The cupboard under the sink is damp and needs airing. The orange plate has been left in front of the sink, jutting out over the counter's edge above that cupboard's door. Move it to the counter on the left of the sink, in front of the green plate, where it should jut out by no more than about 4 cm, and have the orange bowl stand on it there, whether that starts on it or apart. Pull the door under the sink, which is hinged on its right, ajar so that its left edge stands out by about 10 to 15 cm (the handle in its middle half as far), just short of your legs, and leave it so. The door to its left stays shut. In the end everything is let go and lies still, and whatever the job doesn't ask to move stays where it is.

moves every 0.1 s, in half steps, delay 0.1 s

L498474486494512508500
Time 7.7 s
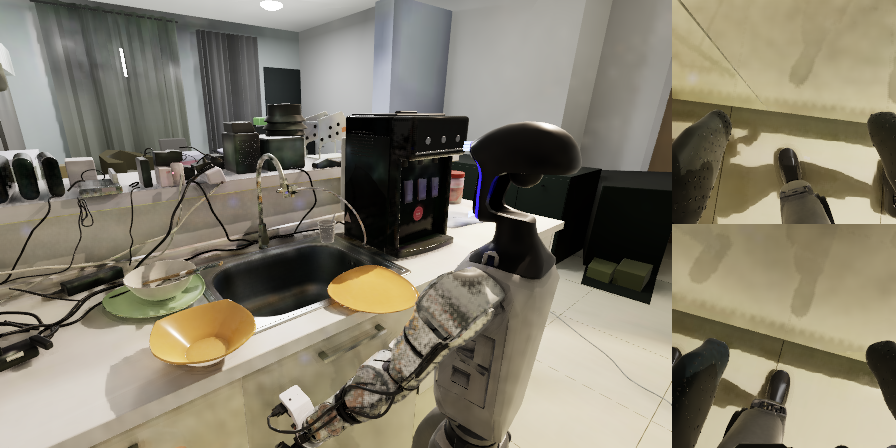C518 R545688452456581539562496578077e579609416 L477677395457578545571500570078e520603358

L496448469489526518500
L488414474487538527492
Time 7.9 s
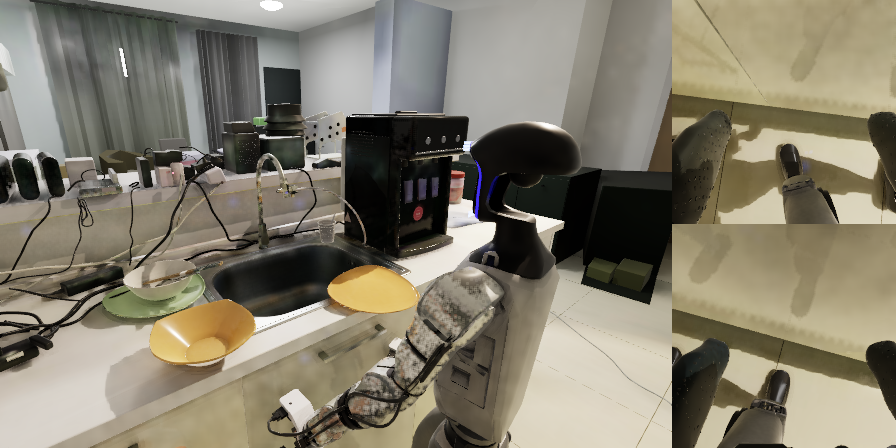C518 R545688452456581539562496578077e579609416 L478676389457579543574503567078e524605352

L480400486485544532492
L486408478484542530492
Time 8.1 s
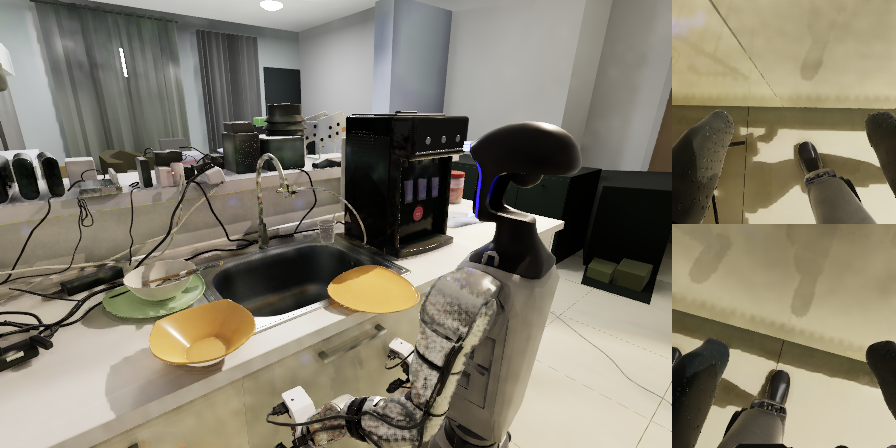C518 R545688452456581539562496578077e579609416 L476668387456577546581513557071e528607344

L491416471483540529500
L491418468483538529494
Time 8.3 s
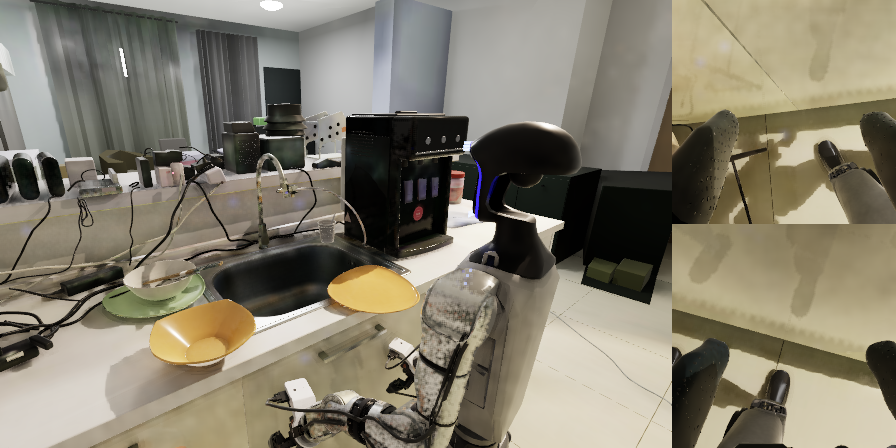C518 R545688452456581539562496578077e579609416 L476661384456576547586522546068e529607338

L491418465483536529495
L490416464481536530493
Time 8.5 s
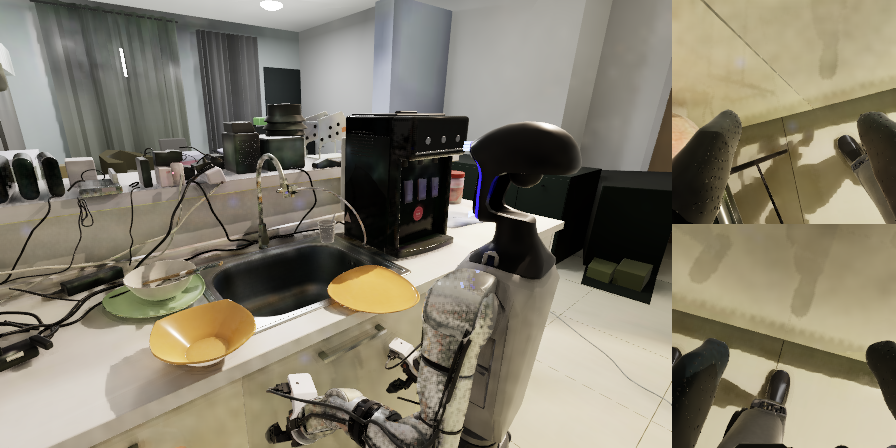C518 R545688452456581539562496578077e579609416 L475655381455575548589531534064e529605332

L488416465481536530495
L485414468482536531494
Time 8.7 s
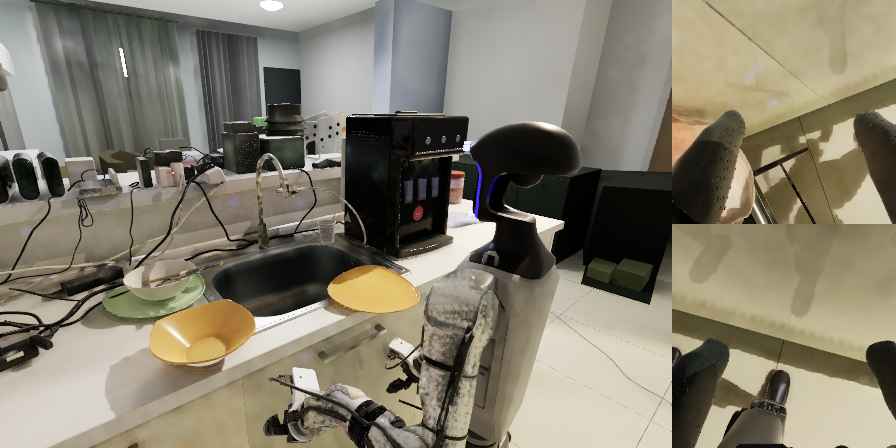C518 R545688452456581539562496578077e579609416 L475648378455574549589539522060e528602326

L484414469484534530500
L478410472484534530494
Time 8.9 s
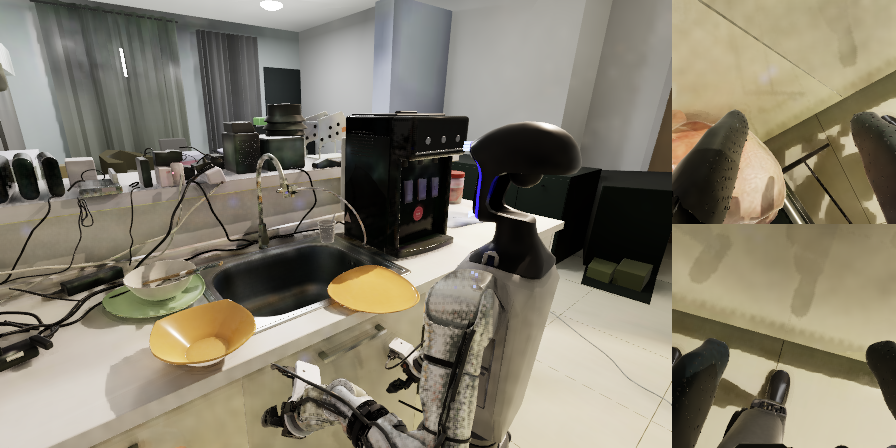C518 R545688452456581539562496578077e579609416 L475642376455574550588547510057e527598321

L472406474484532533495
L467404478482532534493
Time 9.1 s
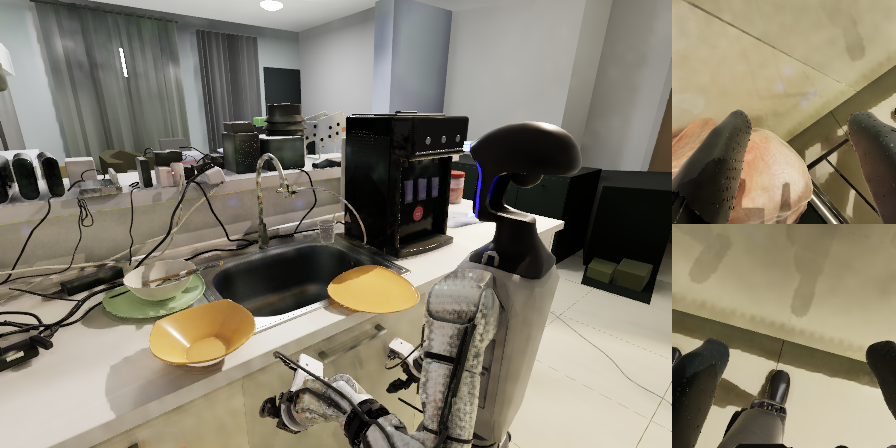C518 R545688452456581539562496578077e579609416 L473635374455573551584554498053e525594317

L466402482482532534495
L457398487482532534494
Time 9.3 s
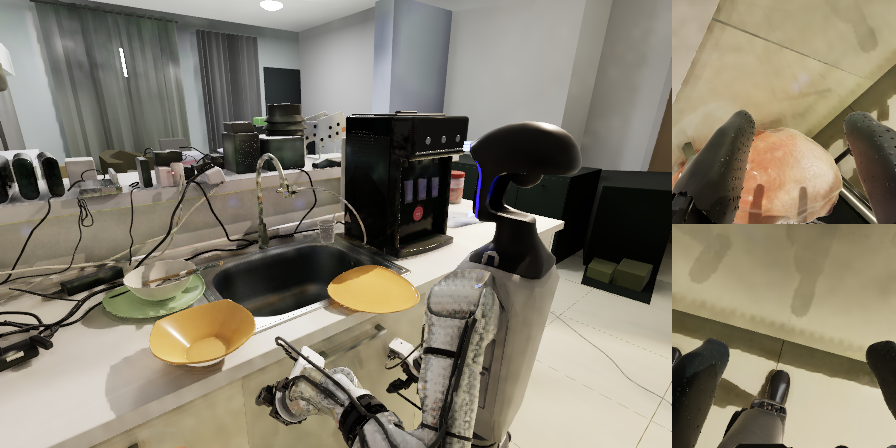C518 R545688452456581539562496578077e579609416 L471627372454572552578561486049e523590314

L455396491482530534500
L451394498482530534494
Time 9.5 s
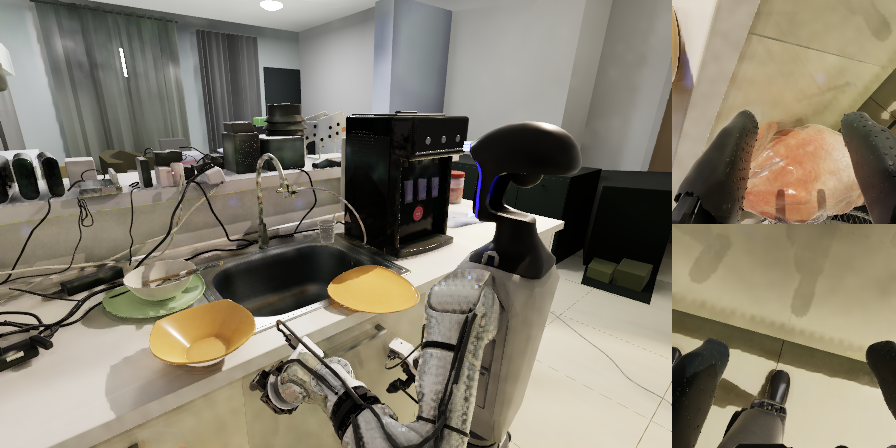C518 R545688452456581539562496578077e579609416 L468620372453571553571566474046e520585312

L449390502482530534495
L446388502482530534493
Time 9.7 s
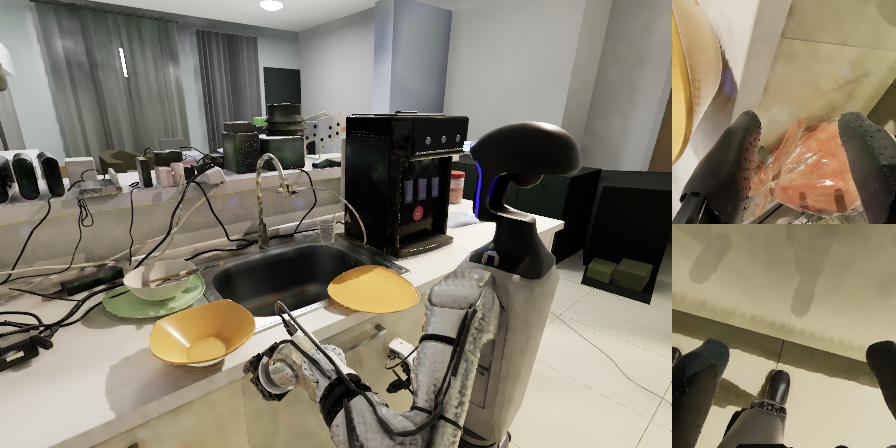C518 R545688452456581539562496578077e579609416 L465611373452569554561570463042e516580312

L445390501482528531495
L460424497490518522500
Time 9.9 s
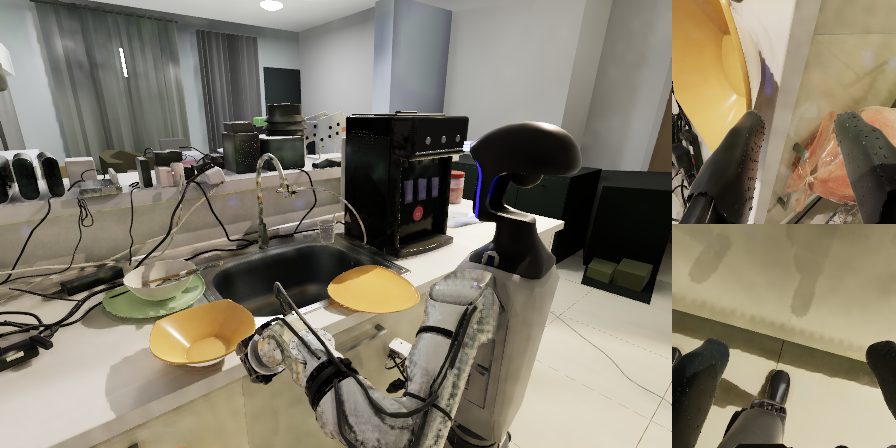C518 R545688452456581539562496578077e579609416 L461603374452568555551573454038e513575312

L476456494496506514500
L488480492501498507500
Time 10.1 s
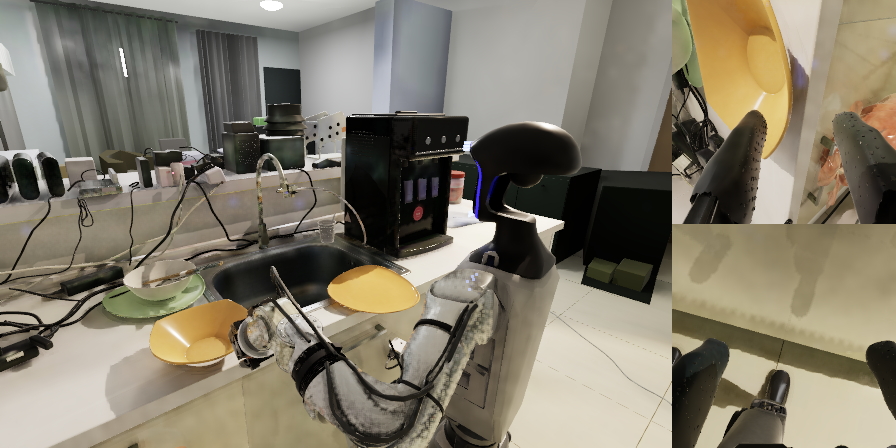C518 R545688452456581539562496578077e579609416 L460600374452568556546573450038e512573313

L486480493501496507500
L486480493501496507500
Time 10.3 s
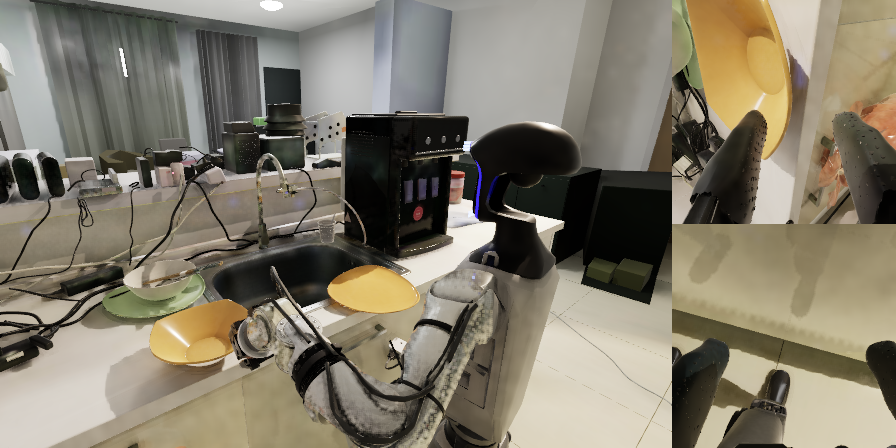C518 R545688452456581539562496578077e579609416 L460600374452568556546573450038e512573312

L486480493501496507500
L489484494
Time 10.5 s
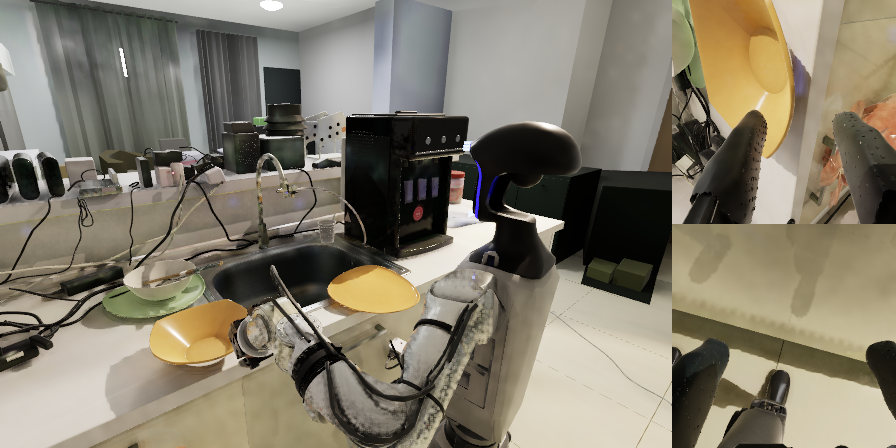C518 R545688452456581539562496578077e579609416 L459599374451567556545574451038e512573312

L493492495
L495496497
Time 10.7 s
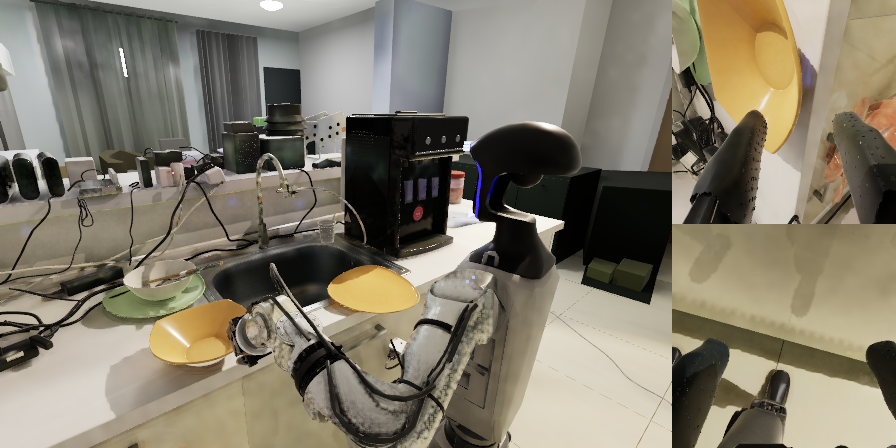C518 R545688452456581539562496578077e579609416 L458598373450566556545575451038e512573312

hold
hold
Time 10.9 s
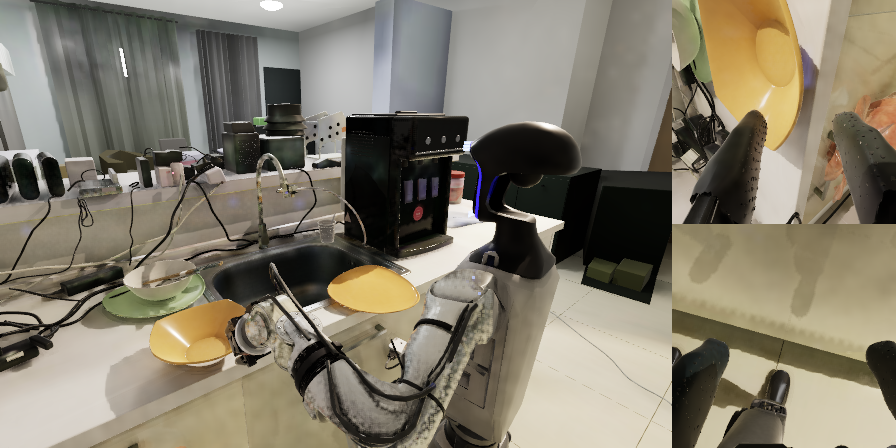C518 R545688452456581539562496578077e579609416 L458598373450566555545575451038e512572312

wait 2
L489514512
L479530524
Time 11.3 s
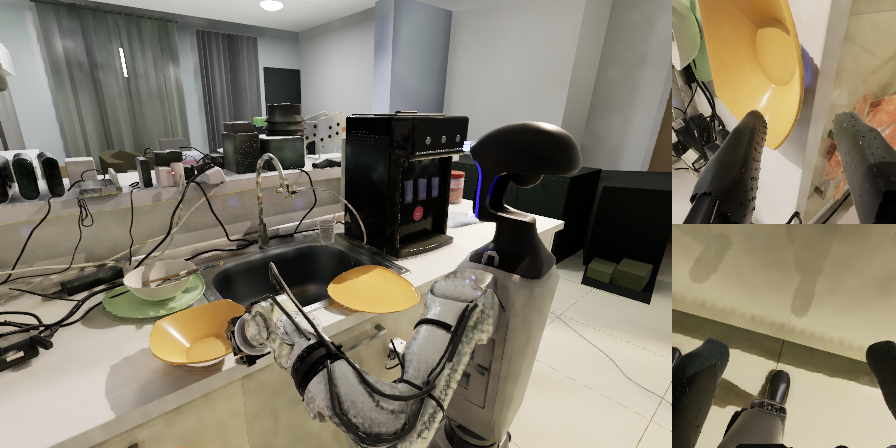C518 R545688452456581539562496578077e579609416 L457597374449566555544575451038e511573313

L474548531
L477560528
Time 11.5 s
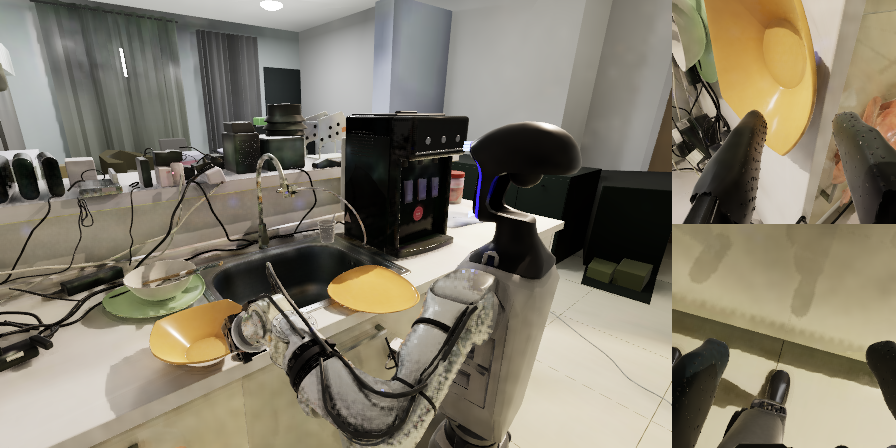C518 R545688452456581539562496578077e579609416 L454600377448565556544576452038e509574316

L480556526498500494500
L483548523
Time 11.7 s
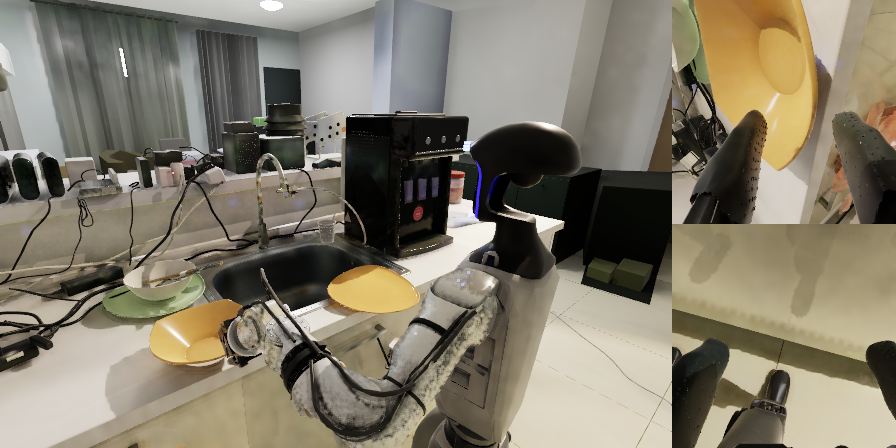C518 R545688452456581539562496578077e579609416 L452604379449565555545576452038e507576319

L487538519
L490532516
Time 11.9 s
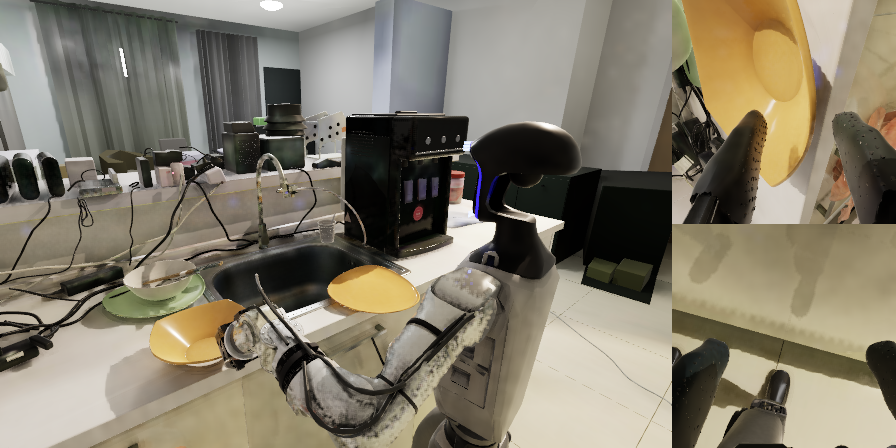C518 R545688452456581539562496578077e579609416 L450607380449566555546575452038e506578321

L493524514
L496520514
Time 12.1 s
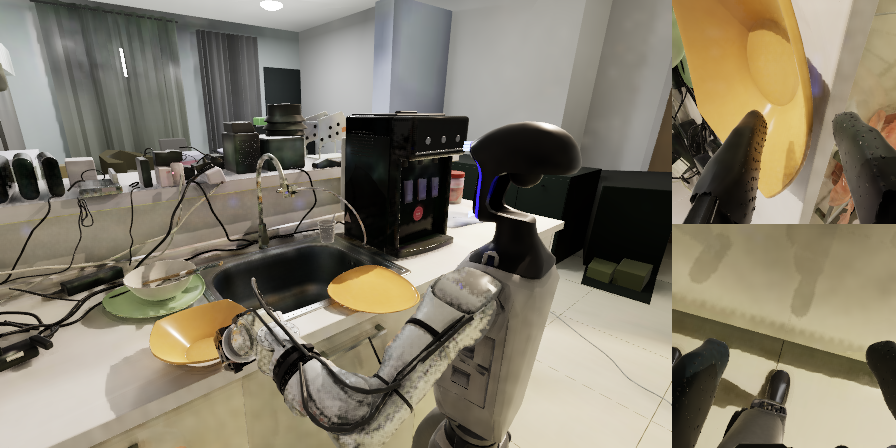C518 R545688452456581539562496578077e579609416 L449609381449567554546575452038e505579322

L499512511500504500462
L504506510500504500462
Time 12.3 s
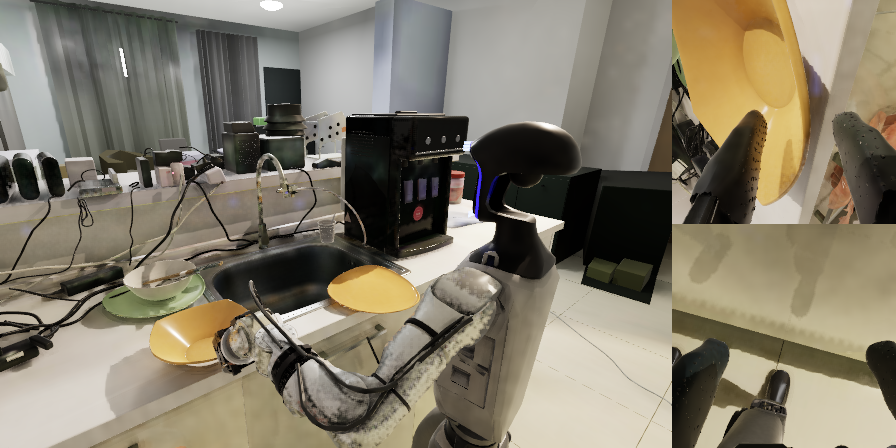C518 R545688452456581539562496578077e579609416 L449610382449567554546574451024e505579323

L505502509500504500475
L505500509502502499495
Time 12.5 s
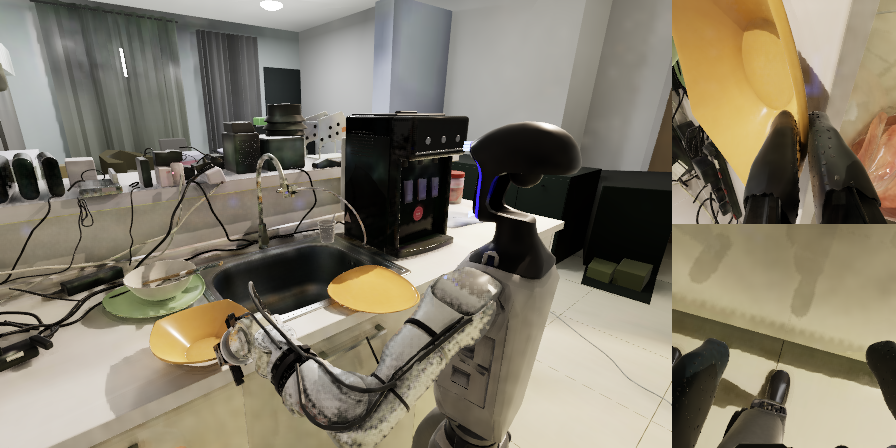C518 R545688452456581539562496578077e579609416 L448610382449567554545575451005e505579323

L505502506502502499495
L507502508502502499495
L507494508
L505486506
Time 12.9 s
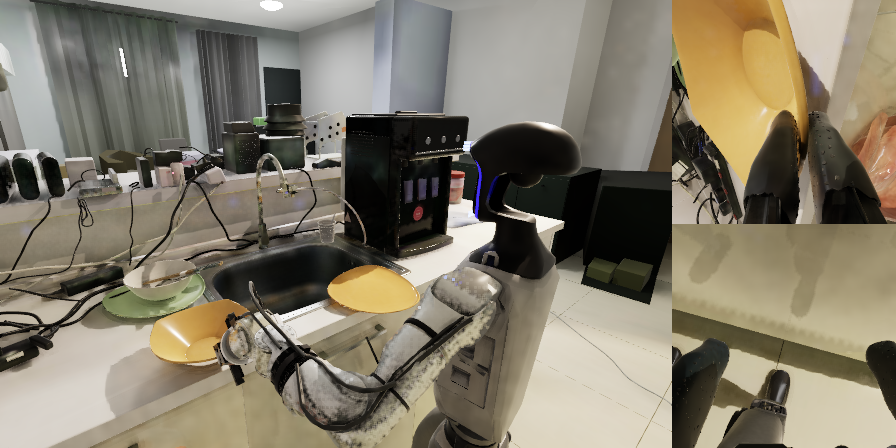C518 R545688452456581539562496578077e579609416 L449610382449567554545575451005e505579323

L504470505
L500454503
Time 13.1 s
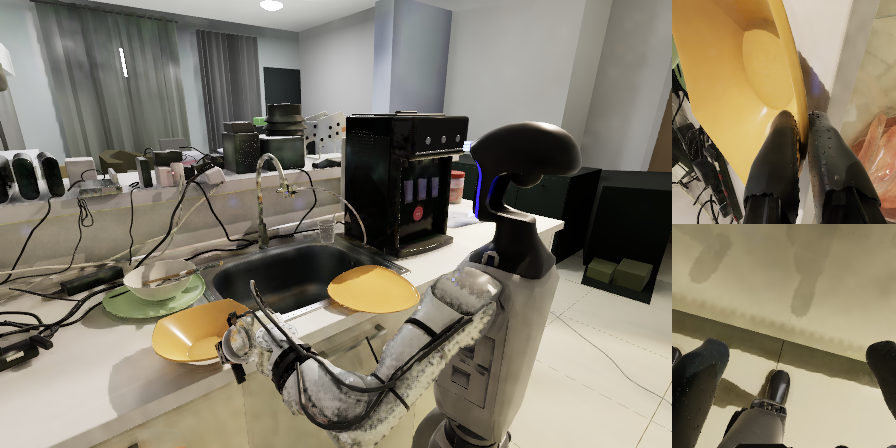C518 R545688452456581539562496578077e579609416 L450609382451568554546573450005e505579323

L497442503
L493434504505500503495
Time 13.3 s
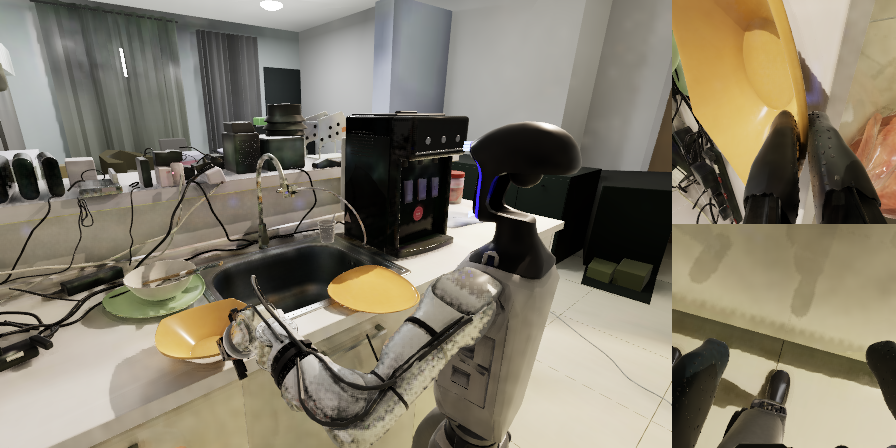C518 R545688452456581539562496578077e579609416 L450606382452569554546572449005e504577323

L494450502504500505495
L494468502504500505495
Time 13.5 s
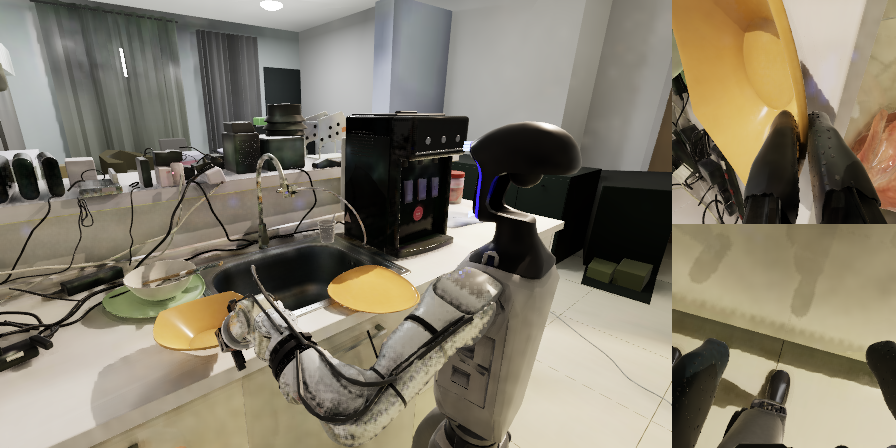C518 R545688452456581539562496578077e579609416 L450602382452569554546573449005e504576323

L494482502504498505495
L493484501505498503495
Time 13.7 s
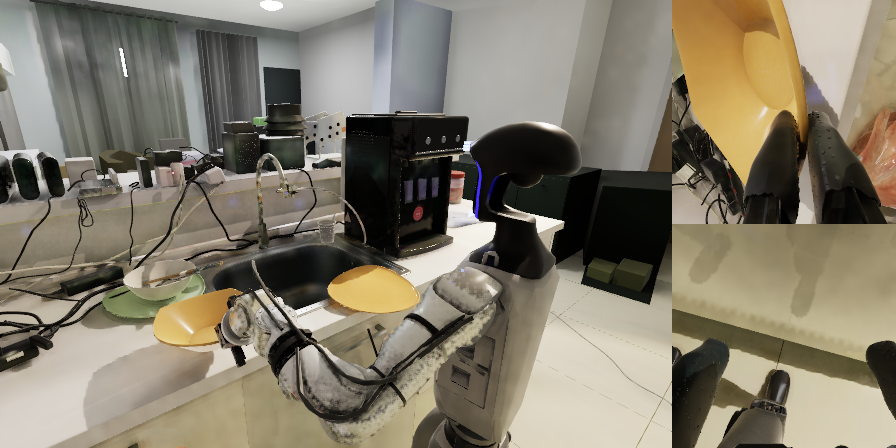C518 R545688452456581539562496578077e579609416 L450602382452569554546573449005e504576323

L493484501505498503495
L494484502504500505495
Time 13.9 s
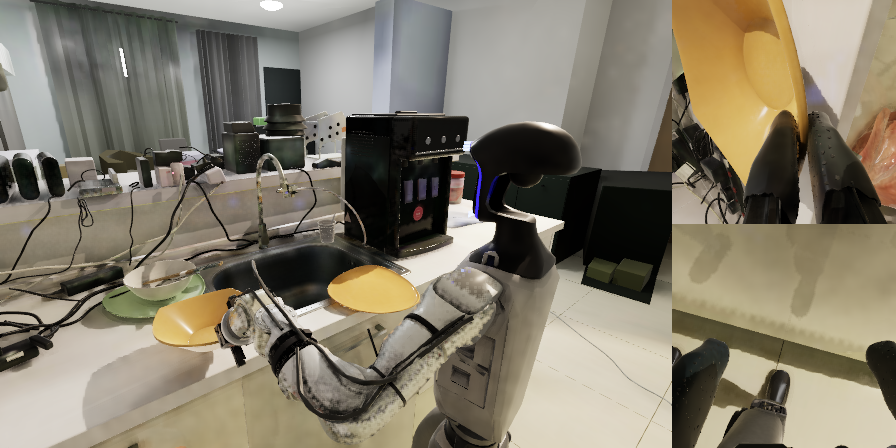C518 R545688452456581539562496578077e579609416 L450602382451568554546573449005e504576323

L494488502
L496492501
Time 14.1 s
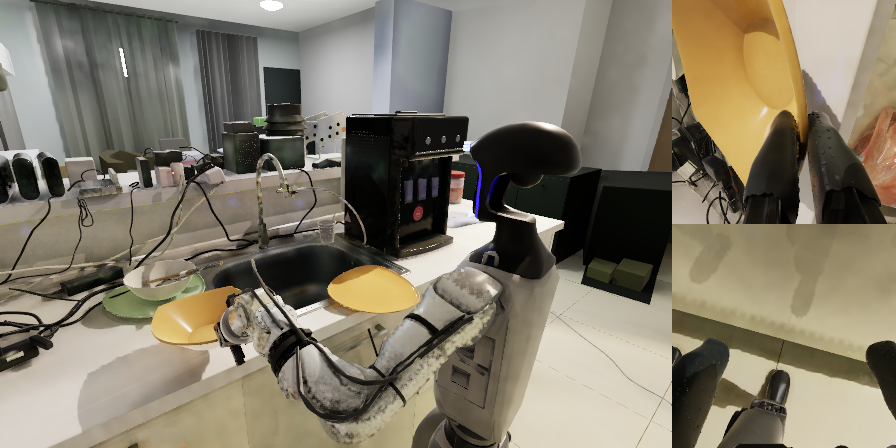C518 R545688452456581539562496578077e579609416 L450601383451568555546573450005e504575323

L496494501
L497496500
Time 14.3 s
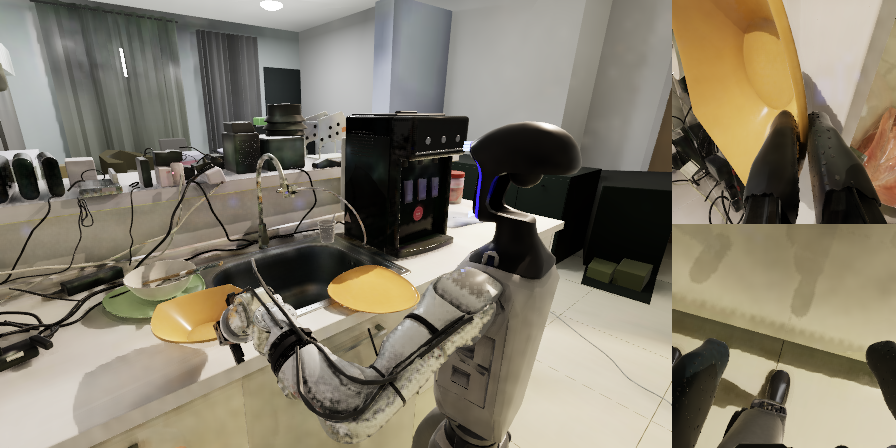C518 R545688452456581539562496578077e579609416 L449600383450567555545574450005e504575323

hold
hold
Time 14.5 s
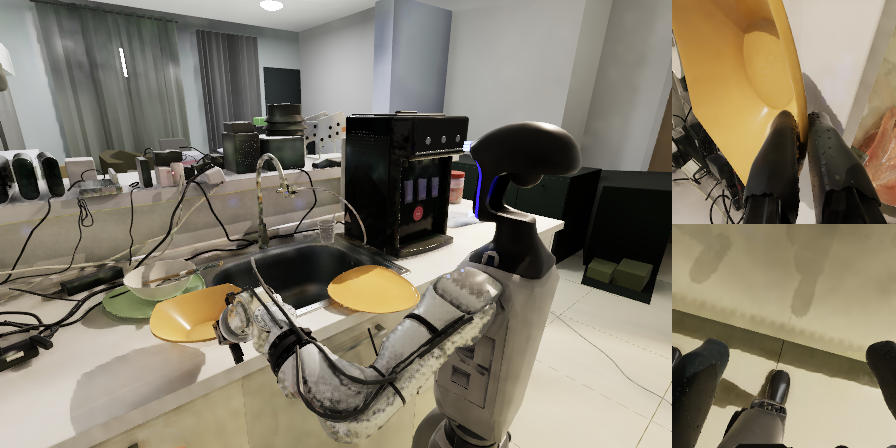C518 R545688452456581539562496578077e579609416 L449600383450567555545574451005e504575323

hold
L526498517500506500495
L552498535500514500495
L568498547500520500495
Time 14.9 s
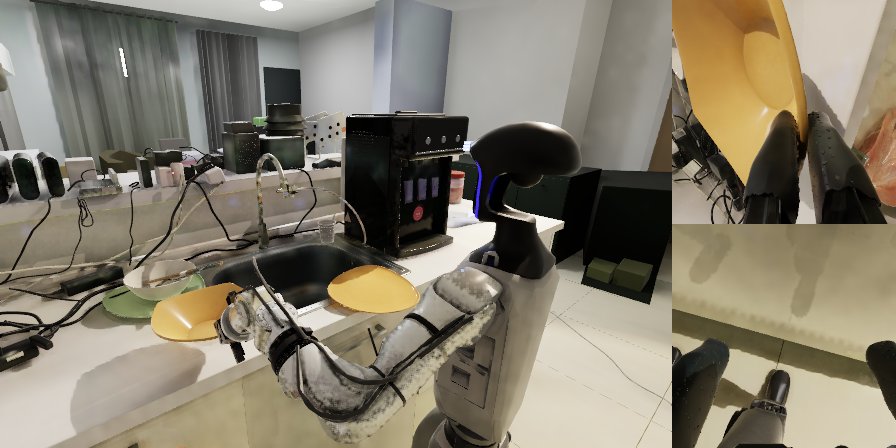C518 R545688452456581539562496578077e579609416 L452599385452566557543575449005e504576323

L573500550500520500495
L575504549499520498495
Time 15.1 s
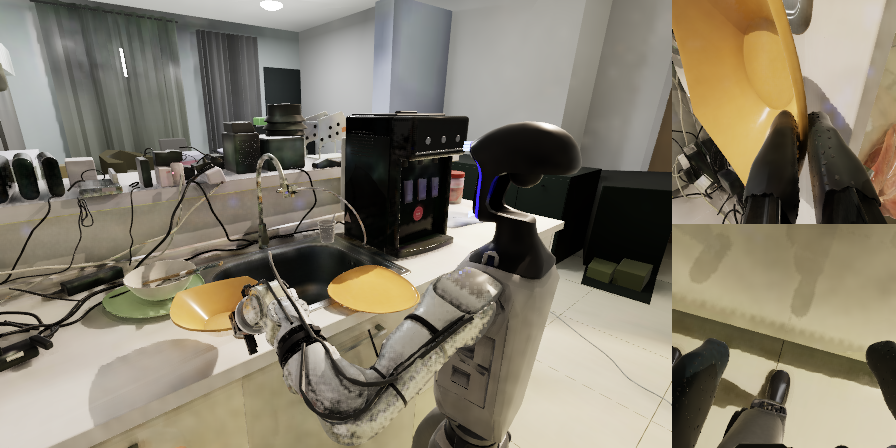C518 R545688452456581539562496578077e579609416 L458598389455566560539575447005e504576323

L578506549499520498495
L575504549499522498495
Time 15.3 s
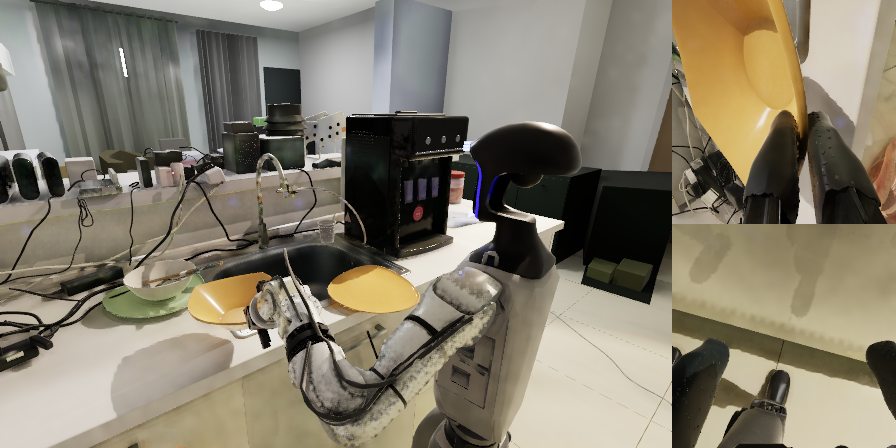C518 R545688452456581539562496578077e579609416 L464598394458566563536575445005e504577324

L576504550497522500495
L575506549497522500495
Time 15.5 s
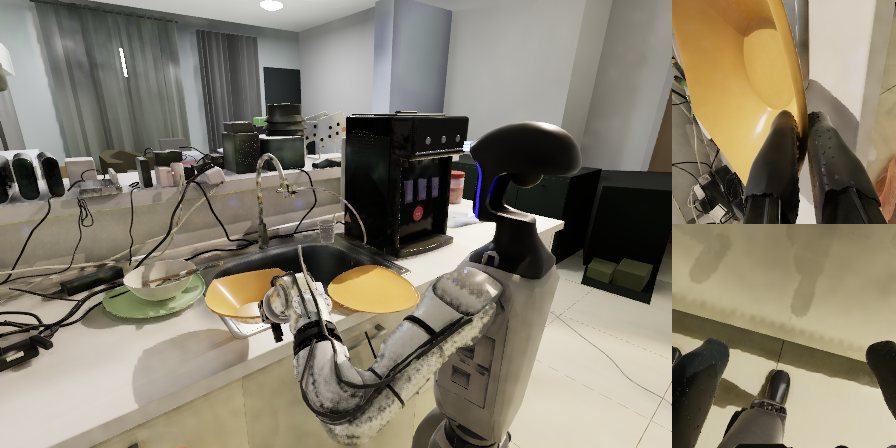C518 R545688452456581539562496578077e579609416 L470597398462565566532576443005e503578325

L576508550499520498495
L576510550499520498495
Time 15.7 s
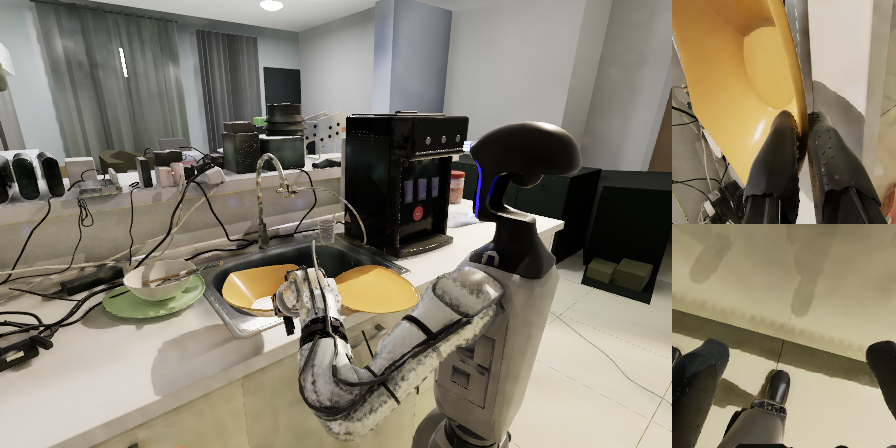C518 R545688452456581539562496578077e579609416 L476597402466565568528576441005e502580328

L576510550497520500495
L576510548497522500495
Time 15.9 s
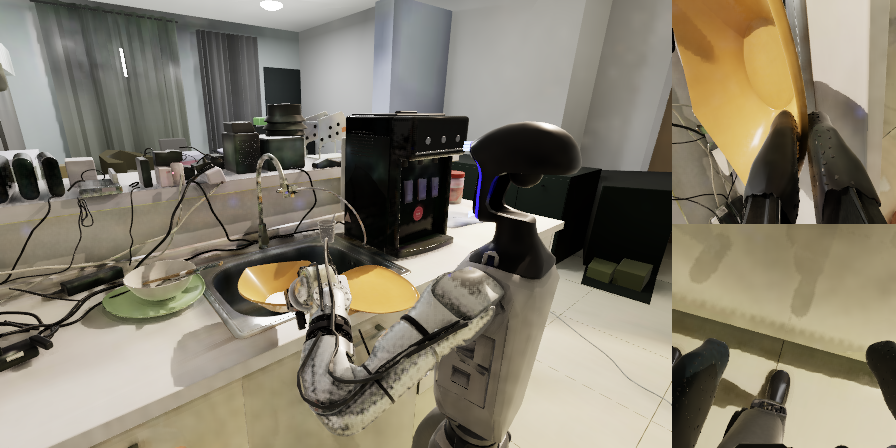C518 R545688452456581539562496578077e579609416 L482597407470565570525576440005e502581331

L576510548497522500495
L575510549497522500495
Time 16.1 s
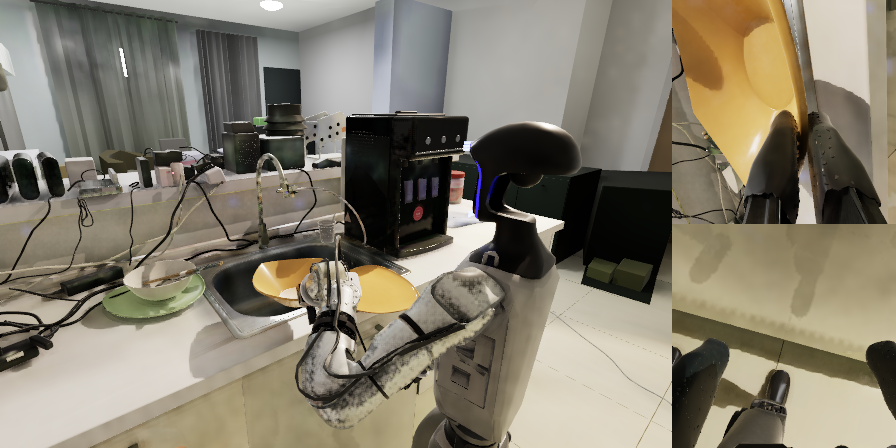C518 R545688452456581539562496578077e579609416 L488597411474565572521576439005e501582335

L576510550497520500495
L576512550497520500495
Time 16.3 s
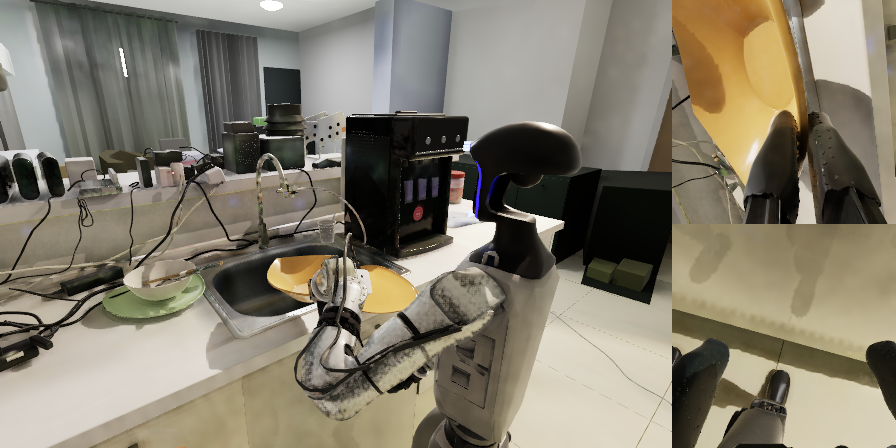C518 R545688452456581539562496578077e579609416 L494596416478564573517576438005e500584340

L575512549497520500495
L573510550497522500495
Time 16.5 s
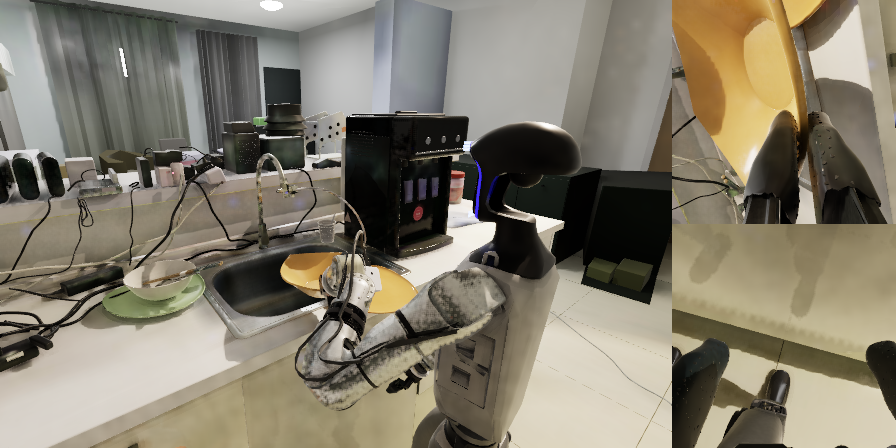C518 R545688452456581539562496578077e579609416 L500596420483564575513577437005e500585345

L573510550497522500495
L573512550497520500495
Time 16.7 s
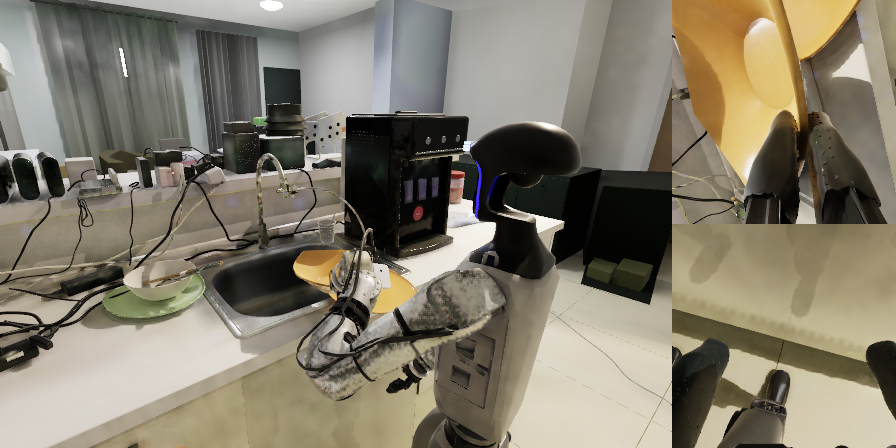C518 R545688452456581539562496578077e579609416 L506596425487564576509577437005e500585350

L573514550498520501495
L572514551498520501495
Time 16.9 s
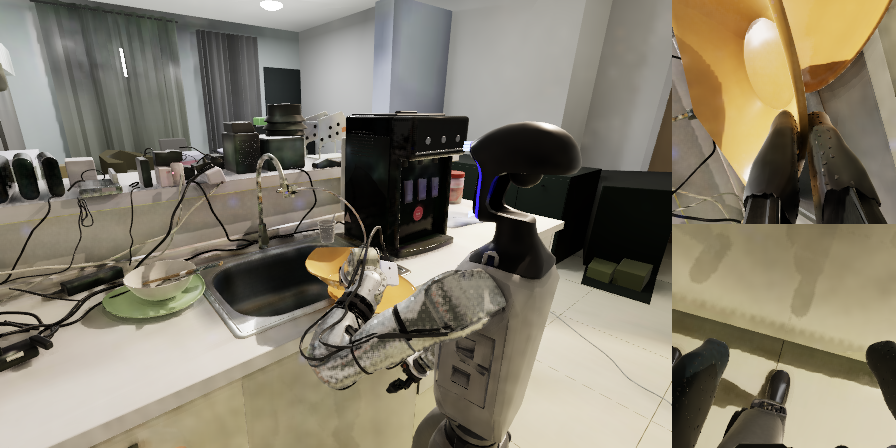C518 R545688452456581539562496578077e579609416 L512597429492564576506577436005e501586355

L565514547497520503495
L557522541498516501495
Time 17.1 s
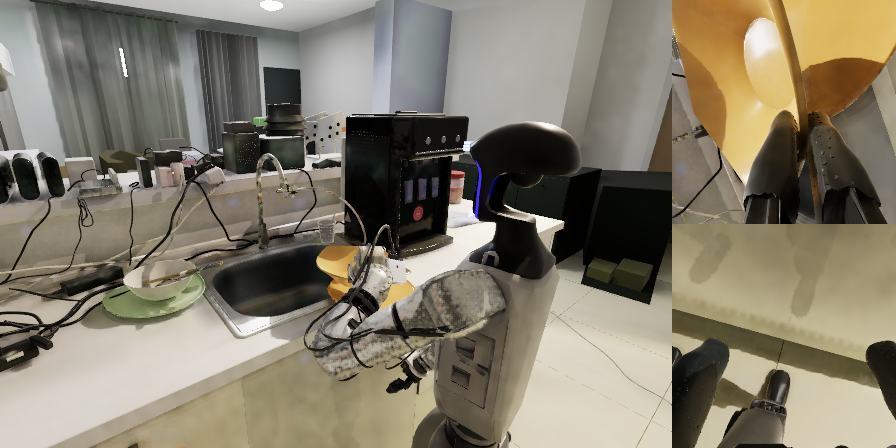C518 R545688452456581539562496578077e579609416 L517597434496564576502576436005e502586360

L548528530498514501495
L542528524498512501495
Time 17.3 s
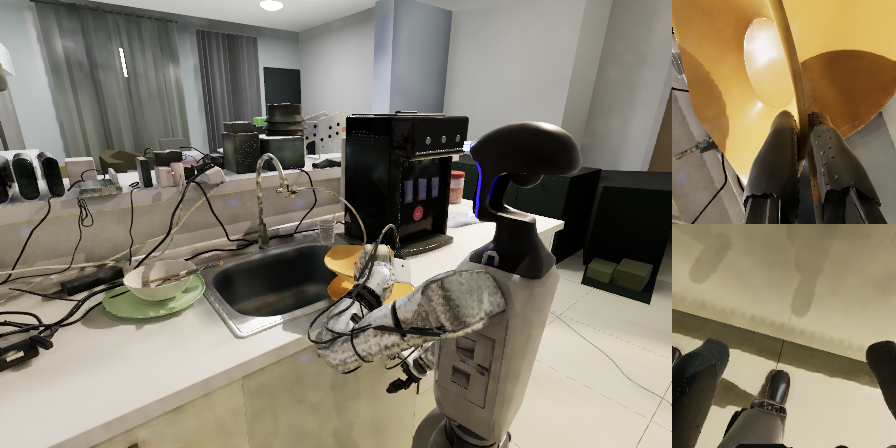C518 R545688452456581539562496578077e579609416 L520600436498565576500576435005e504587363

L536520519500512503495
L527520513501508502495
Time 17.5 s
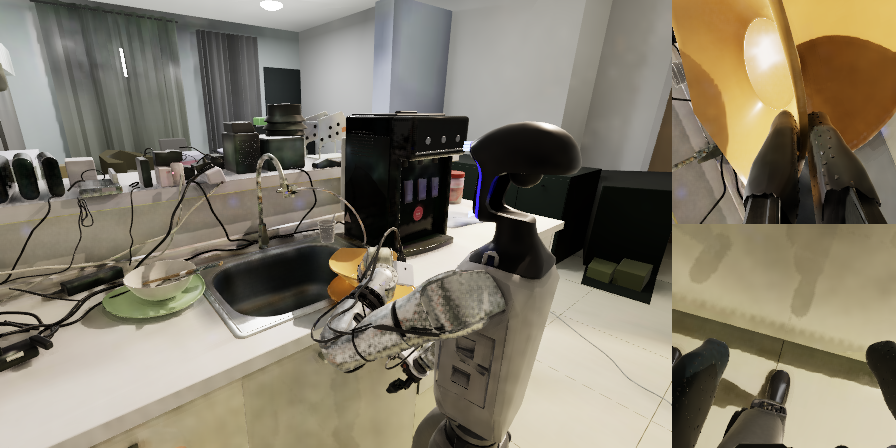C518 R545688452456581539562496578077e579609416 L522602438499565576498576435005e504588364

L519520507501506502495
L518520503
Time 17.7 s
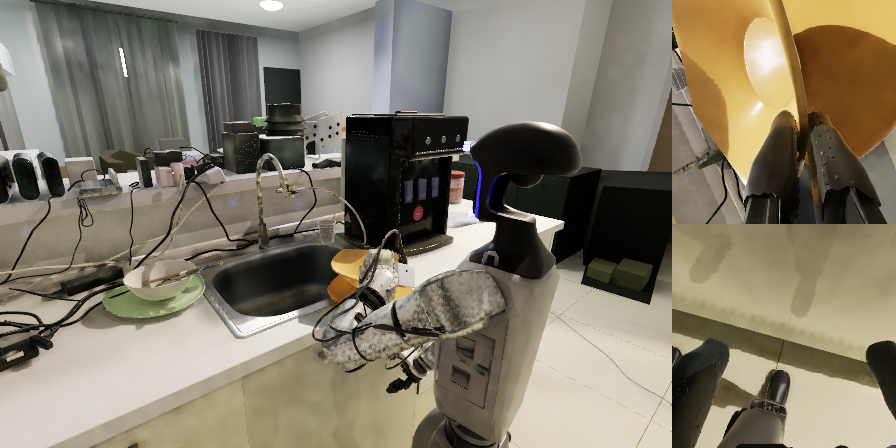C518 R545688452456581539562496578077e579609416 L522603438499565576498576435005e505588364

L518520503
L518518503
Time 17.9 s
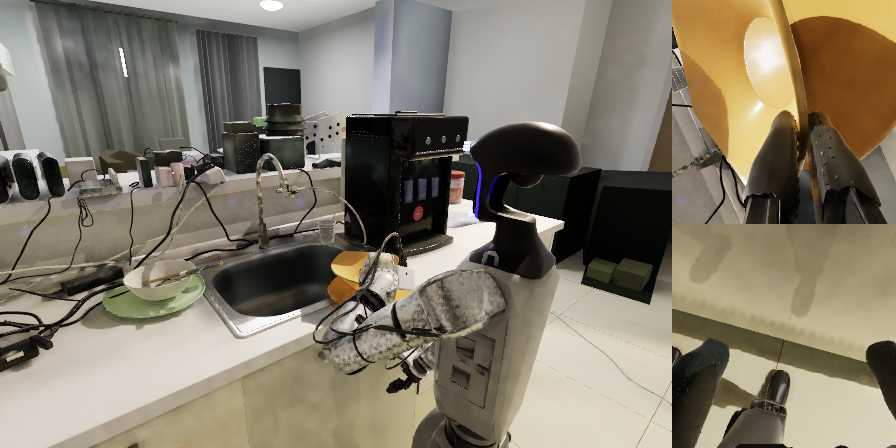C518 R545688452456581539562496578077e579609416 L522605438499565576498576435005e505589364

L518520503
L518516503502506499495
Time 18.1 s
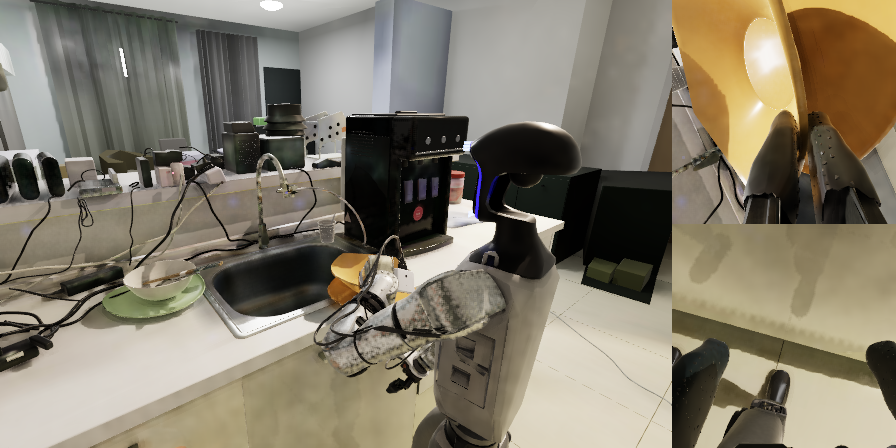C518 R545688452456581539562496578077e579609416 L522606438499565576498576435005e506589363

L520510501502506499535
L521504503502506499535
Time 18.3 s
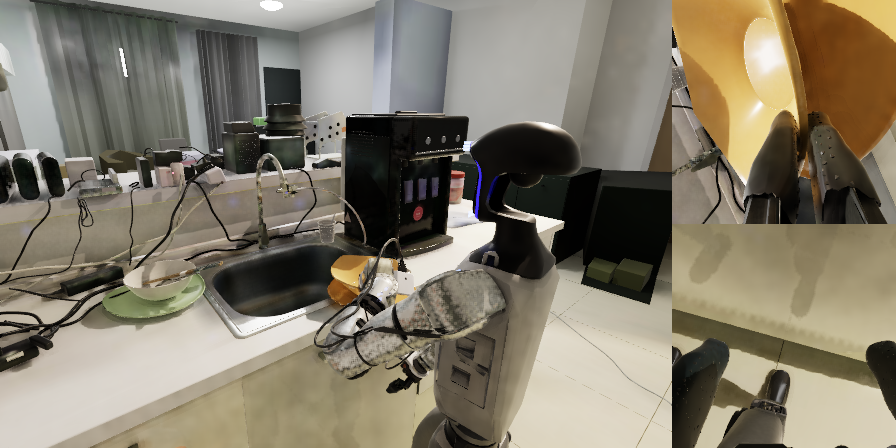C518 R545688452456581539562496578077e579609416 L522607439499564577497577436013e506590363

L520506498499504498526
L520508498497504500508
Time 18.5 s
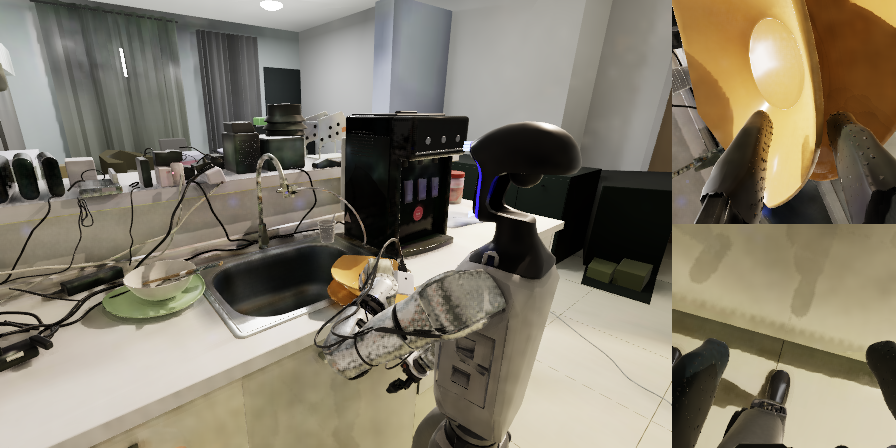C518 R545688452456581539562496578077e579609416 L522607439499564577497577436038e506590363

L519508497
L516508497
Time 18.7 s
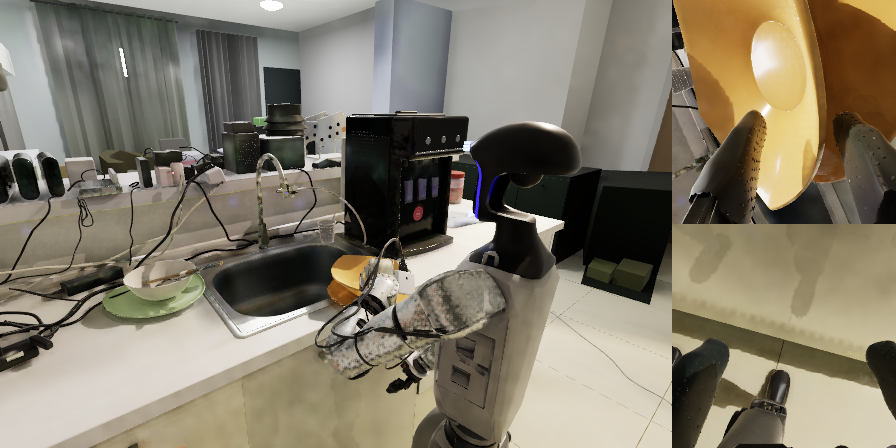C518 R545688452456581539562496578077e579609416 L523607439500564577497577436039e506590363

L509504498
L504502499
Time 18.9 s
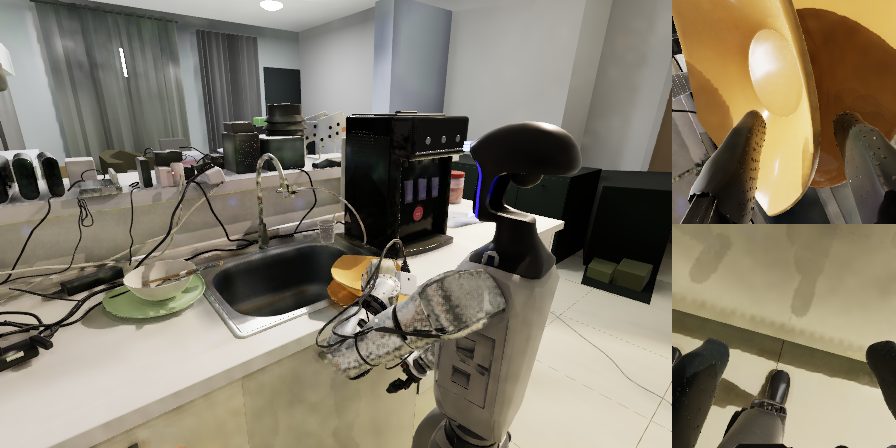C518 R545688452456581539562496578077e579609416 L524607439500565576496576436039e506590363

hold
hold
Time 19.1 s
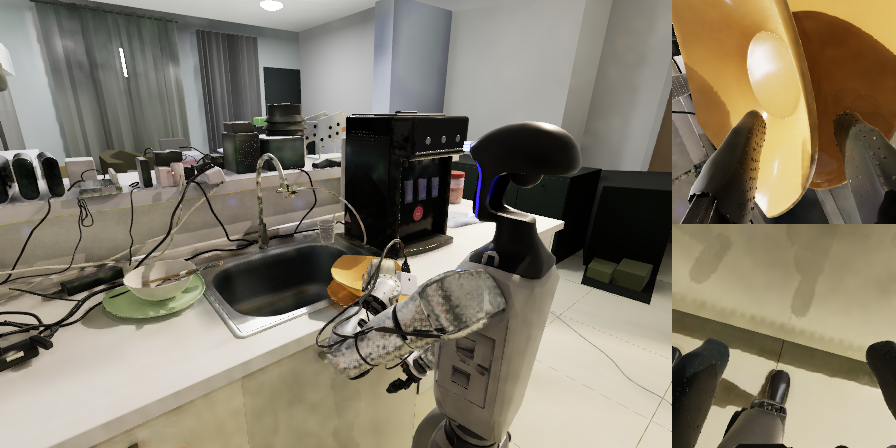C518 R545688452456581539562496578077e579609416 L524608439501565576496576435039e506590363

hold
L499492487
L500482473
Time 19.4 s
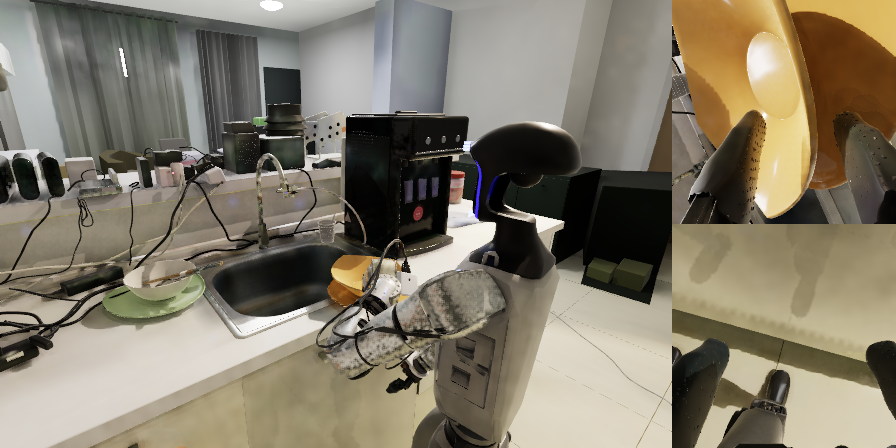C518 R545688452456581539562496578077e579609416 L524608438501565576496576435039e506590363

L500472463
L497468463
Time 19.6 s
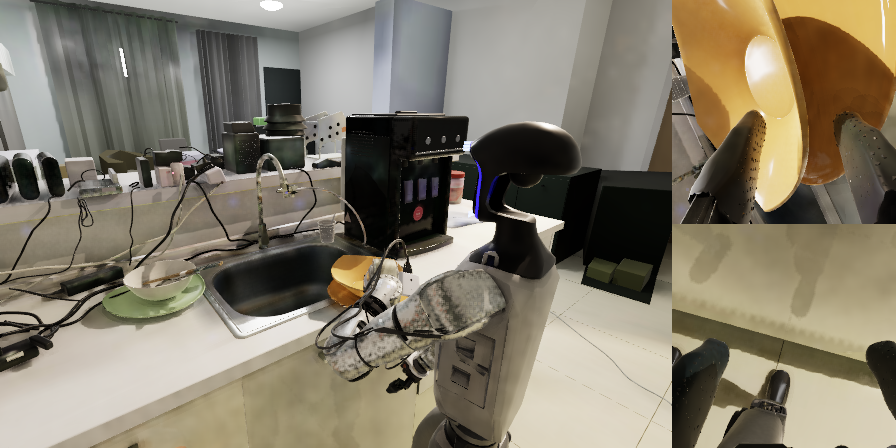C518 R545688452456581539562496578077e579609416 L525606435501565576496576435039e506590361

L495462451504500499500
L496458437507500499500
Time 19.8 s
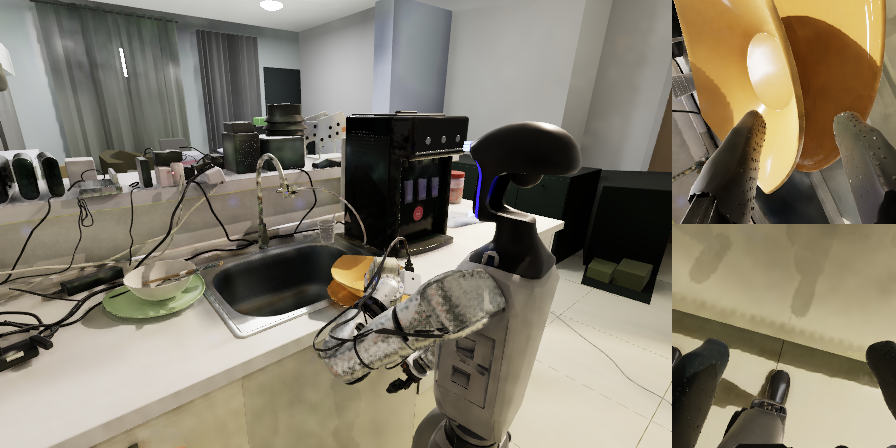C518 R545688452456581539562496578077e579609416 L525603431502565576496576435039e504590358

L496466453506500500500
L499494466521500500500
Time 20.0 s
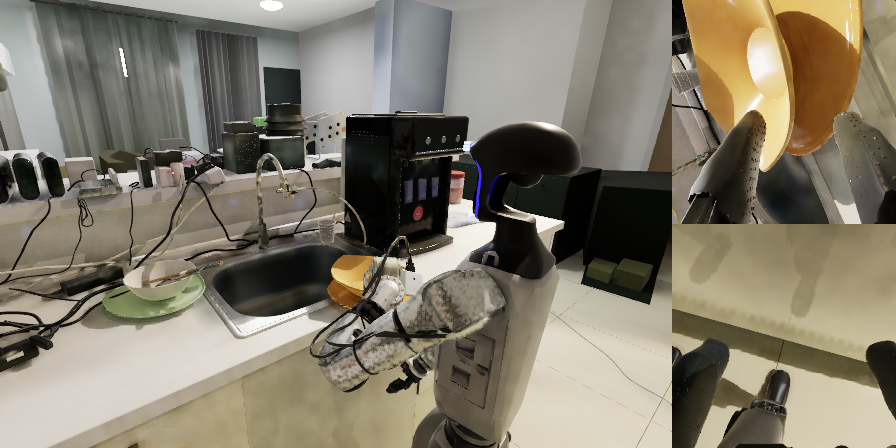C518 R545688452456581539562496578077e579609416 L525600426502564577496577436039e504590355

L498524470533502498500
L498540470541504498495
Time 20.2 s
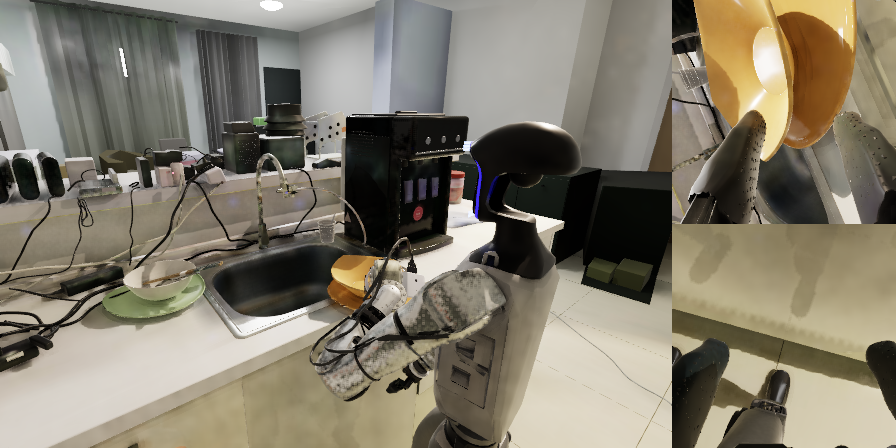C518 R545688452456581539562496578077e579609416 L523603423501558582499582442039e505592347

L508530482540508500495
L509524492534508499500
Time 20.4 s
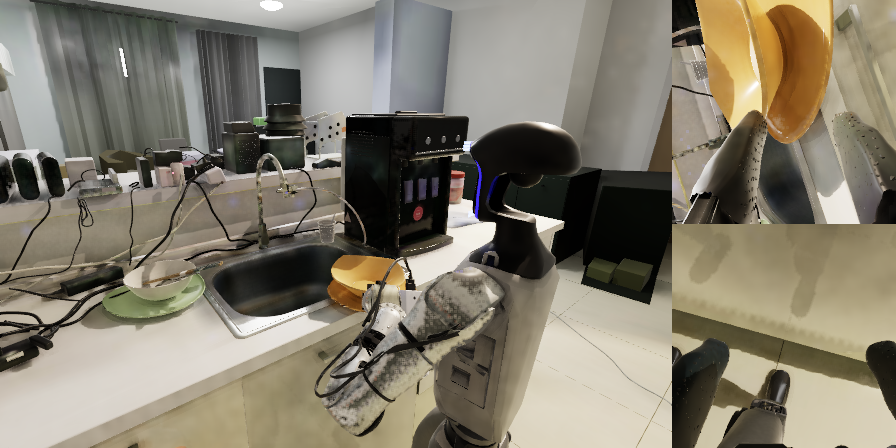C518 R545688452456581539562496578077e579609416 L523606421502547588499588453035e508594338

L506516495520504501500
L503518495514504501500
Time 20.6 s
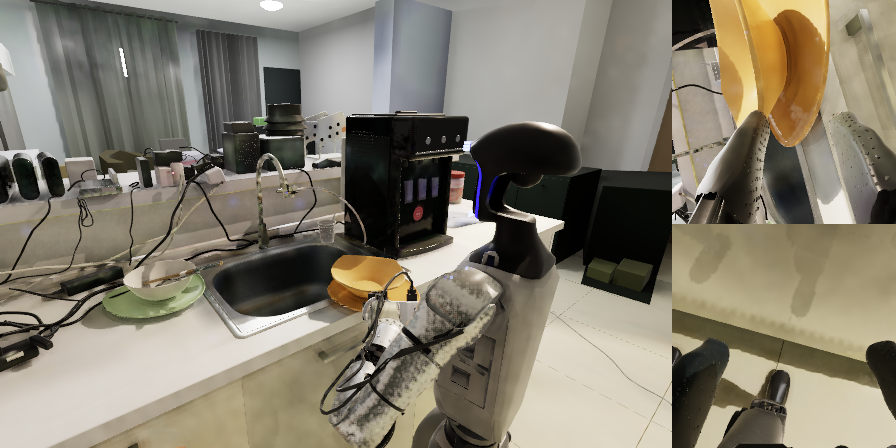C518 R545688452456581539562496578077e579609416 L524607421503540591498592460035e509594334

L505518493513504499500
L502524490511504498500
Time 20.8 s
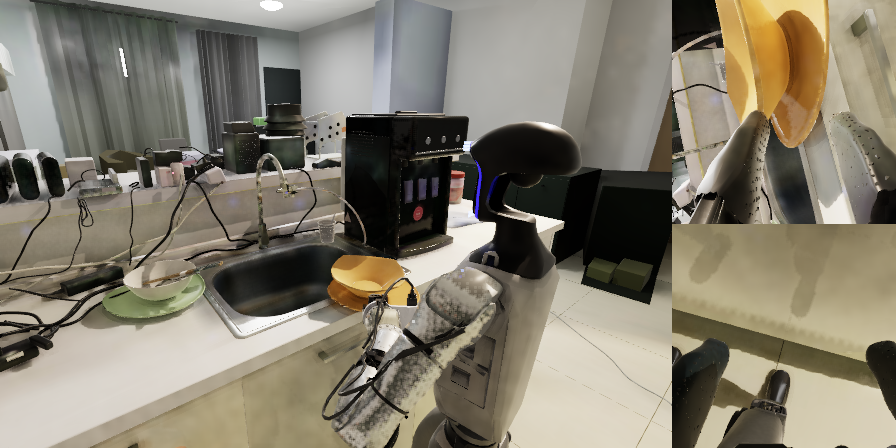C518 R545688452456581539562496578077e579609416 L524608420504536593498593464035e510594333

L503520492511502498500
L503520492511502498500
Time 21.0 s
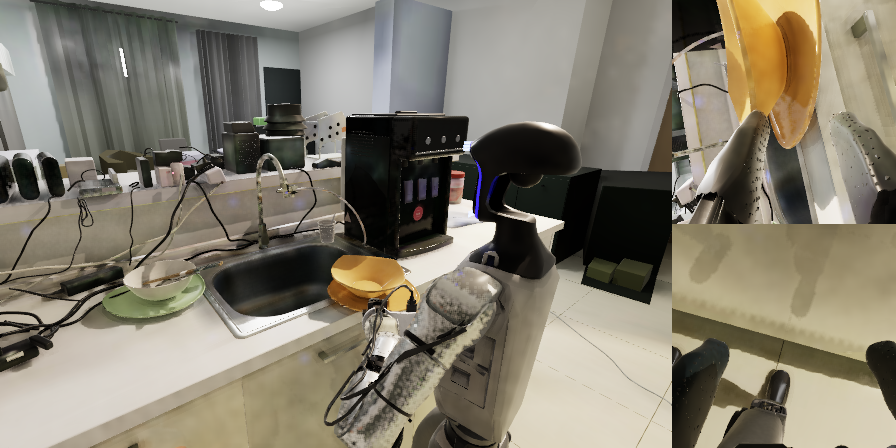C518 R545688452456581539562496578077e579609416 L524610420504533594498595468035e511594331

L505520490511502498500
L505520490510504496500
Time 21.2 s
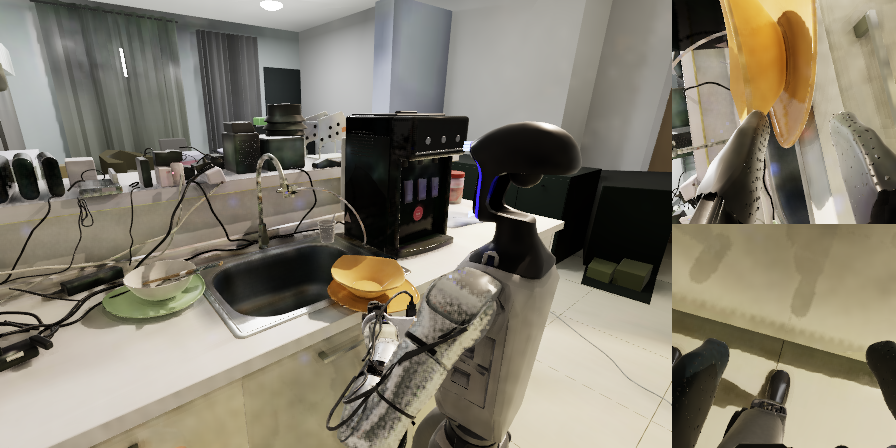C518 R545688452456581539562496578077e579609416 L524611419504528596499596472035e512594330

L503516492504502499500
L505510493
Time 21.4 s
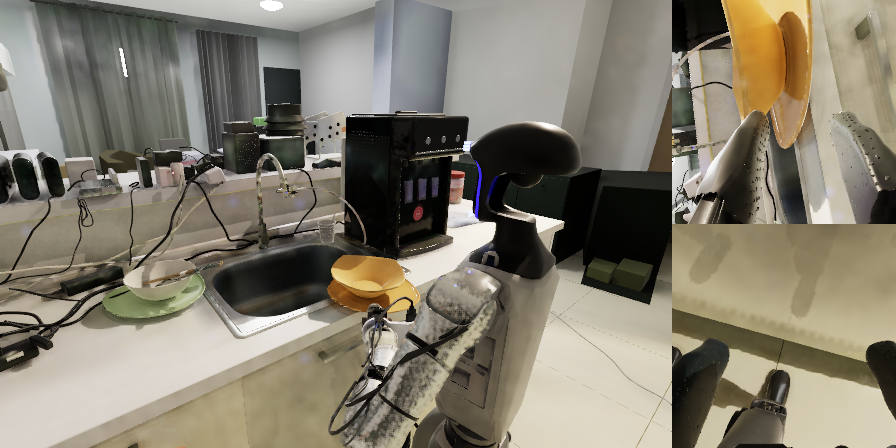C518 R545688452456581539562496578077e579609416 L523612419505526596498597474035e512594329

L506506495
L505504496
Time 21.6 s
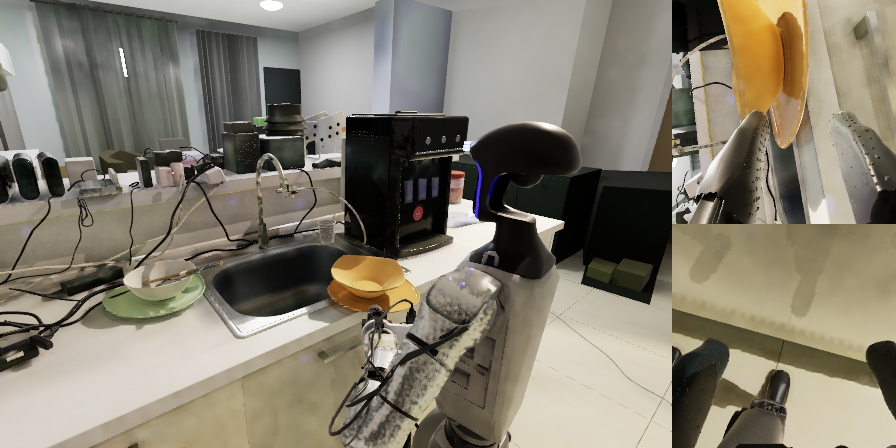C518 R545688452456581539562496578077e579609416 L524612419505526596498597474035e513594329

L505504496
L505504496
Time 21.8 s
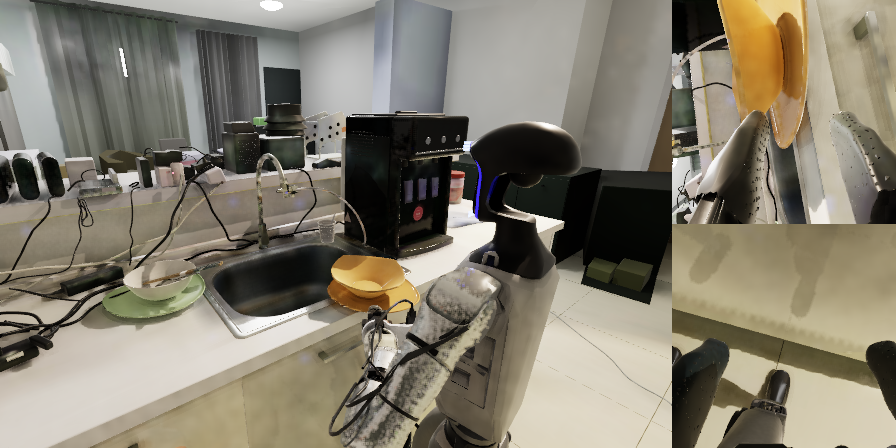C518 R545688452456581539562496578077e579609416 L524612419505526596498596474035e513594329

L505504496
L503502497
hold
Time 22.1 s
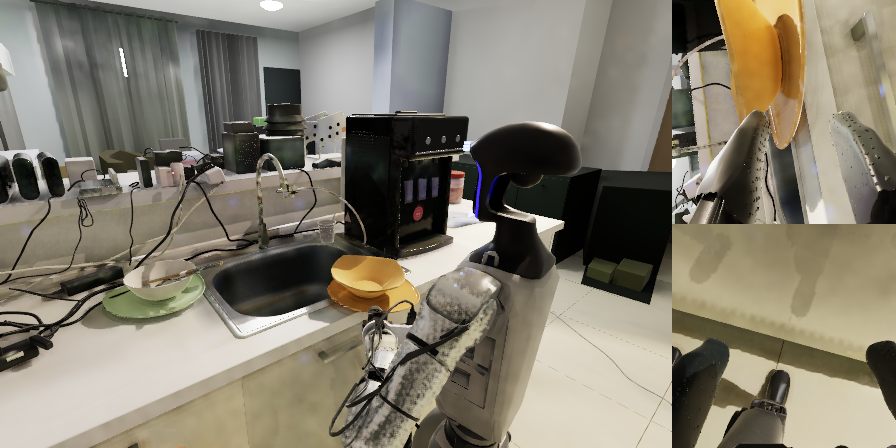C518 R545688452456581539562496578077e579609416 L524613419505527596498596474035e513594329

hold
hold
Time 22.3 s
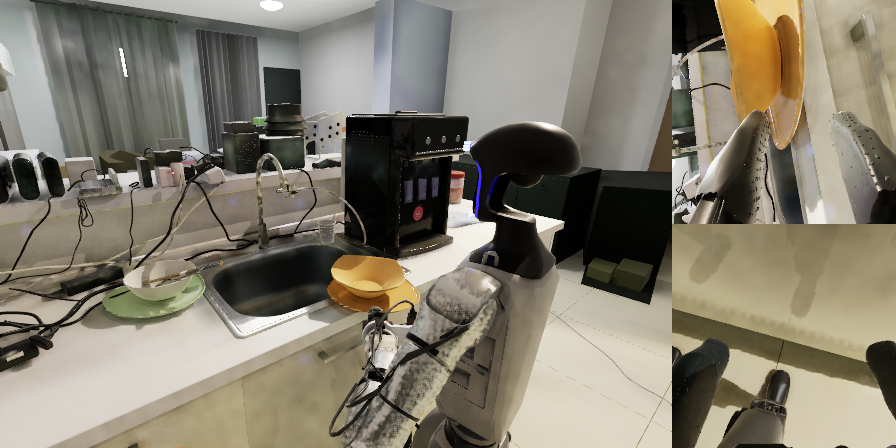C518 R545688452456581539562496578077e579609416 L524613418505527596498596473035e513594329

L502506520
L504512541
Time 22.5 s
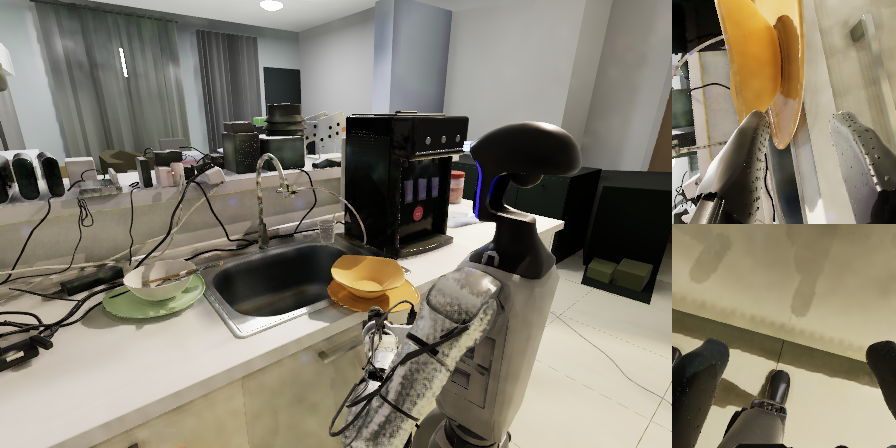C518 R545688452456581539562496578077e579609416 L524612419506526596499597474035e513595330

L502518554
L499524554
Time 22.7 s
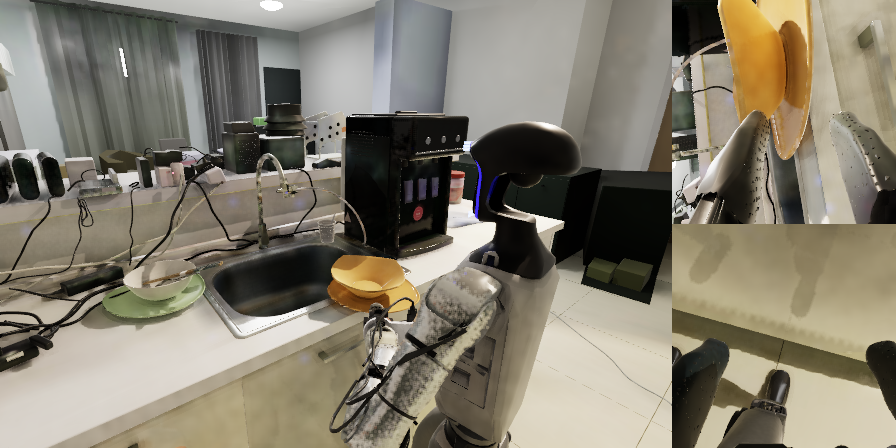C518 R545688452456581539562496578077e579609416 L525613424507525597499597475035e513597334

L497522548
L499520544
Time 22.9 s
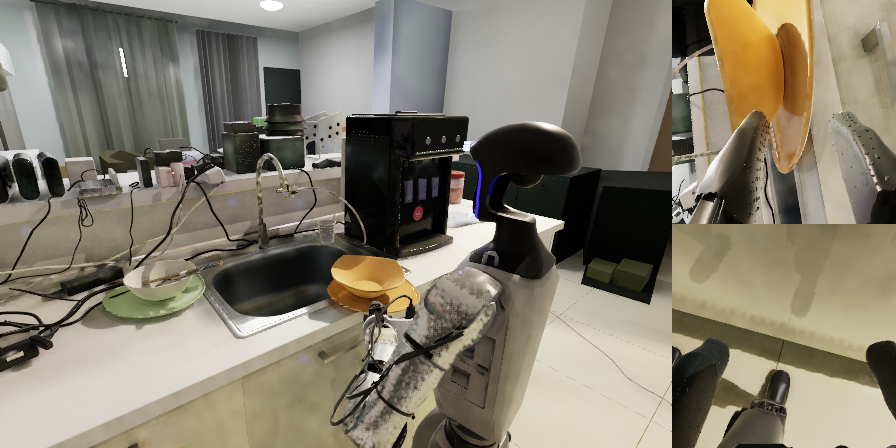C518 R545688452456581539562496578077e579609416 L525615429506526596499597475035e513599338

L499516535
L499512530
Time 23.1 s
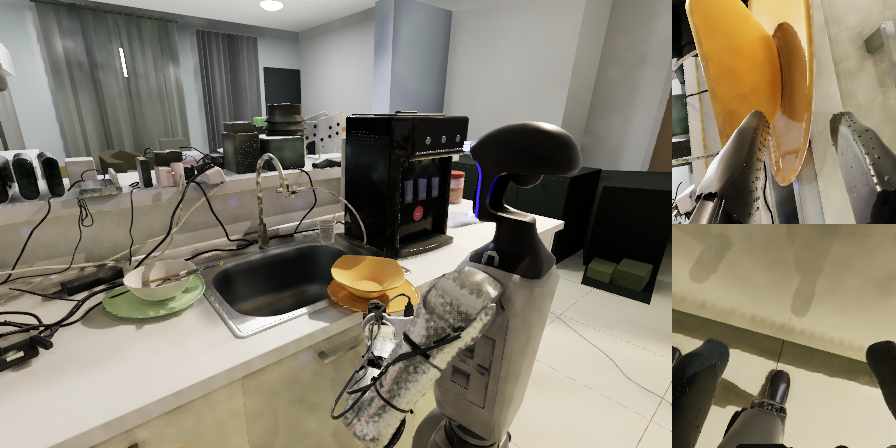C518 R545688452456581539562496578077e579609416 L525616432506526596499597474035e513599342

L499508523
L500506518
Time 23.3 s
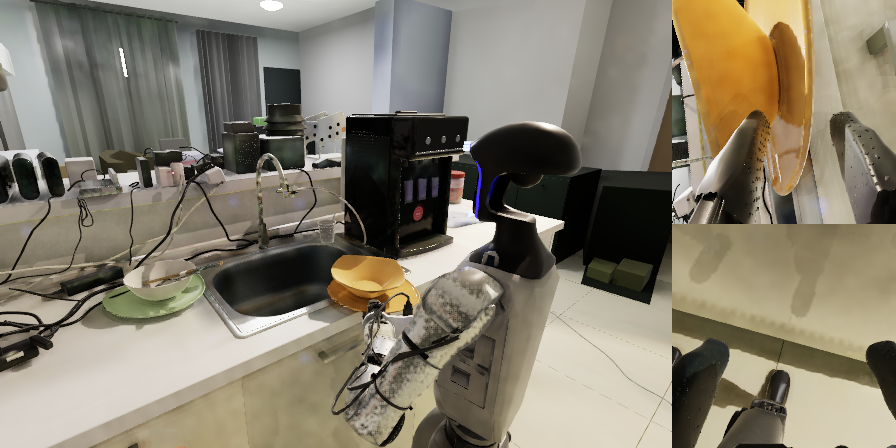C518 R545688452456581539562496578077e579609416 L525617434505527596499596473035e514600344

L499502511500500500465
L501500507500500500465
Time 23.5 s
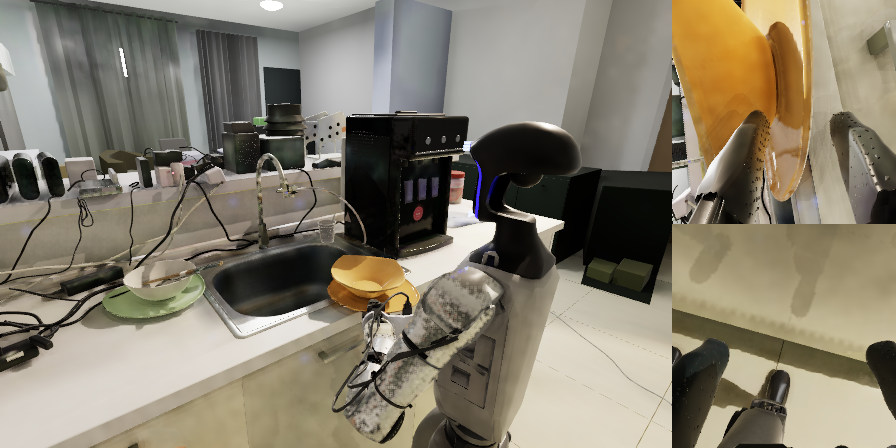C518 R545688452456581539562496578077e579609416 L525618434505527596499596473022e514600344

L500496506503502500478
L500496506
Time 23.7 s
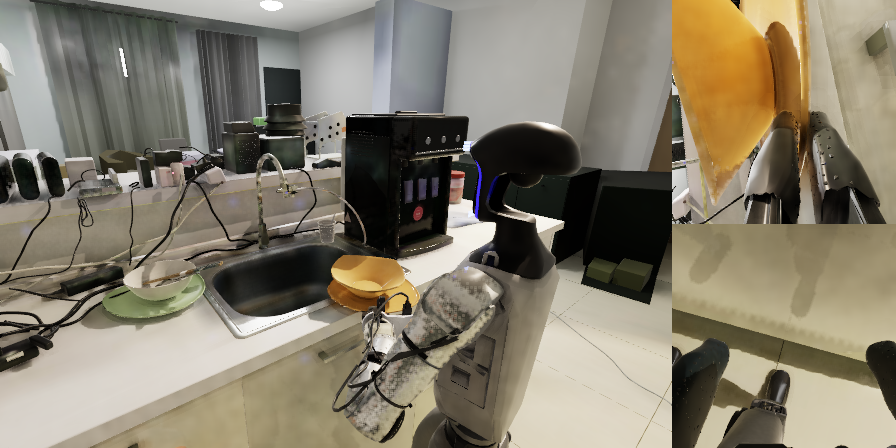C518 R545688452456581539562496578077e579609416 L525618434505527596499596473005e514600345

L500496506501500502495
L501496504500500500495
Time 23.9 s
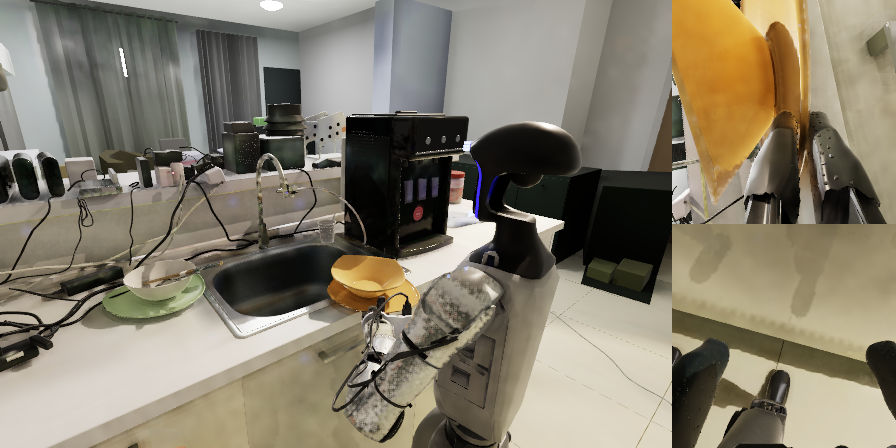C518 R545688452456581539562496578077e579609416 L525618435506527596499596473005e514600345

L500490503
L500484503
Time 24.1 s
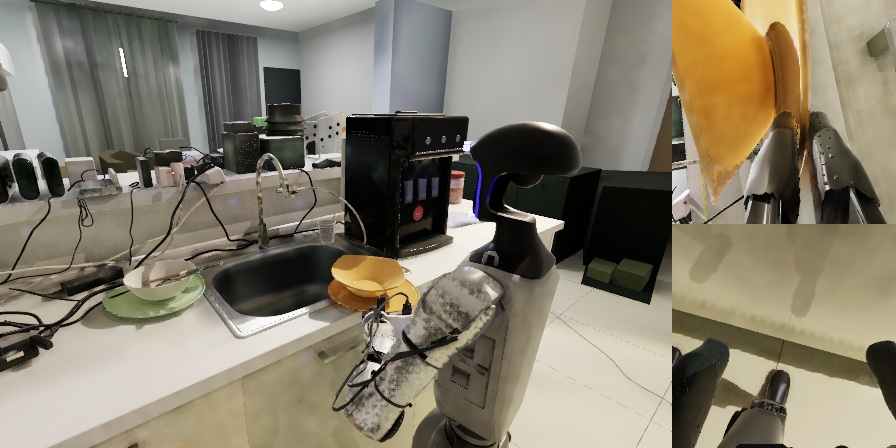C518 R545688452456581539562496578077e579609416 L525618435506527596499596473005e514600345

L498474501
L498464501
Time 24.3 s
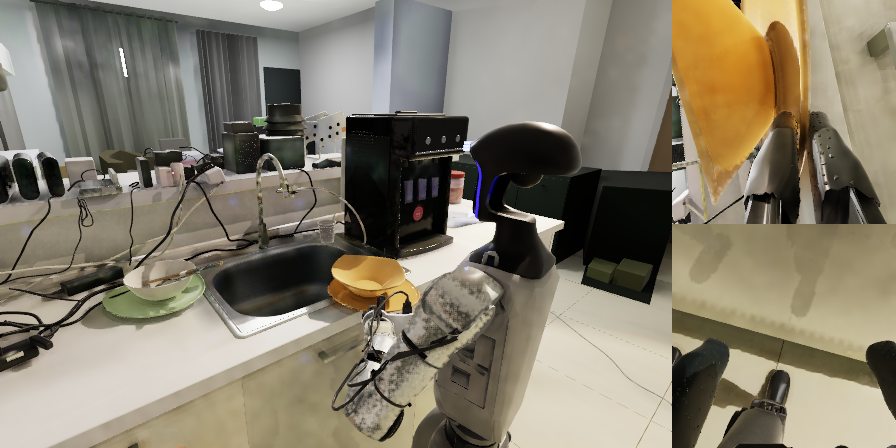C518 R545688452456581539562496578077e579609416 L525617435506529596499596471005e513600345

L500456503
L497450505507500502495
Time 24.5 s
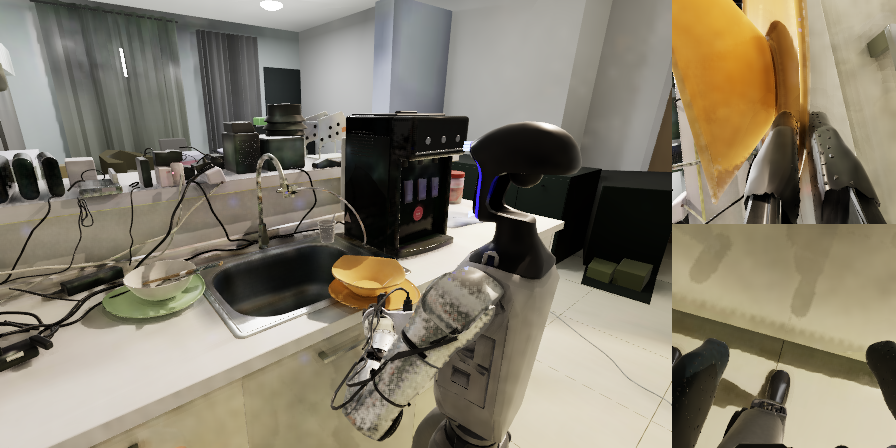C518 R545688452456581539562496578077e579609416 L526615434506530595499596470005e513600345

L497462505507500502496
L497468505508500501496
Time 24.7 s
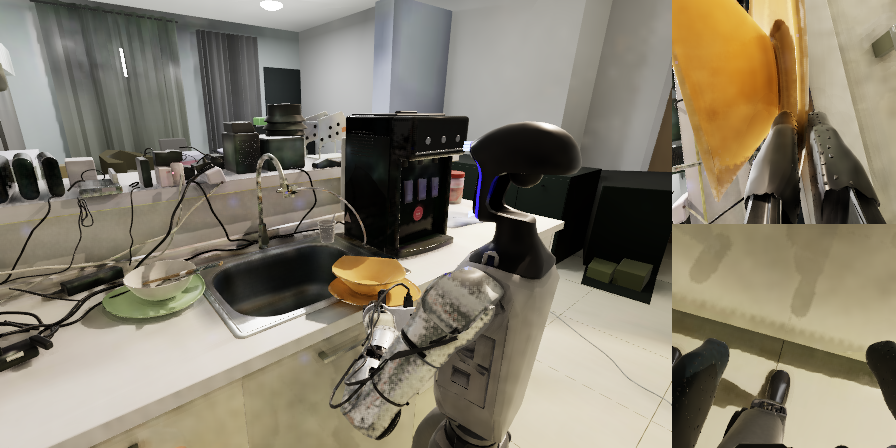C518 R545688452456581539562496578077e579609416 L526614434507532595499595468005e513599345

L497472505510498499496
L495474507511498501496
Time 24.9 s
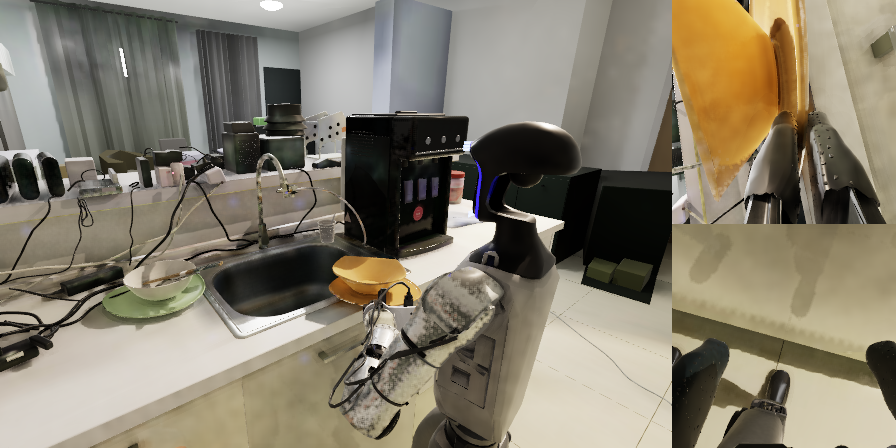C518 R545688452456581539562496578077e579609416 L526614434507532594499595468005e512599345

L495474507511498501496
L497474508511500501496
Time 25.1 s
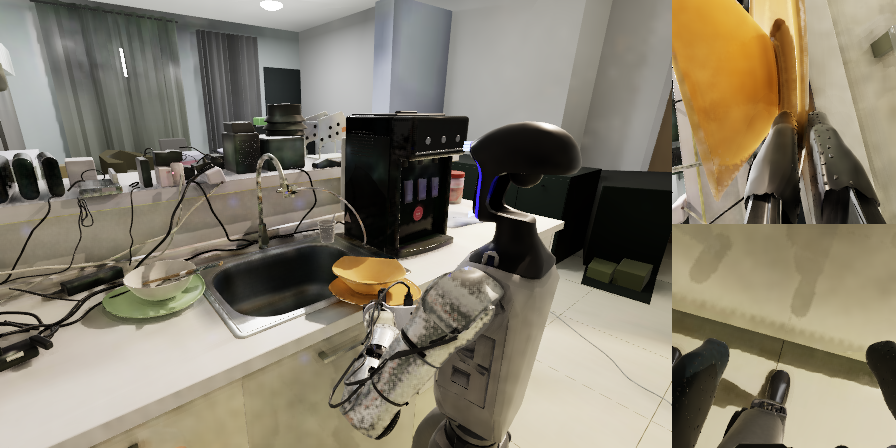C518 R545688452456581539562496578077e579609416 L526614434506532595499595468005e512599345

L498476507511500501496
L500482506508500501496
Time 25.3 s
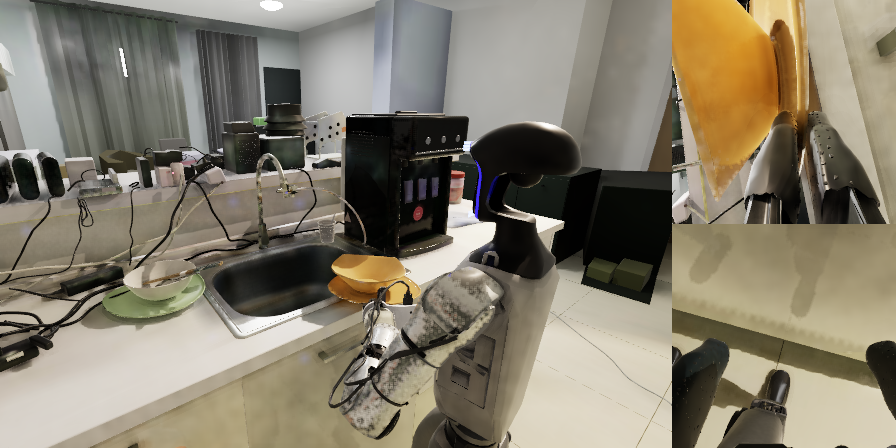C518 R545688452456581539562496578077e579609416 L525612435506529596499596471005e512599345

L500492503
hold
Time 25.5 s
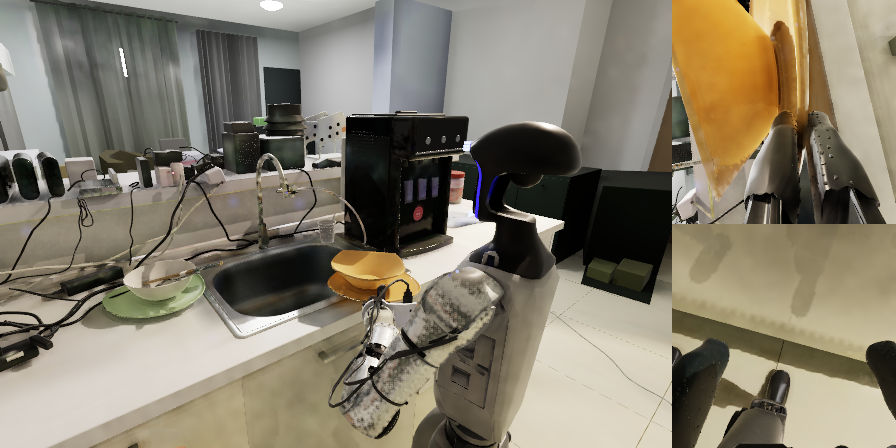C518 R545688452456581539562496578077e579609416 L525611435506528596499596472005e512599345

hold
hold
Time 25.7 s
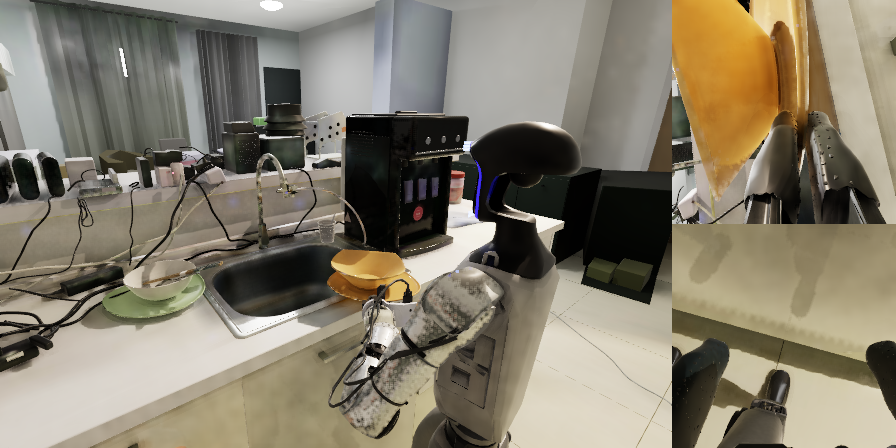C518 R545688452456581539562496578077e579609416 L525611435506527596499596473005e512599345

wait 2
L474500483500494500496
L450500467500488500496
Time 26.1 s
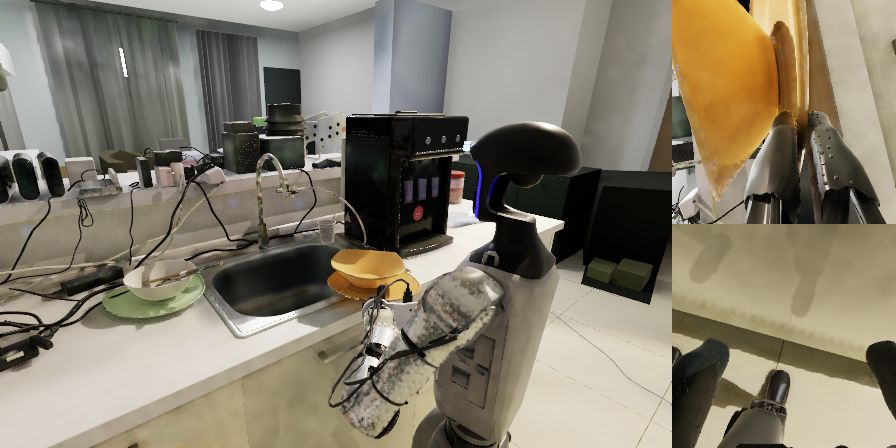C518 R545688452456581539562496578077e579609416 L525610435506527596499596473005e512599344

L440500459500484500496
L439498458500482497496
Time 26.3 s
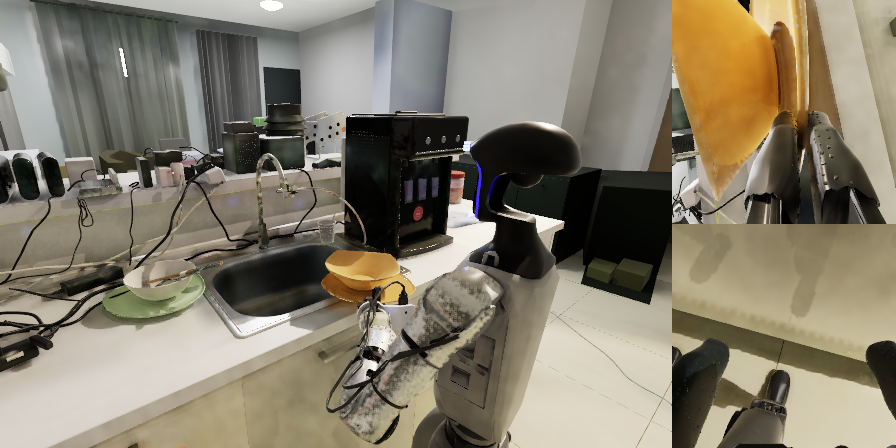C518 R545688452456581539562496578077e579609416 L518611431500528596500596472005e511598340

L438496456502484496496
L439496458500486497496
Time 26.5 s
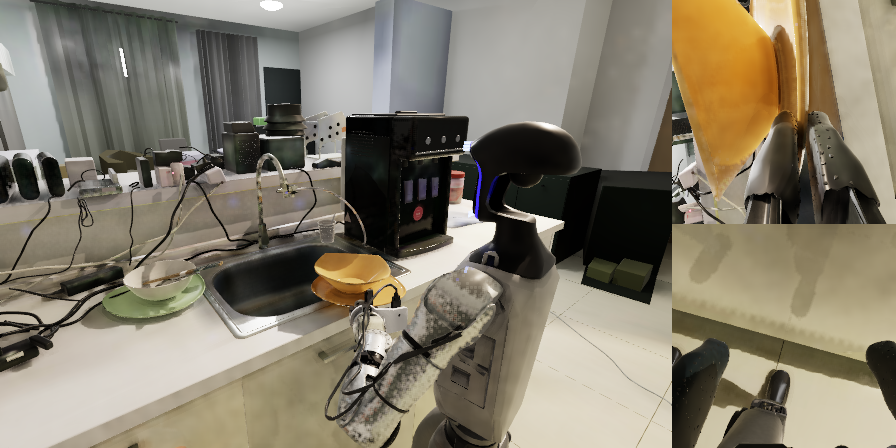C518 R545688452456581539562496578077e579609416 L514610427496527596501596473005e511596336

L436498458502484499496
L434498455502482499496
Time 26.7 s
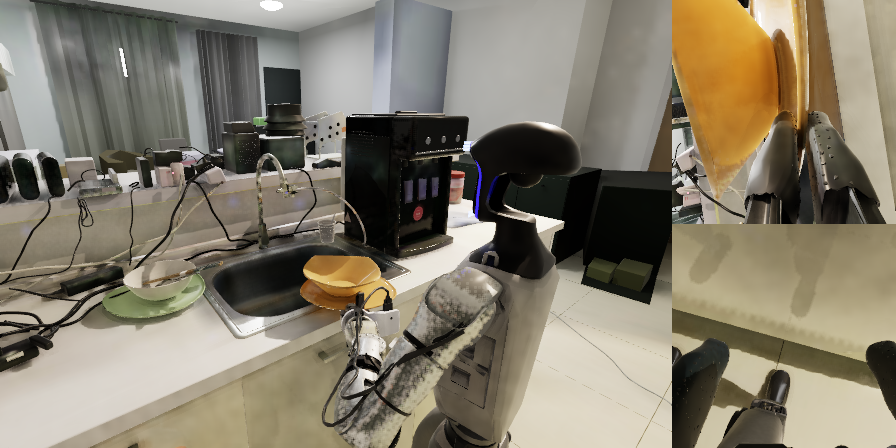C518 R545688452456581539562496578077e579609416 L508610424491527596503596473005e511594333

L439498458502484499496
L435498456500482497496
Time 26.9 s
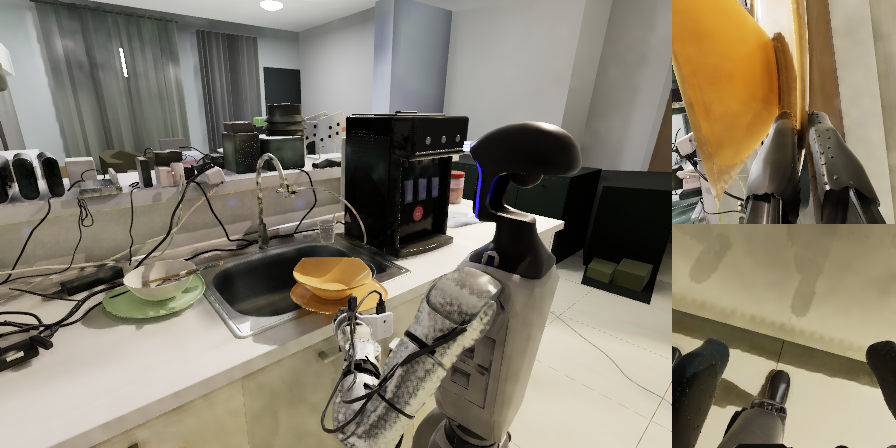C518 R545688452456581539562496578077e579609416 L503611420487527595504596474005e511593330

L431498454502482499496
L432502453499482498496
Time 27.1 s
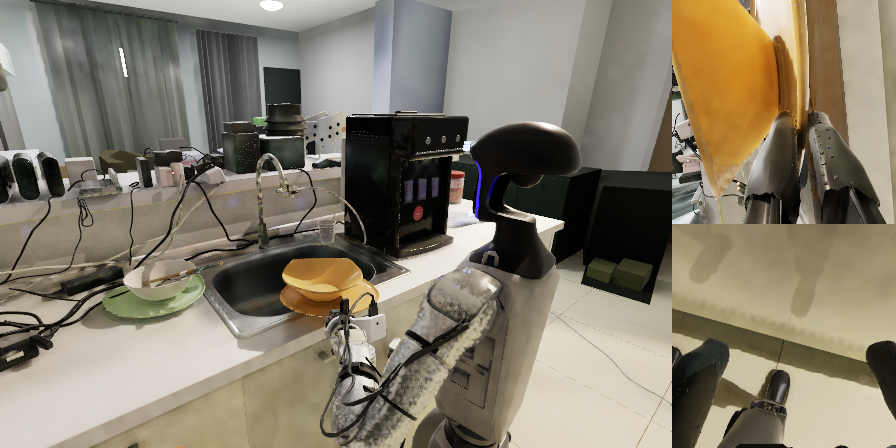C518 R545688452456581539562496578077e579609416 L498610416483525595506597475005e511591327

L429504453499482498496
L425500451500480497496
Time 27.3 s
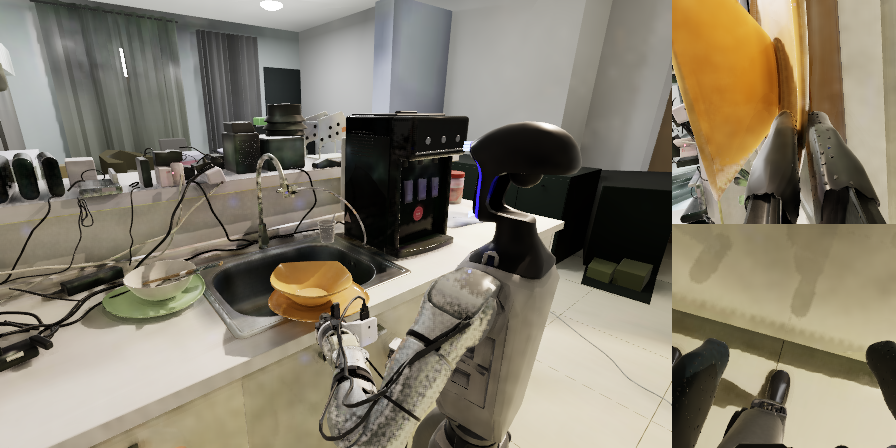C518 R545688452456581539562496578077e579609416 L493610413478526594507597475005e511589324

L429500453499482498496
L425500451500480500496
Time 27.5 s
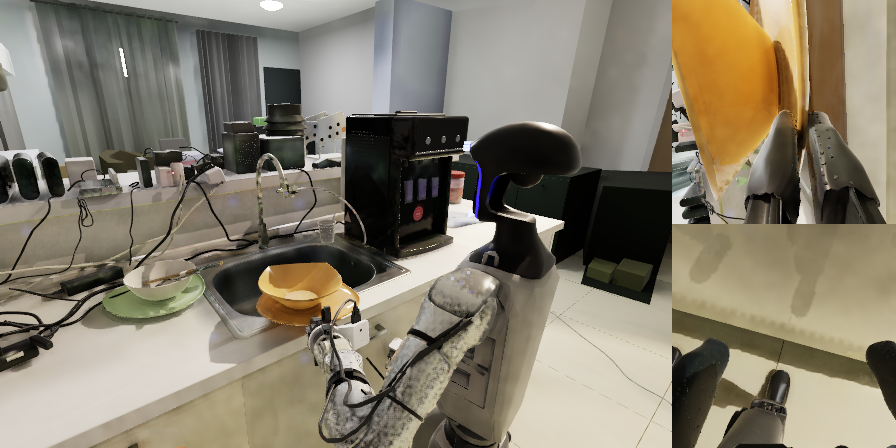C518 R545688452456581539562496578077e579609416 L487610409473526593509597476005e511587322

L424500450500480500496
L428502451500482500496
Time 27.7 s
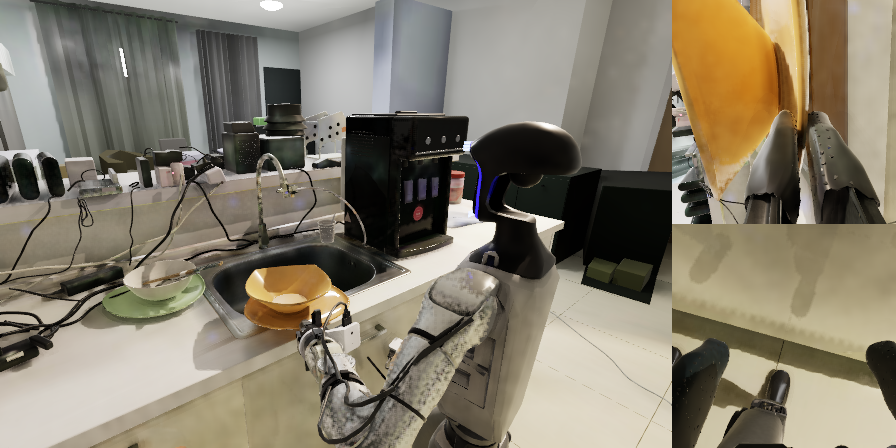C518 R545688452456581539562496578077e579609416 L482610406469525592509597477005e511585321

L423502448499480498496
L421500447499480498496
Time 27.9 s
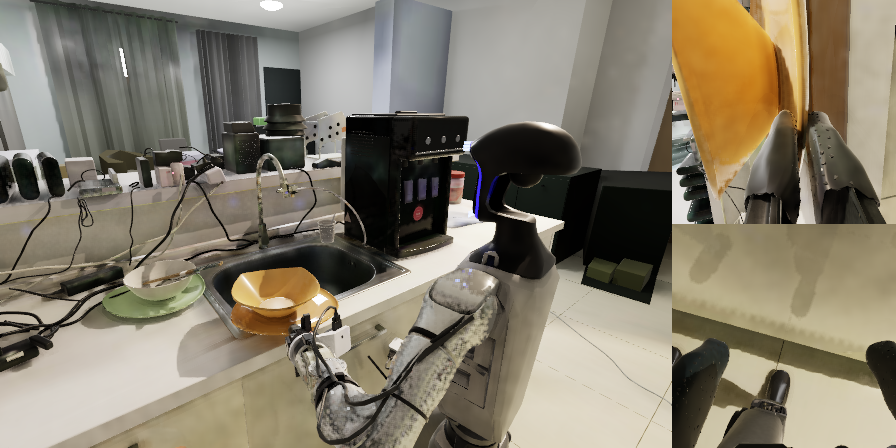C518 R545688452456581539562496578077e579609416 L477610402465525590511597478005e511584320

L424498447499480498496
L421498444500478500496
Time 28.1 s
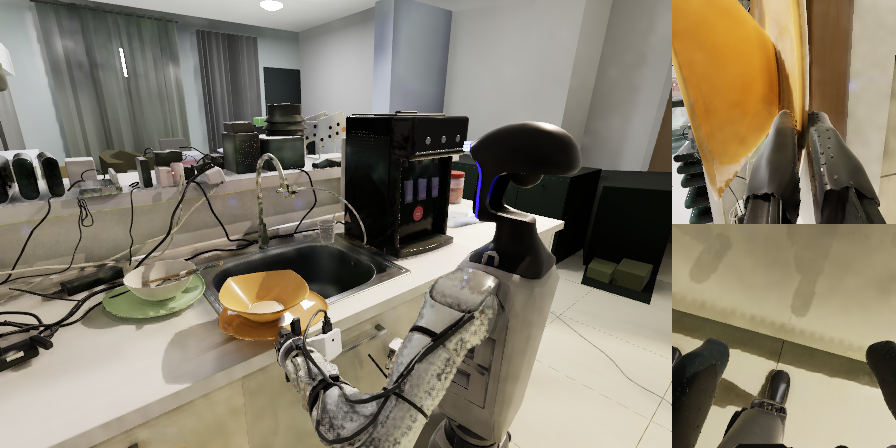C518 R545688452456581539562496578077e579609416 L471611398461525589512597478005e510583319

L420496442500478500496
L421496444498480501496
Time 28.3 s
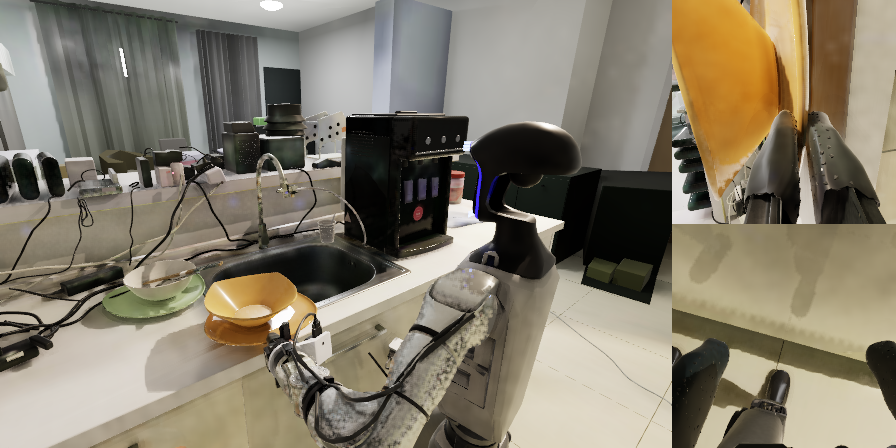C518 R545688452456581539562496578077e579609416 L466611395457525587514597479005e510582319

L417496442498478501496
L416492441500478500496
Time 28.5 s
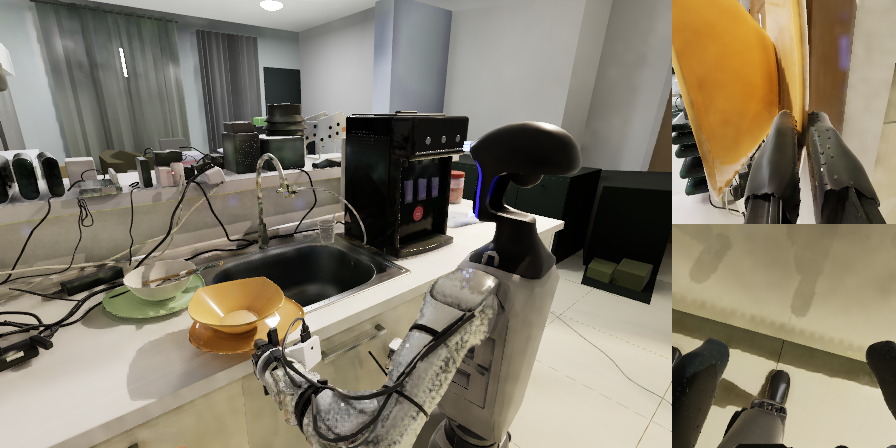C518 R545688452456581539562496578077e579609416 L461612391453526585515597479005e510581319

L420490442501478502496
L418490439501478502496
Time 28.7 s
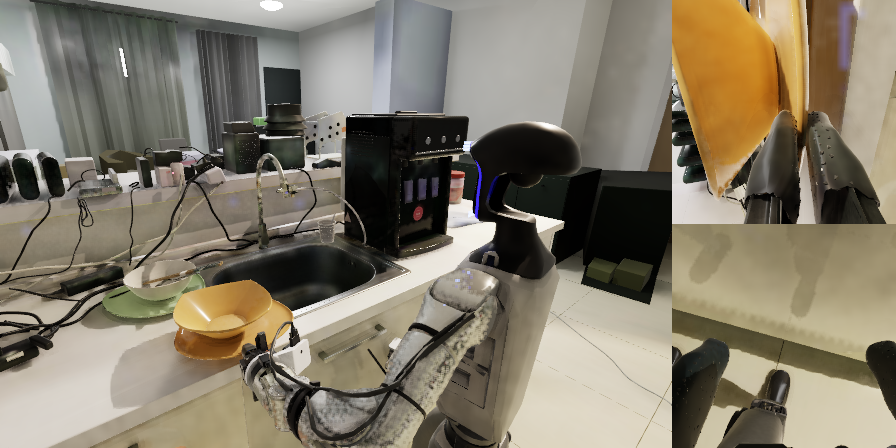C518 R545688452456581539562496578077e579609416 L455612387449525582516597480005e509581319

L416490438500478503496
L423490443501478502496
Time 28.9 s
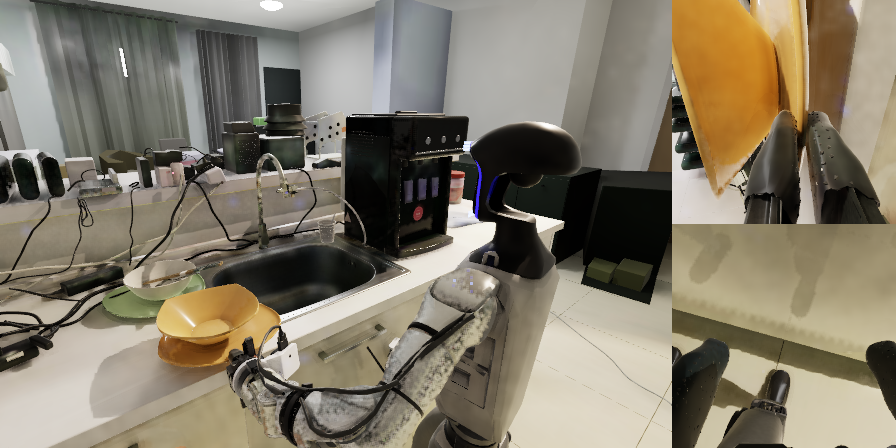C518 R545688452456581539562496578077e579609416 L450612384446525580516597481005e508581321

L427494444500478500496
L437496449502480499496
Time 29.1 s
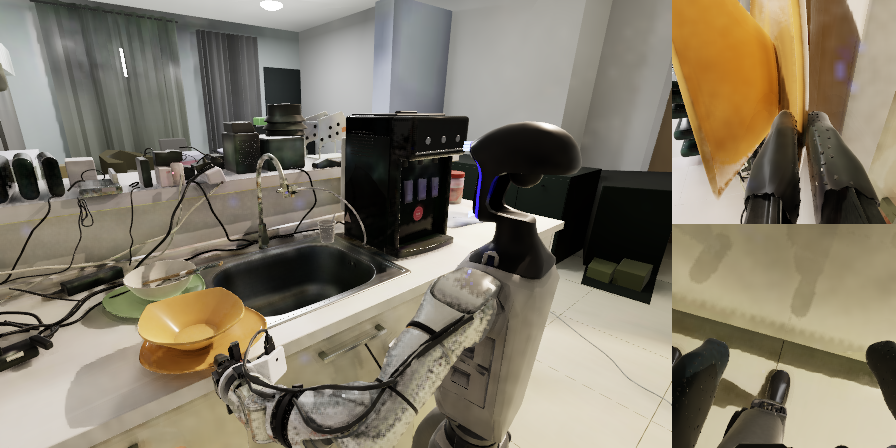C518 R545688452456581539562496578077e579609416 L445612381442525577517597481005e507581322

L441496451501482502496
L451500453500484500496
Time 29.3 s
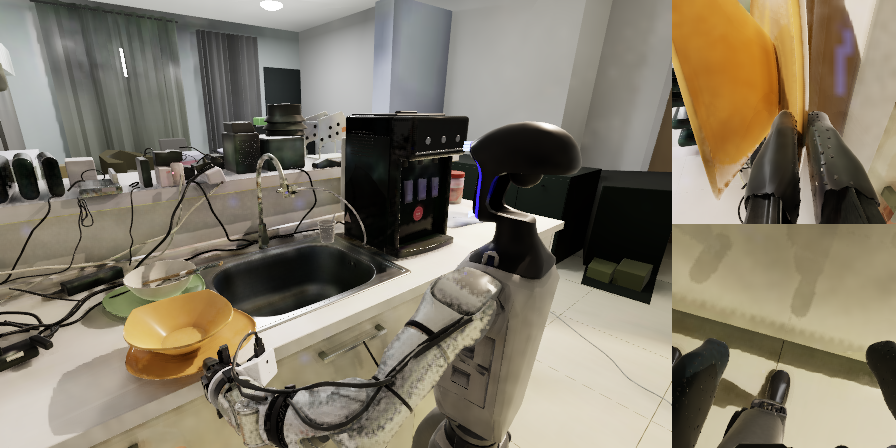C518 R545688452456581539562496578077e579609416 L441612378439524575518597483005e506582324

L464506462498488501496
L474508470498490501496
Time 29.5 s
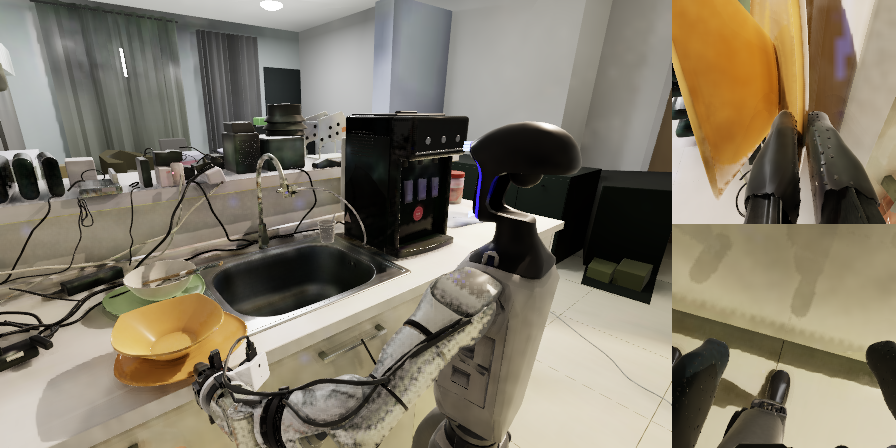C518 R545688452456581539562496578077e579609416 L438613377437525574519597484005e505582326

L479510476498492501496
L479506476498492501496
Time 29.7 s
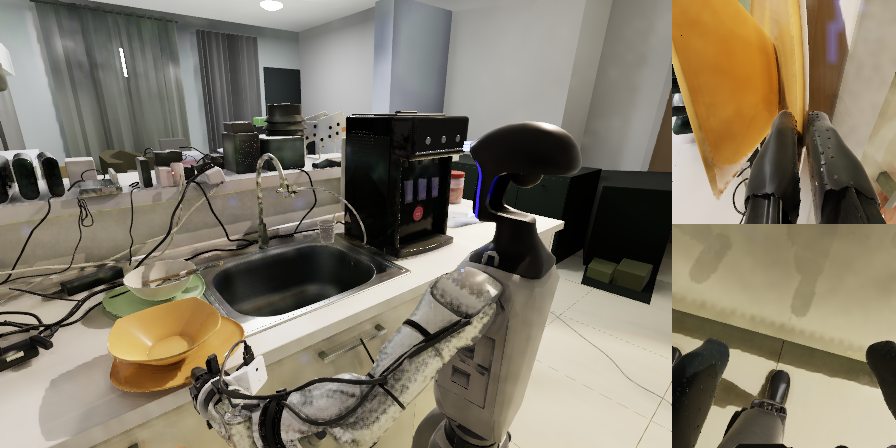C518 R545688452456581539562496578077e579609416 L438615376437525574519597483005e505583327

L480506475498492501496
L480504475500492503496
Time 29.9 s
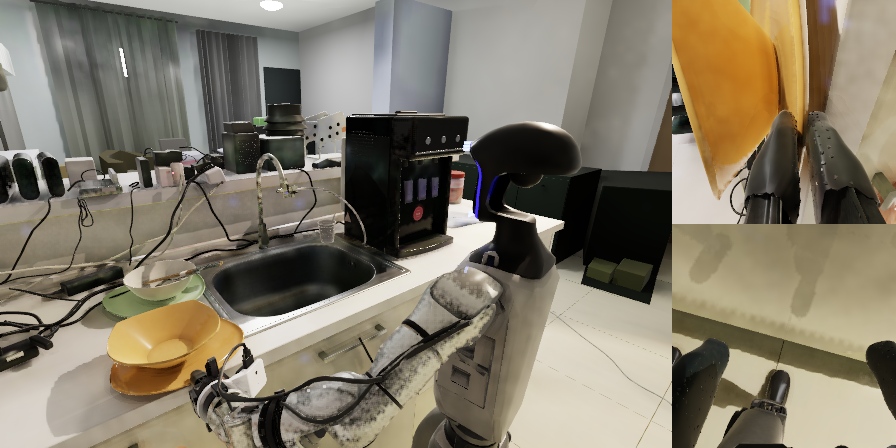C518 R545688452456581539562496578077e579609416 L437617376437525573519597484005e504584328

L480504475500494503496
L482500476498494501536
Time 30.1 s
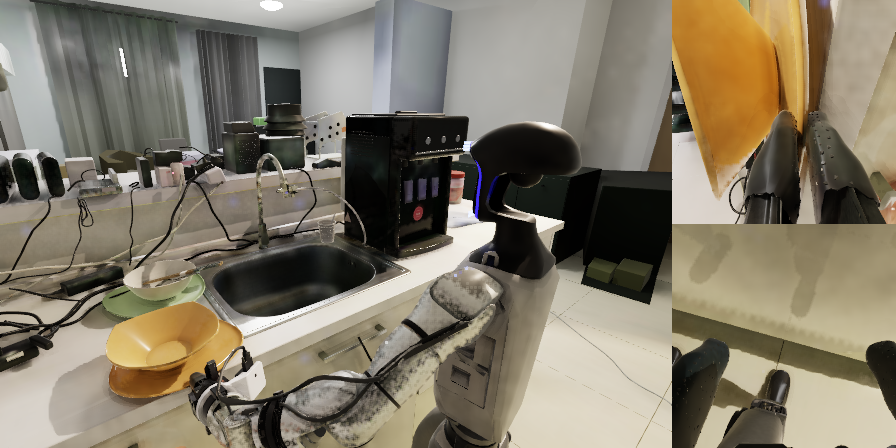C518 R545688452456581539562496578077e579609416 L437618376437524574518597485005e504584330

L485498473497494500536
L489506472493494498526
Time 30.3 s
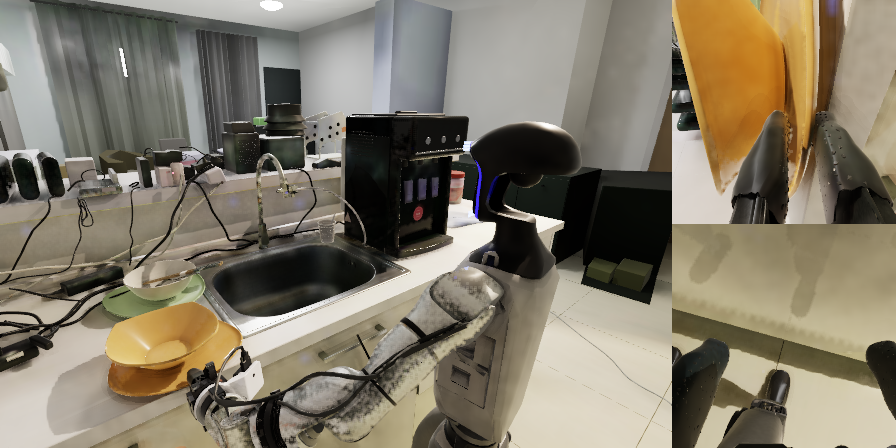C518 R545688452456581539562496578077e579609416 L436615377436518575515598489032e503584331

L492516470489492494508
L494522468488492492500
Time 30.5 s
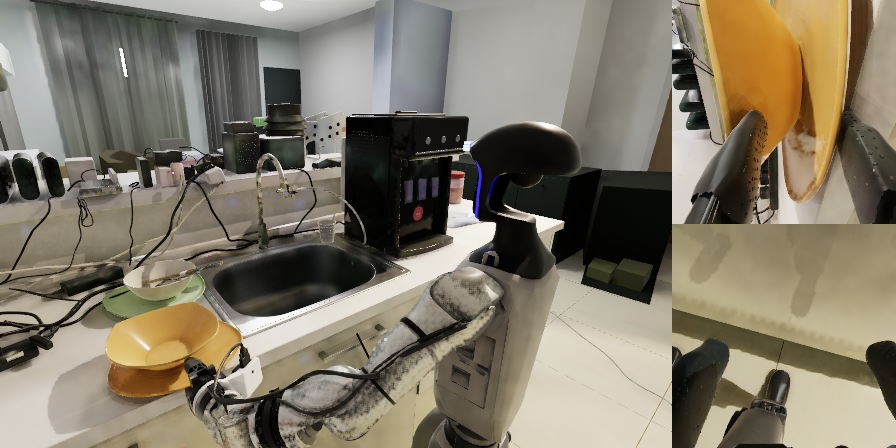C518 R545688452456581539562496578077e579609416 L436614377436517575514598490038e503584331

L494522468488492492500
L493522474489494494500
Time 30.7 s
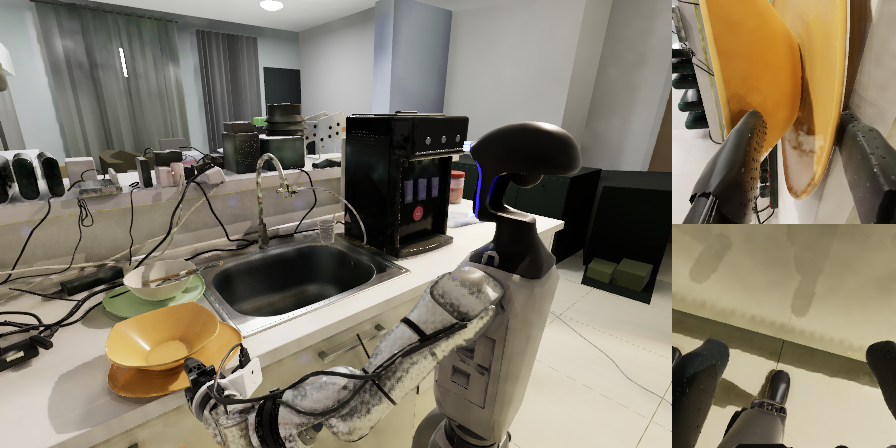C518 R545688452456581539562496578077e579609416 L435615376436520574516598488038e503584330

L497516481493496495500
L498500494
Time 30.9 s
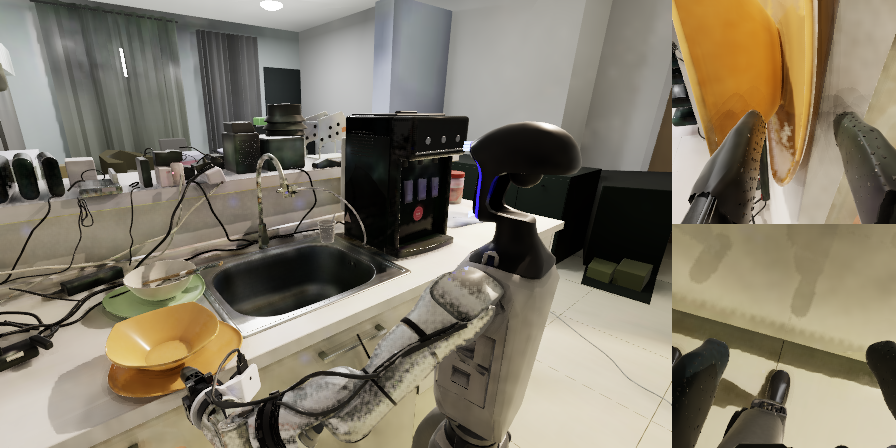C518 R545688452456581539562496578077e579609416 L435617373434524571518597484039e503584330

L498494501
L498494501
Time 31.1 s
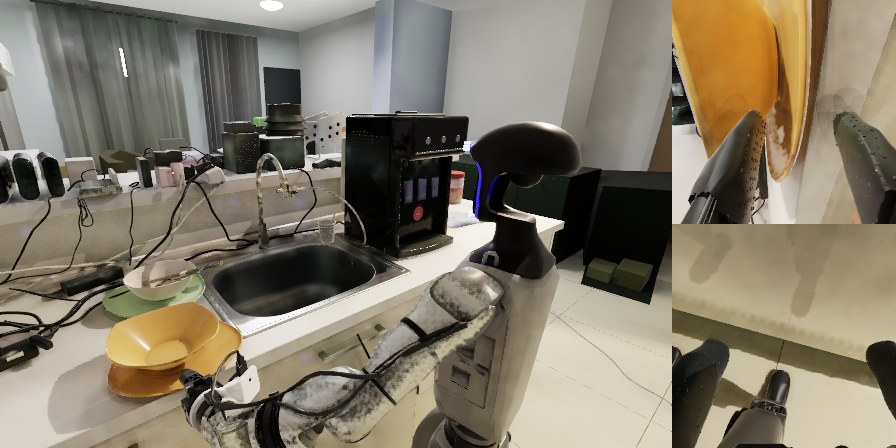C518 R545688452456581539562496578077e579609416 L435618373435524572519597484039e503584330

L498494501
L498494501
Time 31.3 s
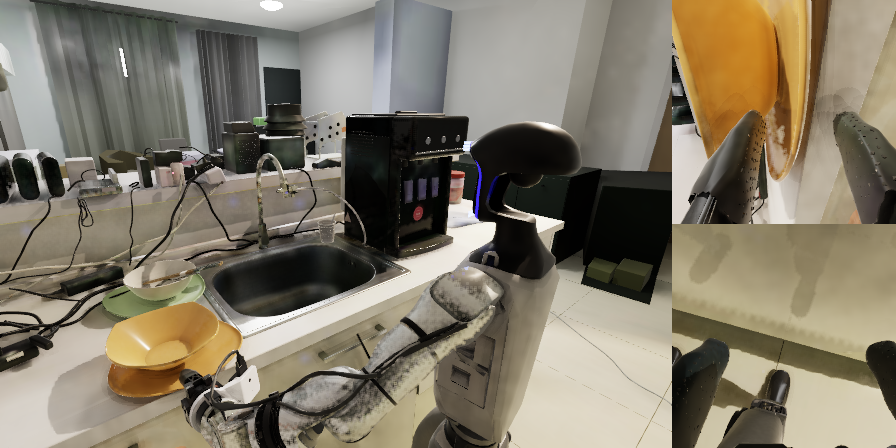C518 R545688452456581539562496578077e579609416 L435617373435524572519597484039e503584330

hold
hold
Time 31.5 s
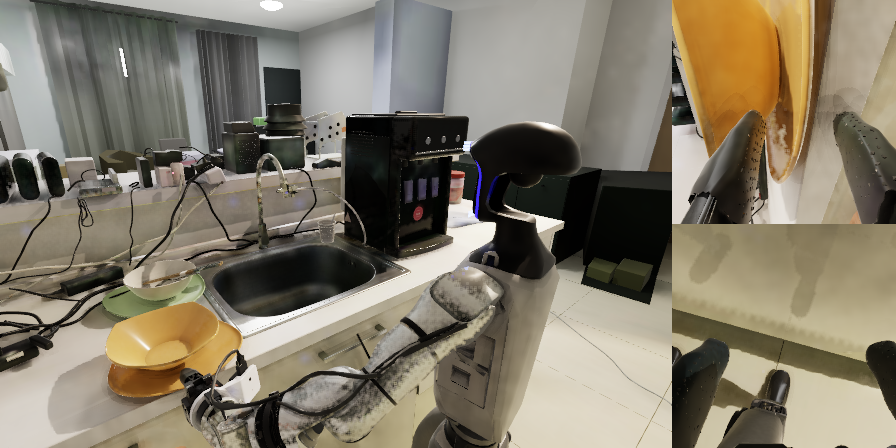C518 R545688452456581539562496578077e580610416 L435617373435524572518597485039e503583330

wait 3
R499486493510486499500 L511498488
R499474487520474498500 L521496476
R488456489530462501494 L530490471
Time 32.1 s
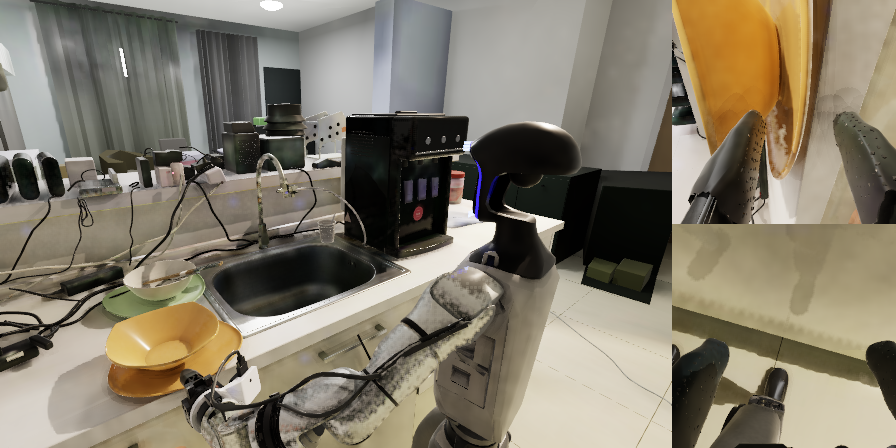C518 R548688450456580539558492581077e584611412 L437617370434525571518597484039e505583327

R475446493533460501494 L530484474
R483450493534462499493 L541480464
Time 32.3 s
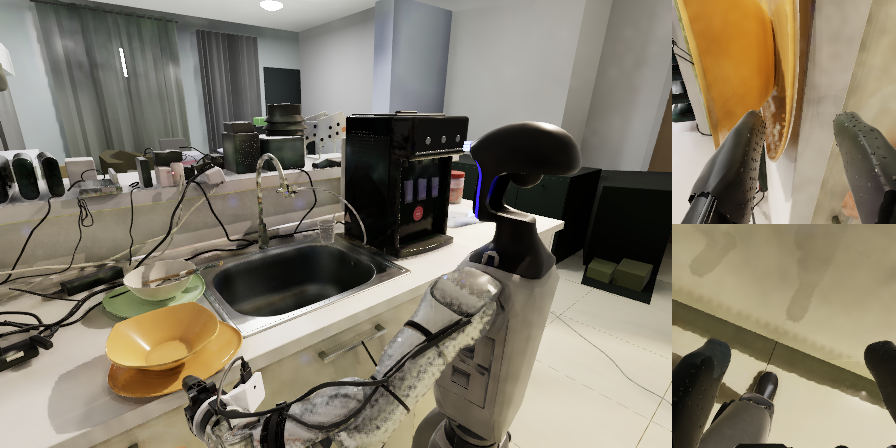C518 R546684448450577540548486587073e590612408 L440617367435525572519597483039e507582322

R486454491534462499500 L547478453
R490466495526474499500 L535478470
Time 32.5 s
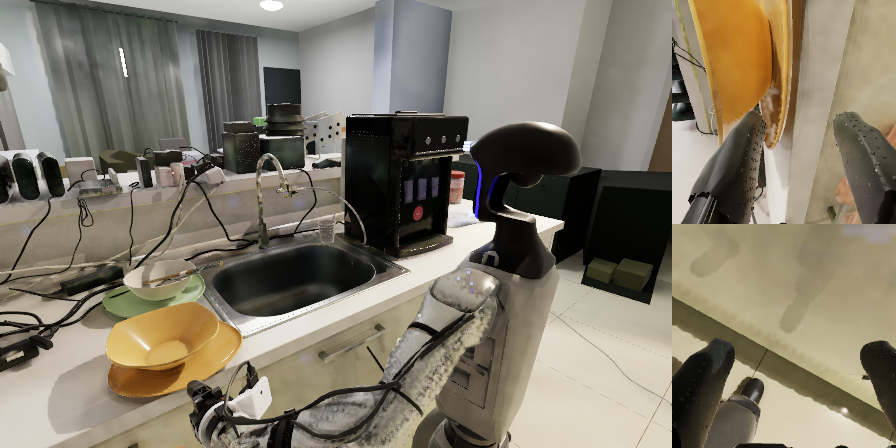C518 R546680447446574542538477589069e594613406 L444617362435526571519596482039e510580317

R491466492526474499500 L518478490505500503500
R494462490528472499500 L508482493
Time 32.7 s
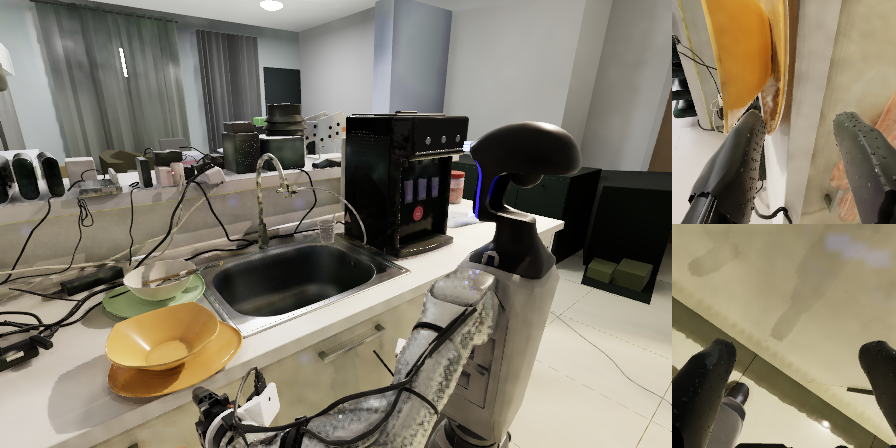C518 R544678447443571542532472590069e596612405 L446615362435524572519597484039e512578314

R498458486534466497492 L508488485
R492454485537464500492 L509490486
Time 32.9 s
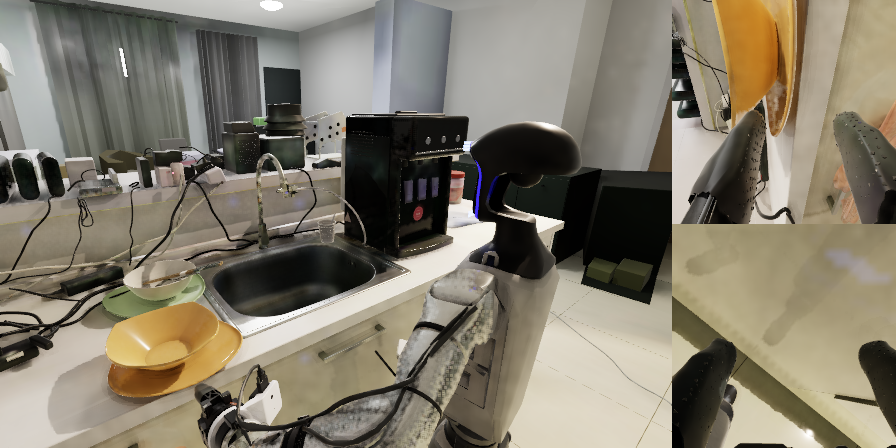C518 R545675445441568543523463590066e599612404 L447614360435524572519597484039e513577313

R491452484537466500492 L506492489
R490454482537466500500 L506492489
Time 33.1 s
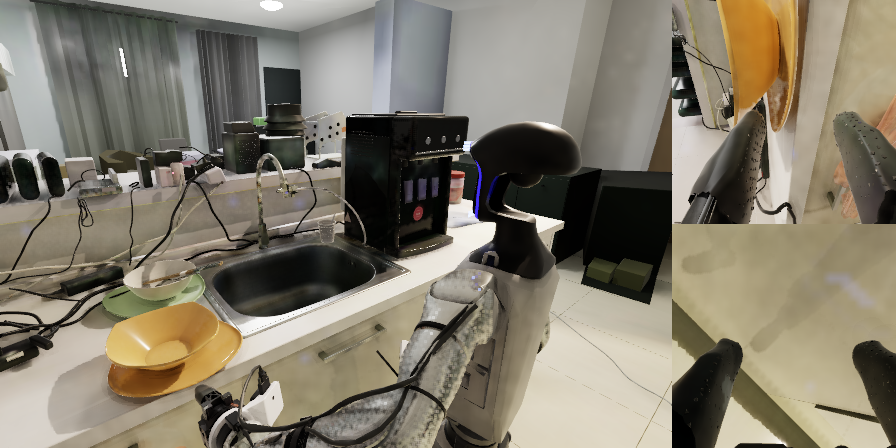C518 R545671444436564543513454588060e603611403 L448613360435524572519597484039e513576313

R490452482540468500494 L504494489
R490452482540468500500 L506494489
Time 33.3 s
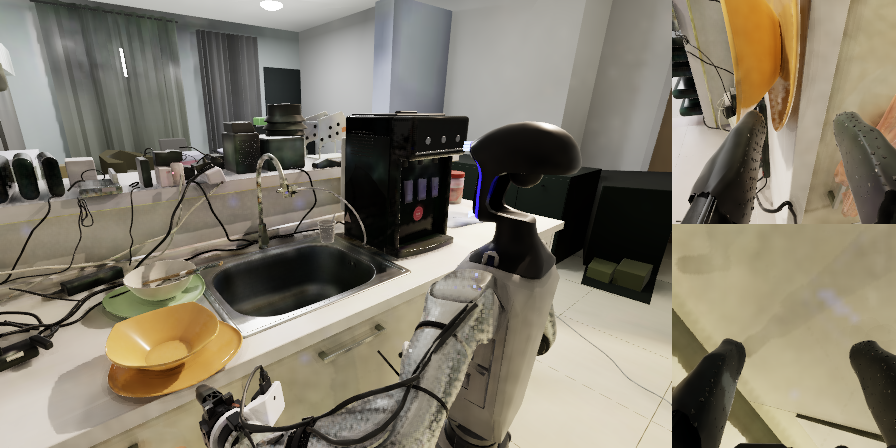C518 R544668442433559544505444583057e605610403 L448613359435524572518597484039e514575312

R490452480540468500494 L505494490
R490452482540470500500 L505494490
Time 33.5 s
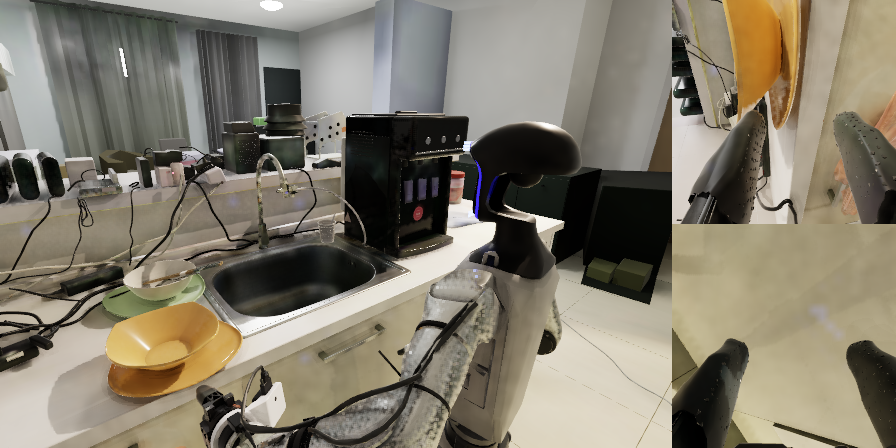C518 R543664441429555544497435576053e608609402 L449612358435524572518597484039e514575312

R487450482540470500494 L502496490
R486450481541472498500 L502498490
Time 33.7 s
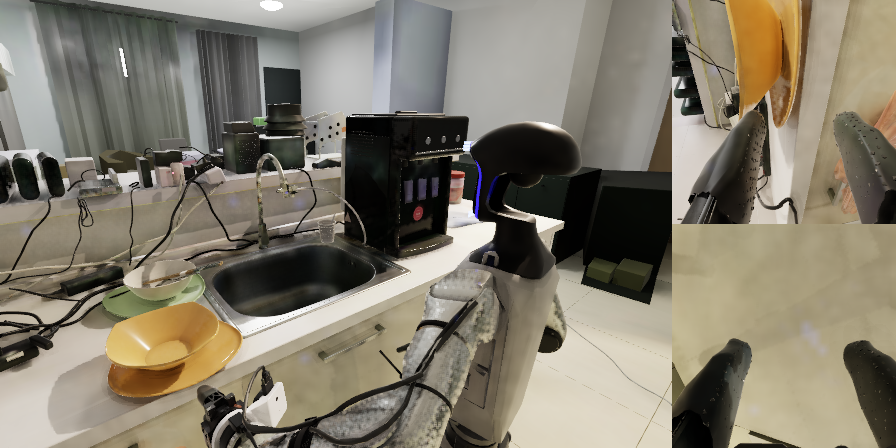C518 R542660439425550543490427568050e610608403 L449612358435524572518597485039e514574311

R484448482543474500494 L503498492
R483448483543474500500 L503498492
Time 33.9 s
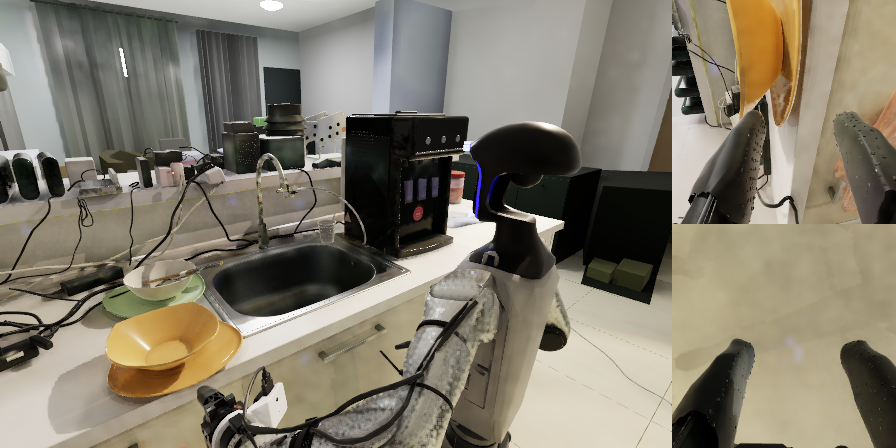C518 R541656438421545542485419557047e611607403 L450612358435524572518597485039e514574311

R478444484543476500494 L502496493
R476442484544476499495 L501496492
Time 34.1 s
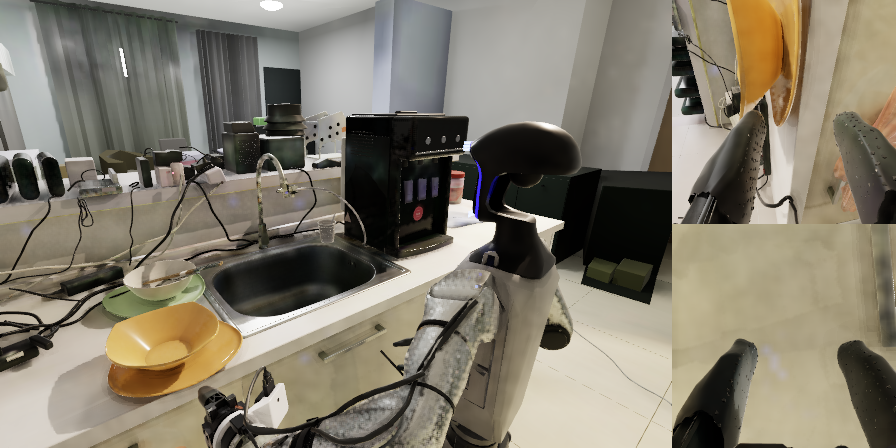C518 R539651436418540541481413546043e612607403 L450612357435524572518597485039e515574311

R470440484545478500494 L502498493
R468440485545478500500 L502500493
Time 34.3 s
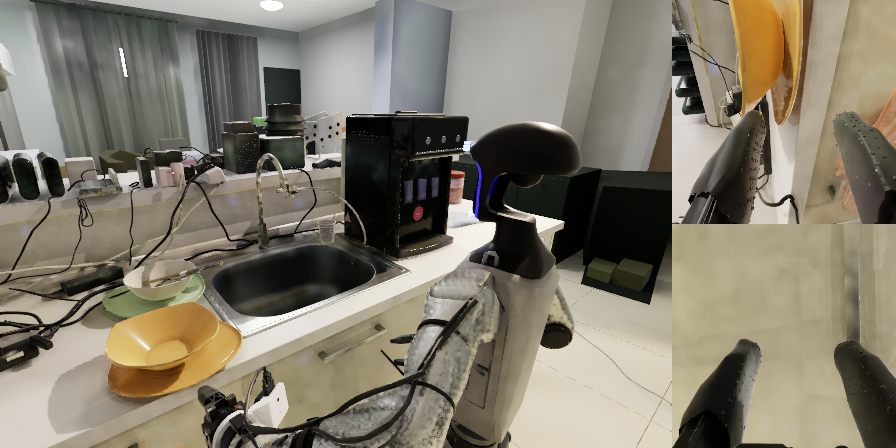C518 R536647435415535540478408533039e613607403 L450612357435524572518597485039e515574311

R454456496538484501495 L502500493
R446470505528488502500 L502500493
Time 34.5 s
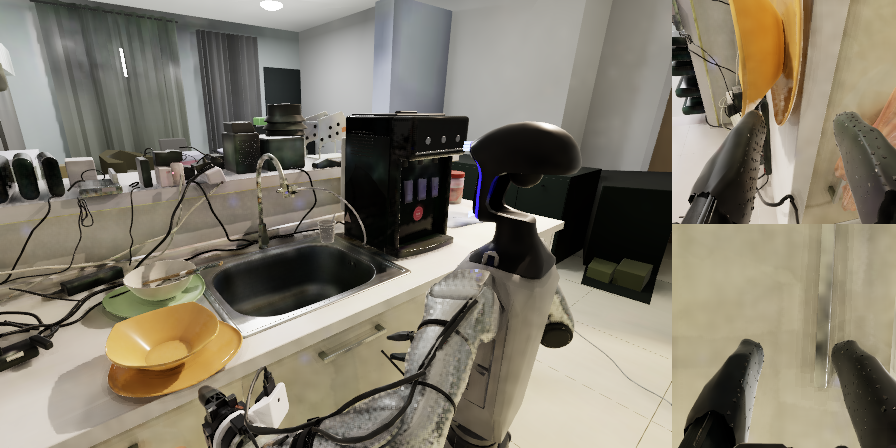C518 R532642434413529538477405520036e612607404 L450612357435523572518597485039e515573310

R448486511520492501500 L502498493
R473498505511496498500 L499498493
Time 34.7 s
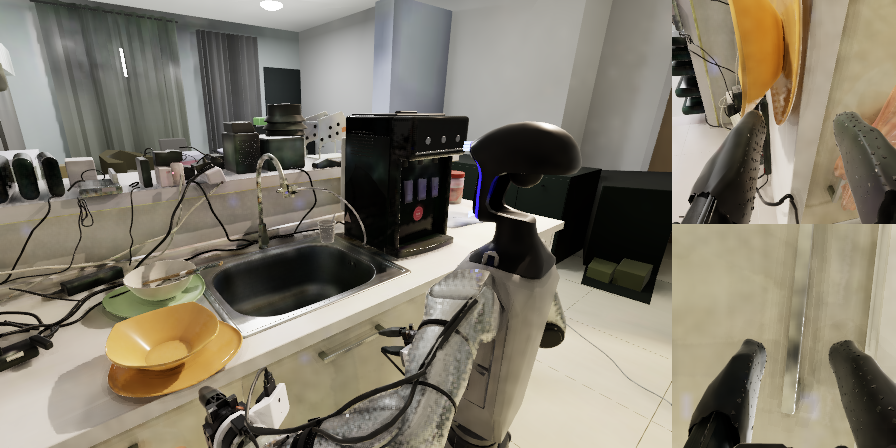C518 R527640435411526538478403513035e609608406 L451612357435524572518597485039e515573310

R480504507 L499498496
R480506510 L499500496
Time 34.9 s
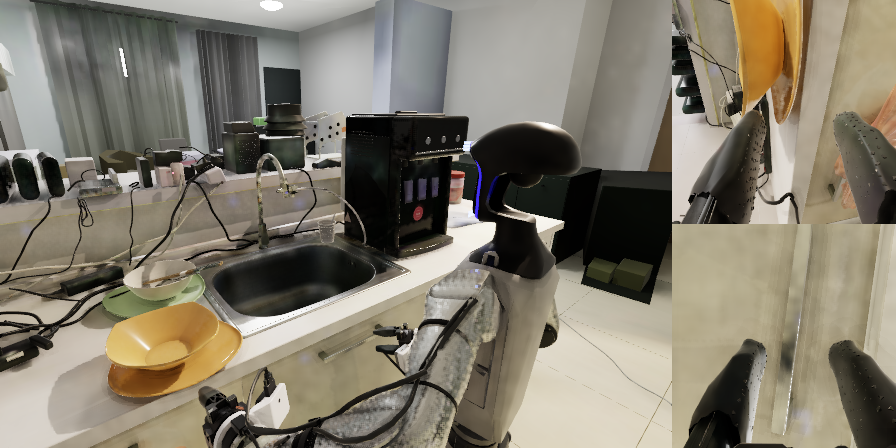C518 R525640435411526537477403511035e606609407 L450611357435524572518597485039e515573310

R476506513 L499500496
R482508510
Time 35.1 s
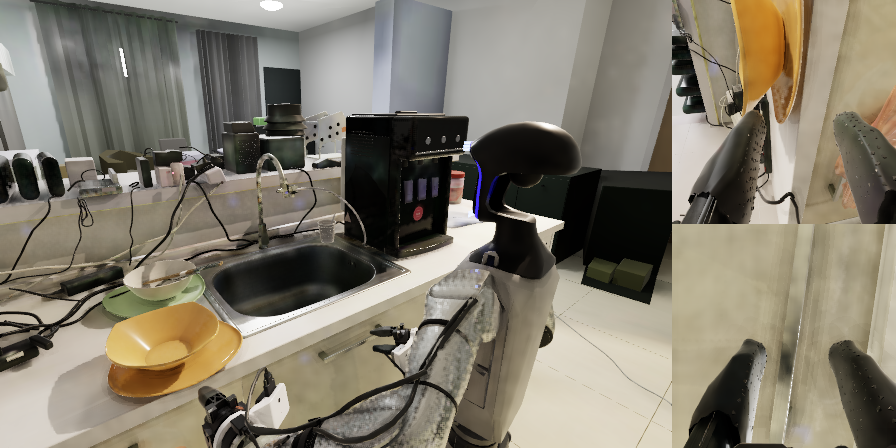C518 R522641436411525537477403510035e605610407 L450611357434523572518597485039e515573310

R487506509
R488504508
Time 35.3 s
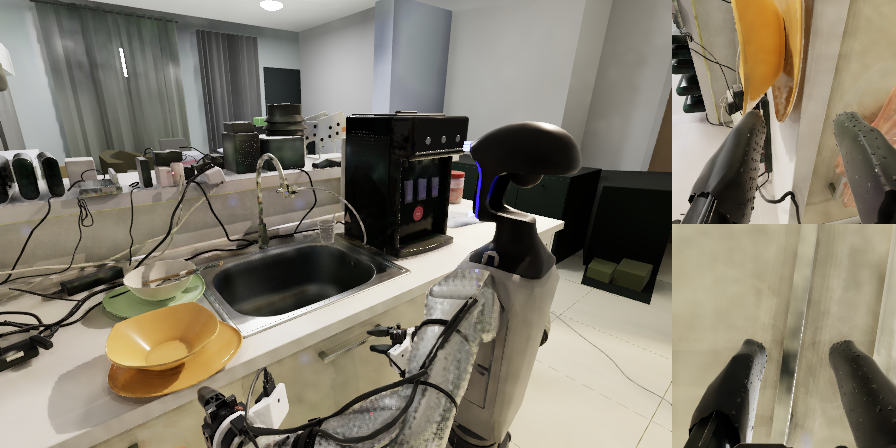C518 R521642437411526538476403510035e603610408 L450611356434523572518597485039e515573310

R487504509
R485504508 L502502499
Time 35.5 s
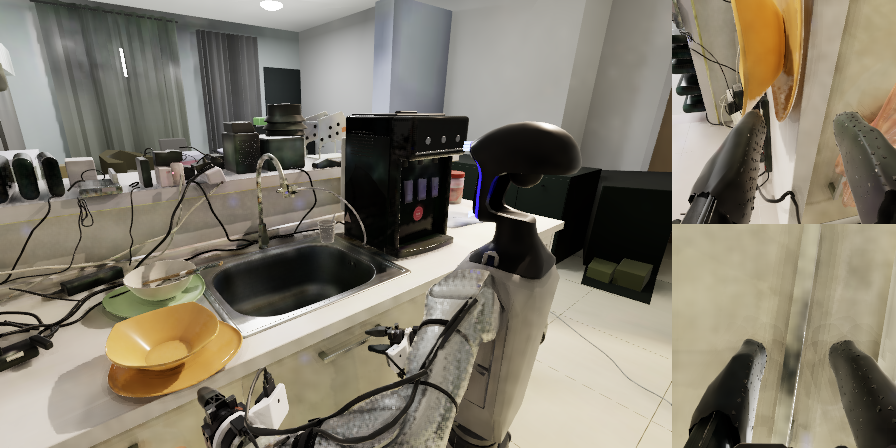C518 R520642438411526538476403510035e602611408 L450611356434523572518597485039e515573310

R488502505
R494500502498500501466
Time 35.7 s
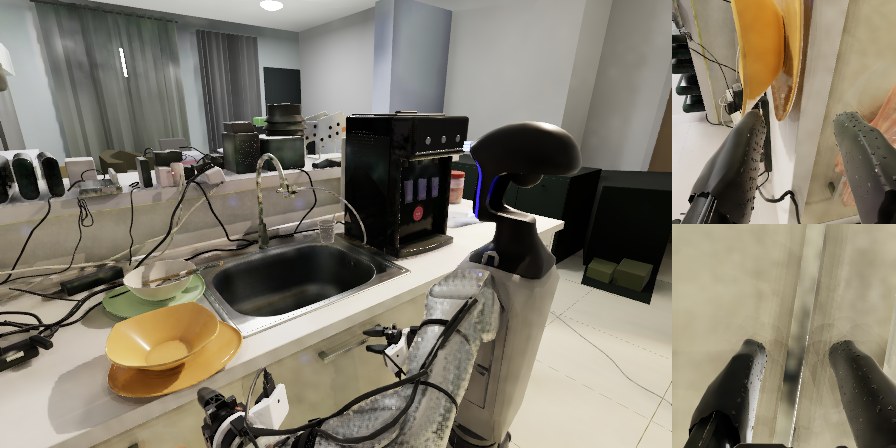C518 R519643438411526538476404510035e601611409 L450611356434524572518597485039e515573310

R497496503498500501466
R498496501498502501480
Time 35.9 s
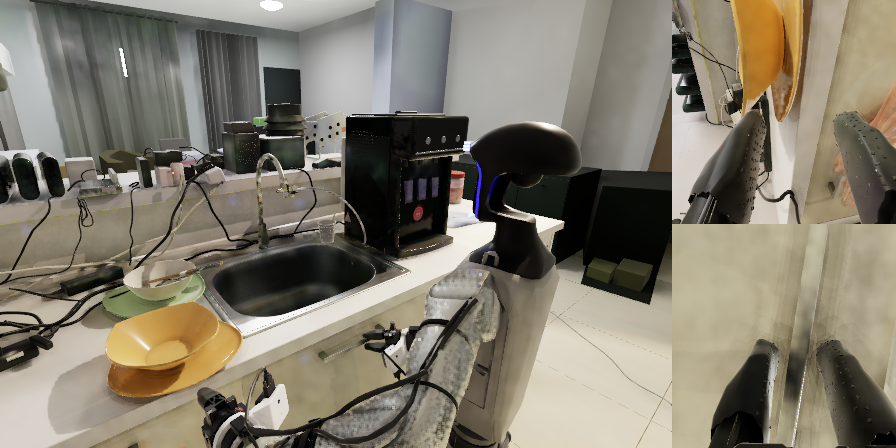C518 R519643438411526538476403510012e600611409 L450611356434524572518597485039e515573310

R498496501498502501489
R498496501500502500489
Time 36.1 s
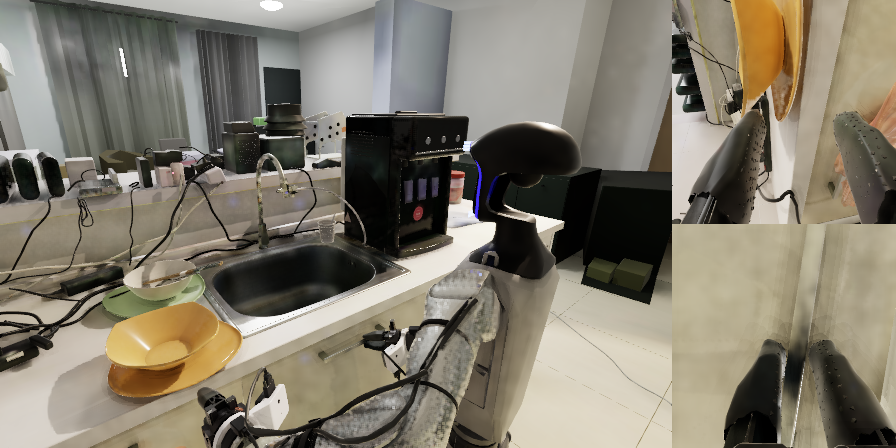C518 R519643438411526538476403510013e600611409 L450611356434524572518597485039e515573310

R498498501500500500489
hold
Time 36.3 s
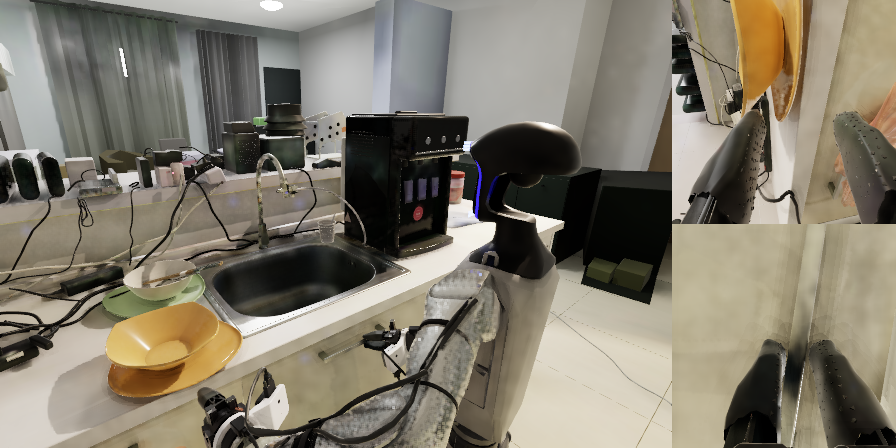C518 R519643438411526538476404510013e600611409 L450611356434524572518597485039e515573310

hold
hold
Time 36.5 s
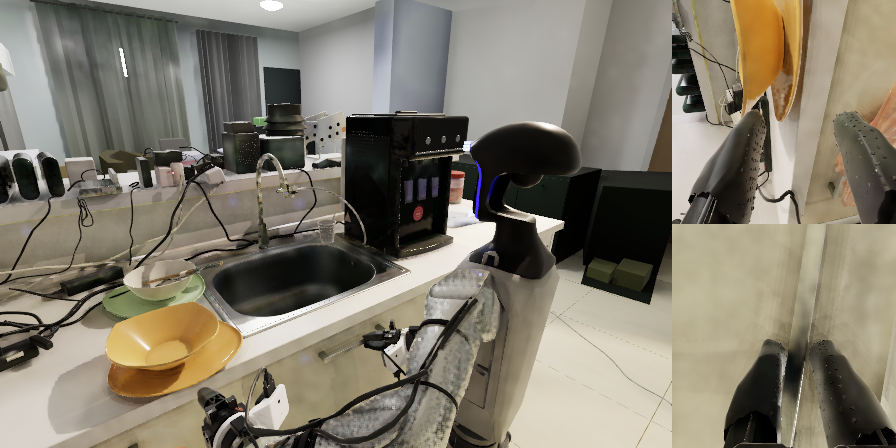C518 R519643438411526538476404510013e601611409 L450611356434524572518597485039e515573310

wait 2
R506498495501496502490
R512498489501494502490
R523498475500486503490
R530498468500482503490
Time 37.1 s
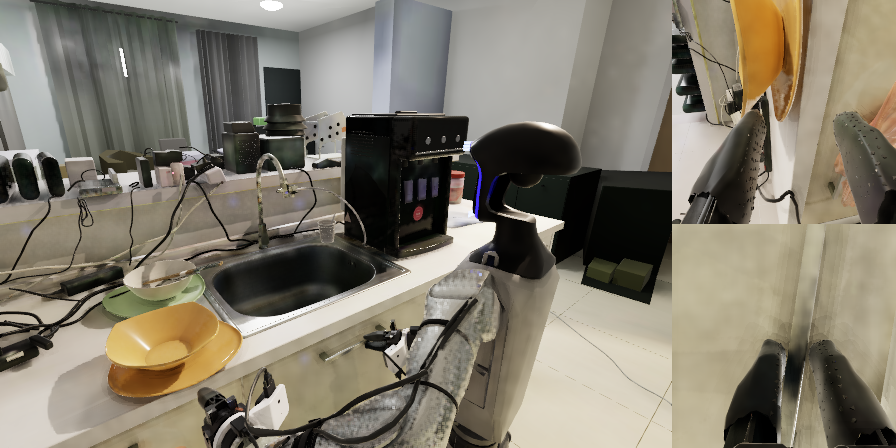C518 R520643437410526535476404510013e602610409 L450611356434524572518597485039e515573310

R524498476501486502490
R521498479500488500490
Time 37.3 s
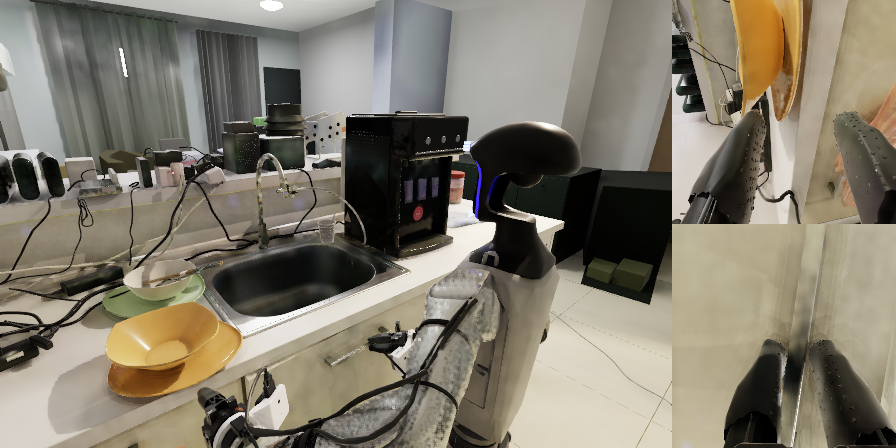C518 R523643434408526530476403508013e605609409 L450611356434524572518597485039e515573310

R521498482500488500490
R523496480500486500490
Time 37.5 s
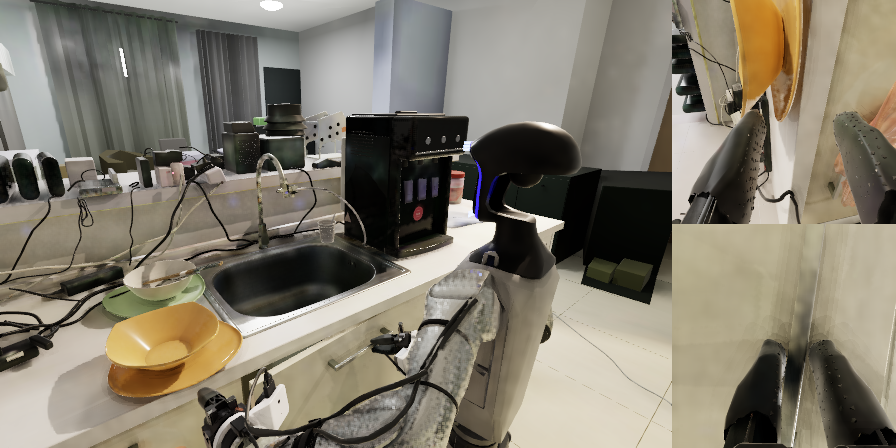C518 R524643432408526528475404508013e607608410 L450611356434524572518597485039e515573310

R518496484501488502490
R514498488501492502490
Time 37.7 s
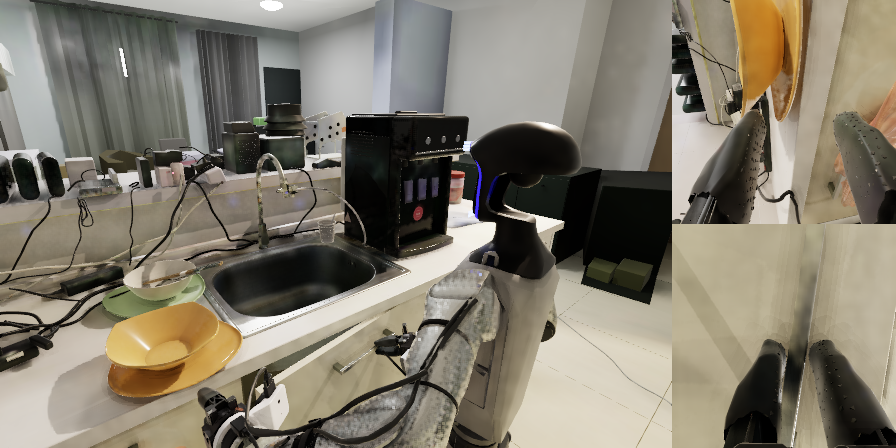C518 R526643431407527524474404507013e609608410 L450611356434524572518597485039e515573310

R514498488501492502490
R516498488501492502490
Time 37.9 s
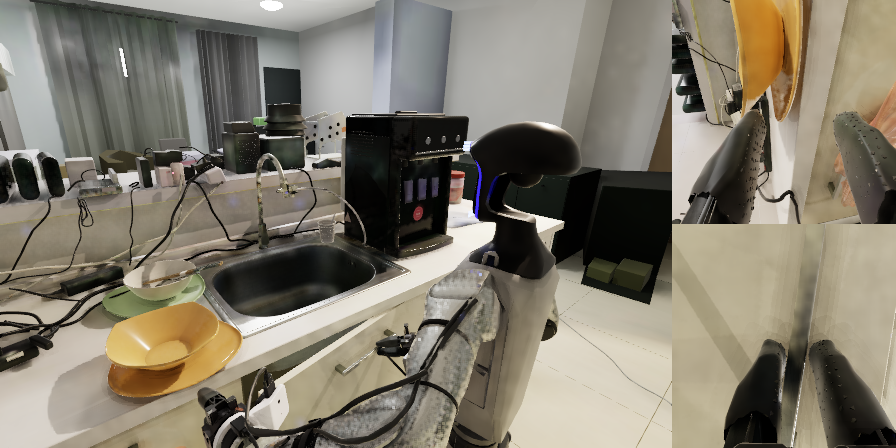C518 R527643430406527523474404507013e610607410 L450611356434524572518597485039e515573310

R518496487501492502490
R516496488500492503490
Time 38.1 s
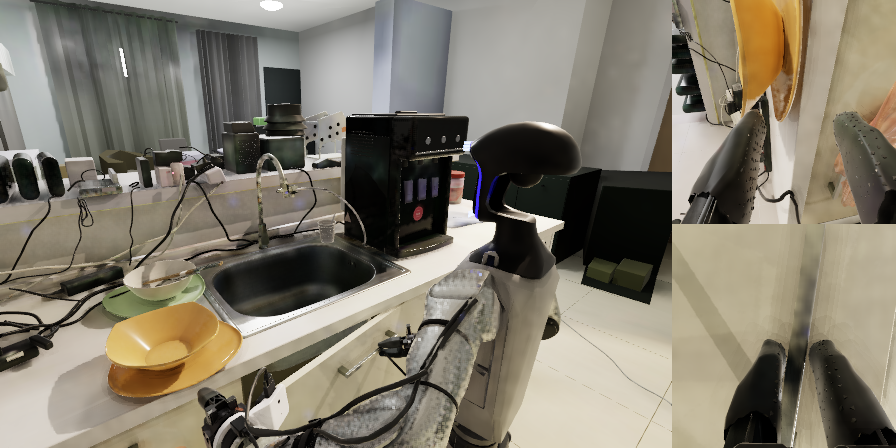C518 R528643429406527520474404506013e611606411 L450611356434524572518597485039e515573310

R509496492500494503490
R505498496
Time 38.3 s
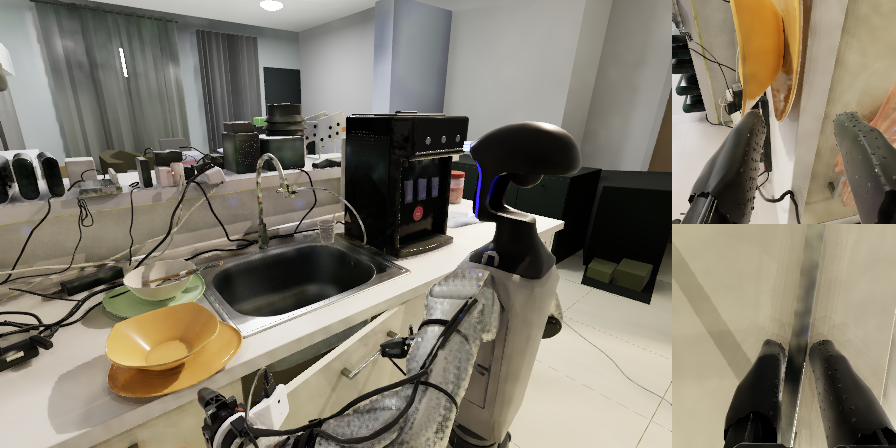C518 R529643428405527519474404506013e611606411 L450611356434524572518597485039e515573310

hold
hold
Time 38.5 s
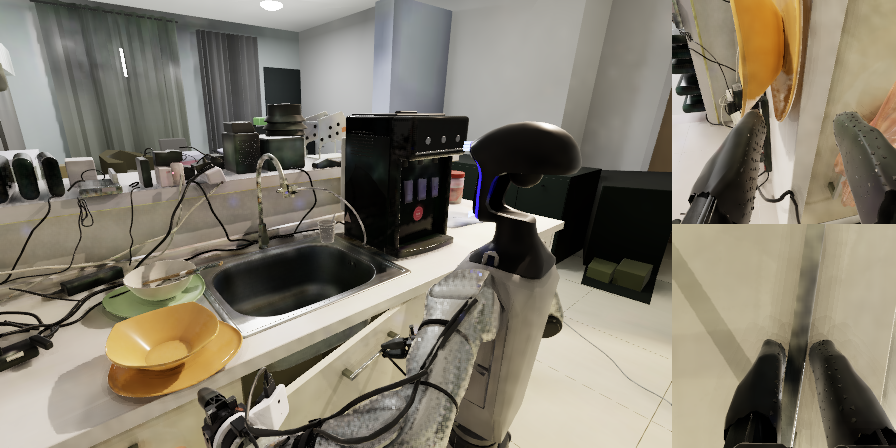C518 R529643428405526518474404506013e612606411 L450611356434524572518597485039e515573310

hold
hold
hold
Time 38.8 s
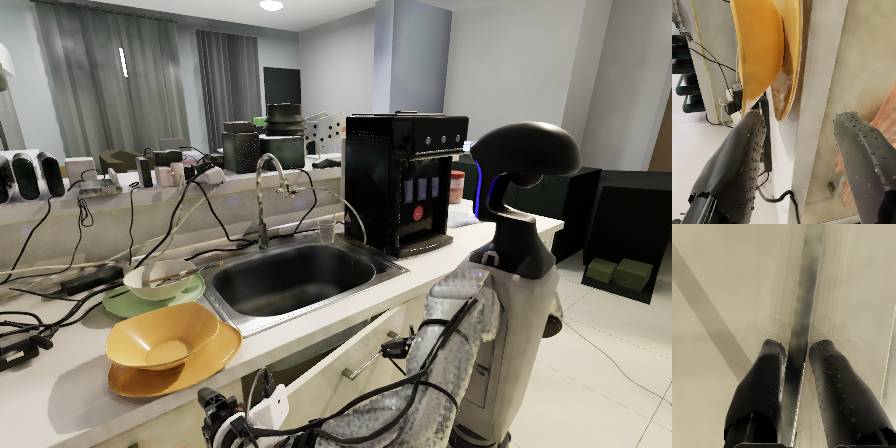C518 R529643428405526518474403506013e612606411 L450611356434524572518597485039e515573310

hold
hold
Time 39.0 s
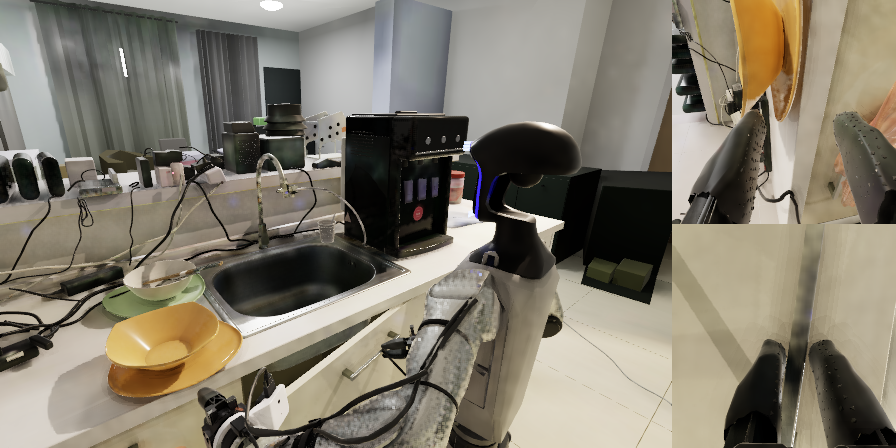C518 R529643428405526518475403506013e612606411 L450611356434524572518597485039e515573310

R500498500500500500518
R500498500500500500518
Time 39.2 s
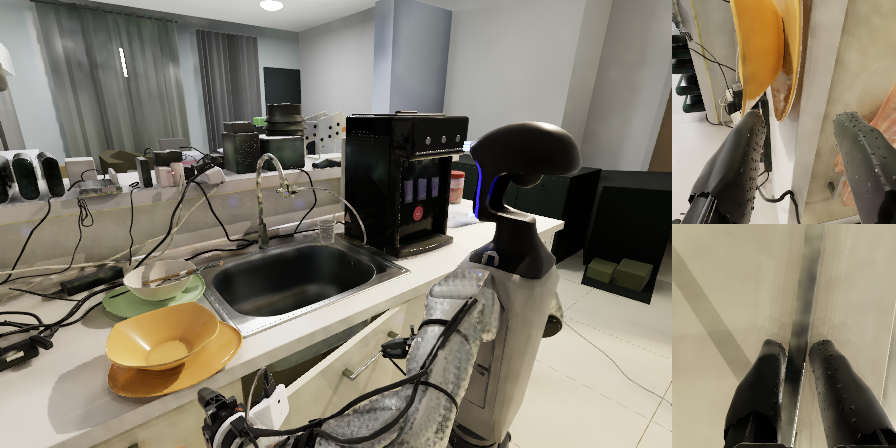C518 R529642428405525518475403505015e612606411 L450611356434524572518597485039e515573310

R500498500502500499514
R504504502
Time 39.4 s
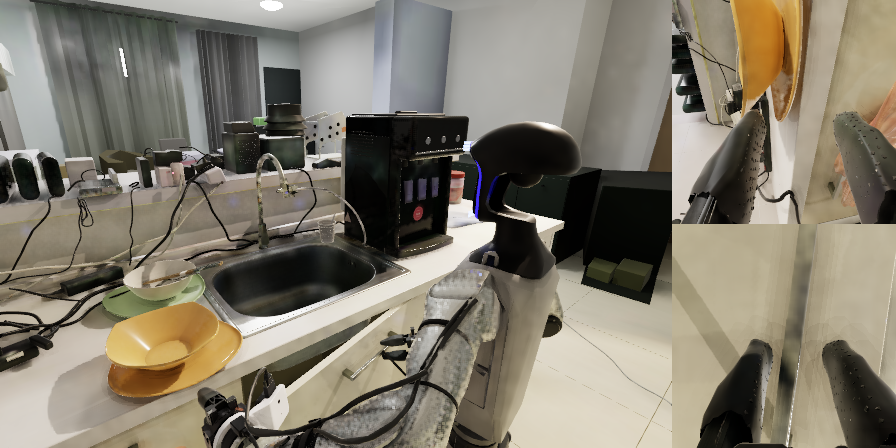C518 R529642428405525517476403505029e612606411 L450611356434524572518597485039e515573310

R504504502
R503504500
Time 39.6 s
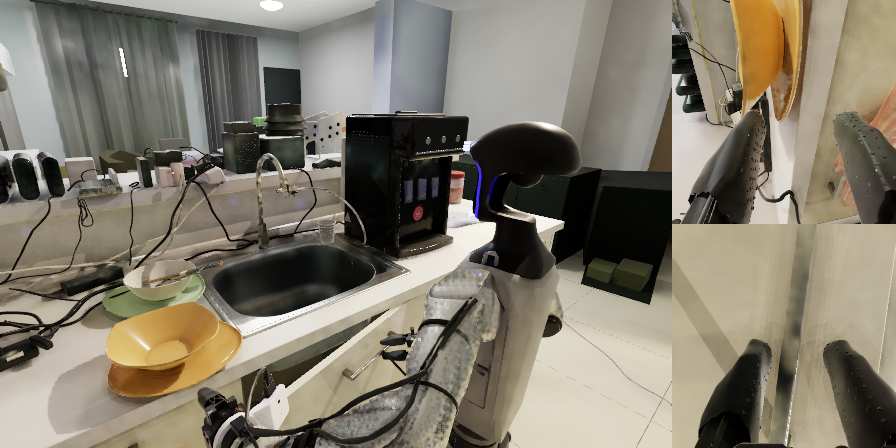C518 R529642428405525517476403505029e612606411 L450611356434524572518597485039e515573310

R503504500
R520496496
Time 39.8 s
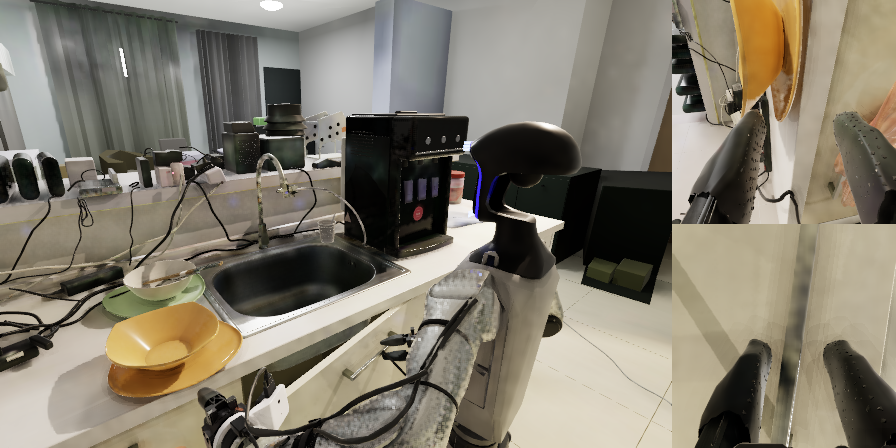C518 R529642428405526518475403505029e612605411 L450611356434524572518597485039e515573310

R534490494
R537482494
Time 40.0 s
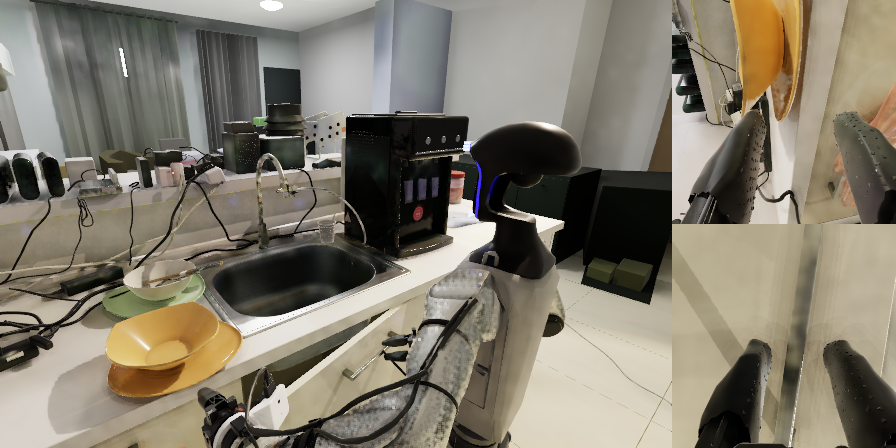C518 R533642427405527518473404506029e614604411 L450611356434524572518597485039e515573310

R518484500
R516486500
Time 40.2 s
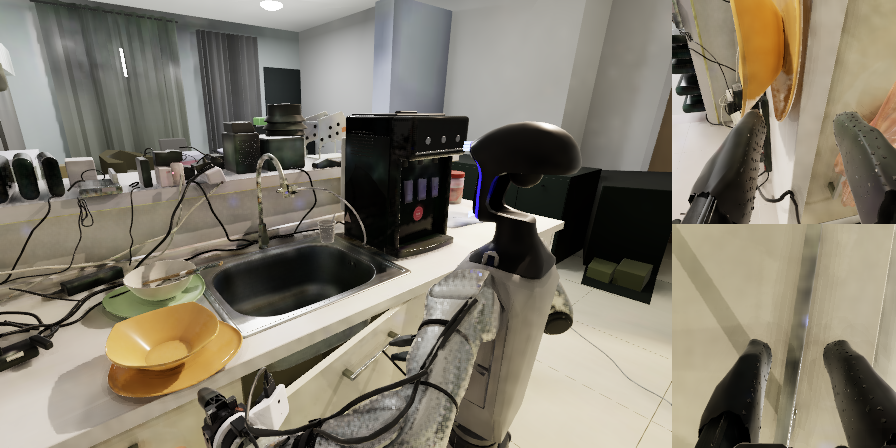C518 R535641427405527517474404505029e616603410 L450611356434524572518597485039e515573310

R517488501
R520490501
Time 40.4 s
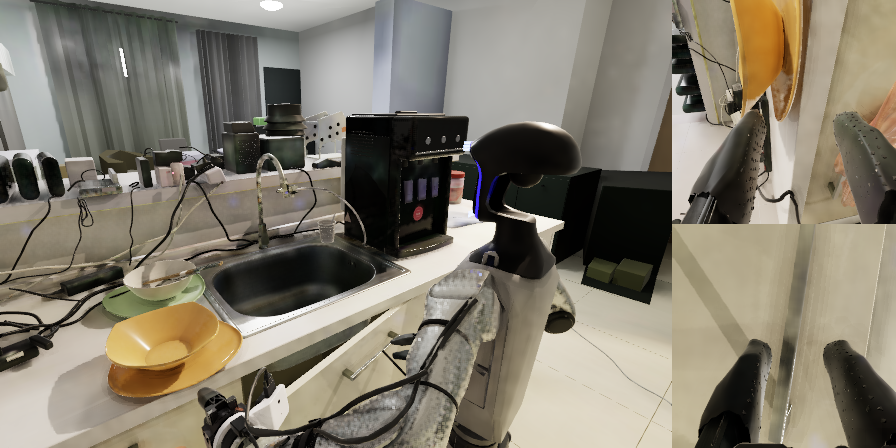C518 R536640426405526517474404505029e618602410 L450611356434524572518597485039e515573310

R517490501
R516490500
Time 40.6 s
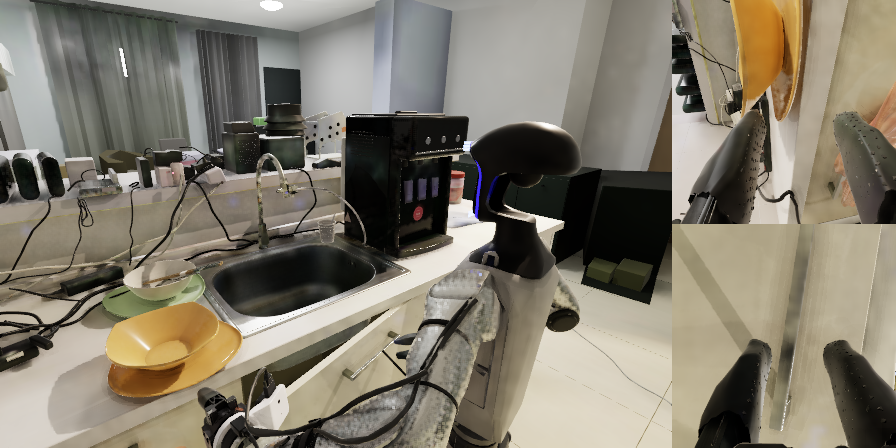C518 R538639426405526517474403504029e619601410 L450611356434524572518597485039e515573310

R516490500
R516492500
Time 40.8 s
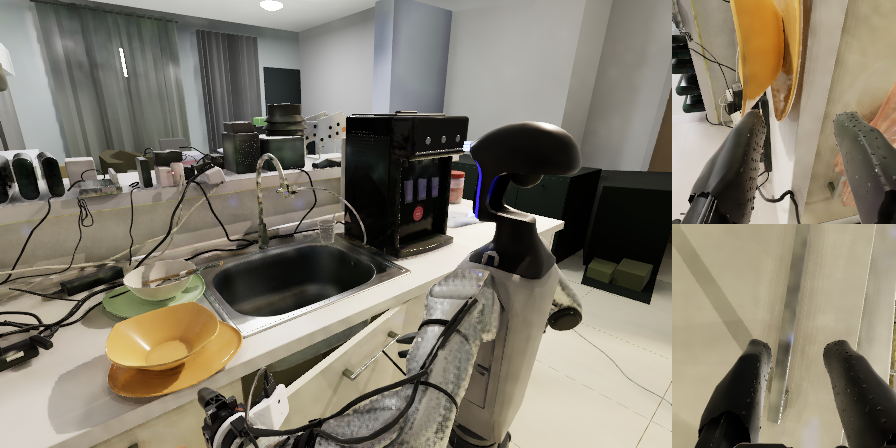C518 R539639426405526517474403504029e620600410 L450611356434524572518597485039e515573310

R510494502
R505496503
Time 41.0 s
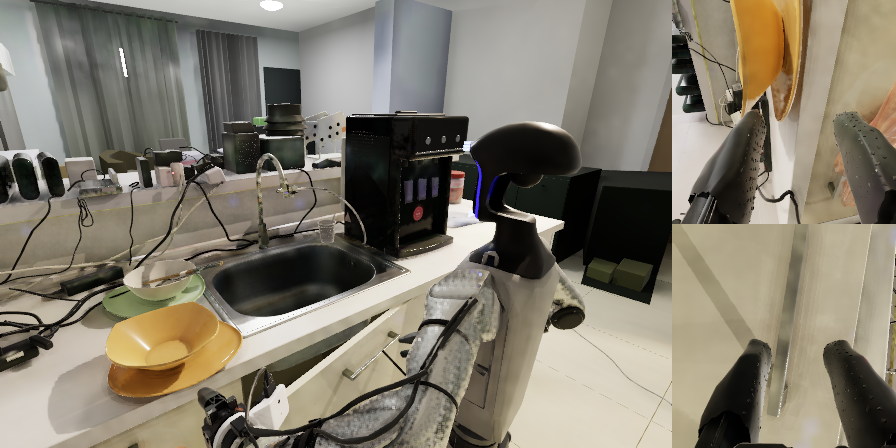C518 R540638426405526517474403504029e621599410 L450611356434524572518597485039e515573310

hold
hold
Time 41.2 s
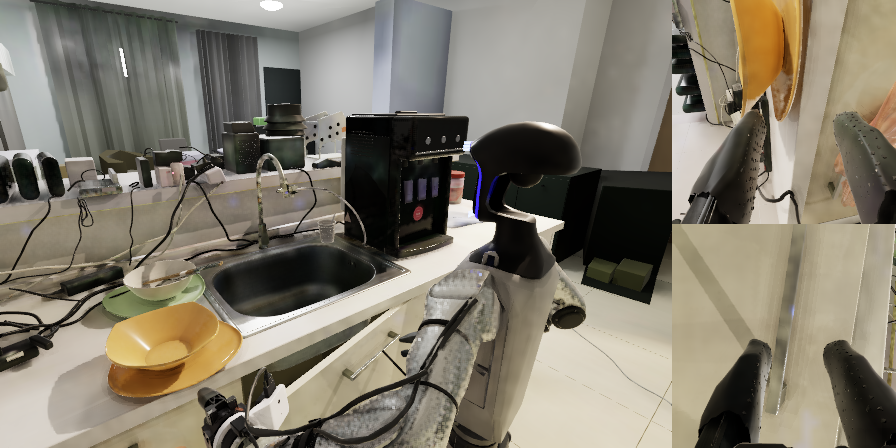C518 R540638426405526518475403504029e621599409 L450611356434524572518597485039e515573310

hold
hold
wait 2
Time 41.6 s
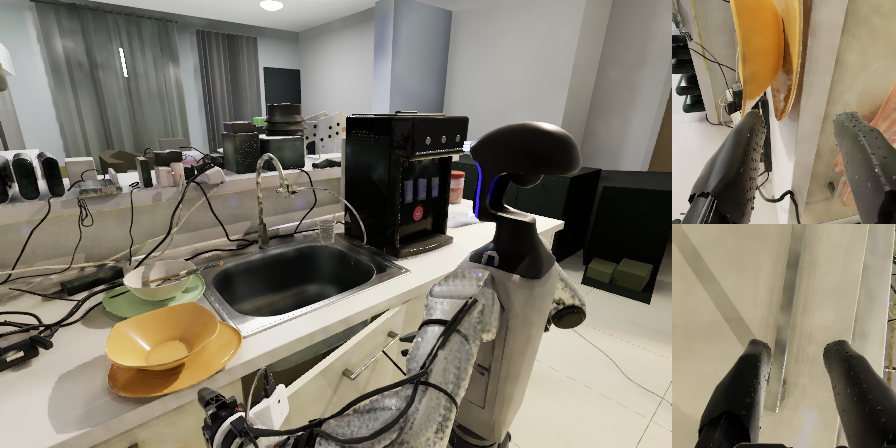C518 R540638426405526518475403504029e621599409 L450611356434524572518597485039e515573310

hold
hold
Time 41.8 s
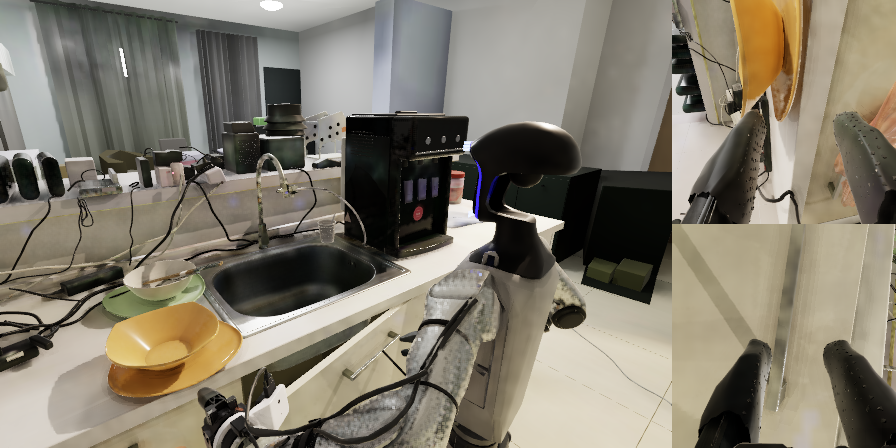C518 R541638426405525518475403505029e621599409 L450611356434524572518597485039e515573310

hold
hold
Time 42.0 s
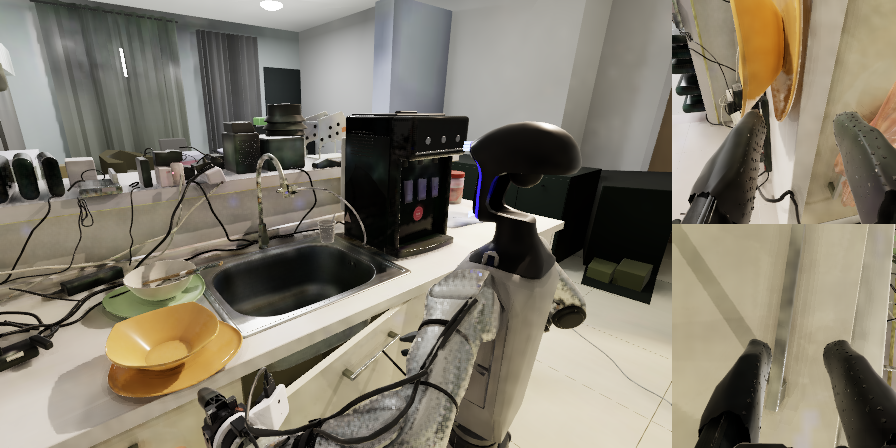C518 R541638426405525518475403505029e621599409 L450611356434524572518597485039e515573310

hold
hold
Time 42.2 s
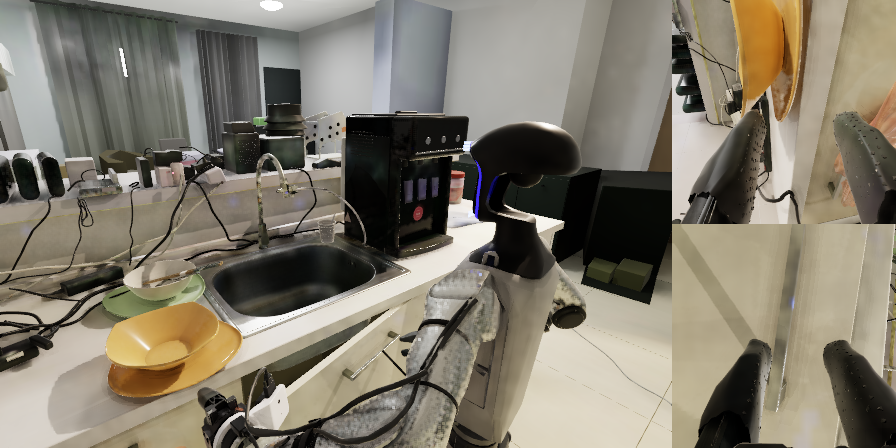C518 R541638426405525518475403505029e621599409 L450611356434524572518597485039e515573310

hold
hold
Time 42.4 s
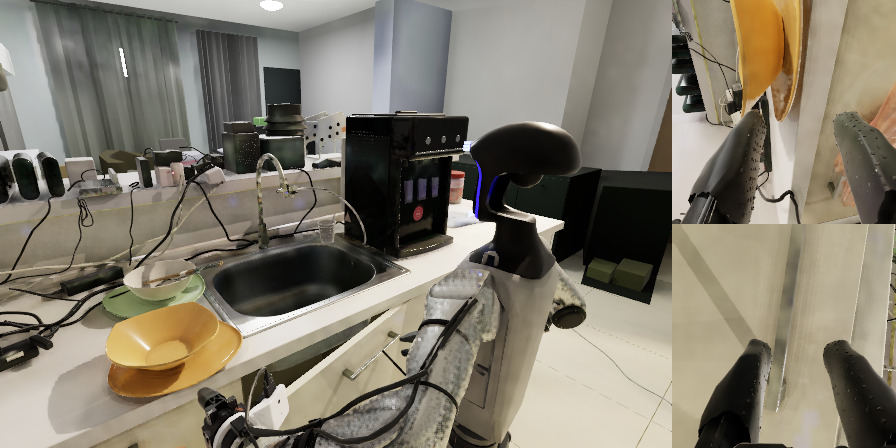C518 R541638426405525518475403505029e621599409 L450611356434524572518597485039e515573310

hold
hold
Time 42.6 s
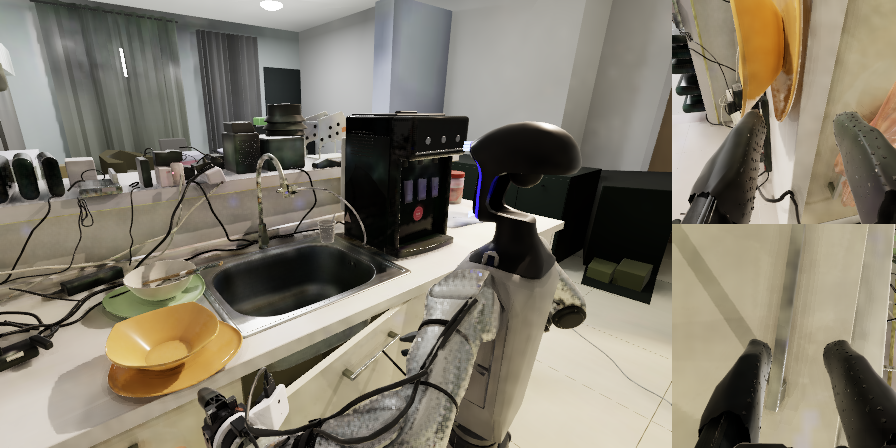C518 R541638426405525518475403505029e621599409 L450611356434524572518597485039e515573310

hold
hold
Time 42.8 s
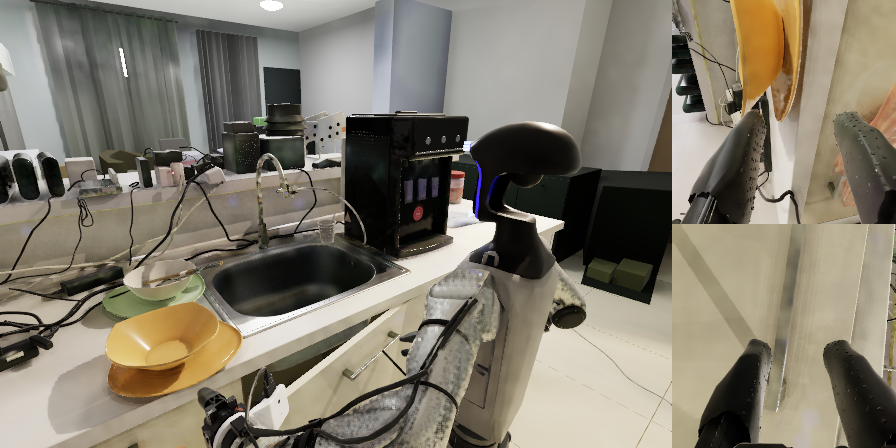C518 R541638426405525518475403505029e621599409 L450611356434524572518597485039e515573310

done
